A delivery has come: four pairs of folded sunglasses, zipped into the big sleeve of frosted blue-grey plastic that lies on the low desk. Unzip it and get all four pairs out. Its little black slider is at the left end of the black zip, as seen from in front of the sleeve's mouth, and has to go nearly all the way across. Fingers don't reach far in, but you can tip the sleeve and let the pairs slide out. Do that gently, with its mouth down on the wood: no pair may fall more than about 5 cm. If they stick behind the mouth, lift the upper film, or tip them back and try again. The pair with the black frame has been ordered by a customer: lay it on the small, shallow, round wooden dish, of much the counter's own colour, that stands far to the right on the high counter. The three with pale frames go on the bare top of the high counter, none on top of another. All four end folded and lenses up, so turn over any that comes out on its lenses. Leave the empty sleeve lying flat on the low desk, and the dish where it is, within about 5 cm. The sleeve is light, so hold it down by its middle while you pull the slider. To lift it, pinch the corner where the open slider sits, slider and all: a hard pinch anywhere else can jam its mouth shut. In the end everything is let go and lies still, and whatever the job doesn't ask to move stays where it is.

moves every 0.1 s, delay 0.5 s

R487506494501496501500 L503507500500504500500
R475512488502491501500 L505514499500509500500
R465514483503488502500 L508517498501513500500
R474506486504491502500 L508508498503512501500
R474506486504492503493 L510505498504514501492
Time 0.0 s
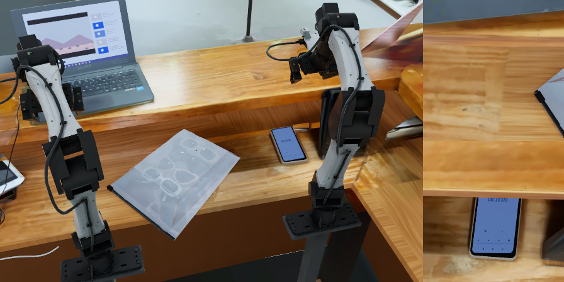C540 R566667522485587547596501528098 L396668477490587549597497525098

R470509485504491503493 L510507498504515501492
R464513481503489503500 L511511498504516501500
R474508486503493503500 L510507499504514501500
R475508487503494503495 L510507499504514501495
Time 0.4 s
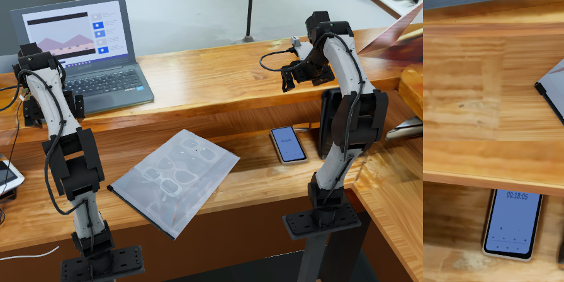C540 R558672519480587545593502538098 L396675477494589546598496520098

R471510486503493503495 L510508499504515501495
R466513482503491503500 L511512498504517500500
R477508487503494502500 L509507499504514500500
R478509488503495502500 L510506500505514500500
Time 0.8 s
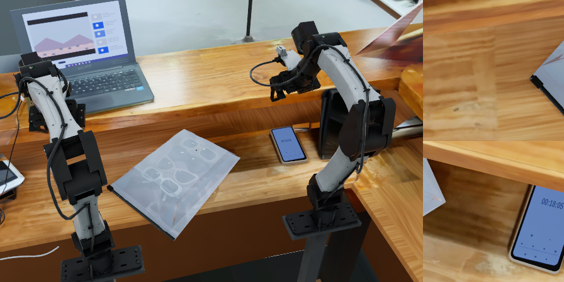C540 R548676513472585544587502550092 L398680476500589546600496508091

R473510487504493502500 L510507501505515501500
R468513483503491502500 L512511499505517500500
R478509488502495502500 L509507499505514500500
R478509489503495502492 L510506500505514501492
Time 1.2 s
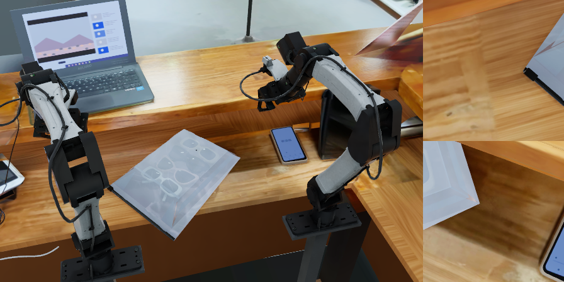C540 R537681508465584542580504561087 L400686475506589546600495496087

R474510488504493503493 L510507501505515501492
R468513483504491502500 L512511500505517500500
R478509488503494502500 L510507500505514500500
R478510489502494502500 L510509500505515500495
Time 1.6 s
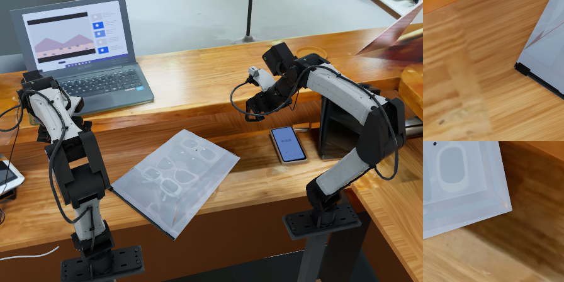C540 R527685503458582539571503570087 L403691475513589545598494484087

R474512489503493502500 L510511501505516500495
R467517484502491501500 L512516500505519500500
R476515488501494500500 L510510501505515500500
R477515490501494500492 L510513502504515500495
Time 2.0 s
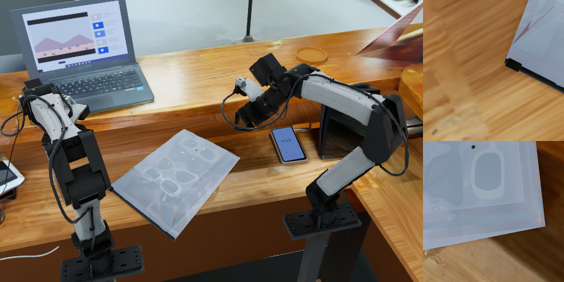C540 R517690498452580536563503578080 L405696474518588543596494471079

R472515490503493502492 L509516503504516499495
R466519487503491501500 L511521502503517499500
R476518489501493499500 L510516502503515498500
R476519493501495499500 L509516503504514498500
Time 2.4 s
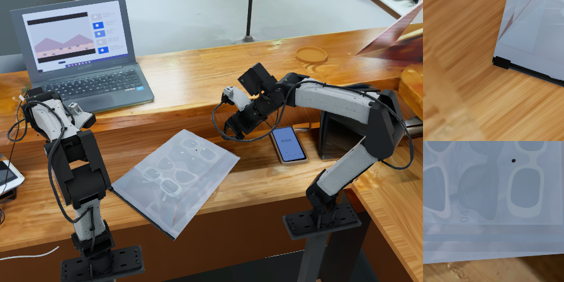C540 R508693493446578532553502585080 L407702474524588541591494458075

R471519496502495501500 L509517505504513499500
R467524494502493501500 L510521505503513498500
R470529498502495499500 L508521505503511498495
R470530501501497499500 L508521507503510498495
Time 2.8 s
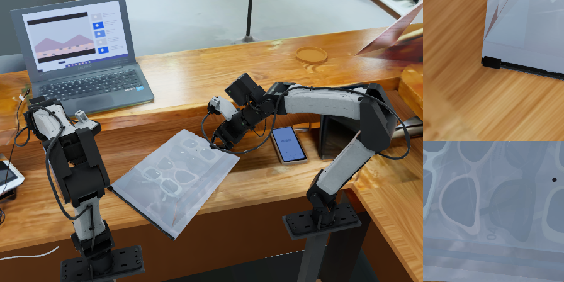C540 R498699489442576528544501590073 L409708474529588538585495447071

R472528503501498499500 L508518507502509498500
R483519502 L508511505502507498500
R485513504 L507511506502505498500
R483509505 L506512508503504498500
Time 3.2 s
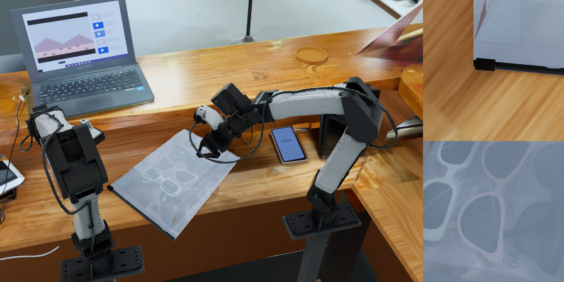C540 R487705487438575525538501593073 L410715474533588536579496439070

R482511506 L506515507502504497500
R483507505 L507513506501503497500
R483501505 L507510505502503497500
R483496505503500503500 L506507505502503497500
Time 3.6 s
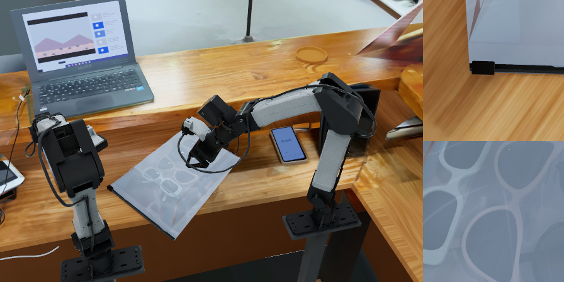C540 R480715488439576523535501594073 L410721476534588534576496435066

R483494506503500503500 L506506504501502497500
R483492506503500503500 L506505505502502497500
R482492506503500504500 L506505505502502497500
R482493506503501504500 L506506505501502497500
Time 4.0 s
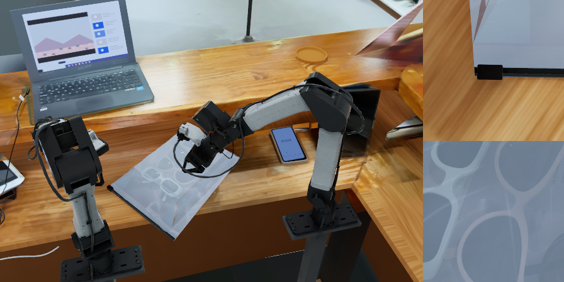C540 R477721489441577522535501594073 L410726477534587534575496434066

R484492505503501504500 L507504504501502497500
R487490505503500503500 L507502503501502497500
R488488504503500503500 L506499503502502498500
R488487504503501504500 L506499503502502498500
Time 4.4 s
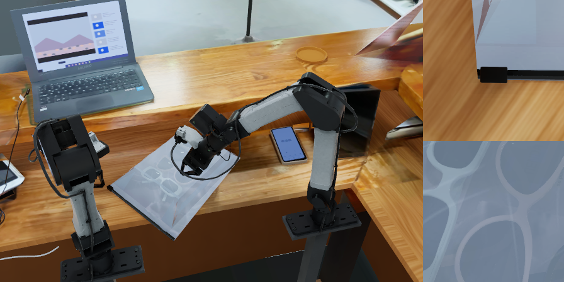C540 R475724489441578522535501594073 L410729478535587534575497434066

R489488504503501503500 L506499503502502498500
R489488504503501503500 L506499502502502497500
R491490503502500503500 L505499502501502498500
R495495502 L504499502
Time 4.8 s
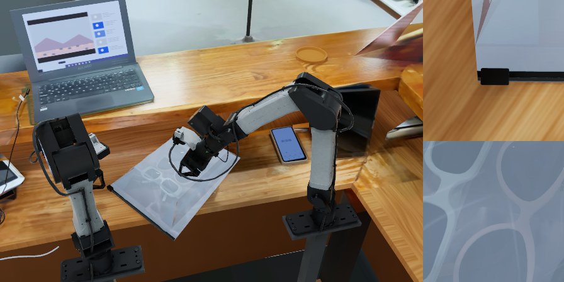C540 R474725490441578522535500594073 L410730479535587534575496433066

R498498501 L502499501
hold
hold
hold
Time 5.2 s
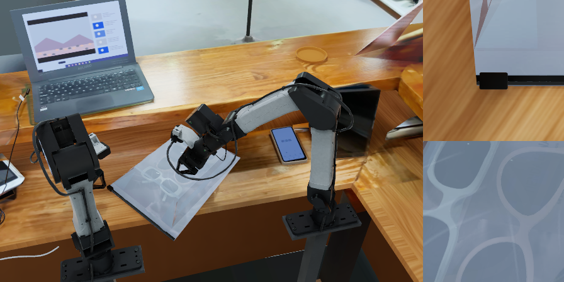C540 R472723490439576523535499594073 L411730479536587534574496433066

hold
hold
L503510506502499501481
L507518510502498502481
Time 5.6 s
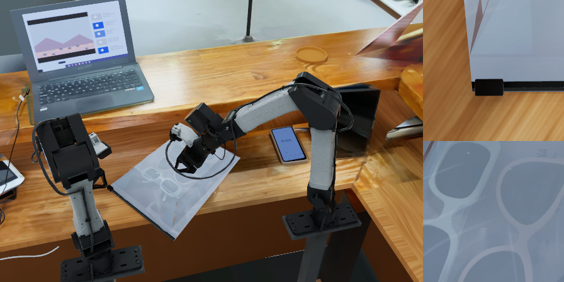C540 R471722491439575524535499594073 L411730479537586534573495432066

L510522506500497501491
L510522501497495500486
L506519501497494501486
L504518501497494501494
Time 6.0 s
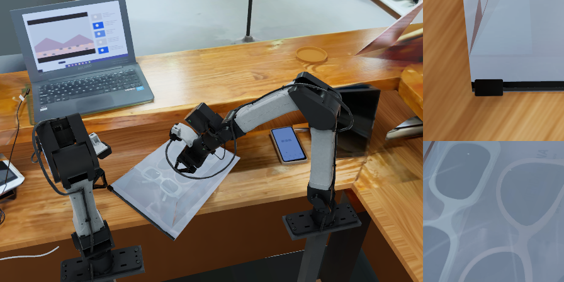C540 R471722491439575524535499594073 L411730480537586535573497432061

L502516500497494501500
L501513498497495501500
L501511498497496501500
L501511499497496501500
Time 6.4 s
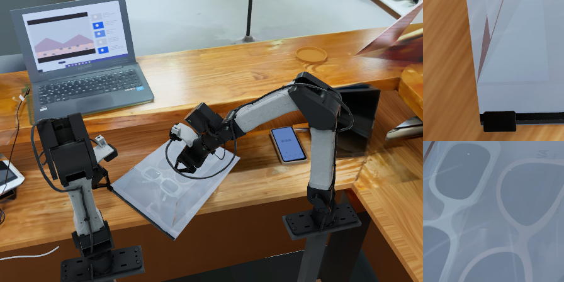C540 R471722491439575524535499594073 L414735484536585539572502431038

L501512499497496501500
L502512499497496501500
L501510498497497501500
L500508497498497501500
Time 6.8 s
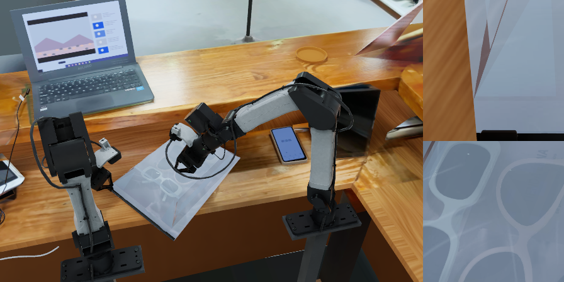C540 R471722491439575524535499594073 L416739485534585540573502432035

L498506497498497501500
L498505496498497501500
L498504497498497501500
L498504497498497501500
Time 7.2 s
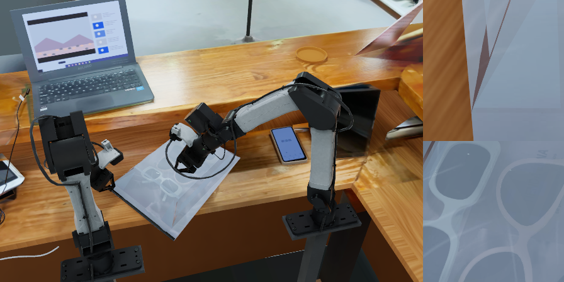C540 R471722491439575524535499594072 L417741487534585540574502433035

L498503498498498501500
L499502498
hold
hold
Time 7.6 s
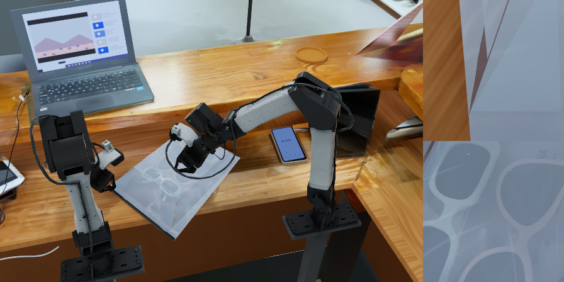C540 R471722491439575524535499594072 L417742487534585540574502433035

hold
hold
L500503500
L500506500
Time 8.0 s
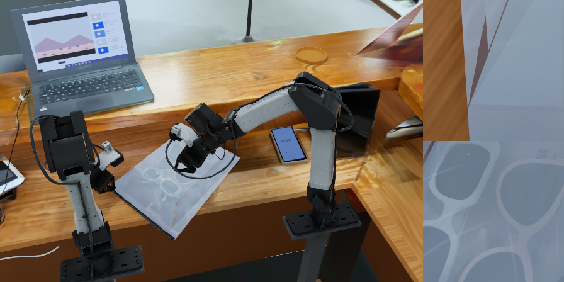C540 R471722491439575524535499594072 L417743486532586539575501434035

L500509500
L500508500
L500505500
L501504499
L500504498
L500504498
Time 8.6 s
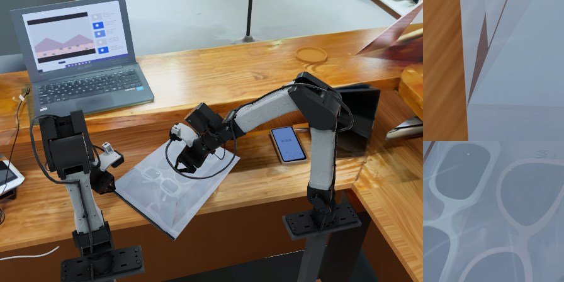C540 R471722491439575524535499594072 L416744486532586539576501435035

L500504498
L500504498
L500504498
L500504497
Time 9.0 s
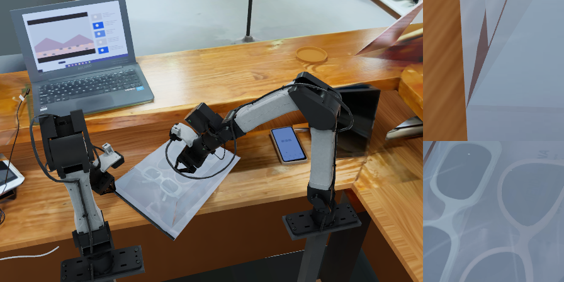C540 R471722491439575524535499594072 L417745486532586540575502434035

L500504497
L500504497
L500504497
L500504497
L500504497
L500501497
L500499497
L500496498
L500494498
L499494499
L499494499
L499494500
L499494500
L499494500
L499494500
L498494502
L498494504
L497494505
L498493507504500501500
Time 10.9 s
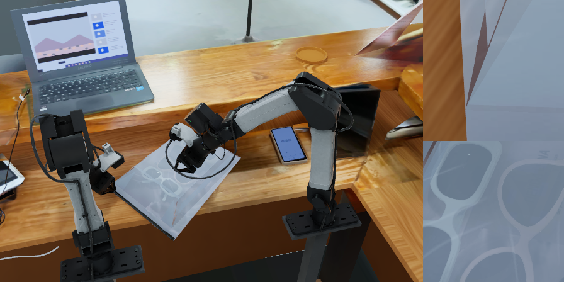C540 R471722491439575524535499594072 L417745486533586539575501434035

L499493507504500500500
L499495506
L499496505
L500497504
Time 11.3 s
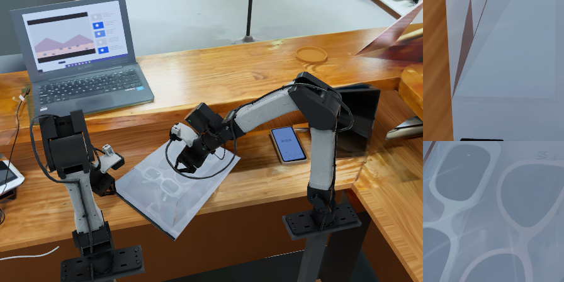C540 R471722491439575524535499594072 L417745484533587536576499435035

L500497503
L500498503
L500498502
hold
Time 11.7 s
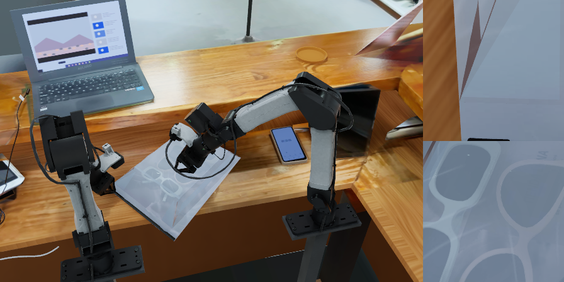C540 R471722491439575524535499594072 L417744485532587538576500435035

hold
hold
hold
L500501499499500500465
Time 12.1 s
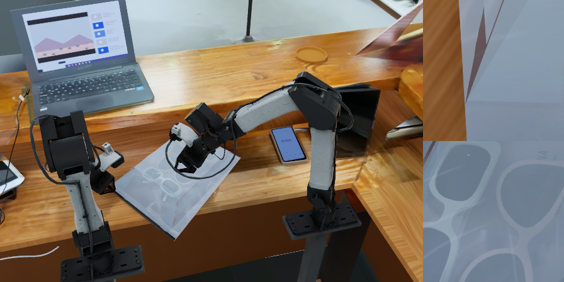C540 R471722491439575524535499594072 L417743485532586539576501435035

L500501499499500500465
L500501499499500500483
L500501499499500500483
L500501499499500500483
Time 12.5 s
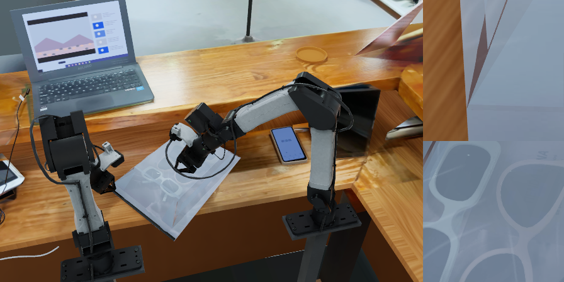C540 R471722491439575524535499594072 L417743486533586539575501434035

hold
hold
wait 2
R497512508500502500500
R493524517500503500500
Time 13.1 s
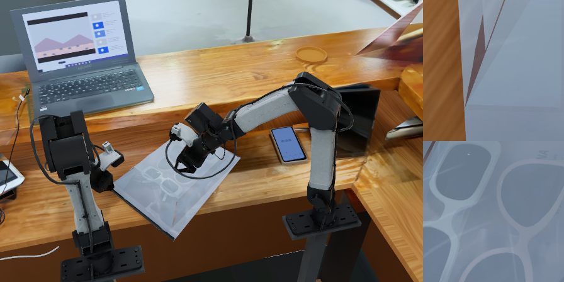C540 R471722491439575524535499594072 L417743486533586539575501434018

R496525513499503498500
R502524508499502497500
R501516503
R502521501
R507532499499501497500
R511532497498501495500
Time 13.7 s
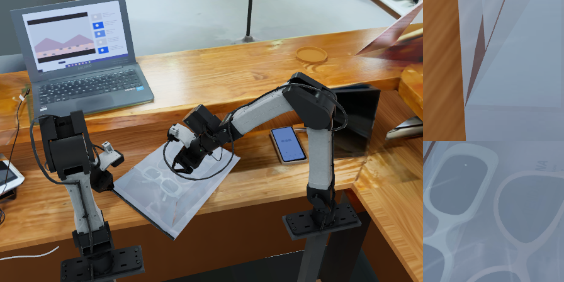C540 R468725493438574525536499593072 L417743486533586539575501434018

R515528496497501494500
R513520496498501495500
R512516497498501496500
R512517497498501496500 L505501495498502498490
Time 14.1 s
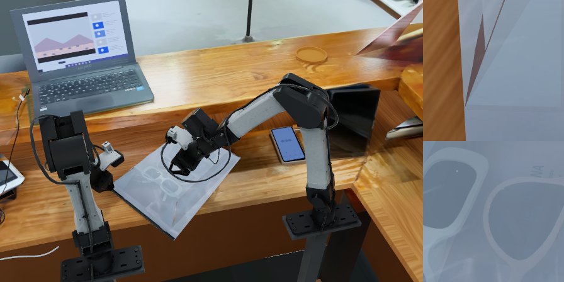C540 R466728495436572526537499593072 L417743486533586539575501434018

R512517497498501496500 L511501490496505496490
R513517496498501496500 L520500481497504496490
R513517496498501496500 L529501473498504497490
R513517496498501495500 L534501468499503498490
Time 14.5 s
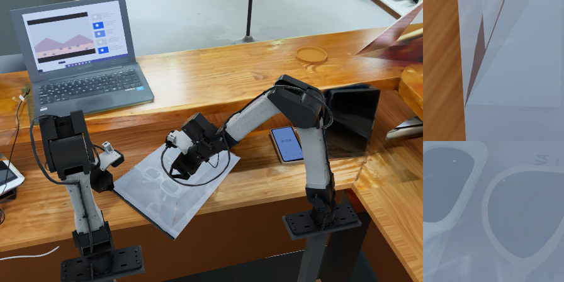C540 R466732495437573526537499593072 L417743486533586539575501434018

R511514497498501496500 L537501465499502497490
R510513498499501496500 L539501464500501496490
R509512498499501496500 L538501465500501496490
R510512498498501496500 L537501466500501496490
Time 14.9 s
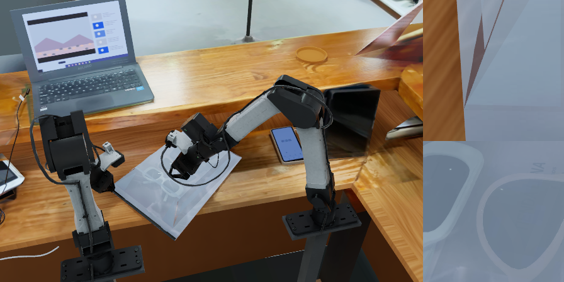C540 R466732495436572526537499593072 L419743484534587536574498433018

R510512498498501496500 L538501466500501496490
R509512498499501496500 L536500468500501497490
R509512498499501496500 L535500468500501496490
R509512498498501496500 L535501468500501496490
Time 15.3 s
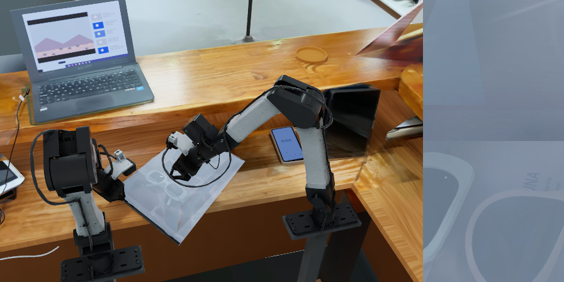C540 R466733495436572526537499593072 L429743474534587535574498433018

R509512498498501496500 L533501470501501496490
R509512498499501496500 L533501470500500496490
R509512498499501496500 L534501469500500497490
R509512499499501496500 L531501471500500497490
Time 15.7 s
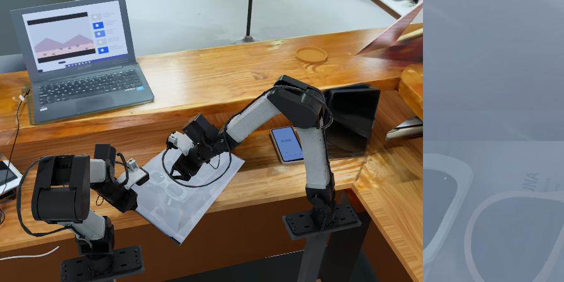C540 R466733495436572526537499593072 L439743464534588534574498432018

R509512499498501496500 L529501473501499497490
R509512499498501496500 L527500475501499497490
R508512498499501496500 L523500478501499497490
R508512499499501496500 L519500483501499497490
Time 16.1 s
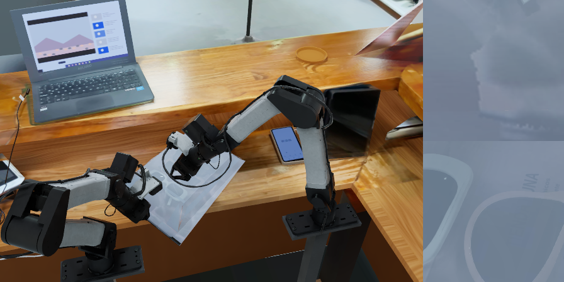C540 R466732495436572526537499593072 L449743455534588534573498432018

R509512499499501496500 L513500489
R509512499499501496500 L511500491
R508511499499501496500 L511499492
R508511499499501496500 L511499493
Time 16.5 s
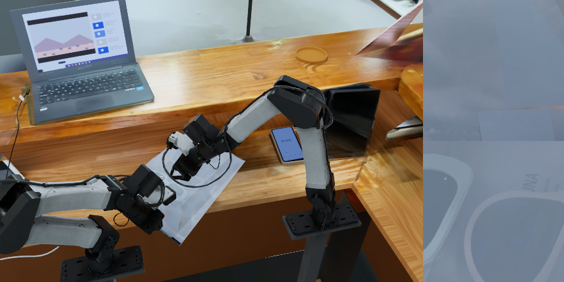C540 R466733495436572526537499593072 L459743446534588534572498431018

R508510500499501496500 L510498494
R508510500499501496500 L510497495
R507509500499501497500 L510497495
R507509500499501497500 L511497495
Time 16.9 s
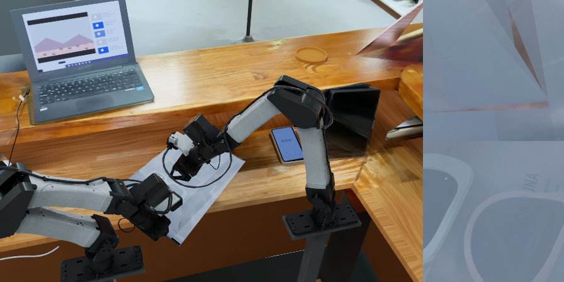C540 R466733495436572526536499593072 L463743442535587534572498431018

R507509500499501497500 L509497496
R507509500499501496500 L507497499
R507509500499501496500 L505497500
R507509500499501497500 L505497500
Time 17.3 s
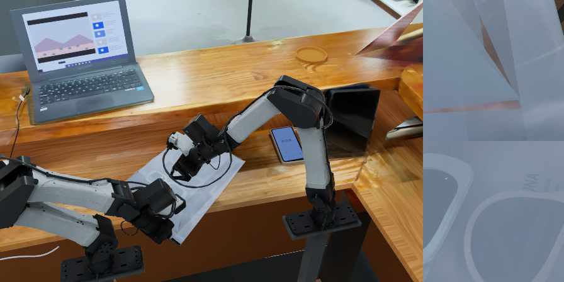C540 R466733495436572526536499593072 L465743439535587535572498431018

R507509500499501497500 L505497500
R507509500499501497500 L505497500
R507509500499501497500 L504497500
R507509500499501496500 L503498500
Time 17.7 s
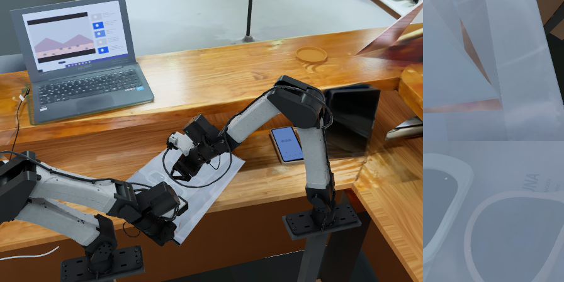C540 R466733495436572526536499593072 L467743438535587535572498431018

R507509500499501496500 L503498501
R507509500499501497500 L502499501
R507509500499501497500
R507509500499501497500
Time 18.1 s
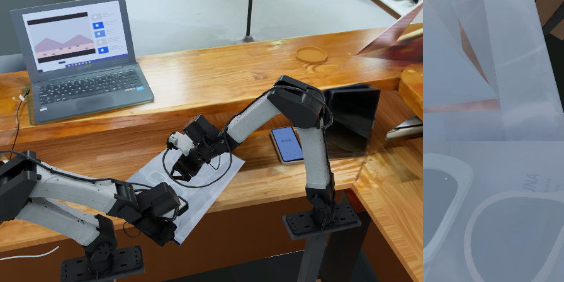C540 R466733495436572526536499593072 L467743438535587535572498431018

R507509500499501497500
R507509500499501497500
R507509499499501497500 L503499498
R507509500499501497500 L505499496
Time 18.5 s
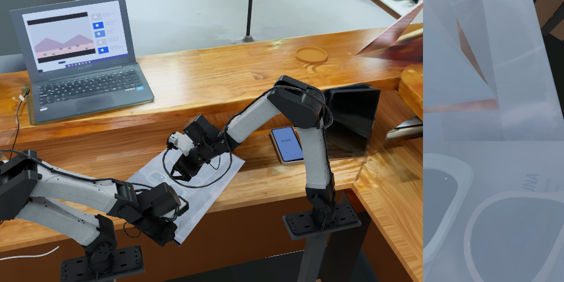C540 R467733495436572526536499593072 L467743438535587535572498431018

R507509499499501497500 L507499494
R507509499498501496500 L508499494
R507509500498501496500 L507499494
R506509500499501497500 L507499495
R506509499499501497500 L505499497
R506509499499501497500 L503499498
R506509499498501496500 L501499499
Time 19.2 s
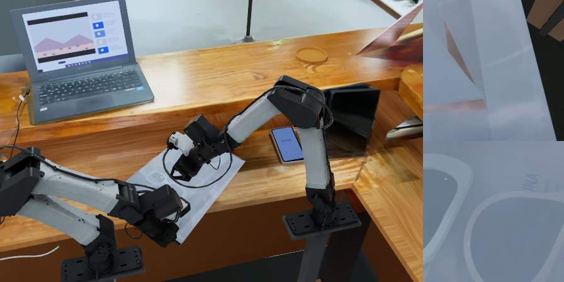C540 R467733495436572526536499593072 L469743437535587535573498431018

R506509499498501496500 L501499499
R506509500499501497500 L501499498
R506509500499501497500 L501499498
R506509499498501497500
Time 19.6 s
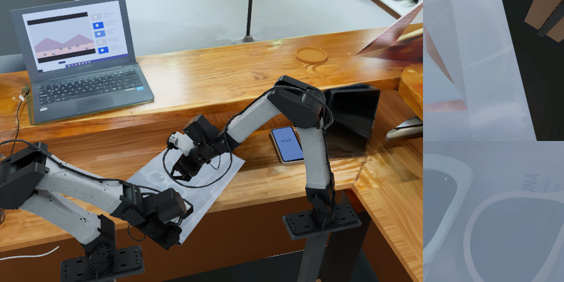C540 R467733495436572526536499593072 L471743435535587535573498432018

R506509499498501496500
R506509500499501497500
R506509500499502497500
R506509500499501496500
R506509500499501496500
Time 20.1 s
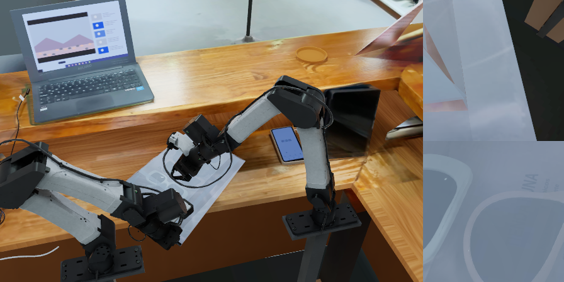C540 R467733495436572526536499593072 L471743435535587535573498432018

R506509500499502497500
R508494499499502497500
R509479499499501496500
R509465499499501497500
R500465502 L498501502
R501455506503501506500 L497502502
R505445509504501509500 L497502502
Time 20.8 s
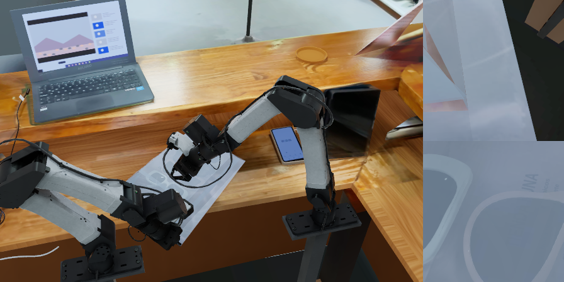C540 R467733495436572526536499593072 L471743435536586536573498432018

R509435510505500510500 L497502502
R511431509506499512500 L498496497502501500490
R513435506505497511500 L499489491503502499490
R516438505504497510500 L501483488503503498490
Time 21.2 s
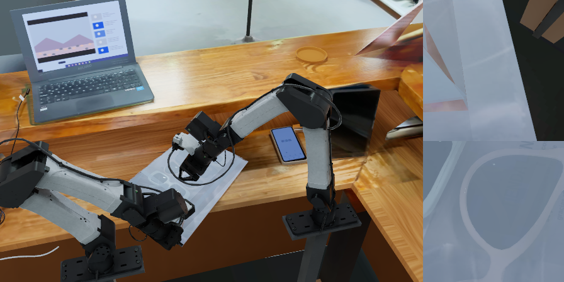C540 R474733492445581522537499593072 L472743434537586534572497431018

R506450502504496510500 L504485495504500496490
R505449502505495511500 L510484491505498496490
R510448501504495510500 L513483484505497498490
R516441503504496510500 L517480478506496497490
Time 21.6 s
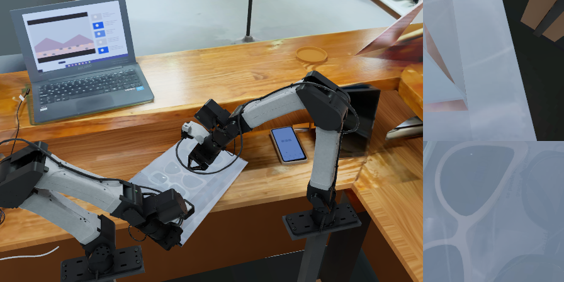C540 R483722495447581525541499591072 L471742433536587534571497430018

R516437504506497512500 L519479478506493496490
R514435505507498513500 L518480479507492496490
R513434506508499514500 L519480480507492495490
R504440505508498514500 L515485490507492495490
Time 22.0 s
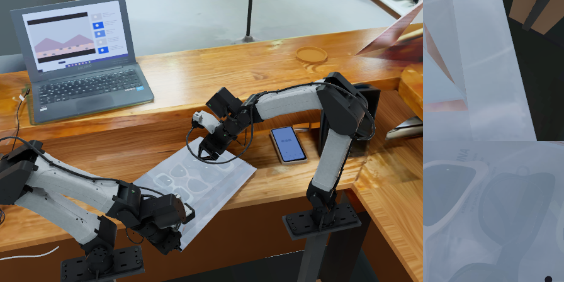C540 R491715496448581525542499591072 L473739426539587530566496425018

R505440506510499514500 L515485489507492495490
R511440506510501513500 L515484485507494496490
R518437507510503514500 L519482478507495495490
R509441507510501514500 L516485487507495495490
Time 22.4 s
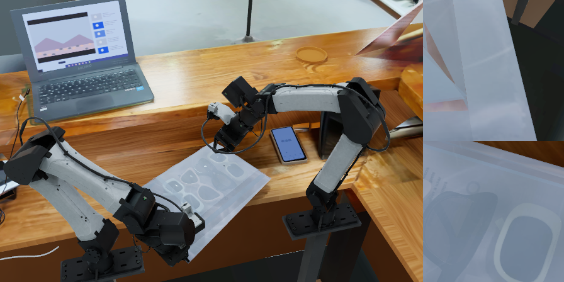C540 R502707497449582526544499590072 L479733414539587528563497423018

R510442507511502514500 L515484489507495495490
R516443506511504513500 L515481487508496495490
R524441507512507513500 L519478481508497495490
R526438507514508514500 L516470487508497494490
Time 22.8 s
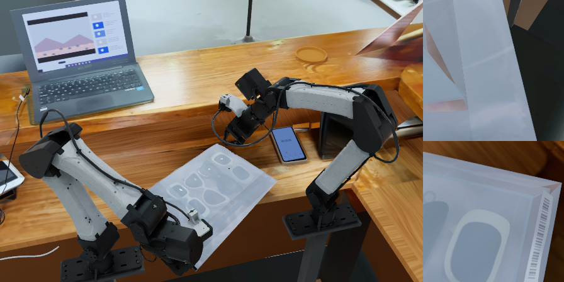C540 R510701498449581530549499587072 L484729405540587529564497424018

R527439508514508514500 L512465496508497494490
R528440507514508513500 L510460501508497493490
R515448504513504511500 L509472504508497493490
R514448503513503511500 L507471506508498494490
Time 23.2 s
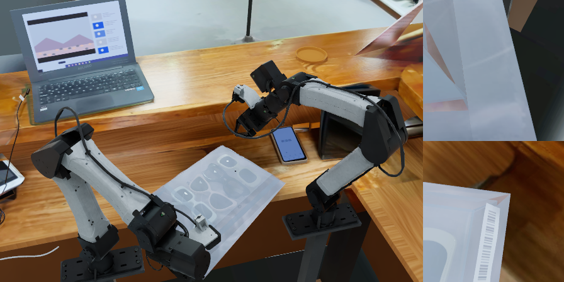C540 R519694501449578537557498582072 L489723396541586530565496424018

R519448503513505511500 L503468509509498495490
R527444504515507511500 L505458509509498494490
R516447501515503510500 L507467508508498493490
R516448501515502509500 L507466508508498493490
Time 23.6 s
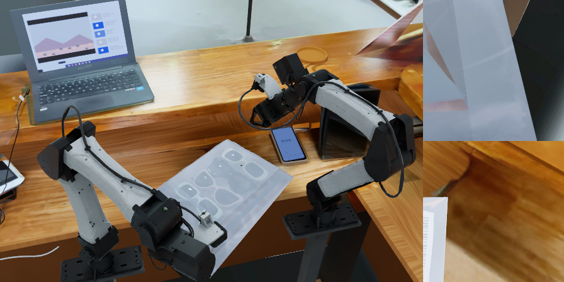C540 R531686504452573548569497573072 L492712391543585531565495424018

R520449501514504508500 L505464508508499495490
R527445502515506509500 L506456507508499494490
R516448500516502508500 L507468507508499494490
R516449500517501507500 L507474512509499494490
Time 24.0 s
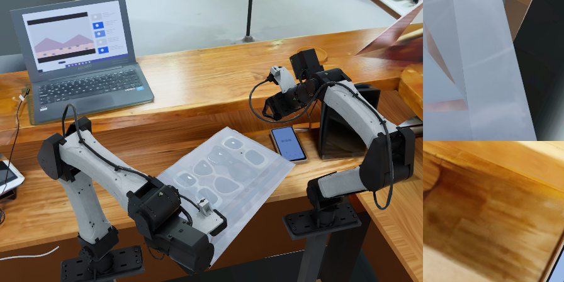C540 R541681507456570557578498563072 L492701391544584532565495425018

R519450500517503506500 L506475518510499495490
R526446502518505505500 L506470523510500495490
R513451499517500503500 L506477520510500496490
R513452500517500502500 L505484532510501497490
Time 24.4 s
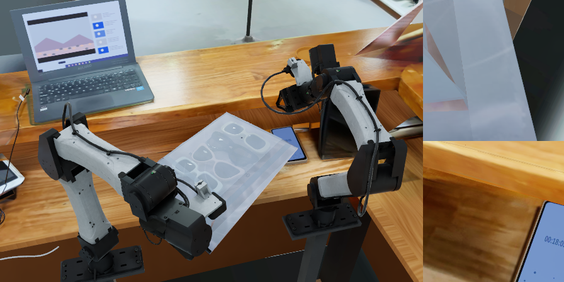C540 R551676509461566564586500552072 L492689391546583532565493425018

R517454501517502502500 L504488543510502497490
R524451503518505502500 L501488553510503497490
R524453505519505501500 L496493555511505499490
R523454508519504499500 L495499553511506502490
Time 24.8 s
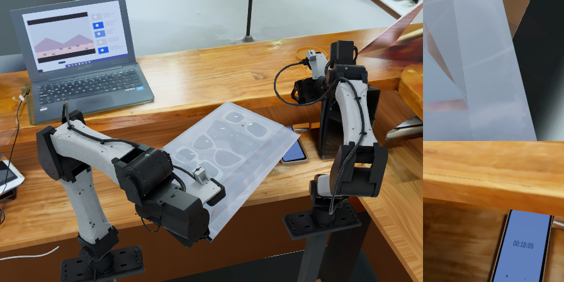C540 R562670512467561572592502540072 L493681393548581533565492424018

R523455508519504498500 L495504551511507505490
R512460504516501497500 L496507537511507506490
R513460505516502497500 L495507536510507506490
R517459507517504497500 L496507540509507505490
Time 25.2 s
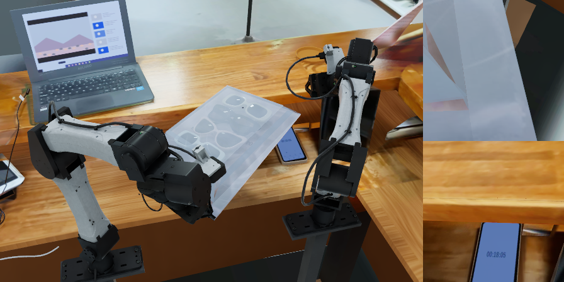C540 R573665514475555580596503528072 L494675404553578534565488425018

R524459508517507497500 L495506547509506505490
R514466504513504498500 L494506534508507505490
R502472500510500499500 L495507532507508506490
R494474499509498498500 L497508536506508505490
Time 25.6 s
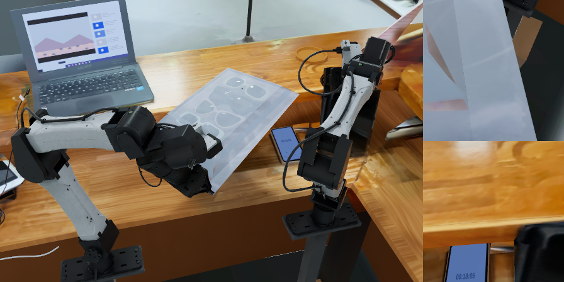C540 R584662517483548586598503518072 L494673418555576534563489423018

R491473498509497497500 L497507543506507505490
R490474497509496497500 L496507532506507505490
R490474497508496497500 L498508530505508504490
R490474497508496496500 L501508534504508503490
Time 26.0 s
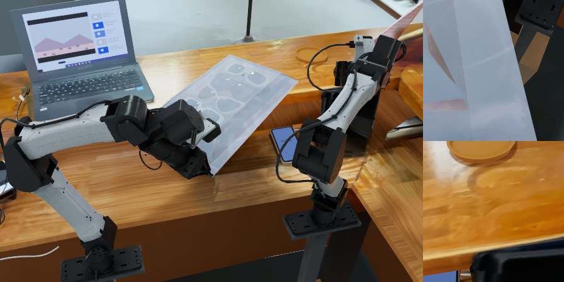C540 R594658521492542591600501508072 L494672431556575535561491422018

R491476497508497496500 L501509542504507503490
R493478497507498496500 L502512530503507505490
R495484498504499498500 L505511529502508504490
R498492500 L506507533502508502490
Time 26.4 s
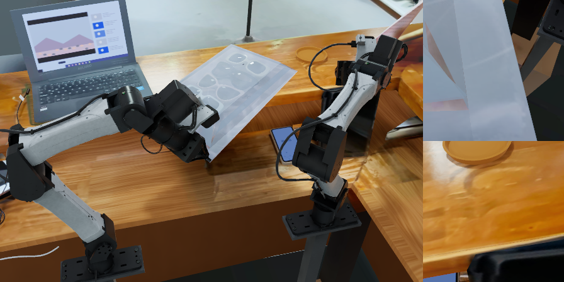C540 R594658521492541591600502507072 L493671443557574536560493420018

R500498501 L506503542503506500490
L506499530503506500490
R501502501 L508496529504506498490
L509494534505506497490
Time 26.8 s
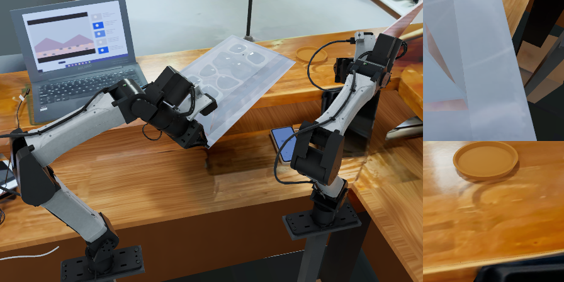C540 R592653520491536593600499509072 L492672455557574536558495419018

L510496543505505497490
L507498530504504498490
L508499529503504498490
L509497534504504497490
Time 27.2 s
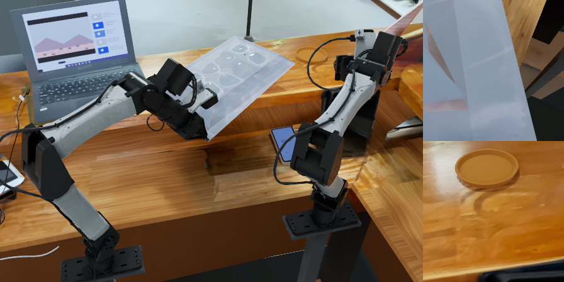C540 R592651520492534594600499509072 L492675467556575534557495418018

L510496545504504496490
L507499533503503498490
L508500532503504497490
L509498535504504496490
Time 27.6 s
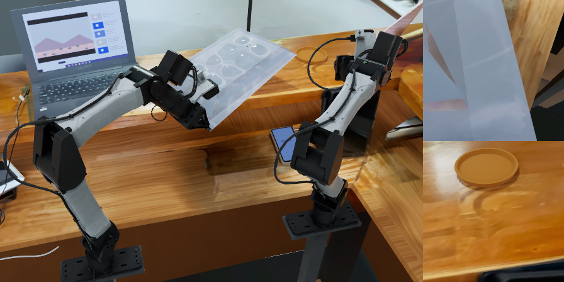C540 R592652520491535593600499509072 L493676478558574535555495417018

L509496543505503495490
L507499534504503497490
L506501528504503496490
L506501525505503495490
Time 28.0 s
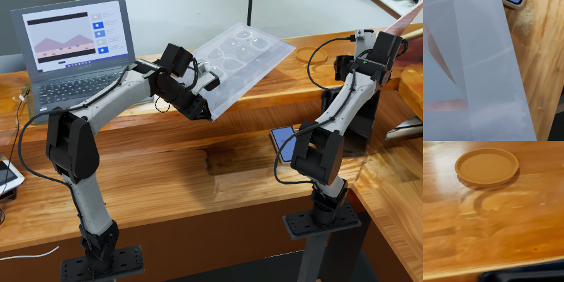C540 R592652521491535593600499510072 L495677489559572535555495417018

L505500524505502495490
L504502520504502497490
L504503517503502497490
L504502515503502497490
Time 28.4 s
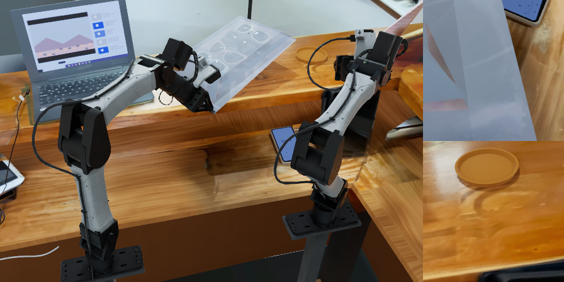C540 R592652521491535593600499510072 L496678501562570536555495416018

L503500514503502497490
L503500512502502498490
L503501511503502496490
L503499509505502495490
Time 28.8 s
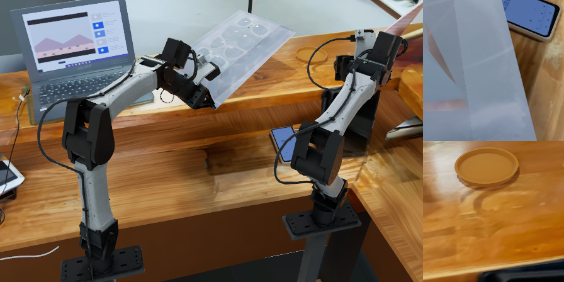C540 R592652520491535593600499509072 L497679507564567538554496416018

L502500506506502492490
L499509500504502492490
L497509495503501492490
L496500493504501491490
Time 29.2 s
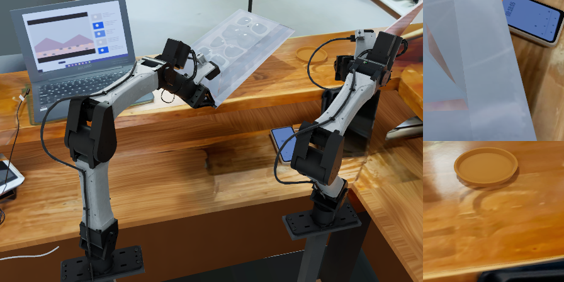C540 R592652520492535593600499509072 L498680510565565539554495416018

L496494492505501490490
L496494493504501490490
L496497493504501491490
L496499493503501491490
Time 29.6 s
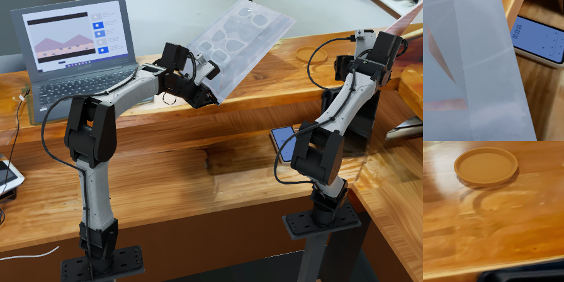C540 R592652520492535593600499509072 L499681515570557543554498416018

L496500492502501493490
L495500493500500496490
L496499493
L496501494
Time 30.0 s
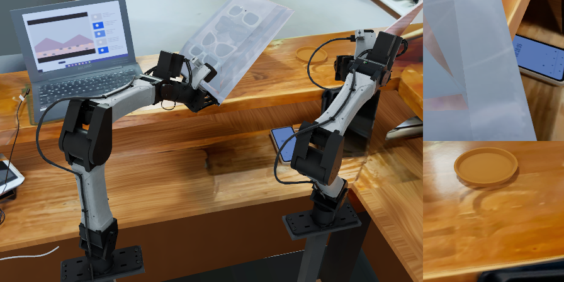C540 R592652520492535593600499509072 L500680515575548546553499415018

L496502494
L496503495
L497503496
L498502498
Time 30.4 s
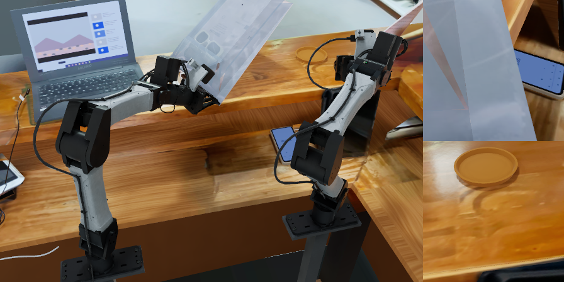C540 R592652520492535593600499509072 L500680515578542547553498415018

L498502499
hold
hold
hold
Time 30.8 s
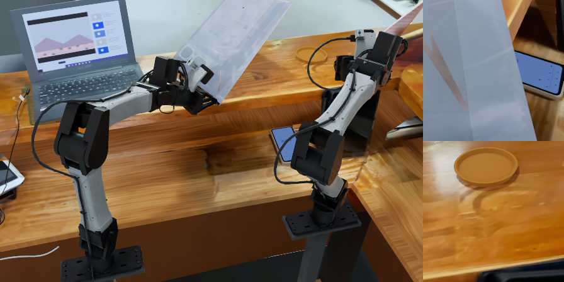C540 R592652520492535593600499509072 L500679513578541547553498415018

hold
hold
L509501503500500499490
L519501505501500498490
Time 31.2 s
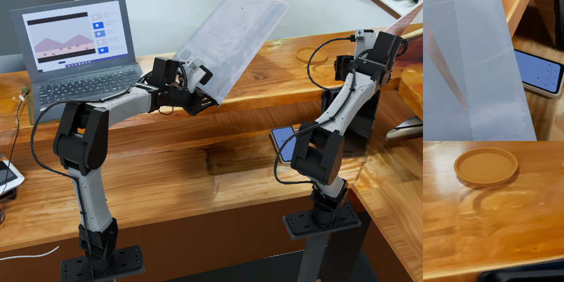C540 R592652520492535593600499509072 L499680513578541547553497415018

L528503507501500498490
L534509508500501499490
L538512512499502499490
L539507515501502498490
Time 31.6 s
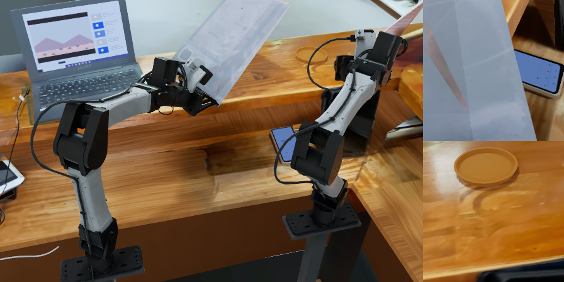C540 R592652520492535593600499509072 L499680513578541547553497415018

L541501515503503496490
L542501513502504496490
L543503512502506496490
L544504511502507495490
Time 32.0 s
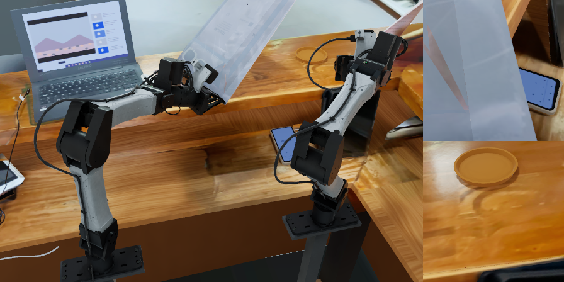C540 R592652520492535593600499509072 L506679514580537547551497414018

L543504507501509495490
L540506503500509495490
L536506501500509496490
L527506501499507497490
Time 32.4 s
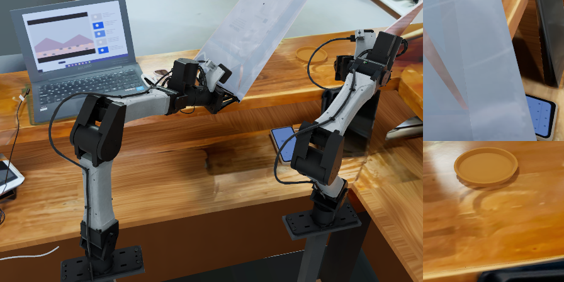C540 R592652520492535593600499509072 L517679517584531545548498412018

L525506501499506498490
L524505501500506498490
L524506500500506498490
L523508500499506498490
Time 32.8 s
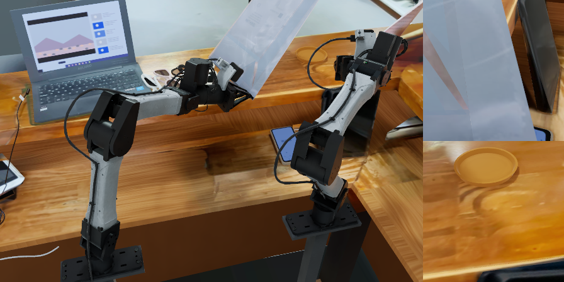C540 R592652520492535593600499509072 L527678520588524540542499409018

L523509500499505498490
L523508501499505498490
L523508500499505499490
L520508500499504499490
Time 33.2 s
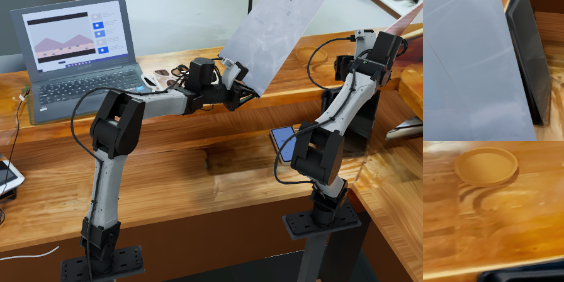C540 R592652520492535593600499509072 L531678520591521536537499407018

L516508500499504500490
L514509500499503500490
L513509501
L513510501
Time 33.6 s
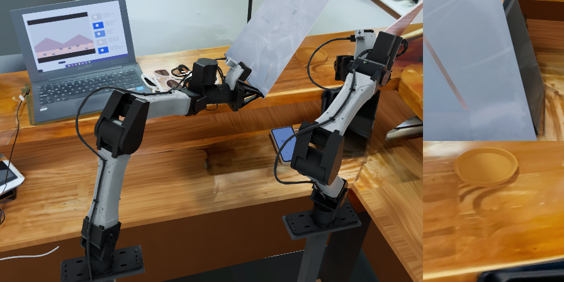C540 R592652520492535593600499509072 L535677520593518533534499406018

L513511501
L510510500
L506505500
L502499501
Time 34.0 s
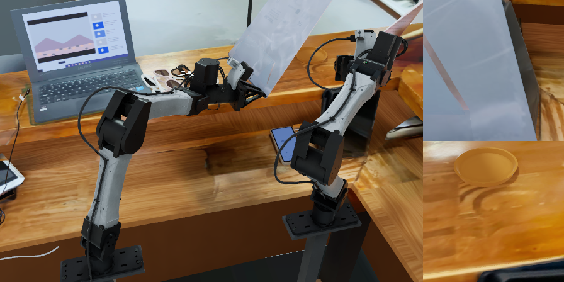C540 R592652520492535593600499509072 L536677520593517531532499405018

L501497501
hold
hold
L500502500
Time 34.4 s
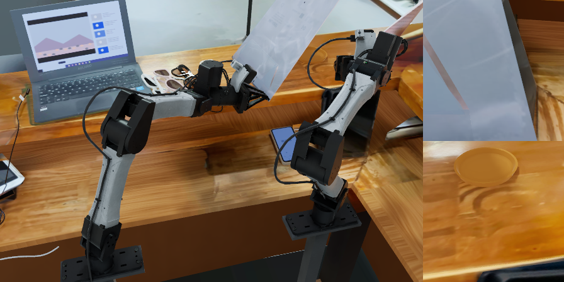C540 R592652520492535593600499509072 L539680520594518530531498405018

L500502500
hold
hold
hold
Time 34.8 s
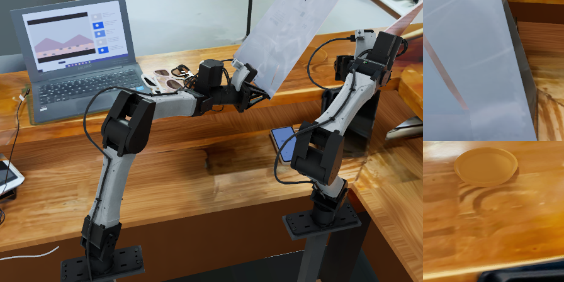C540 R592652520492535593600499509072 L539679520594517530531498405018

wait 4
L500486497
L500471494500500499490
L500463494502500497490
L496455487503499497490
L491448481503497499490
L489440478504497499490
L482440471505495498490
L475450467506494499490
L470466463503493502490
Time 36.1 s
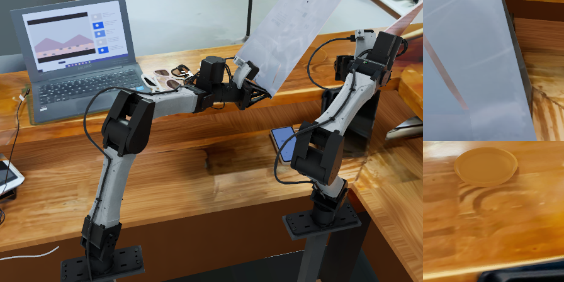C540 R592652520492535593600499509072 L540678520594520528530495405018

L468485462500492505490
L468496464499492507490
L468500465499492507490
L475497477501493504490
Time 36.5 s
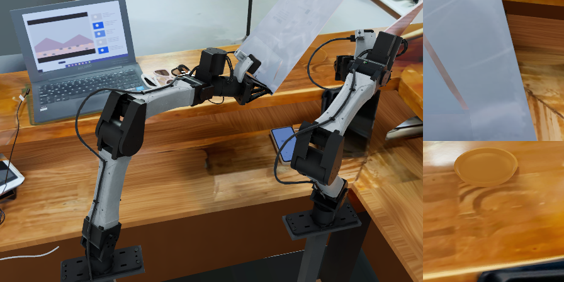C540 R592652520492535593600499509072 L538668512593523529531494405018

L474495476501493504490
L471499471500492506490
L468501465499492507490
L468497464500492505490
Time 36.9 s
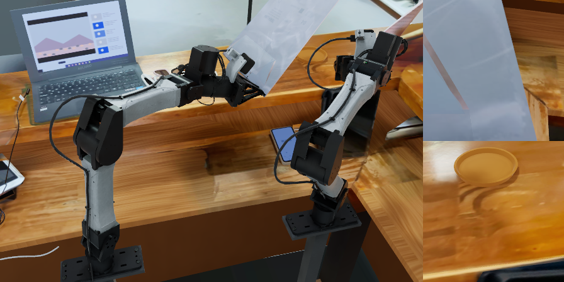C540 R592652520492535593600499509072 L531663499590529531535494406018

L469497464500492505490
L470501466500492506490
L471504466499491506490
L472505467499491506490
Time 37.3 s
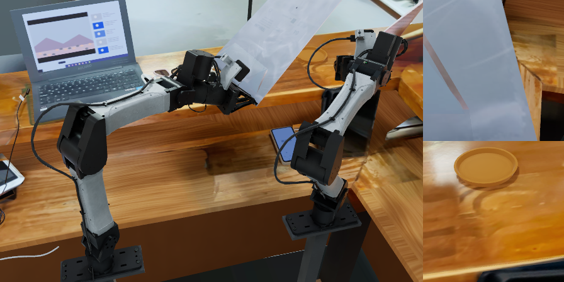C540 R592652520492535593600499509072 L525664489586537535539495408018

L472506467499490506490
L473506467499490506490
L473507467499490506490
L474508468498489505490
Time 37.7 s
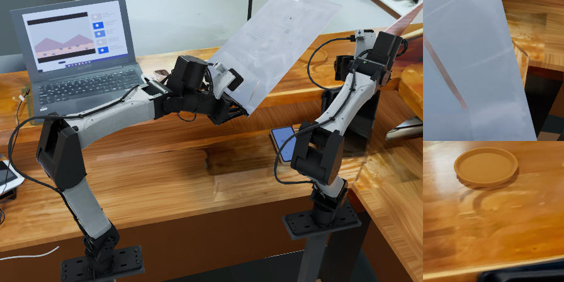C540 R592652520492535593600499509072 L518663475583543536542495409018

L479506482500490503490
L480507483500490503490
L479510477499490505490
L478511468498490505490
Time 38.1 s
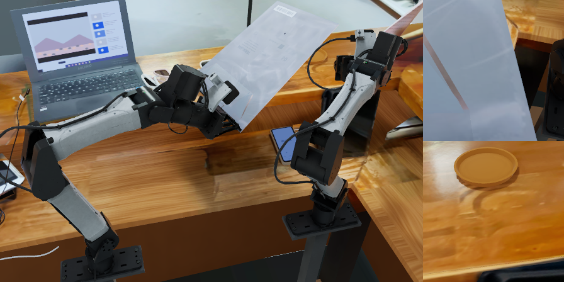C540 R592652520492535593600499509072 L512664461578551537545496411018

L481505481500490502490
L482503484500489501490
L481504480500488502490
L482504471499489502490
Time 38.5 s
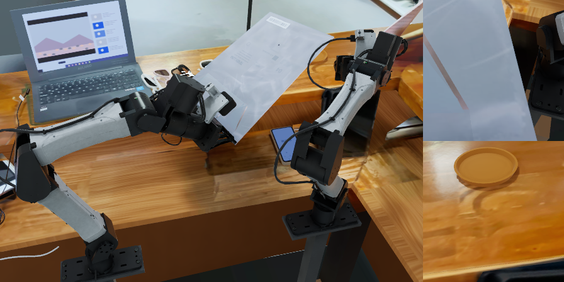C540 R592652520492535593600499509072 L508666450574556538548496412018

L486496482500489498490
L489493484500488497490
L489495480499488498490
L490499472499488500490
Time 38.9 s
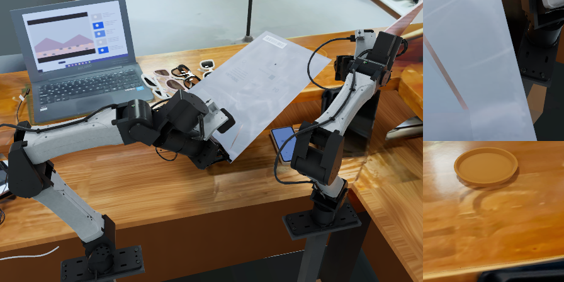C540 R592652520492535593600499509072 L505670437568563537550497413018

L494496484499489497490
L495495485499488495490
L492496480499488497490
L493498471499489498490
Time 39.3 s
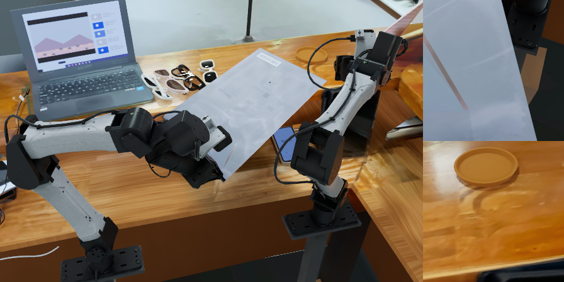C540 R592652520492535593600499509072 L501672425563568537552498415018

L498497482499490496490
L498498483498489495490
L495498479498490496490
L495501471498491497490
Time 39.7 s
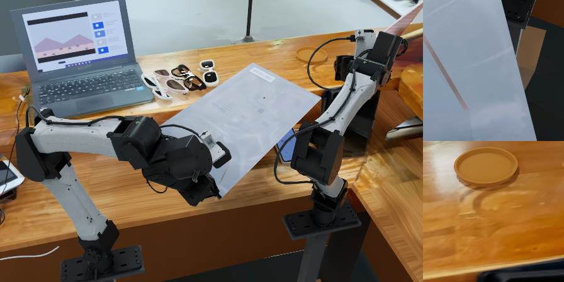C540 R592652520492535593600499509072 L498675414558572538555499417018

L497513475498491497490
L499523482498491497490
L498523492499493498490
L497533500501495500490
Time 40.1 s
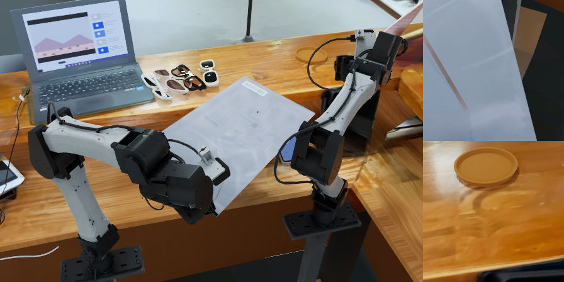C540 R592652520492535593600499509072 L496676404553575539559500419018

L497541505501496501490
L496547508502497502490
L494532510502498502490
R485501501499498499500 L493530511502499502490
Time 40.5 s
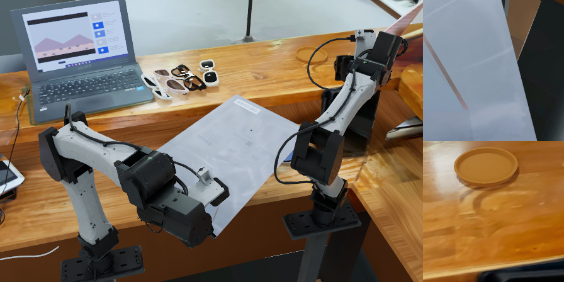C540 R592652520492535593600499509072 L495681393551577538563497422018

R471502503498497499500 L495533511
R463502503497497499500 L494541512502499502490
R479504501496502500500 L493529513503499502490
R482507502495504501500 L493527516503499501490
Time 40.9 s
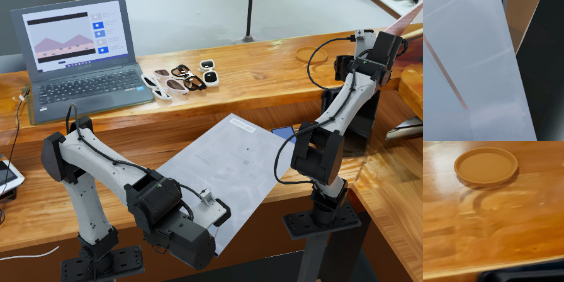C540 R592652520492535593600499509072 L495694391548579538565497424018

R478506504495504500500 L494532517502499501490
R469505504495503500500 L492538520503499502490
R470503504495504500500 L487531528503500503490
R473502505495506500500 L484525536504502502490
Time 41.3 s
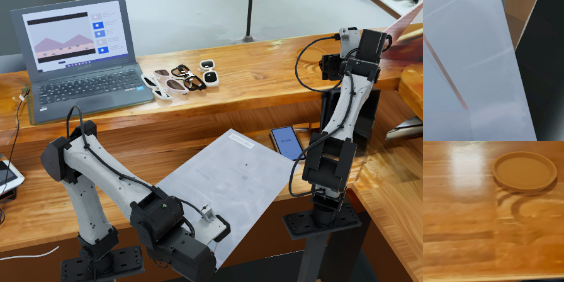C540 R580651521483536592598496520072 L495706390547580536565496424018

R474500506496506499500 L482519540503502501490
R473502508495506499500 L480513544504504501490
R473504509495506499500 L479510547504504501490
R473502509496506499500 L477509549505505501490
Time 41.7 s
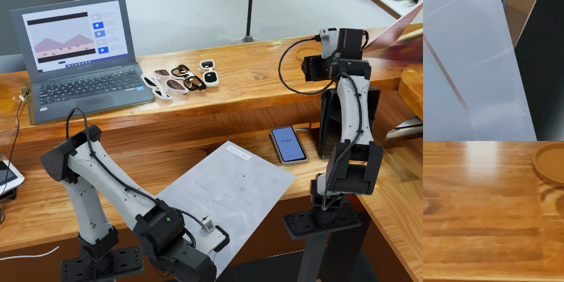C540 R567653522477541588596496527072 L494717391546582535566496425018

R486501507498507500500 L483507535505505502490
R485499507498507500500 L482509534505506503490
R479497506498505500500 L481511538505506503490
R468498508497502500500 L475513545505506502490
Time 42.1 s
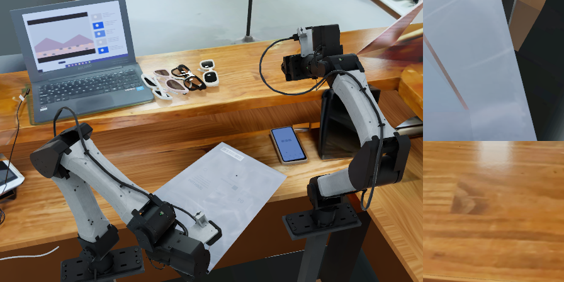C540 R552654522474546585595496532072 L490723402545582534566495425018

R480501507498504500500 L481510532505507502490
R480500507498504500500 L481512530505508504490
R475498506498503500500 L480514534504507504490
R466499508497501500500 L476516541504507504490
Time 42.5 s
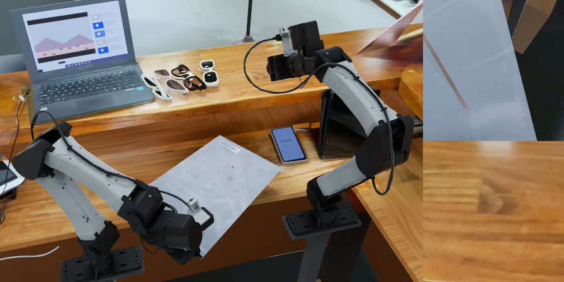C540 R542655523474550582594495533072 L486724413547582533565494424018

R477501507498502500500 L481513527504508504490
R478501507498503500500 L482514523504511504490
R473499506498502501500 L481515528503510504490
R464499507497501501500 L477517535503509503490
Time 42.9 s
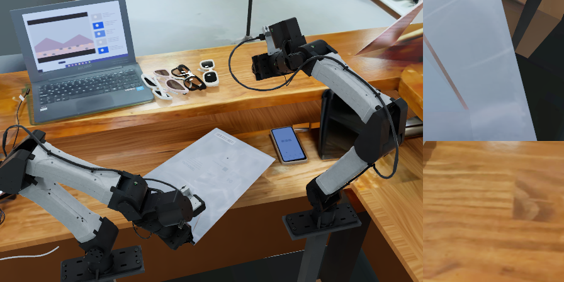C540 R532656524473554580593495536072 L481725424548581533564493423018

R476502506 L484515520502511504490
R476502507498501500500 L485515517502513504490
R472500507498501500500 L485515522501512502490
R463500507497500500500 L480518531501510502490
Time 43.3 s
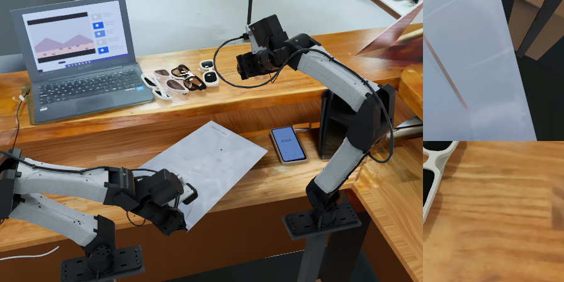C540 R521657526471557577592495539072 L476726436548581533563494423018

R474503506 L485518516500511503490
R473504507498501500500 L487517513500513503490
R470501507498500500500 L487514519501512501490
R461501508497499500500 L484513529501510501490
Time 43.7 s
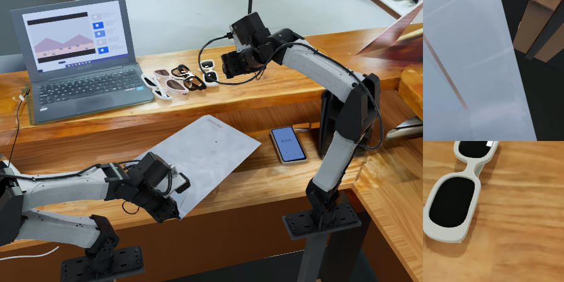C540 R510657527469560574591496542072 L471727447549580534562495422018

R461505508496499499500 L489511522502510500490
R464505507496499499500 L497504516504510499490
R470504505 L500502510504508499490
R475502504498500501500 L499502509503505499490
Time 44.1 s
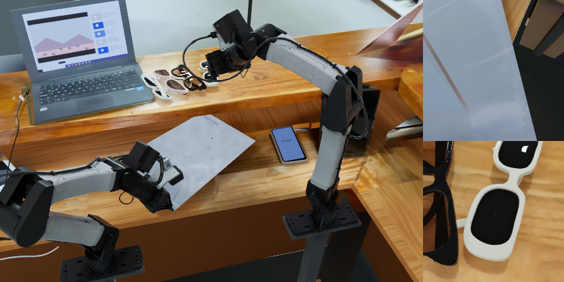C540 R499658527467563570589496545072 L465732457548582531560496420018

R480503504 L498501508503504500490
R485503504498500500500 L498501506503503500490
R491505503 L499503504
R494505502 L499505503501501500490
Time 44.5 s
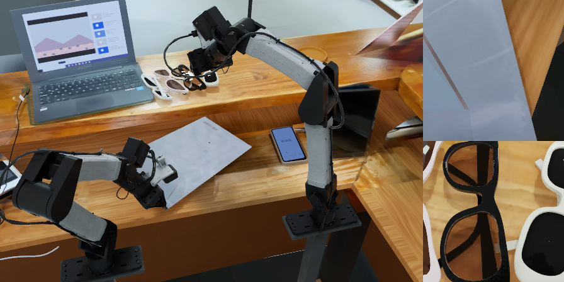C540 R487659529466566567587496549072 L461737463548584526556494417018

R496504501 L498508501
R496504501 L497509500500501501490
R496506501 L497511498
R496507501 L496512497499500502490
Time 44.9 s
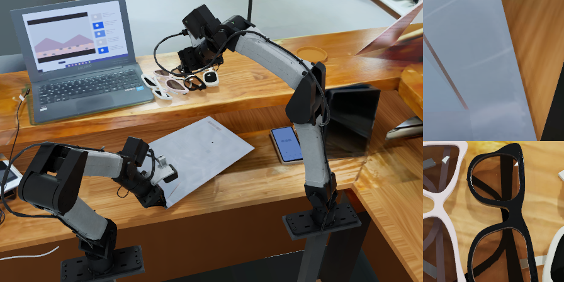C540 R481658530465567565587496550072 L461738465548584526553495415018

R497506501 L495510495
R498504500 L494509493
L494508493
L494508493
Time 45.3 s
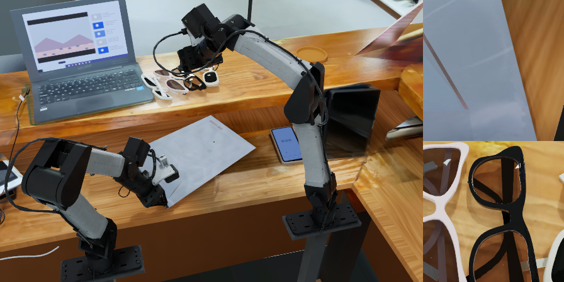C540 R481658530465567565587497550072 L461740467549583526552496415018

L493508493
L493508493
L494508493
L495507493
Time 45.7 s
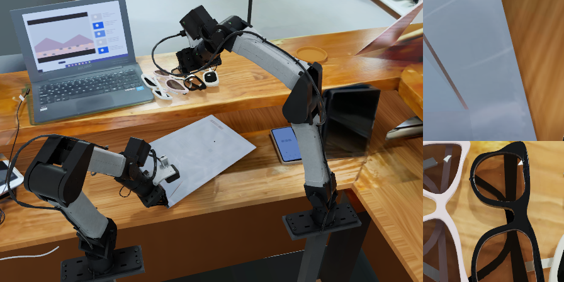C540 R480660530466568565587497549072 L462740468549583526552496415018

L496505494
L497503496
L498502497
L499501498
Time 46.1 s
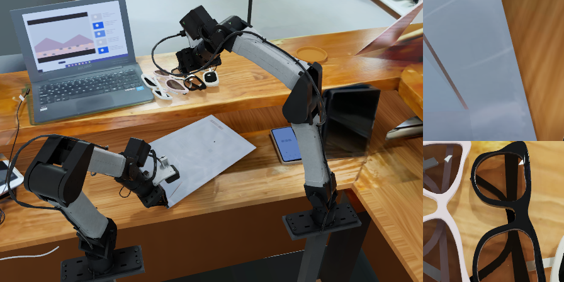C540 R480660530466568565587497549072 L461741468548584526552497415018

hold
hold
hold
R498510511501499501500 L500500500500500500517
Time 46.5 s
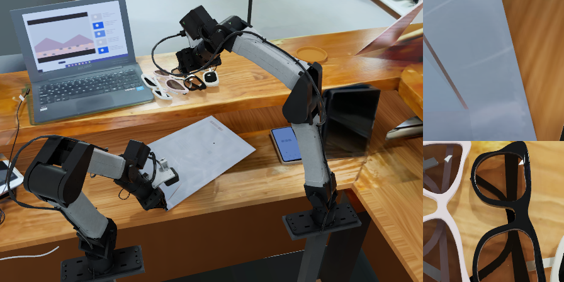C540 R480660530466568565587497549072 L461742466547584526552497414018

R496521521 L500500500500500500517
R500524519 L500500500500500500513
R504524523501498498500 L503492506
R502525527502497499500 L503489506
R504525521501497498500 L503489507503501499500
R503520518500497497500 L504473510504501498500
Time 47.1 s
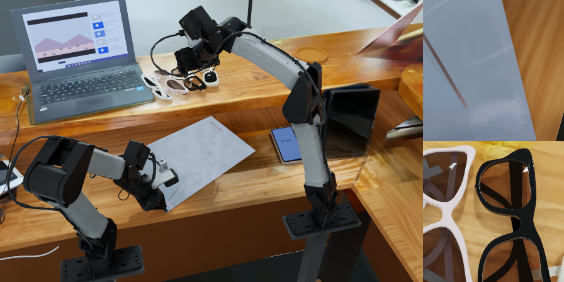C540 R478661532463566565587499550072 L460743465547585524552496415027

R500517517500497498500 L504458511505501498500
R498516518500497498500 L507450516508501497500
R497521518499498497500 L504447515510501496526
R496522517499499496500 L497451506507501497526
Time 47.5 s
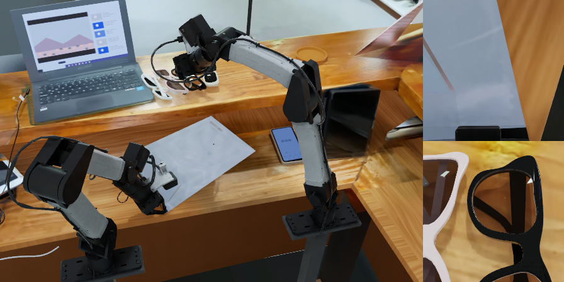C540 R476669539462565566586499550072 L459744463546586522553494415033

R496517516499499497500 L494454503507502497513
R497510515 L497456505509503497500
R499507512 L502467508509504497500
R496509515 L505476510508505498500
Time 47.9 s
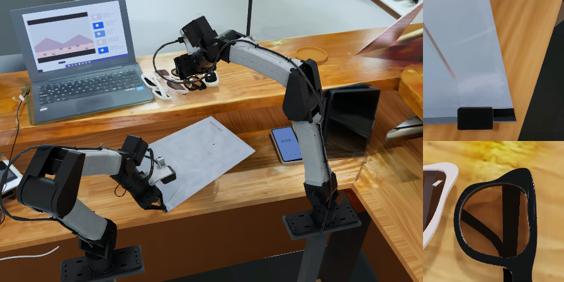C540 R475671543460564566585500552072 L458736462545587520553492416040

R494510517 L505483510507505498500
R494512518 L505484509506504498500
R497512514 L505485509506504498500
R497512512 L505485509506504498500
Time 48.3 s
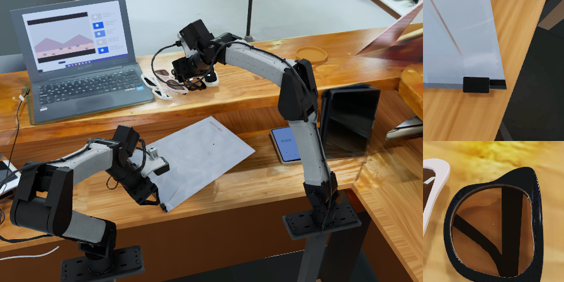C540 R474675546461565565585499553072 L455726459545587521556492417059

R496512511 L505488507505503498500
R495511512 L503492505503502499500
R495511513 L502496503
R496509513 L501497502
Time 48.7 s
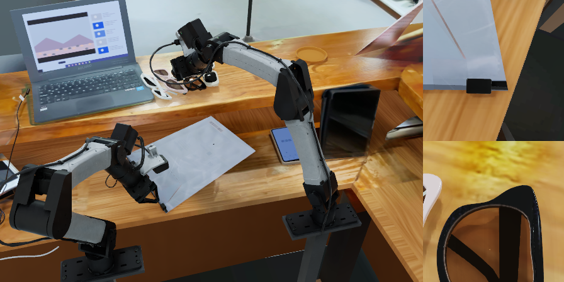C540 R472675550461564566585499552072 L455725460545586522555493417059

R498508511
R500507508
R501506506
R500506505
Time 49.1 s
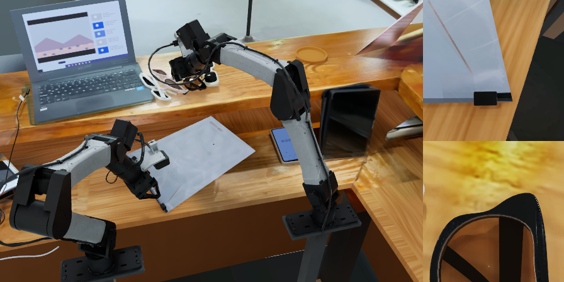C540 R471678552461565566585498552072 L456722461547585525552496415059

R501506505
R501505505
R501505505
R500504503
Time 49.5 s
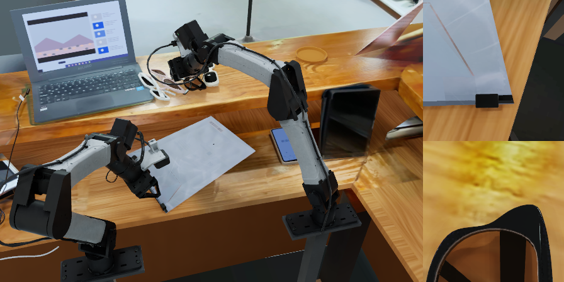C540 R470678554461565566585498552072 L456721462547585525552496415059

hold
hold
hold
hold
R500500500500500500495
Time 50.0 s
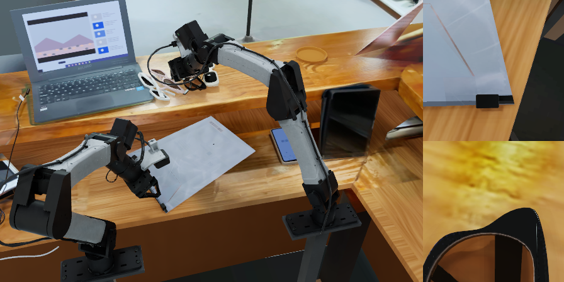C540 R470680555461565565585498553072 L456721462547585525552496415059

R500499500500500500495
R500499500500500500492
R500498500501501501492
R500497500501501501492
R501497500501501501492
R502498501501501500492
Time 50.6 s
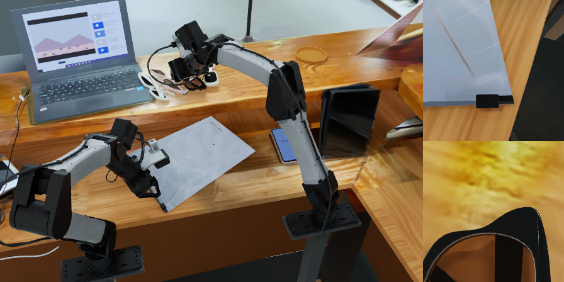C540 R470680555461566565585498553069 L456721462547585525552496415059

R502498501501501500492
R502498500501501500495
R501498500501501500495
R502499500500501500506
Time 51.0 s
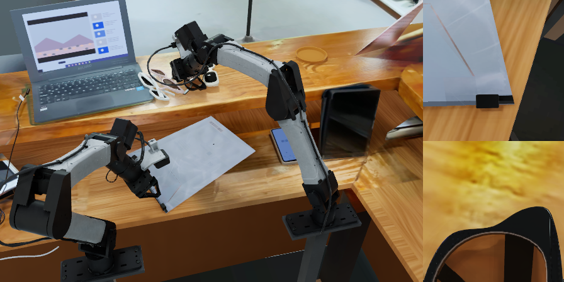C540 R470681555461566564584498554058 L456721462547585525552496415059

R503499500
R502499500
R502499500
R502499500
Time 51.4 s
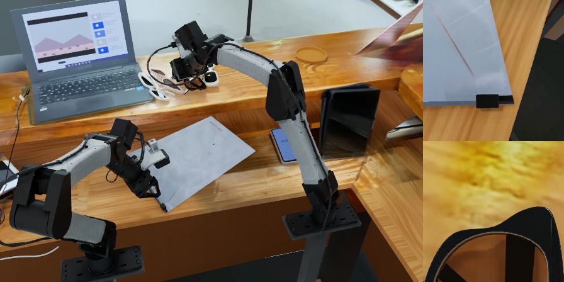C540 R470680555461566564584498554057 L456721462547585525552496415059

hold
hold
R505484497
R509468494
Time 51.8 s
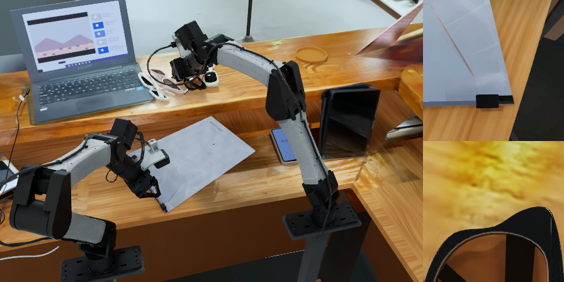C540 R470680555461566565585498553057 L456721462547585525552496415059

R525456493
R536451497504501504500
R546465500503503503500
R549473501502504502500
R544482502501504502500
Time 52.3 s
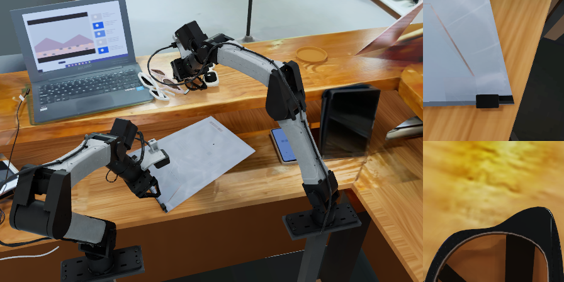C540 R471680554463568563585497553057 L456721462547585525552496415059

R525491501
R524495503500501501500
R528496505501502501500
R537495506501504502500
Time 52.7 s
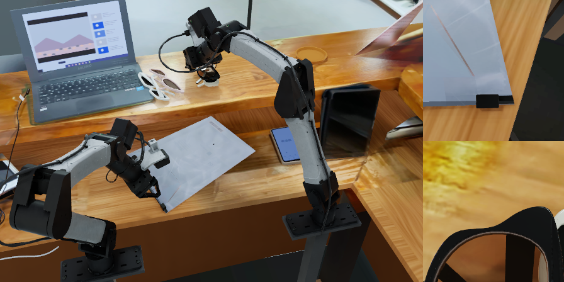C540 R484669554466567566588497548057 L456721462547585525552496415059

R529490504502503502500
R528489503502503502500
R530491505502503502500
R537494506501505501500
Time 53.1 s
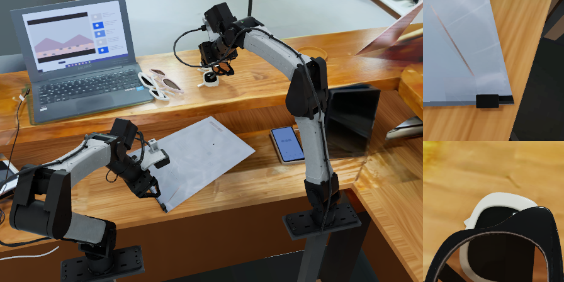C540 R495668556471567568591497542057 L456721462547585525552496415059

R528494505501503501500
R527493504501503502500
R530494505501503502500
R536494506501504501500
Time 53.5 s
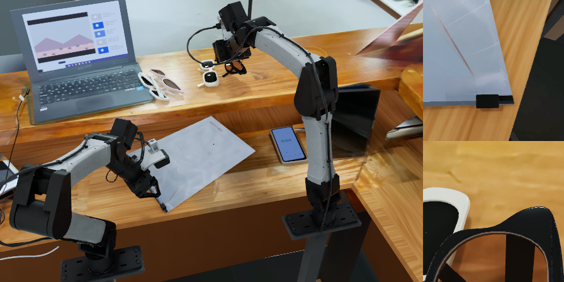C540 R507667559476566571594497535057 L456721462547585525552496415059

R527493505502503501500
R526493504502502501500
R530494505502503501500
R537495506501504501500
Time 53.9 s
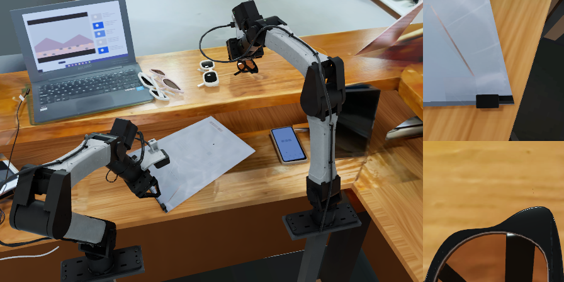C540 R518668562482567572596497527057 L456721462547585525552496415059

R527494504501503501500
R525493504502502502500
R528494505502503502500
R535495507501504501500
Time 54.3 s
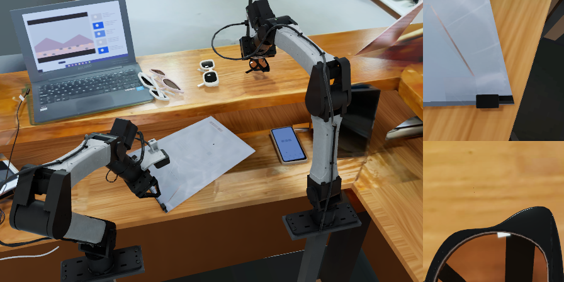C540 R530668565488567574598497519057 L456721462547585525552496415059

R526495505
R525495505501502501500
R528495506501502501500
R535495508502504501500
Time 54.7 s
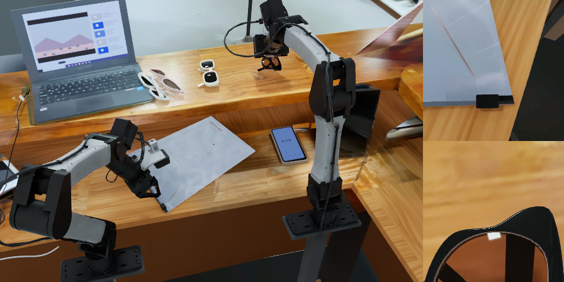C540 R541668568494566574599497511057 L456721462547585525552496415059

R526495506
R524497508502500501500
R527500510501499501500
R531501512500499501500
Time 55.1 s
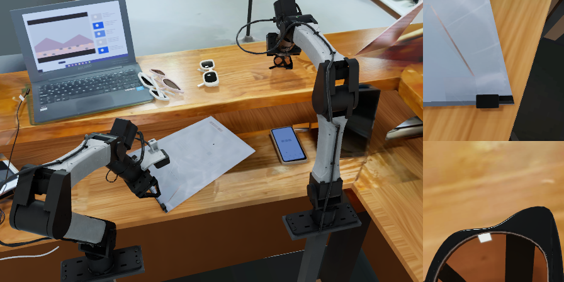C540 R553668571500567575600497503057 L456721462547585525552496415059

R523502511
R516503513500496500500
R511501515501495501500
R511499515502495501500
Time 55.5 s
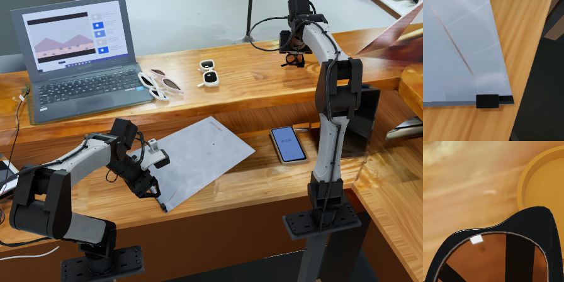C540 R564667573505565575600497495057 L456721462547585525552496415059

R510497515502495501500
R507496513502495501500
R505495513502495501500
R504496512502495501500
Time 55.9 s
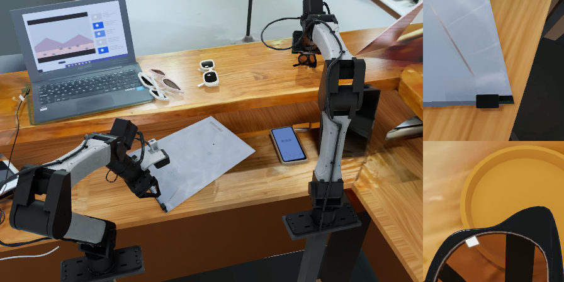C540 R575669575508567574600497492057 L456721462547585525552496415059

R504496511502495501500
R504497511502495501500
R503496512502496501500
R501495511502496500500
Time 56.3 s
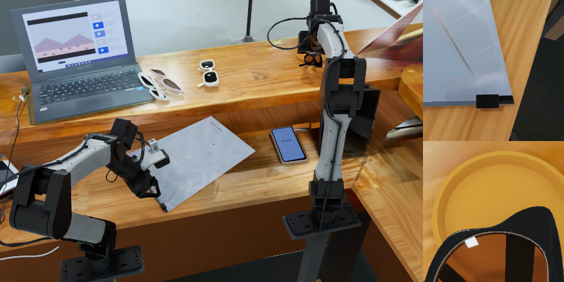C540 R580670577508567574600497492057 L456721462547585525552496415059

R498495510503496500500
R497495508502496501500
R497496508502496501500
R497496507502496501500
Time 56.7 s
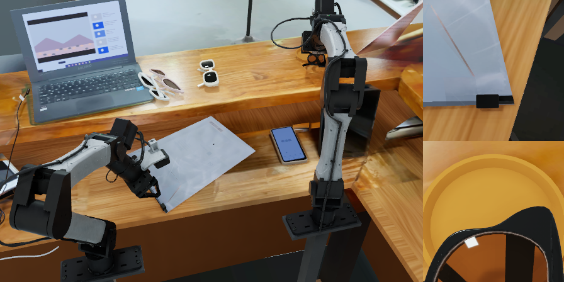C540 R582671578507567574600498492057 L456721462547585525552496415059

R497496507502496501500
R498497506501497501500
R498498505
R499499502
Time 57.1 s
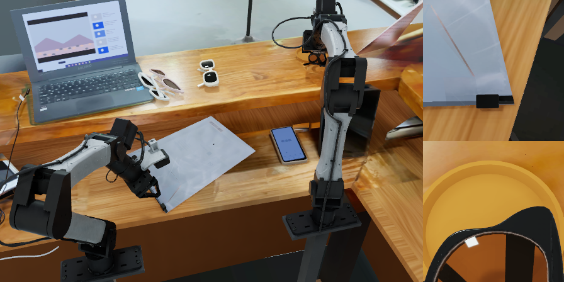C540 R583670578507566574600497493057 L456721462547585525552496415059

hold
hold
hold
R502503514
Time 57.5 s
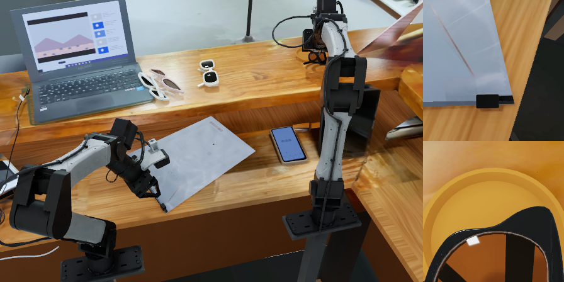C540 R583669580505566575600498495057 L456721462547585525552496415059

R504506528
R505511536
R505515533
R504510525
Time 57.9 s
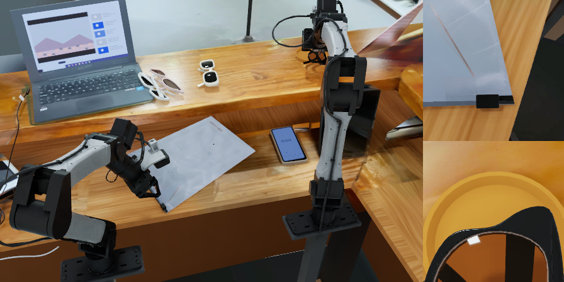C540 R582669580504566575600499496057 L456721462547585525552496415059

R502505520
R502502516
R502503515
R502506512
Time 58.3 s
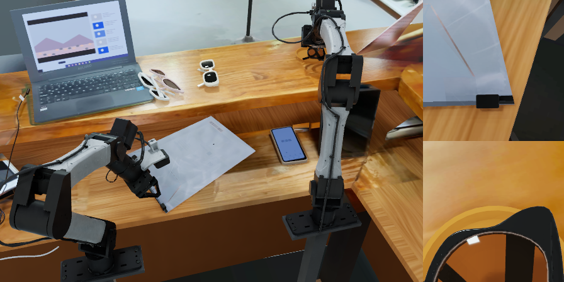C540 R583671590504565576600499496057 L456721462547585525552496415059

R501507509
R501508506
R500509505
R500510505
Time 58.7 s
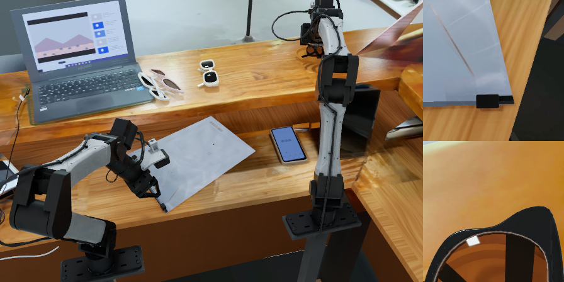C540 R584672597504565576600499496057 L456721462547585525552496415059

R501511505
R500510504
R500509502
R500511501
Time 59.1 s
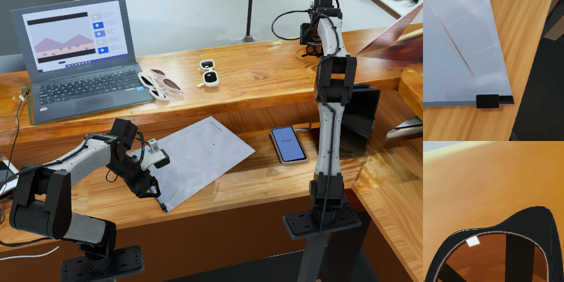C540 R584674600504565576600499496057 L456721462547585525552496415059

R500511501
R500511501
R500510501
R500510500
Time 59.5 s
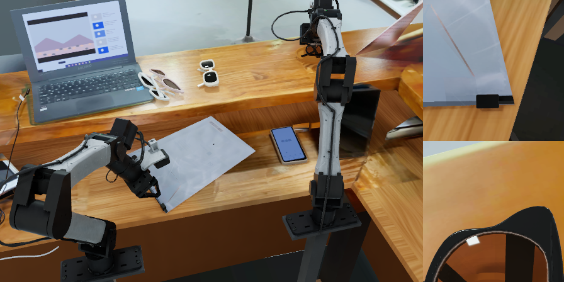C540 R585674601504564576600499496057 L456721462547585525552496415059

R500508500
R500506499
R500504499
R500503499
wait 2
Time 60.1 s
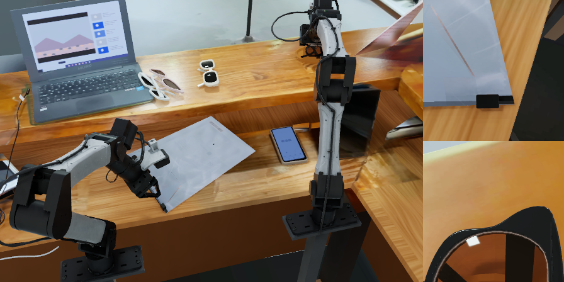C540 R585675602504565576600499496057 L456721462547585525552496415059

hold
R500499500501500500519
R500499500501500500519
R500498499500500500511
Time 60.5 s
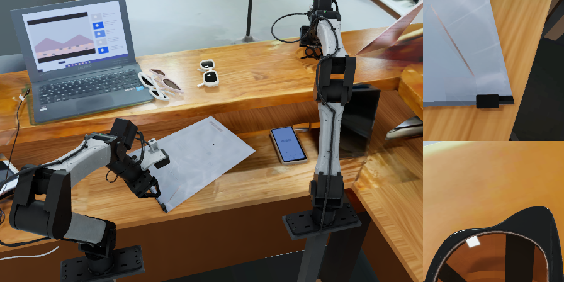C540 R585677601504566575600499496057 L456721462547585525552496415059

R500494499
R500494499
R500493499
R499480487
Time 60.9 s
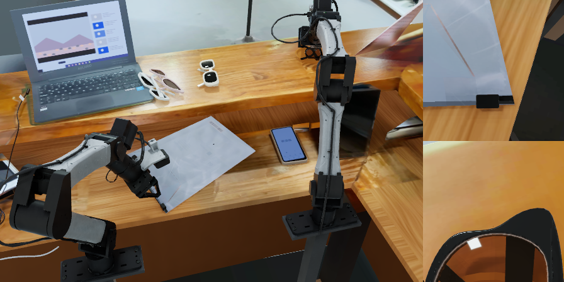C540 R585678602504566575600499496070 L456721462547585525552496415059

R498467474
R497454460
R497442451505500499500
R496444444505500499500
R496452443504500499500
R498474462
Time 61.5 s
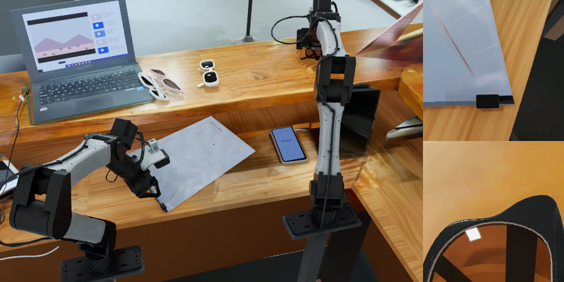C540 R584679600504568573600499496075 L456721462547585525552496415059

R499489481
R500503494
R501509497497500500500
R501507497
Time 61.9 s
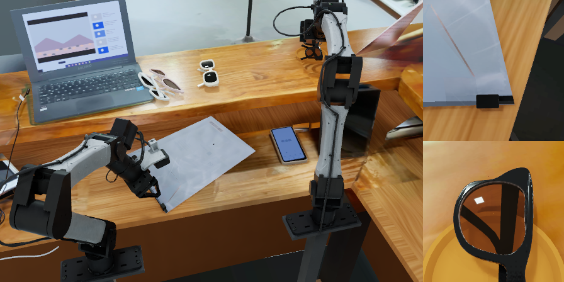C540 R583663585504566575600499496075 L456721462547585525552496415059

R501507497
R501504498
R500501498
R500498499
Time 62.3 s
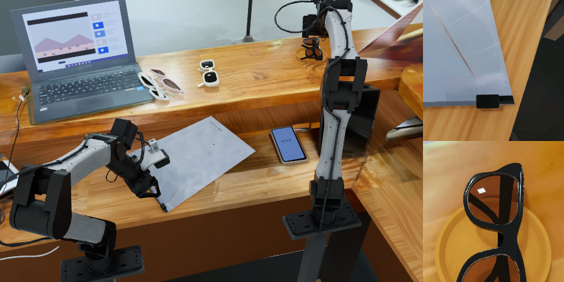C540 R583656579504564577600498496075 L456721462547585525552496415059

R500498499
R500497499
R500497499
R500497499
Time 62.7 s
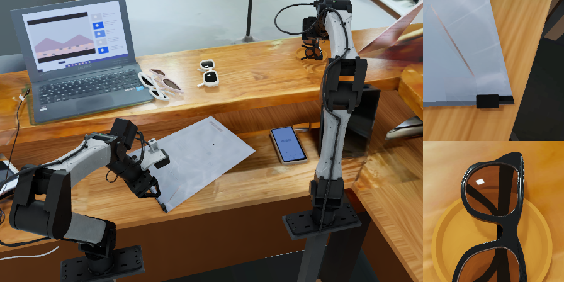C540 R583659578504565575600498496075 L456721462547585525552496415059

R500498499
R500498499
R500498499
R500498499
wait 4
R486500494500498500500
R472500488500496500500
R462497485501494500500
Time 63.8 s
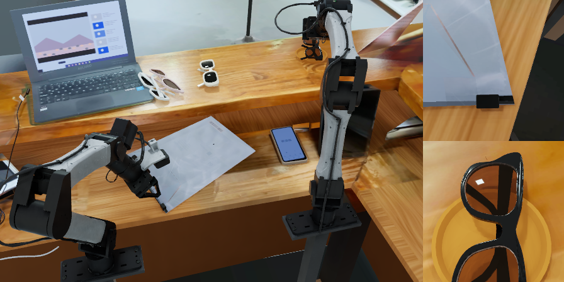C540 R583658578504565576600498496075 L456721462547585525552496415059

R467494490502495500500
R468496491502496500500
R467500490501497500500
R460502487500496500500
R471500491
R473498491501499500500
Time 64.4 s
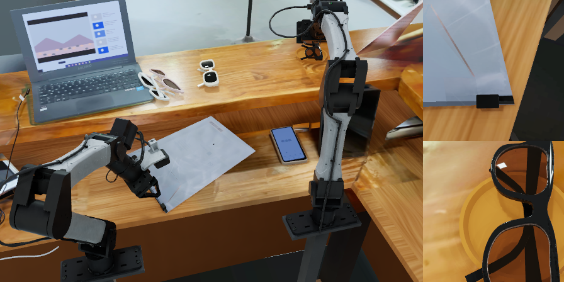C540 R576659573500566575600498502075 L456721462547585525552496415059

R470499489501498500500
R461500486501497500500
R472499491
R473498491501499501500
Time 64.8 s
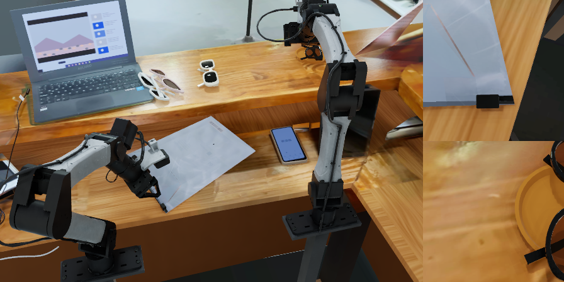C540 R564659569494566575600498510075 L456721462547585525552496415059

R471499490501499500500
R461500487501497500500
R471500491
R473500491501499500500
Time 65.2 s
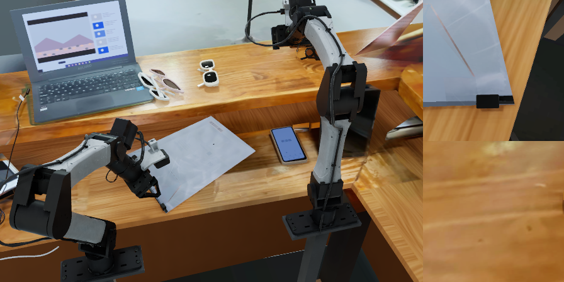C540 R553658564489566574599498516075 L456721462547585525552496415059

R471500489501499500500
R462500486501497500500
R472500490
R474500491501499500500
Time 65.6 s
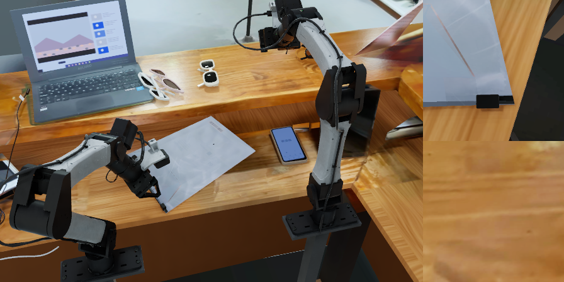C540 R542658559484565574598498522075 L456721462547585525552496415059

R471500489501499500500
R462500486501497500500
R472500490
R473500492500499500500
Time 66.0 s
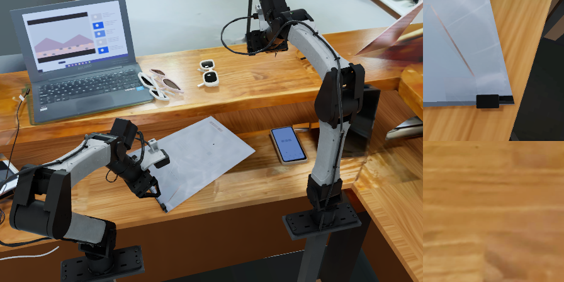C540 R531658554480565573596498528075 L456721462547585525552496415059

R469500491500499500500
R460500488501497500500
R468499495
R468500496501500500500
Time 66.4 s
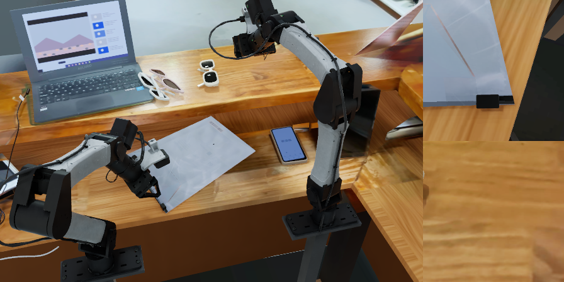C540 R521658549475565572594498534075 L456721462547585525552496415059

R465500496501500500500
R457500491501498500500
R468501495
R468501496501499499500
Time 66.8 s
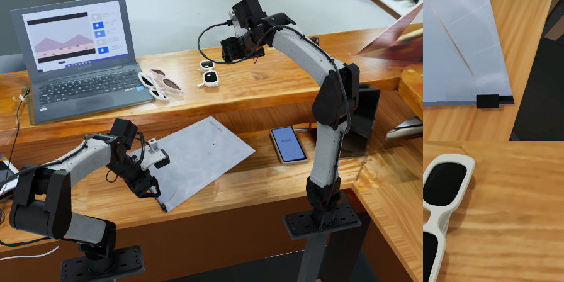C540 R511658543471565570592499540075 L456721462547585525552496415059

R464500494501499499500
R456500490501497500500
R466502494
R467503494501499500500
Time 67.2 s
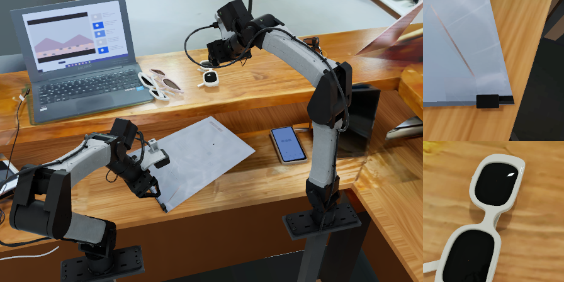C540 R501657539467565569590499545075 L456721462547585525552496415059

R464502493501499500500
R457502490501497500500
R465504493
R470504495501499499500
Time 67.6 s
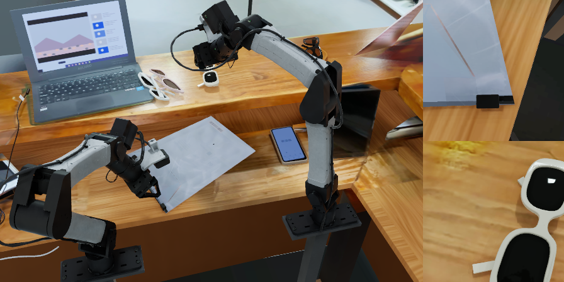C540 R490657534463565567587498550075 L456721462547585525552496415059

R474503496
R474502496502500500500
R476504497
R479505498501500500500
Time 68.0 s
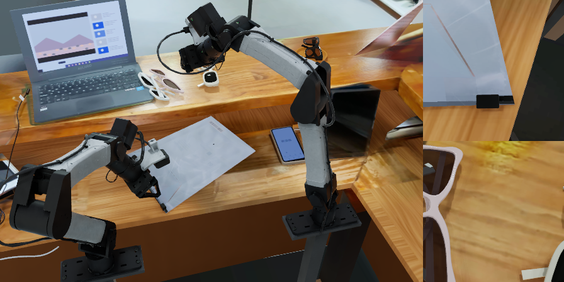C540 R480657530459564565584498555075 L456721462547585525552496415059

R482505499
R483504499
R483504499501501500500
R482505499
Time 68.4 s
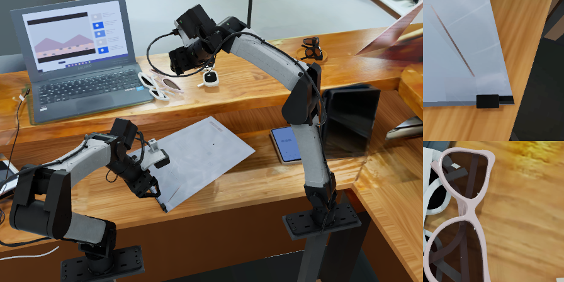C540 R473657527457564564582498557075 L456721462547585525552496415059

R483506499500501499500
R485506500
R488506502
R490506502
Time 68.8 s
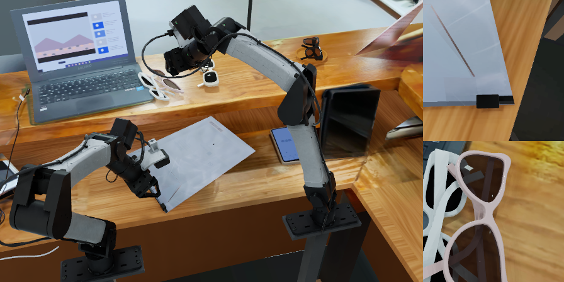C540 R470656526456564563581498559075 L456721462547585525552496415059

R491506502
R491506502
R491506502
R493507501
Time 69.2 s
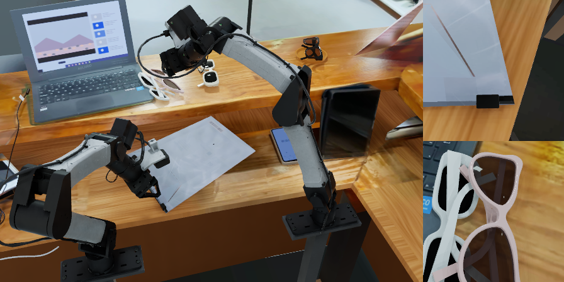C540 R467656525455564562580498560075 L456721462547585525552496415059

R497505501
hold
hold
hold
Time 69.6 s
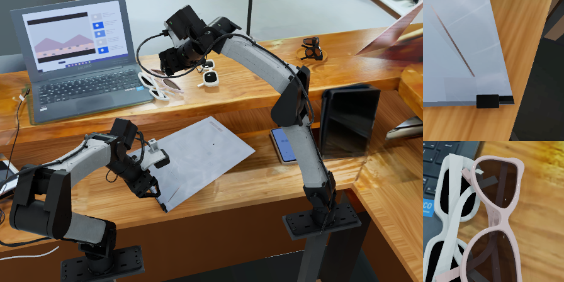C540 R466656525455564563581498559075 L456721462547585525552496415059

hold
hold
R498507504495500506500
R498514508490502511500
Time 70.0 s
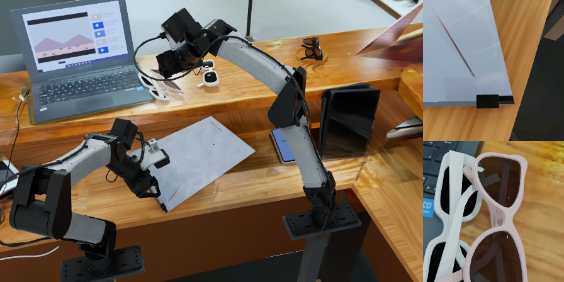C540 R465658525457564563581497558075 L456721462547585525552496415059

R500523509484502514495
R505518509482502517495
R506510507482502520492
R505507503481501522493
R504501497486499516500
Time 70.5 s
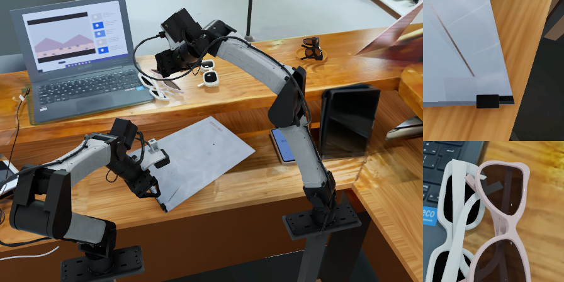C540 R463659526455563563582500558075 L456721462547585525552496415059

R502504495488499512500
R500503494491498510500
R500503494492498509500
R502502495494499507500
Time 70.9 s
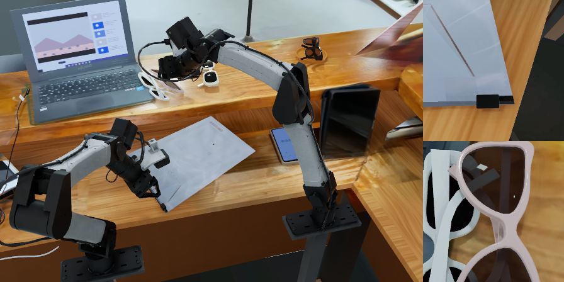C540 R463669532449565556583521551067 L456721462547585525552496415059

R503499495496499505500
R503499494497498504500
R502500493498498503500
R501500493499498503500
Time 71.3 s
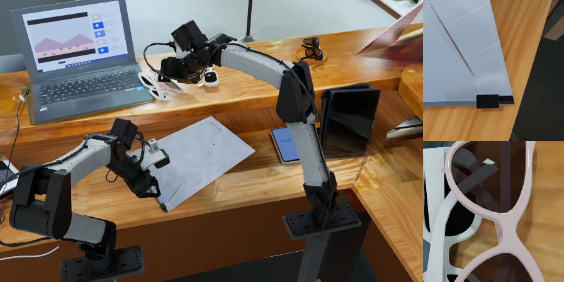C540 R461673533443565550581535547065 L456721462547585525552496415059

R502497494499498503500
R504495494499498502500
R504495494499498502500
R504495494499498502500
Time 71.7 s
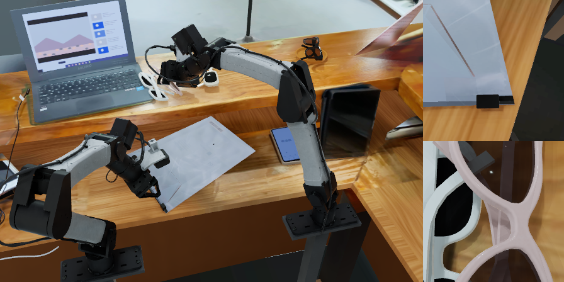C540 R461676534442565549581539545065 L456721462547585525552496415059

R504495494499498502500
R504495493499497502500
R505495493498497501500
R504494495
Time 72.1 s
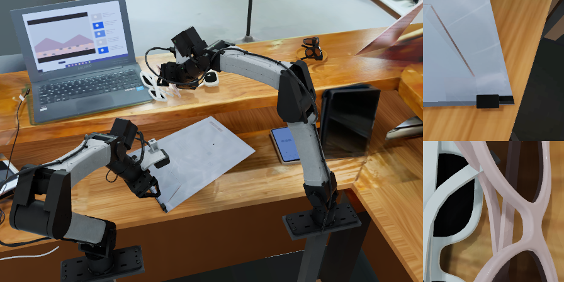C540 R460677534441565549580539545065 L456721462547585525552496415059

R503495497
R501495498
R501496499
R502497500
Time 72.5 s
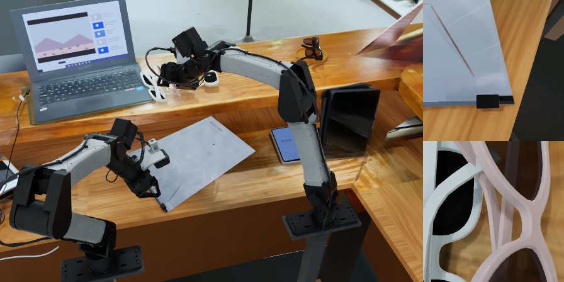C540 R460677534441564549580540545065 L456721462547585525552496415059

R501498501
R501498501
R501499501
R501498502
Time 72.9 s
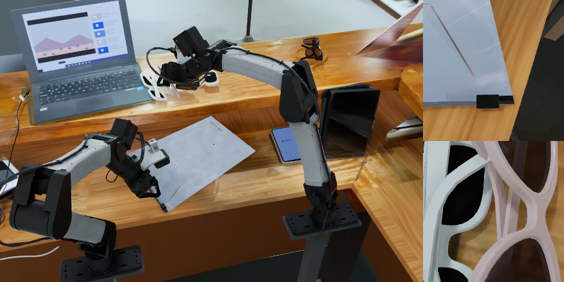C540 R460677532439565546579541546065 L456721462547585525552496415059

R501498502
R500498502
R500498501
R500498501
R500498501
R499498501
R501498502505502496495
R502498504508503490495
R504497508512505486492
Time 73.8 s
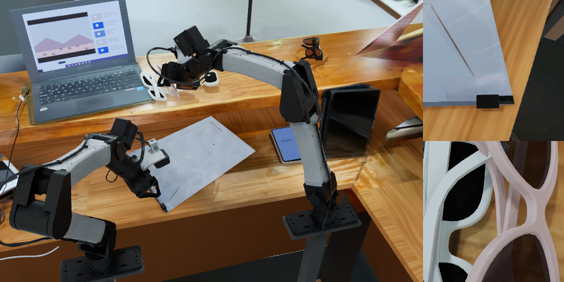C540 R461677532439565546579541546065 L456721462547585525552496415059

R501499510515506484492
R499511511514506480492
R499520512513507478492
R500521514513508478492
R501518513514508478492
R500514510511506484493
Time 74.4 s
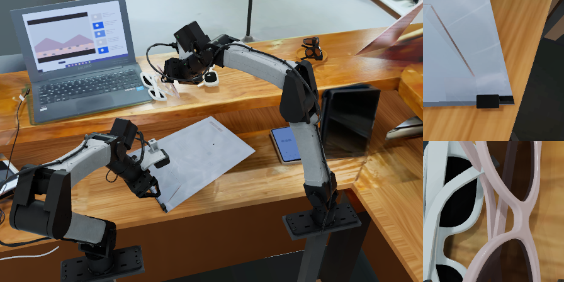C540 R463672533444565552582533547055 L456721462547585525552496415059

R499514508507504489500
R498516507504503492500
R496517505502503493500
R495518504501502494500
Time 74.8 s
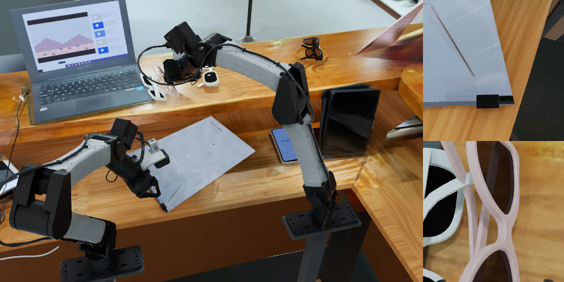C540 R464672534459566562588512546043 L456721462547585525552496415059

R494518503500502495500
R495517502500501496500
R497516501499501496500
R499515501498501497500
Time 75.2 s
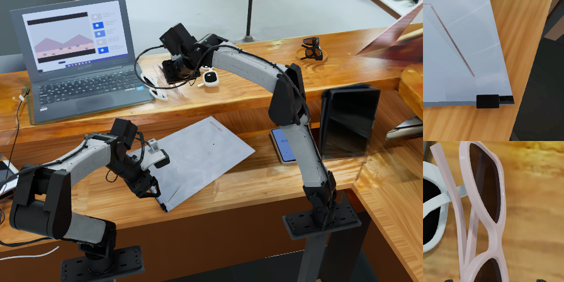C540 R465671536465564568590502544038 L456721462547585525552496415059

R499514501498500497500
R500514501498500497500
R500513501498500497500
R500513501498500497500
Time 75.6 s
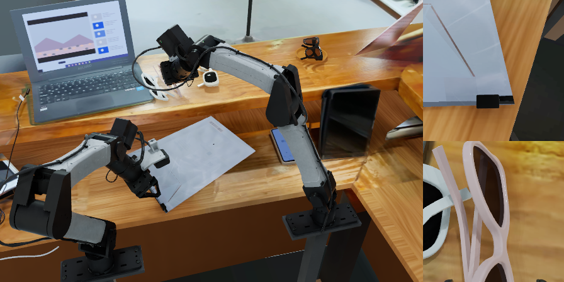C540 R464672536467563570590499543038 L456721462547585525552496415059

R500513501498500497500
R500513501498500498500
R499513500498500498500
R499513500498500497500
R500513500497500497500
R500512500498500498500
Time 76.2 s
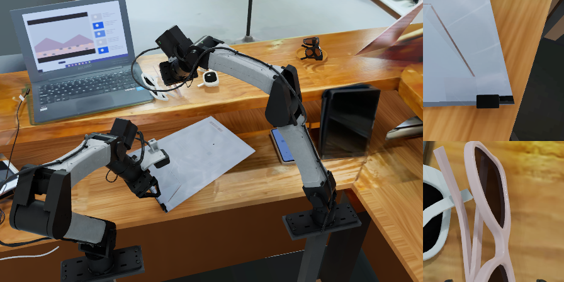C540 R464672536468563571590498543038 L456721462547585525552496415059

R499511500
R501512499497499497500
R501512499497499497500
R501511499497499498500
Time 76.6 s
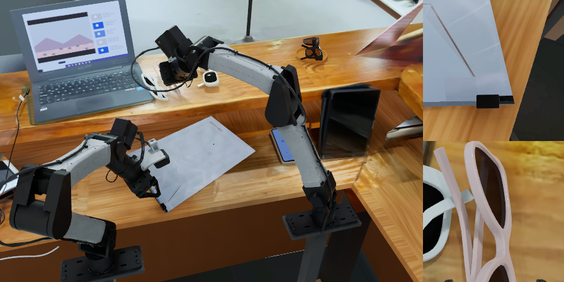C540 R464672536468563571590498543038 L456721462547585525552496415059

R500510499498499498500
R501511499498499498500
R501512499497499497500
R502512499497500497500
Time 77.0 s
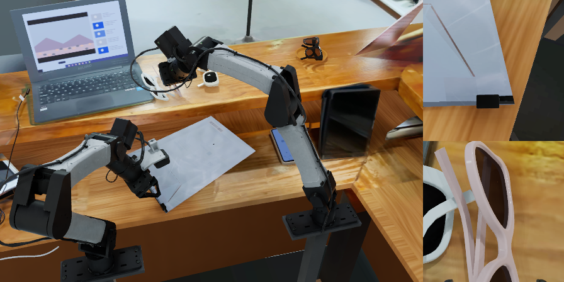C540 R463672536467562571590499543038 L456721462547585525552496415059

R502510500497500498500
R502510499497499498500
R502510499498499498500
R502510499497500498500
R503511499497500497500
R502510500497500497500
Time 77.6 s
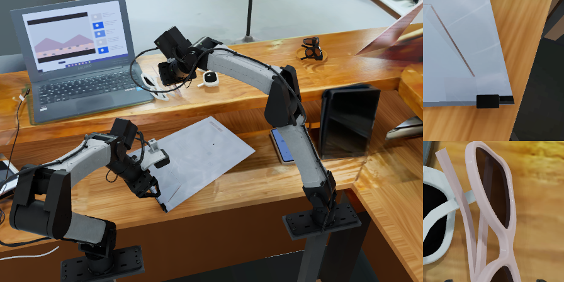C540 R463672536467562571590499543038 L456721462547585525552496415059

R502510499497499497495
R502509500498499498495
R503510500498500498492
R504510500497500497492
R505511500497500497492
R505510501497500497492
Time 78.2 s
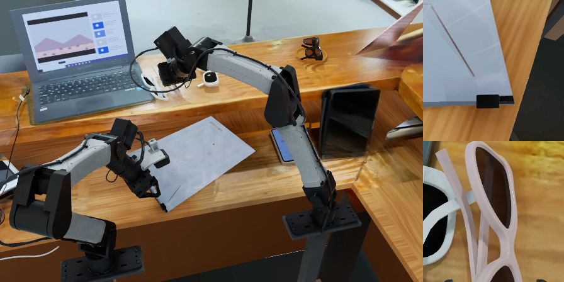C540 R462672536467562571590499543037 L456721462547585525552496415059

R505510500497500497492
R505510500497500497492
R506510501497500497492
R506511501497500497492
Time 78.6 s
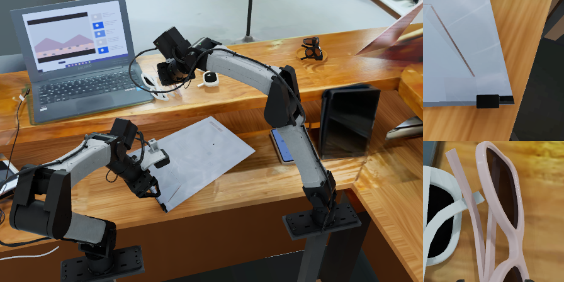C540 R462672536466562571590500543026 L456721462547585525552496415059

R506511500497500496492
R506512500497500496493
R505512500497500496493
R505513500497500496494
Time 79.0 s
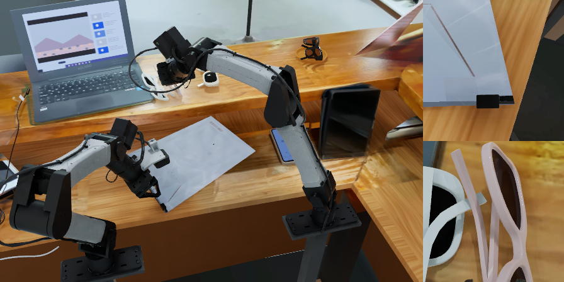C540 R462672536466561571590500543019 L456721462547585525552496415059

R505513500497499496495
R505513500496499496495
R505513500496499496495
R504513500496499497506
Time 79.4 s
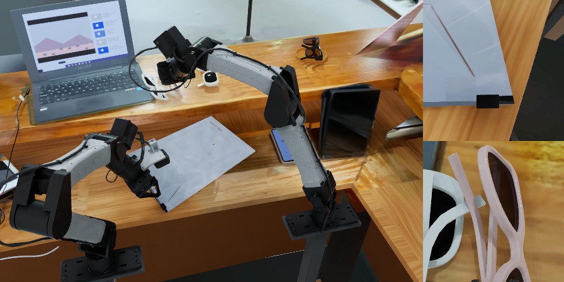C540 R462671536466561572590500543013 L456721462547585525552496415059

R504513500496499497500
R505513500496499496500
R505513500496499496500
R504513500496499497500
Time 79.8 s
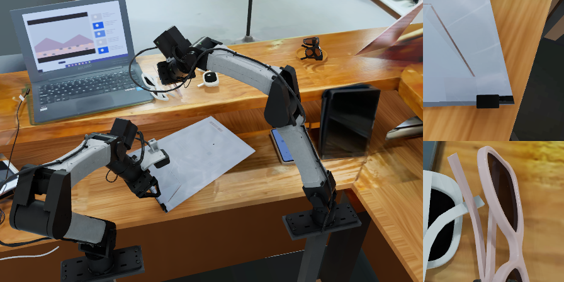C540 R462671536466561572590500543012 L456721462547585525552496415059

R504513500496499497500
R504513500496499497500
R504514500496499496500
R504513500496499497500
R504513500496499497500
R504513500496499497500
R504513500496499497500
R504513500496499497500
R506501499496499497500
R508489499496499496500
R515480496497499498500
R520471493
R529463490
R537455487500499503500
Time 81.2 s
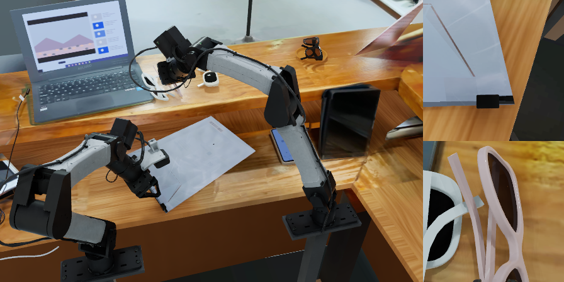C540 R462671536467561572590499543012 L456721462547585525552496415059

R529456489501499505500
R519457492503499508500
R511457493504499510500
R511457493504499510500
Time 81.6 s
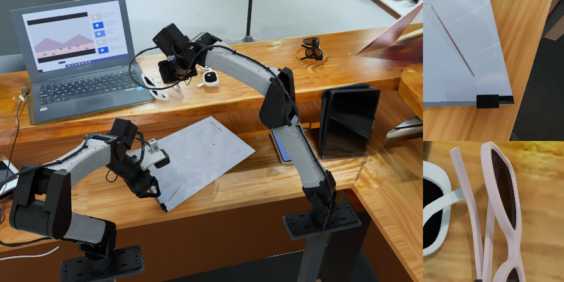C540 R465671536471566569590495542011 L456721462547585525552496415059

R511457493504499510500
R511457493504498510500
R510458494505499510500
R509461495505499509500
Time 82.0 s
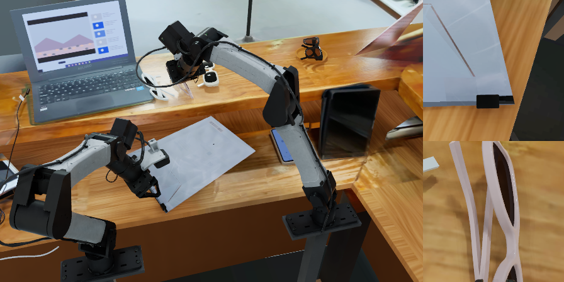C540 R471671534476570567590491542011 L456721462547585525552496415059

R506472496504500506500
R502486499502500503500
R498497501
R498499502
R498500502
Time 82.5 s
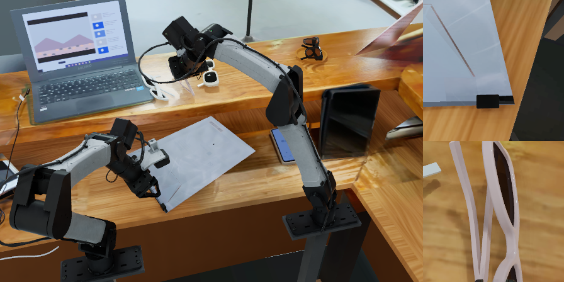C540 R473666533472569567590494543011 L456721462547585525552496415059

R498501502
R498502501
R498503501
R498505501
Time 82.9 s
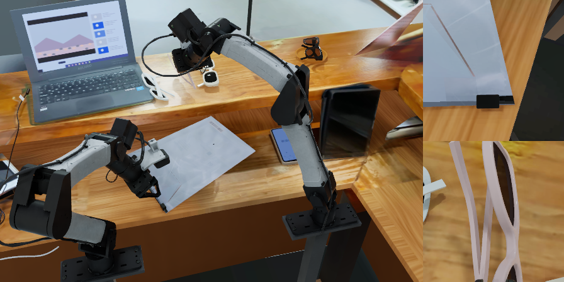C540 R474660532469566569590497543011 L456721462547585525552496415059

R498505501
R498505501
R499504501
R500503501
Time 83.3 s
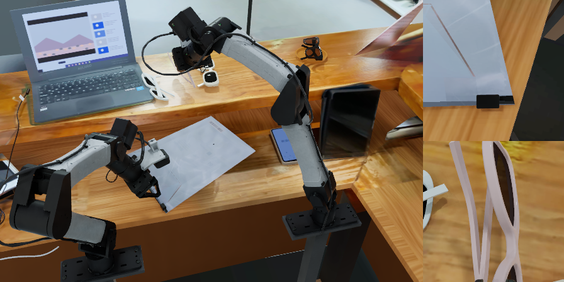C540 R474659532468565569590498543011 L456721462547585525552496415059

hold
hold
hold
R515501503504500493500 L498486503502493499500
R529502506507499486500 L496471506504486498500
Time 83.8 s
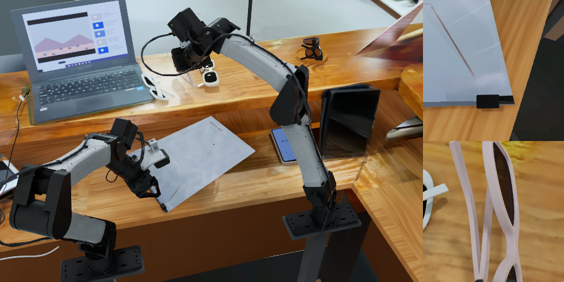C540 R474660533469565569590498543011 L456721462547585525552496415059

R531501505507499486500 L496469508504486498500
R540490505510499484500 L497461512506484497505
R545483504512499483500 L496460511505481497500
R540483503511499486500 L496465509505484497500
R542486504511499484500 L495462511506482496500
R545490505512499481500 L494460510505480497500
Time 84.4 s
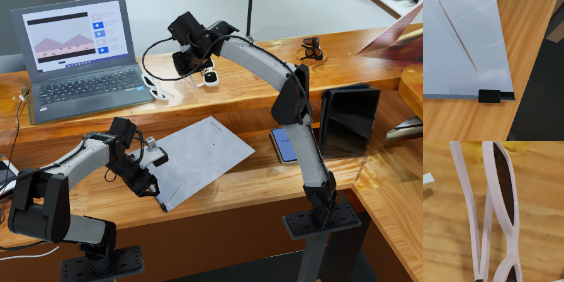C540 R476664534473567569589489545011 L455718462546584529558496418059

R539492503510499484500 L495465509505483497500
R542491503510499483500 L493462510506481497505
R545490503511499481500 L492460510505479497505
R540491502509500483500 L493463510506482497500
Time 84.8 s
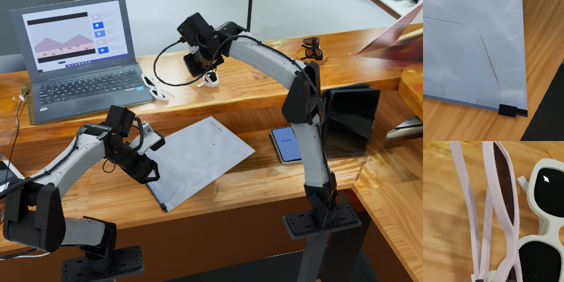C540 R486663536481564574585473545010 L454707465543581540570498428064

R542491503510500481500 L493462514506479497500
R544493504511499480500 L492463516505477498500
R540495501509499482500 L493467515505480498500
R542498502508499482500 L493467520505478498500
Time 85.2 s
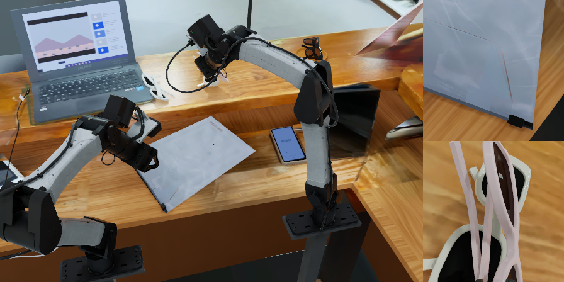C540 R496664539489560579578456544010 L453697468537579549580499440067

R542502503508499483500 L493467523504476498500
R534504501505500486500 L495472520505481498500
R531510502503500488500 L494476524504479499505
R529516505503500492500 L496473528505478499505
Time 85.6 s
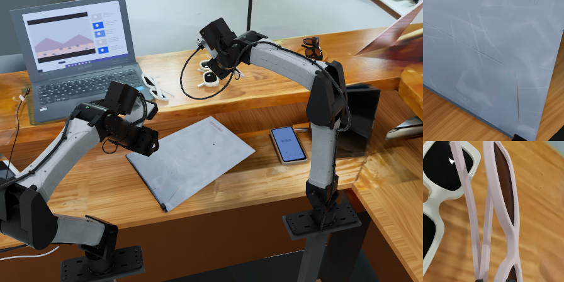C540 R507663542497553585569440540010 L453685471531574559589499455068

R525514502501500494500 L497477524505482499500
R522518501500499495500 L497481527504482499500
R518519503 L498481531504481500500
R516518500 L500483529504484500500
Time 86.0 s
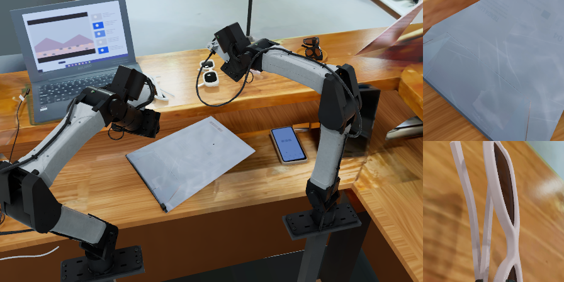C540 R516665545503547588560428536010 L452677478520573566596498472069

R511515497 L501488530503483501500
R505510494 L502486534504482500500
R504508494 L503486537504483500500
R504508494 L503489537503482501500
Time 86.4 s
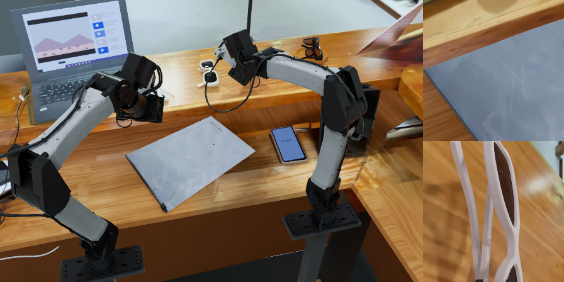C540 R523670549506544590556424533010 L452671486509571570599498489072

R504508494 L502488538504482501500
R503508494 L502487539505482501500
R503508494 L499490528504485501500
R504508494 L498491523504487501500
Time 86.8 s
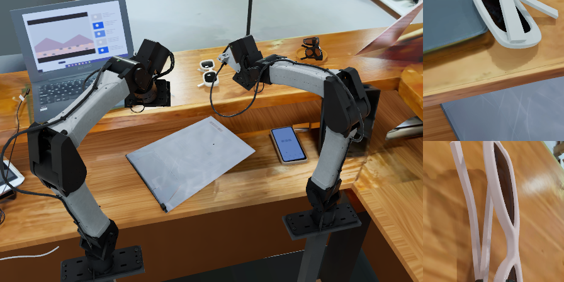C540 R526674550507544590555423533010 L454668498498570571600498504072

R503508494 L498490521504488501500
R503508495 L498490521504489501500
R501508497 L498494519503490501500
R501507498 L497495515503491502500
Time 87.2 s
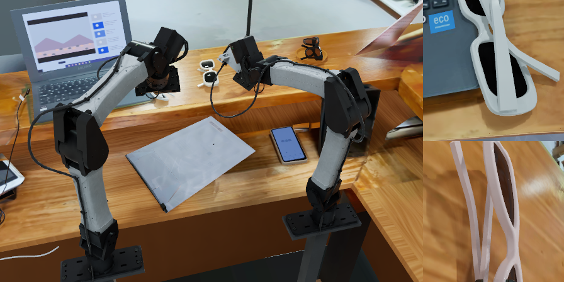C540 R526674550506543590555423533010 L457667510487570570598499519072

R500507499 L497495513503492502500
R501507499 L497495512502493502500
R501506499 L497495511502494502500
R500506499 L497496512502494501500
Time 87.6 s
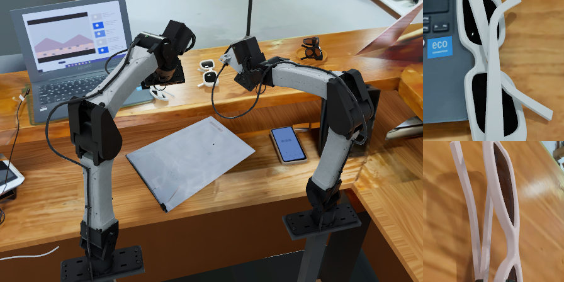C540 R527674549505543590556424533010 L458665516481569570596498528072

R500506500 L496496511502494502500
R500506500 L495497508502495502500
R500505500 L494498506502496502500
R500505500 L494498504502496502500
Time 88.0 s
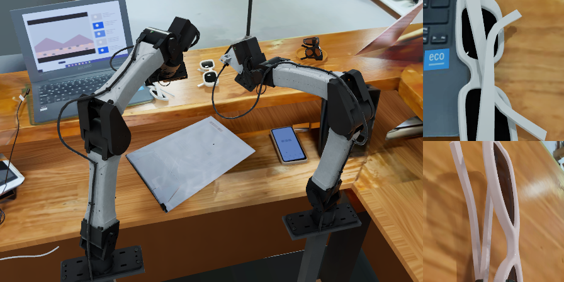C540 R527674549505543590556424533010 L459664520477569569594498533072

R500505500 L494498503502496502500
R500504500 L494498503502497502500
R500504500 L494499503501497503500
R500504500 L495500503501498502500
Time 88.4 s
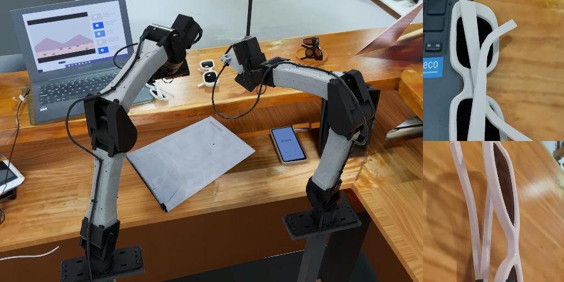C540 R527674549505543590556424533010 L460664522476569569594498535072

R500504500 L496500502
R500504500 L497500501
R500504500
R500504500
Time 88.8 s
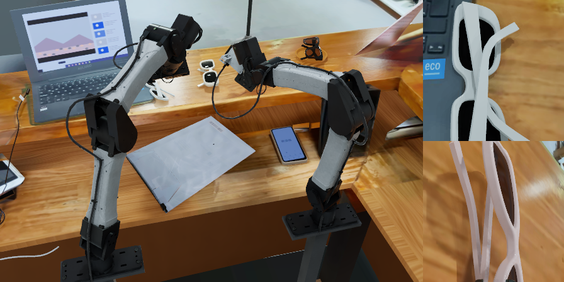C540 R527674549505543590556424533010 L459664522474568569593498537072

R500504500
R500504500
R500504500499500500506
R500504500 L500502499
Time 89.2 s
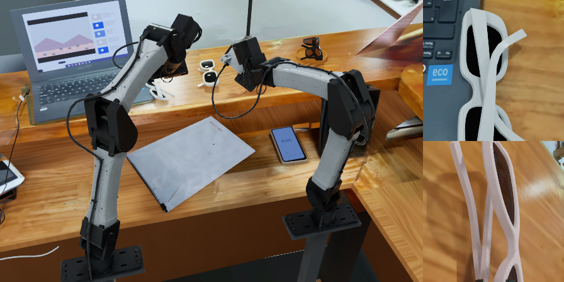C540 R527674549505543590556424533010 L458663523472567569592499538072

R500504500
R500504500
R500504500
R500504500
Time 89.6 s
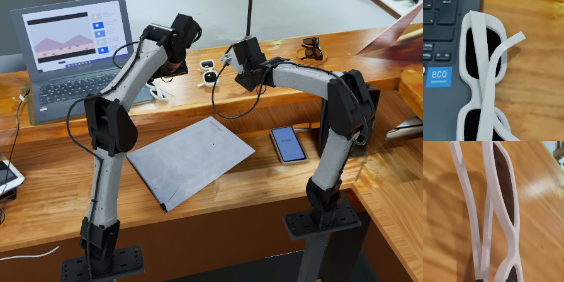C540 R527674549505543590556424533010 L458663523472567569592499538072

R500504500
R500504500499500500514
R500503500
R498496502501500500505
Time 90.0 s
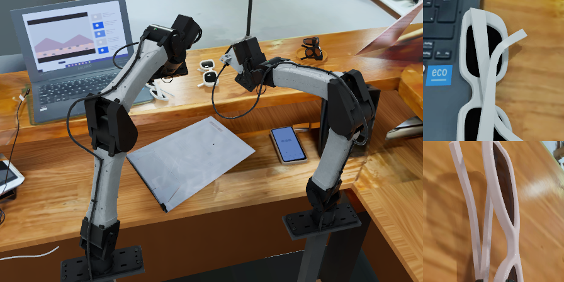C540 R527674549505543590556424533010 L458664523472567569592499538072

R497483504504500502500
R493479500504500502500
R489475496504500502500
R486469492504500502500
R483464490505499502500
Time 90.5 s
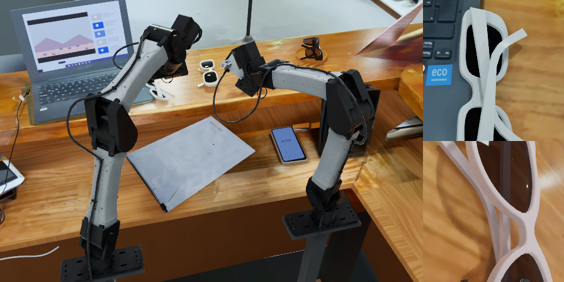C540 R528679547506547588554425537023 L458664523472567569592499538072

R482454486507499503500
R484445483509500505500
R489445490511502506500
R494450498512503507500
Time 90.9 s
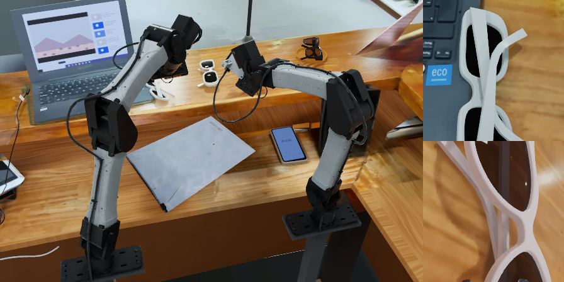C540 R528679546507549587554425538022 L458664523472567569592499538072

R498456502512503506500
R498459502511502505500
R497459501510501505500
R497460501510501505500
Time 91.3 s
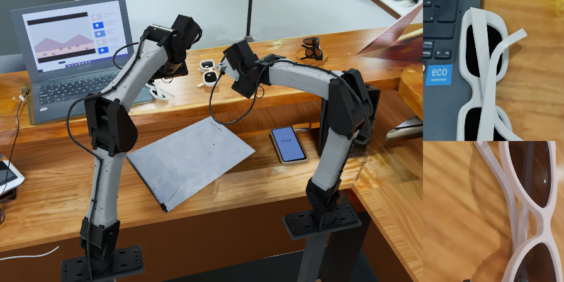C540 R524678540506553584550425543022 L458664523472567569592499538072

R498465501509501504500
R500476500506501503500
R501483500504500502500
R500489500503499501500
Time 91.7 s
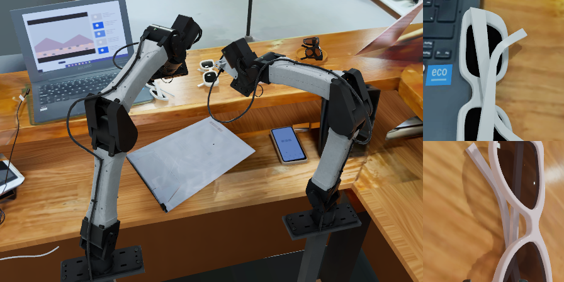C540 R524675540507552585552425541022 L458664523472567569592499538072

R499495500
hold
hold
hold
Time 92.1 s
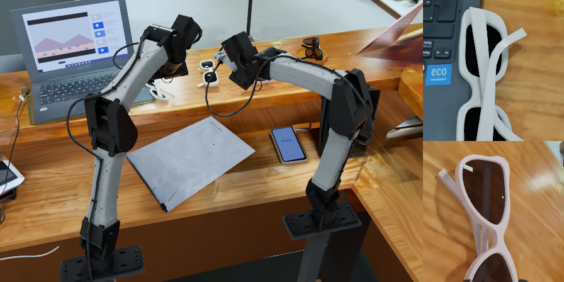C540 R523668540507546588555425535022 L458664523472567569592499538072

hold
hold
hold
hold
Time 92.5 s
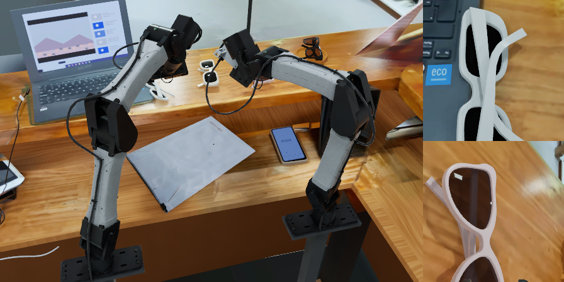C540 R523665540506544590556424534022 L458664523472567569592499538072

hold
R500502500
hold
R500502500 L495509511498500505495
R500502500 L490519521496501510495
R500502499 L491520521496502511500
R500502499 L490531527493502515494
R500502500 L489540531490503518494
R500502500 L490537528490502517500
R500502499 L489536527491503517493
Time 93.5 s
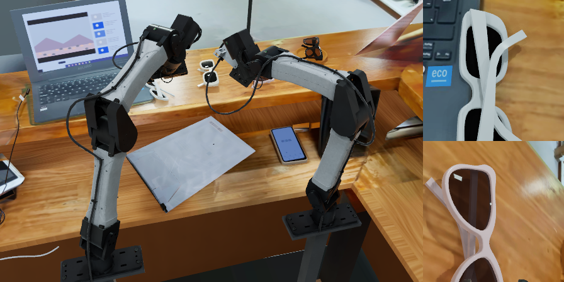C540 R523665540506544590555424534022 L457663524472566569592499538070

L491529526493503516493
L489526525494502515500
L489529522493501513500
L491525520495501510500
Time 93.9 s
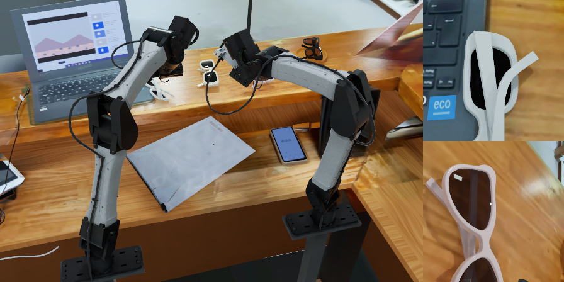C540 R523665540506544590555424534022 L454668530467566568593508537063

L493520516497501508500
L493521513496501507500
R500502500 L493525509495501507500
R500502500 L493525508494500506500
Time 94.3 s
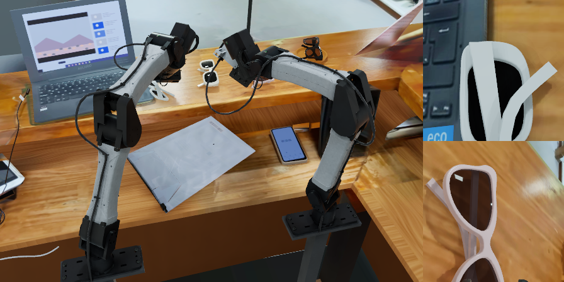C540 R523665540505544590555424534022 L450676536461566565592521534057

L492525506494500506500
L493520507496500505500
L494521506496500505500
L495516505496500504500
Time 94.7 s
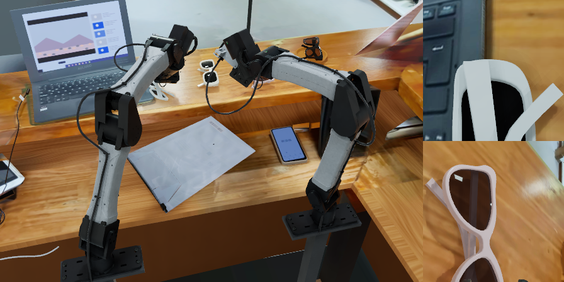C540 R523665540505544590556424534022 L449677541460563566591523533057

L496512503497500504500
L496512503497500503500
L496512503496500503500
L496512502496500503500
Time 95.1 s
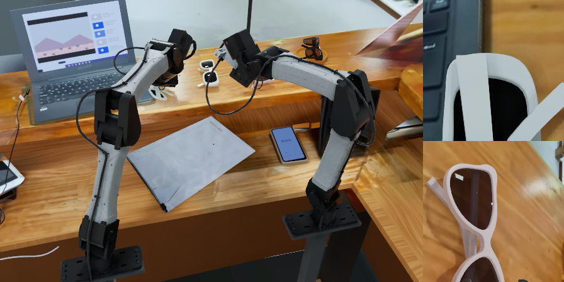C540 R523665540505544590555424534022 L447682542459564565591526533057

L496512502496500503500
L496512502496499503500
L497511501497499503500
L497511502497499503500
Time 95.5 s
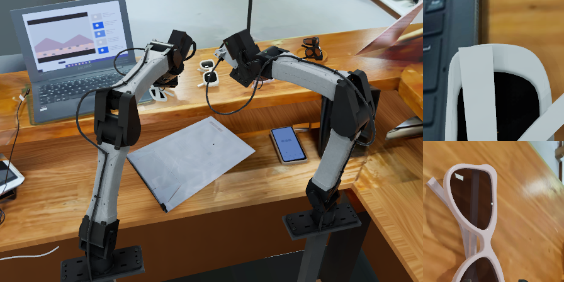C540 R523665540505544590555424534022 L447682542459564565591526532057

L497510502497499502500
L497510502497499502500
L498509502
L499509502
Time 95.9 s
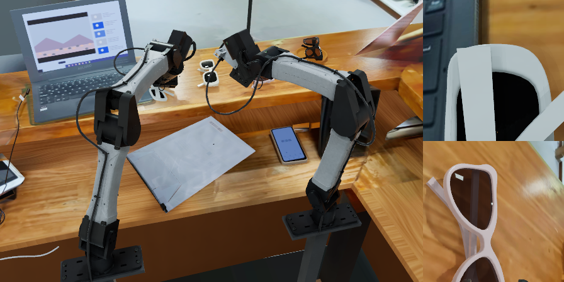C540 R523665540505544590555424534022 L447682542459564565591527532057

L499509502
L499509502
L499509502
L499509502
L499509502
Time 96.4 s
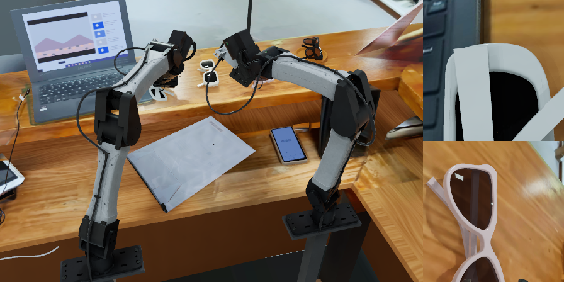C540 R523665540505544590555424534022 L447682543458563565591528532057

L499509502
L499509502
L499509502
L500506502
L500504501
L500503501499500500495
L500503501499500500495
L500504501499500500492
L500503501499500500492
L500504501499500500492
L500503501499500500492
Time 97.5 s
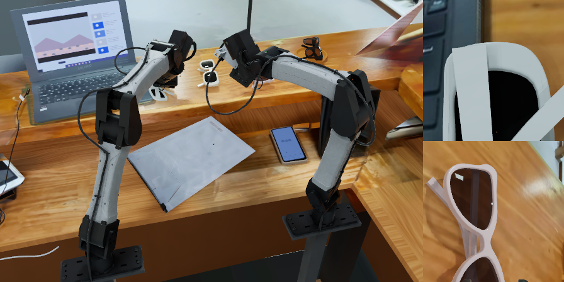C540 R523665540505544590555424534022 L447682543457564564590529532056

L500503501499500500495
L500503501500500500495
L500503501500500500506
L499504500
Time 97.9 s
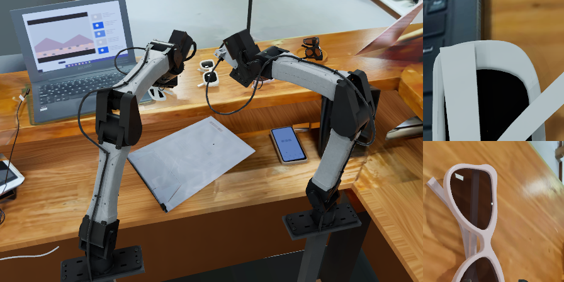C540 R523665540505544590555424534022 L447682543457564564590529532049

L499504500
L499504500
L499504500
L499504500
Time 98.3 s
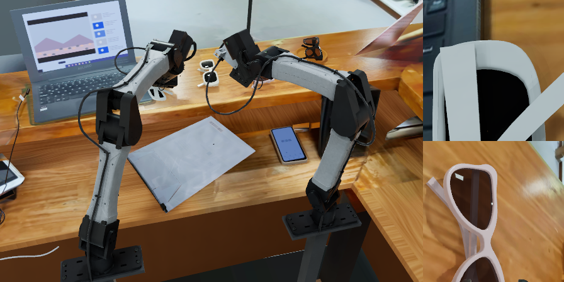C540 R523665540505544590555424534022 L447682543457564564590529532048

L499504500
L499504500
L499504500
L499504500
L499504499
L499504499
L499504499
R501498498497501507506 L503496495
R501496495493502513506 L507488490
R500490495492503520510 L513480488501500496500
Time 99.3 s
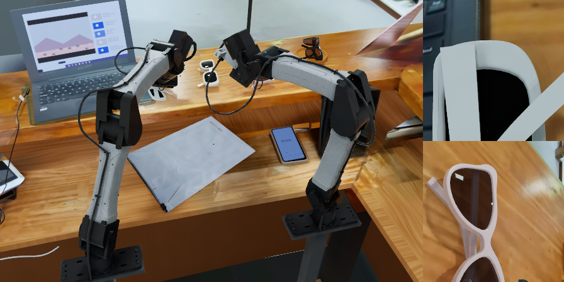C540 R523665540505544590555424534022 L447682543457564564590529531048

R497480497494504526508 L519473487504500492500
R499479498494505528511 L528466486509501485500
R499482497493505527507 L536461485513503479500
R498481496493505527510 L539457485515504477500
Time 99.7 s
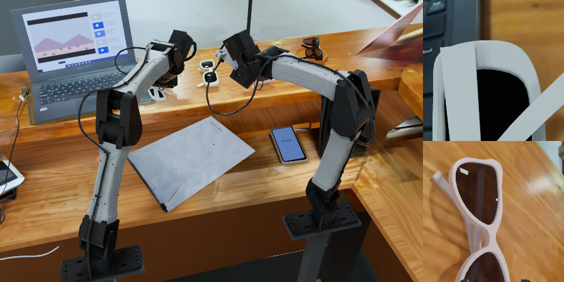C540 R523668539505548588555425537025 L446682542457564563590530531048

R498480496493505527507 L536451483515504477500
R498480496494504526509 L532446482516503476500
R498481496494504525506 L530444484517502475500
R497481495494503525507 L531446485517503473500
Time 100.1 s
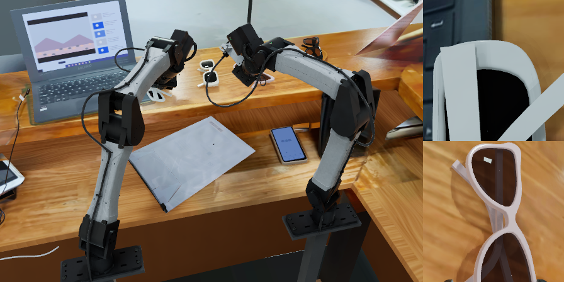C540 R524666536499558581569441543039 L447683539456569558590531531048

R497478494494503525505 L532449486516503472500
R498477493495502525507 L533451487515503471500
R498476493495502526500 L534451488515503469500
R497476492495502526505 L535451490515503467500
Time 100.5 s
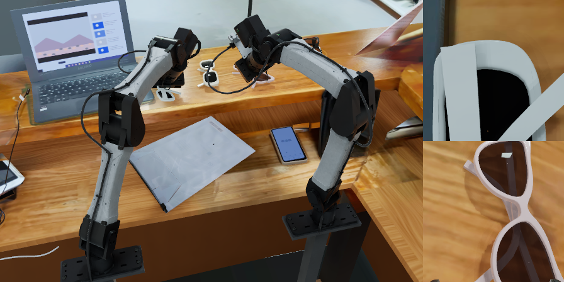C540 R524665534490565575582462543052 L455682538468571562594515531048

R496477492494502526500 L535451490515503466500
R495477492494501526505 L533451490515503467500
R495477492494501527500 L531452490514503468500
R495477491494501527500 L529452490513503469500
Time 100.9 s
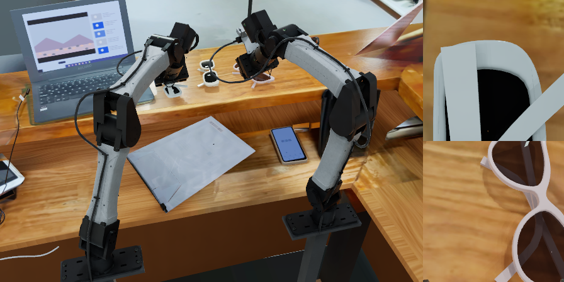C540 R524664533480570569589484543061 L461678539482571568594493532048

R494479491494500528500 L528451490513503470500
R493484491493500527500 L526450490513503471500
R492489490491499527500 L524449490513503471500
R491491490490499527505 L523448489513503471500
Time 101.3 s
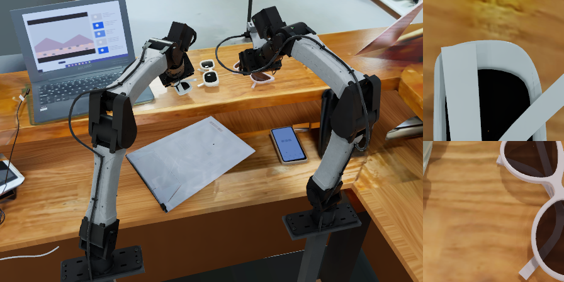C540 R524663532467570563592507539067 L470677541500566575589466530048

R492491490490499527505 L523448489513503471500
R491491490490498528500 L523447489512503471500
R491490489490498528500 L523446489512504471500
R491491489489498528500 L523446489512504471500
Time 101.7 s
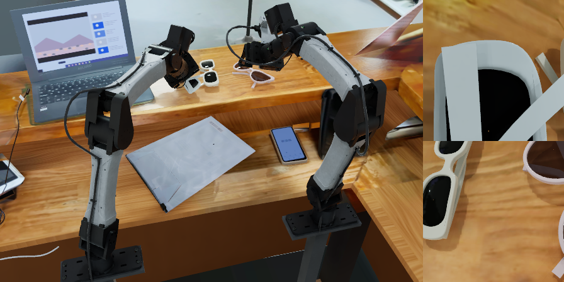C540 R523658531452564560587533535068 L477676544514559579579445528048

R492491488489498527500 L523445488512504471500
R493491489489498526500 L524445487512504471500
R493492489489498525500 L524444487512504471500
R493492489490498525500 L524444486512504472500
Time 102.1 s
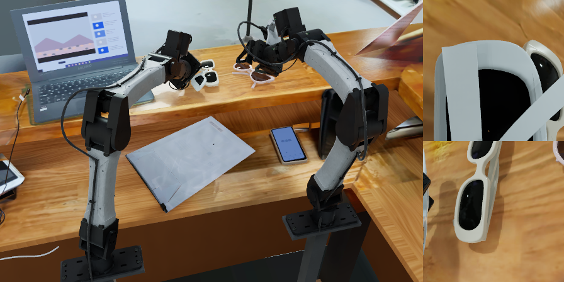C540 R521658530437555555576558530072 L482675547524549584564427524048

R494493489489498525500 L525444486512505472500
R496494489488498524500 L524447486511505473500
R497494490488498521500 L525451486510505474500
R498495491490499516500 L524456484508506479500
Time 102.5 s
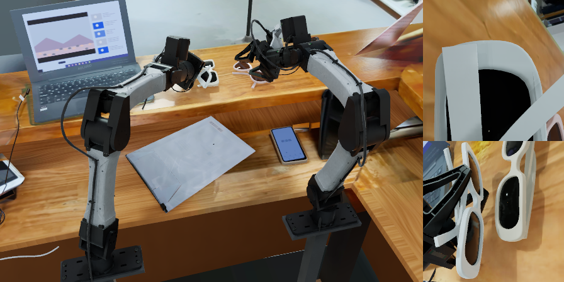C540 R518657529424541551557579523072 L487674551533536587546413519048

R499494493492499514500 L524461484507506482500
R500493494494499513500 L525465485507506483500
R500494494495499513500 L526467487507506483500
R500495494495499512500 L525472487506506485500
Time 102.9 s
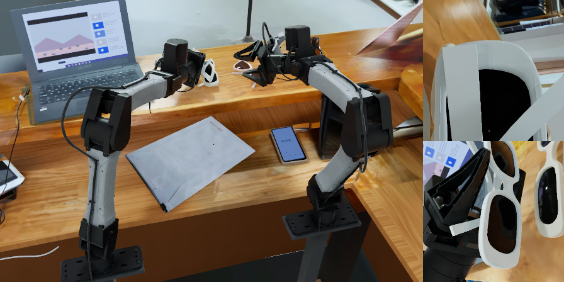C540 R516656528415525547536592516072 L490668553538520591525404510048

R499495494493500515500 L522475487504506489500
R498495494492500518500 L519474485504506492500
R500496494492500513500 L518470484505506493500
R500499495493499507500 L517468484505506494500
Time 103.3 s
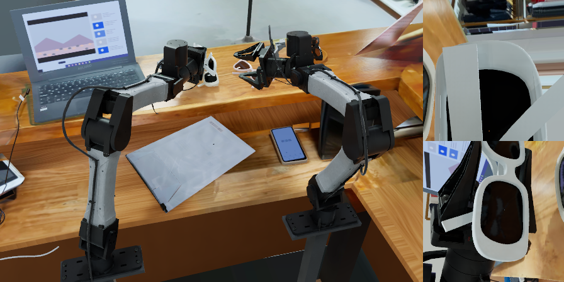C540 R515655527412515546522597509072 L493663554539508592510401505048

R500495495497499504500 L517469484506506494500
R500494496 L517468484506506494500
R500494496 L515471485505505495500
R500494496 L508475489504503497500
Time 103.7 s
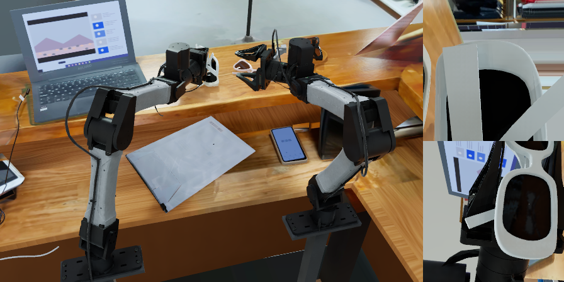C540 R515655527411503546506600505072 L495665555540506591504400505048

R500495496 L501475493504501497500
R500496497 L497475495504500497500
R500498498 L497477496504500498500
L498482497503500498500
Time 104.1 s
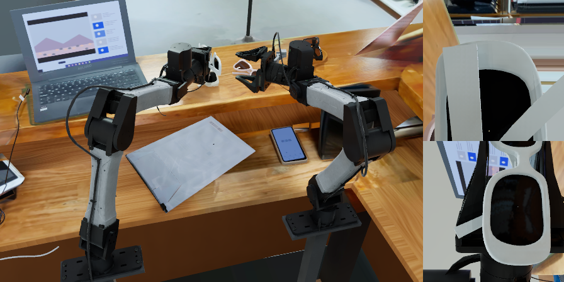C540 R515656527411503546502600498072 L498663553543504590502400504048

L499489499
L499495501
L499498501
hold
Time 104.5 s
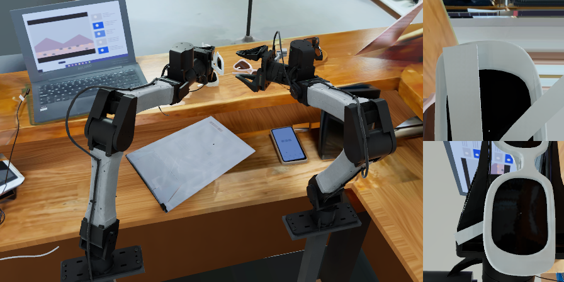C540 R515654526411501545501600500072 L500661551545503589500400503048

hold
hold
hold
R490501510501500500495
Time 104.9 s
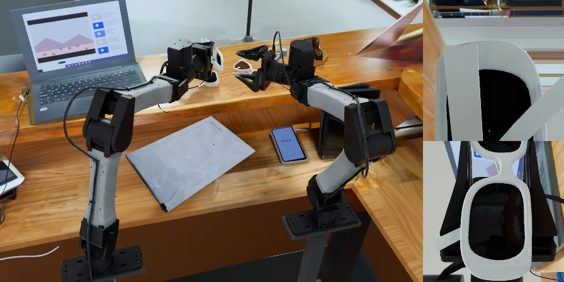C540 R515654526411501545501600500072 L499657551545500589499400501048

R482501518501500499495
R482503520
R485497523500503500494
R487487522503504501495
R487486523503504501500
R490489521502504501500
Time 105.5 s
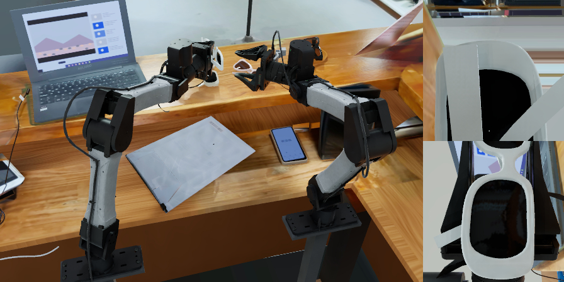C540 R513654526410500544501600501069 L499657551545500589499400500048

R491489518502504501500
R492489516503504501500
R492488515503504501500
R491489513502503501500
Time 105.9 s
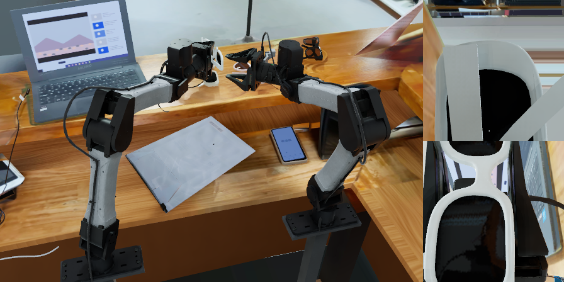C540 R507657530409503542502600498063 L499657551545500589499400500048

R489489512502502501500 L502501500
R489490510 L503501499
R491490508 L504501498
R493491506 L505502498
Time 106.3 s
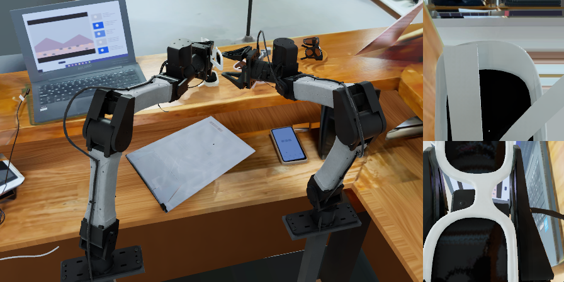C540 R504657533410503543502600499063 L499657551545500590499400500048

R493491505 L505502498
R493491505 L505502498
R493491505 L505502498
R494493502 L505502498
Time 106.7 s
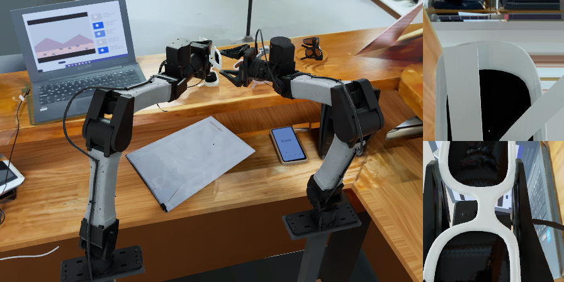C540 R503657535411503545502600499063 L498656552543500590498400500048

R496494501 L507503497
R497495500 L508503496500503501500
R502499502 L502503500
R505502504 L490503506500497501500
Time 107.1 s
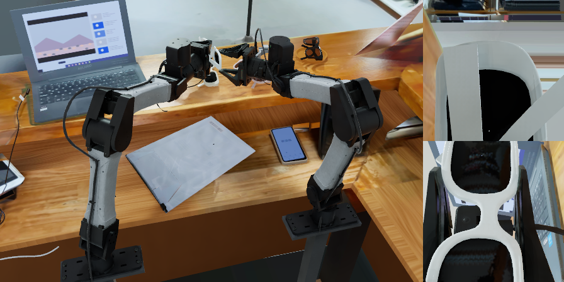C540 R502656536411502546502600499063 L497656552543500590498400500048

R505501504 L490503506500497501500
R504501503 L491503505
R503501502 L493503504
R503501502 L494503504
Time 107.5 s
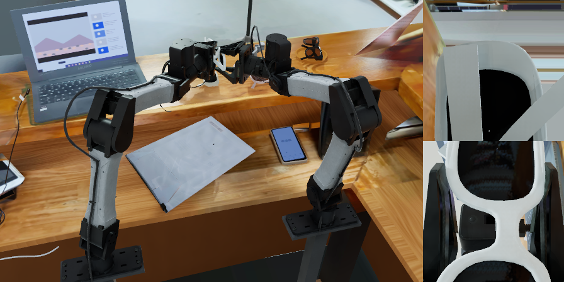C540 R500654535410501544501600501063 L502656550547499588498400500048

R503501502 L494503504
R502501501 L496503503
L497503502
L499503501
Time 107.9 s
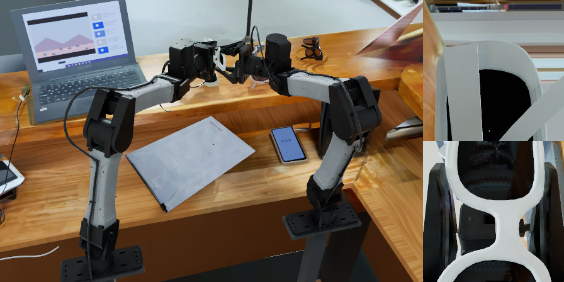C540 R500654535410501544501600501063 L502656550547499588499400500048

L499503501
R500501500500500500495 L499503501
R500501500500500500495 L500503501
R500501500500500500492 L500503500
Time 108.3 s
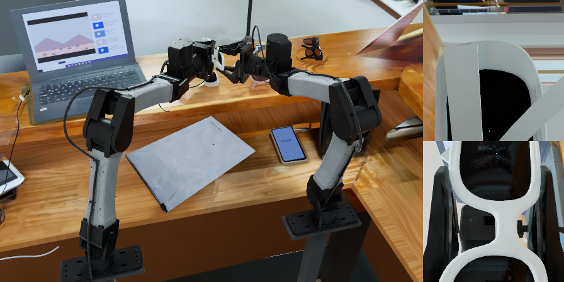C540 R500654536410501544501600501063 L500656550546499589499400500048

R500501500500500500492 L500503501
R500501500500500500492 L500503501
R500501500500500500492 L500503500
R500501500500500499492 L500503500
R500502500499500499492 L500503500
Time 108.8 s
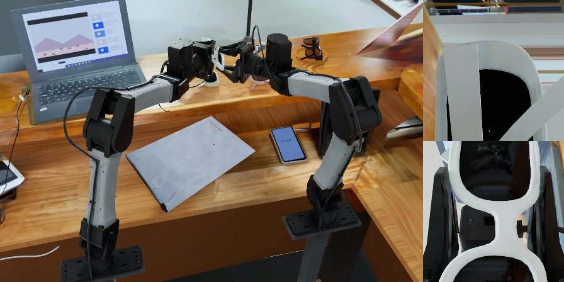C540 R500654536410501545501600501057 L500656550546499589499400500048

R500501500500500500495 L500503500
R500501500500500500495 L500502500
R500501500500500500506
hold
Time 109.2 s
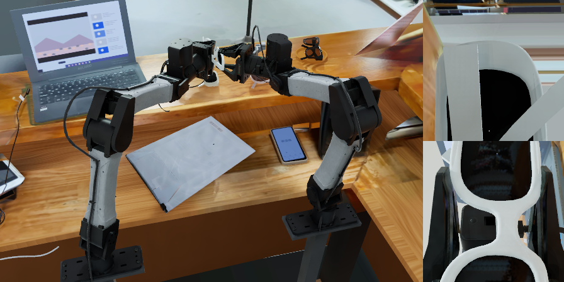C540 R500654536410501545501600501048 L500656550546499589499400500048

hold
hold
hold
L500501500500500500528
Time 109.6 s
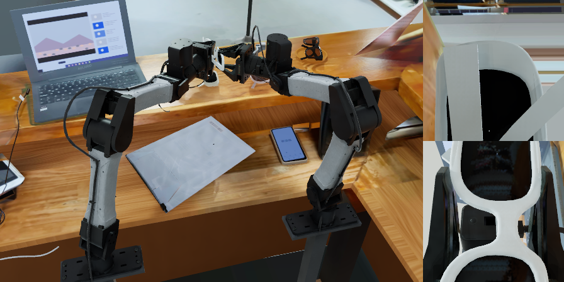C540 R500654536410501545501600501048 L500656550546499589499400500048

L500501501500500500528
L500501500500500500515
hold
hold
hold
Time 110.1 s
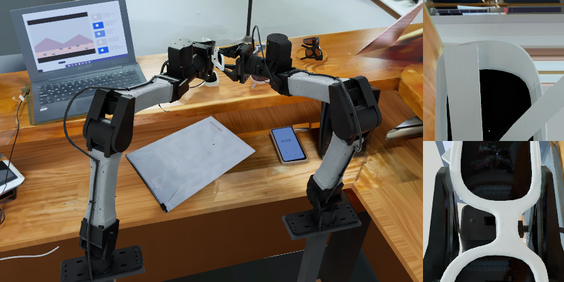C540 R500654536410501544502600501048 L500656550546499589499400500054

L494500488
L488499476
L481495465500501502500
R501497501 L478485458501502502500
R501497501 L476482458502503506500
R501497501 L475483459501504511500
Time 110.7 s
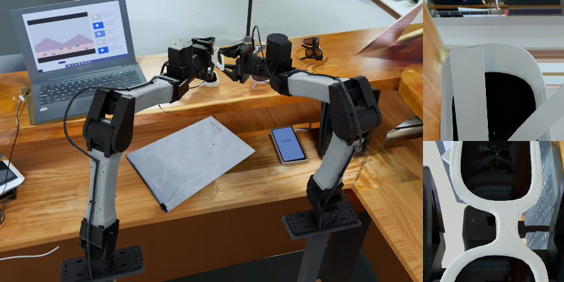C540 R500654536410501544501600501048 L500657550545500589499400500075

R501497500 L483484471502504509500
R501497500 L484484471503505511500
R501497499 L482490467501506514500
R500497499 L484492471501505513500
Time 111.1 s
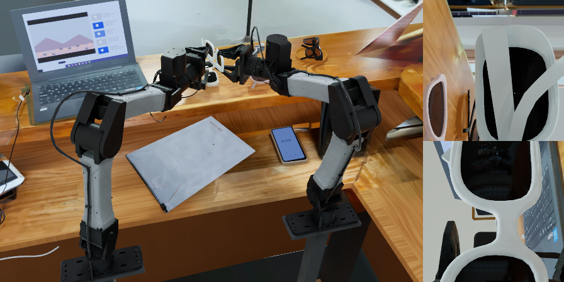C540 R500655535410502543502600500048 L494660540545504589502400503075

R496499498502500494500 L483483469504506513500
R493501497504499487500 L481486465502507515500
R494494497507498490500 L485489472502506512500
R490484496513497489500 L486485474504506511500
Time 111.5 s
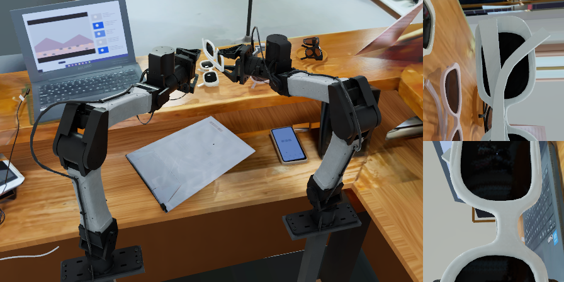C540 R500655536410502544502600500048 L487659531546511588513401506075

R486490495512496485500 L485491472502506513500
R484493494512495482500 L480493469501507516500
R484493497514495481500 L479487467503508517500
R483498499513495480500 L479484468504508518500
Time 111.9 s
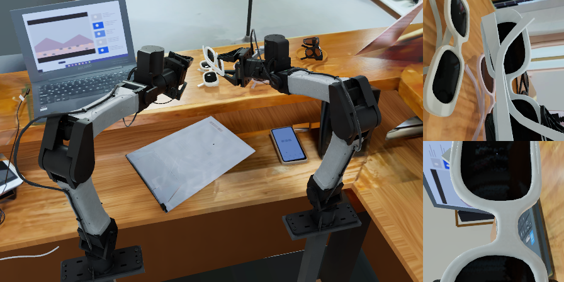C540 R500659536411511545510599496048 L481658521547521586527404509075

R483500500513495480500 L480480469505509518500
R483500501514495479500 L479475471507510518500
R483500500514495478500 L478472471508511518500
R482500501514495477500 L478473471508511519500
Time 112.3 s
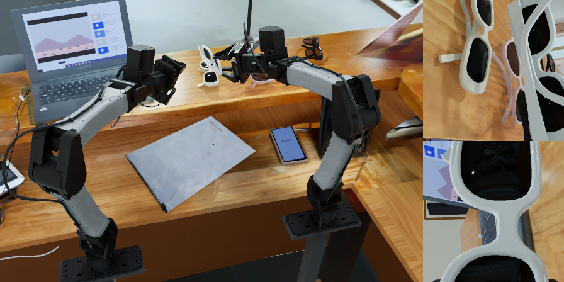C540 R498658534412523542526597502048 L474660512546532583542410512075

R482501501514495476500 L478474472508512520500
R483503503514495477500 L477476474508512521500
R484504503514495477500 L476477474508513522500
R484504503513495478500 L476479475508513522500
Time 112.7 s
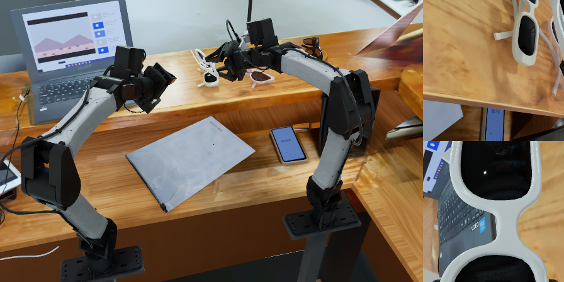C540 R493659532417539540546588511048 L466663502543546577560421513075

R484505503513495479500 L477480476508514522500
R485505504512495480500 L478481478507513522500
R486506504511496480500 L479482479507513521500
R486507504511496481500 L478483480507512521500
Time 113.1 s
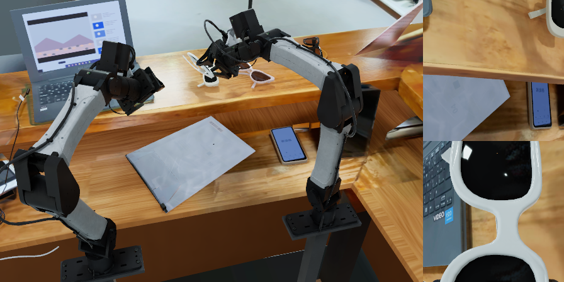C540 R488660531426555540566572522048 L456662493539557572577437509075

R485507503511496482500 L477484481507512521500
R486508503510496482500 L477484481507511521500
R487508503510496483500 L476485481507511522500
R486510504510495482500 L475486480506511522500
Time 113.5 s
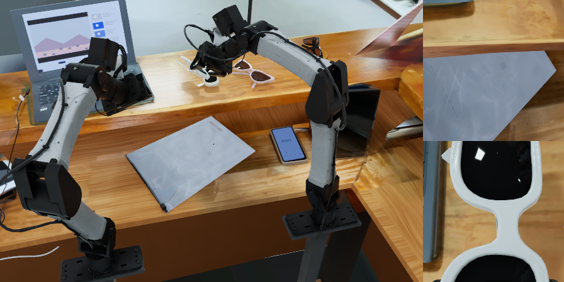C540 R484662530438566542578554532048 L448662485533567567590456500075

R485512503510495481500 L474486480506510522500
R483514504511495480500 L483485487506508516500
R483516504511494479500 L491486493506506510500
R485519506509495482500 L496487496505503505500
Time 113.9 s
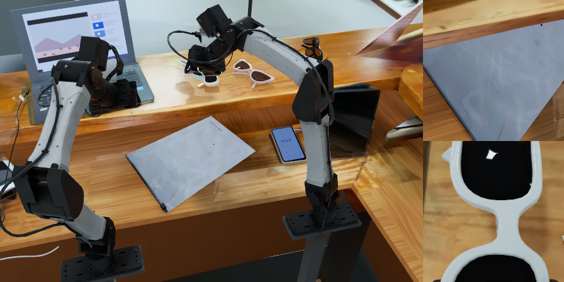C540 R480664530448572546585536539048 L440662478526573564596475490075

R488519507508496486500 L497489496504502503500
R493515505505498490500 L498489496504501501500
R494514504504499494500 L499488496504501501500
R493514503502499496500 L499490497503500500500
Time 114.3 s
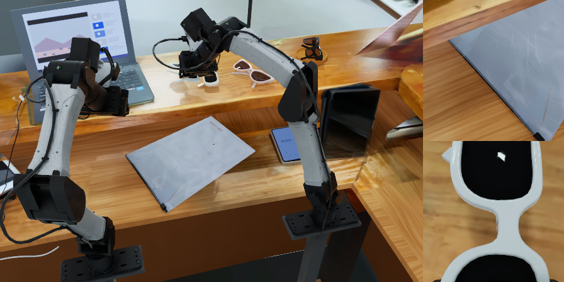C540 R476668530460576550587516546048 L434661473517576562598493482075

R494518501501499496500 L500493498
R495520499499499496500 L500498499
R496519498499499496500
R497516498499498497500
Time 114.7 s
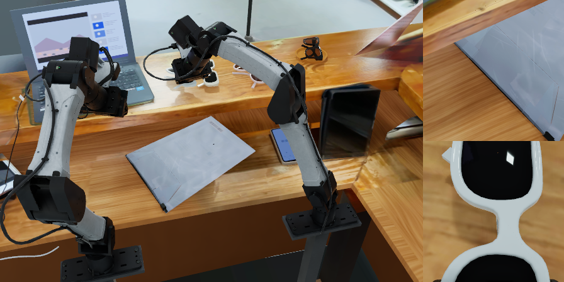C540 R473672532468577555587501550048 L433660473516576563598496479075

R498516497499498497500
R499515496
R500512494499499498500
R501511493498499497500
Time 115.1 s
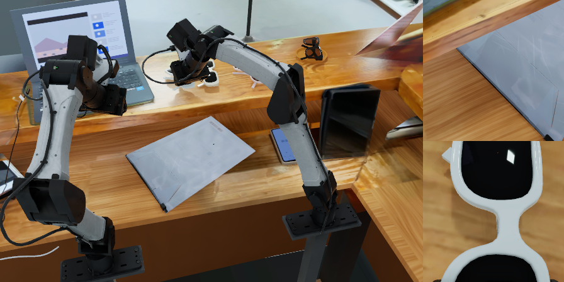C540 R472675534468577556587500549048 L433658472516574565598497479075

R501510493497499497500
R500510493497499497500
R500510493498499497500
R500510493498499497500
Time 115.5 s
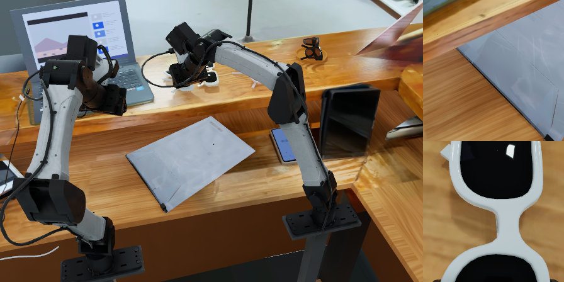C540 R471677535468576557587499550048 L433658472516574565598497479075

R500510493497499497500
R500508494497499498500
R499506495498498499500
R498505497
R498504497
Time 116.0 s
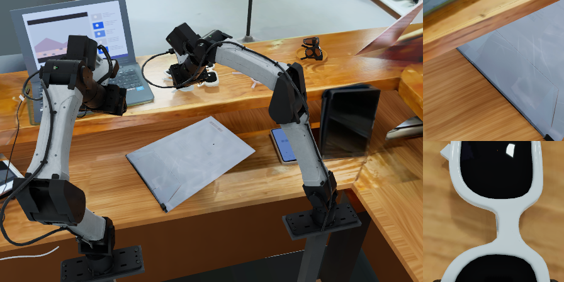C540 R471678535468575558587499549048 L433658472516574565598497479075

R497503498
R498503499
R498503499
R498503499
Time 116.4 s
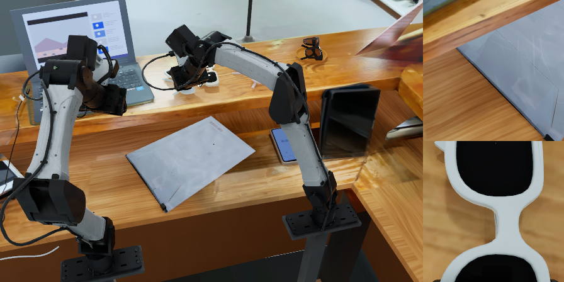C540 R472679534470577557587497550048 L433658472516574565598497479075

R498503499
R498503499
R498503499
R498502499
R498502499
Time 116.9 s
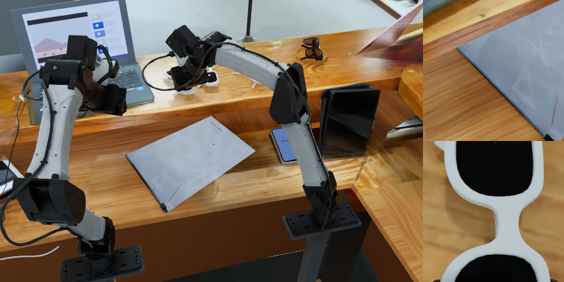C540 R472679534470577557587497550048 L433658472516574565598497479075

R498502499
R498502499
R498502499
R498502499
R498501499
R499501499499500500516
R498500499499500500516
R501486500501501500509
R507466503504503501500
R515450498508503505500
R522445491510502507500
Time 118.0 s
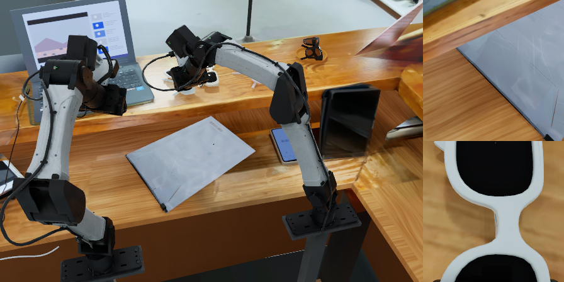C540 R472679533470577556586497551051 L433658472516574565598497479075

R532447483510501506500
R538442480511501507500
R534446486511501507500
R532451487511501506500
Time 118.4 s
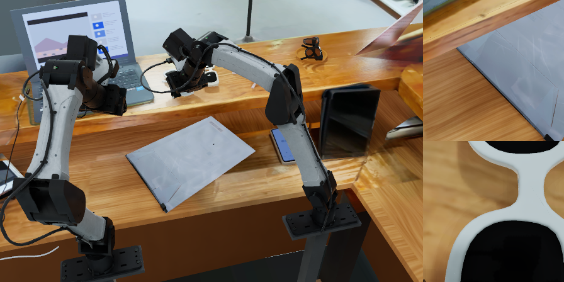C540 R472682529471583548584498554063 L433658472516574565598497479075

R531459487510501504500
R530463487510500504500
R525465494510501504500
R523465497510502504500
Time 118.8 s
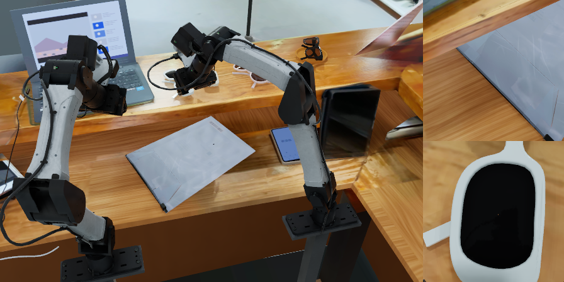C540 R478674521468581549583499556063 L433658472516574565598497479075

R521468498509502503500
R522471497509502503500
R522471497508503503500
R521470499508503503500
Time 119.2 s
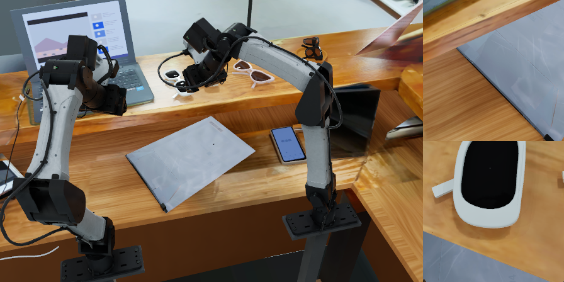C540 R484668515464579549581500559063 L433658472516574565598497479075

R520471500508503503500
R519472501509503504500
R520471500509503504500
R520471500509503504500
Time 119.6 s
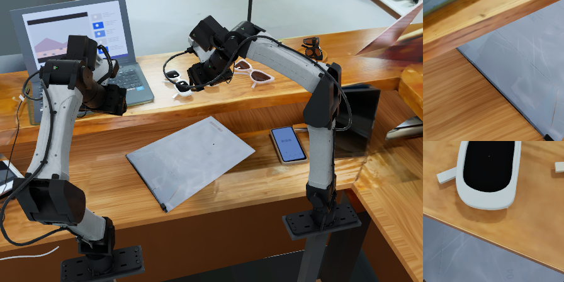C540 R487665512462578550579500561063 L433658472516574565598497479075

R517473503509503503500
R515476504508504502500
R514478505508504502500
R514478507508504503500
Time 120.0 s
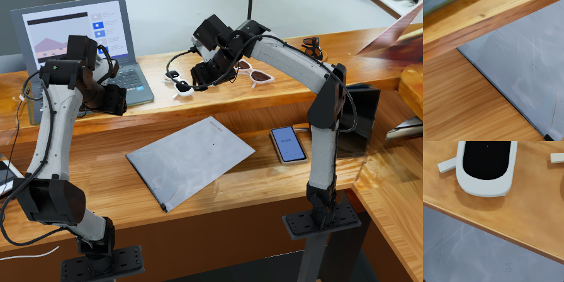C540 R489663510462578549579500561063 L433658472516574565598497479075

R513477508508504503500
R514477508508505503500
R513479508508505503500
R510482508507504502500
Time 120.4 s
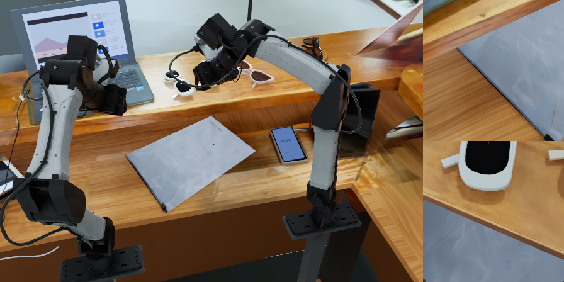C540 R490662508461577549578500562063 L433658472516574565598497479075

R506489507505503501500
R502495505502502500500
R500497503
R499497502
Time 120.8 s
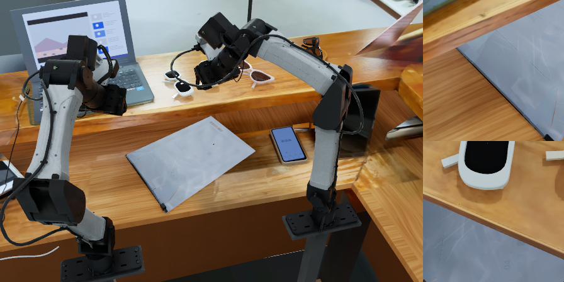C540 R492660508460576551579500562063 L433658472516574565598497479075

hold
R499502501
R499504501
R499504501
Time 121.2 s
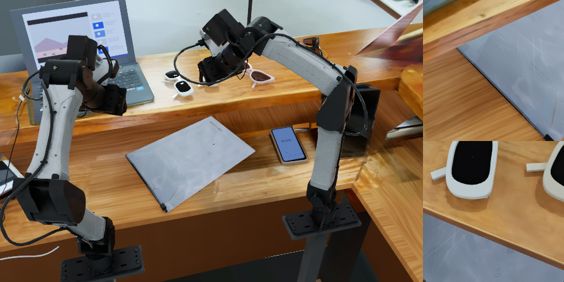C540 R494656509460573556580498560063 L433658472516574565598497479075

R498504500
R498504500
R499503500
hold
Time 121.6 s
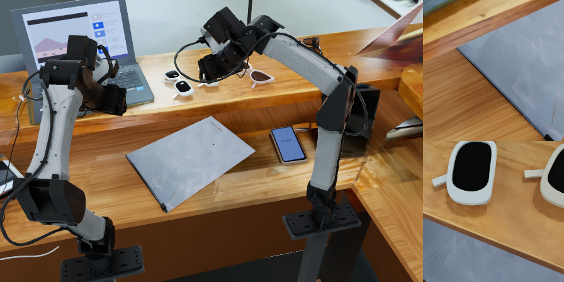C540 R494655509460572556580498560063 L433658472516574565598497479075

hold
hold
hold
hold
hold
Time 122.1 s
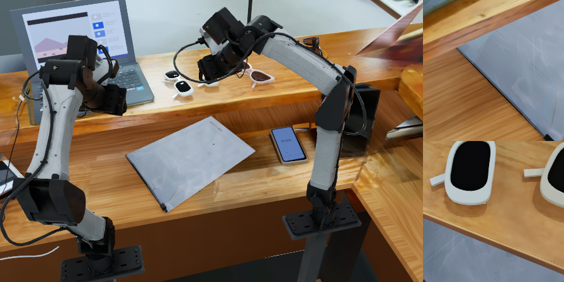C540 R494656510461573556580498559063 L433658472516574565598497479075

hold
hold
hold
hold
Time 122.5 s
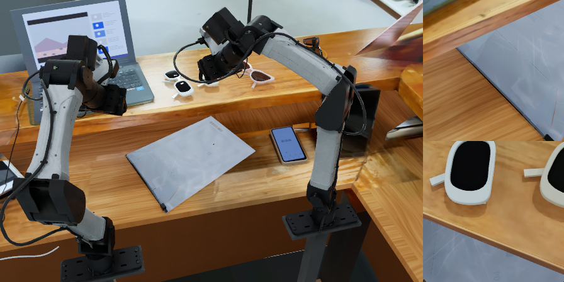C540 R494656510461573556580498559063 L433658472516574565598497479075

hold
hold
hold
hold
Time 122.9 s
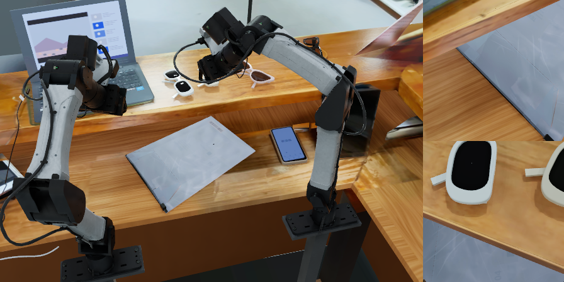C540 R493656510460573556580498560063 L433658472516574565598497479075

done
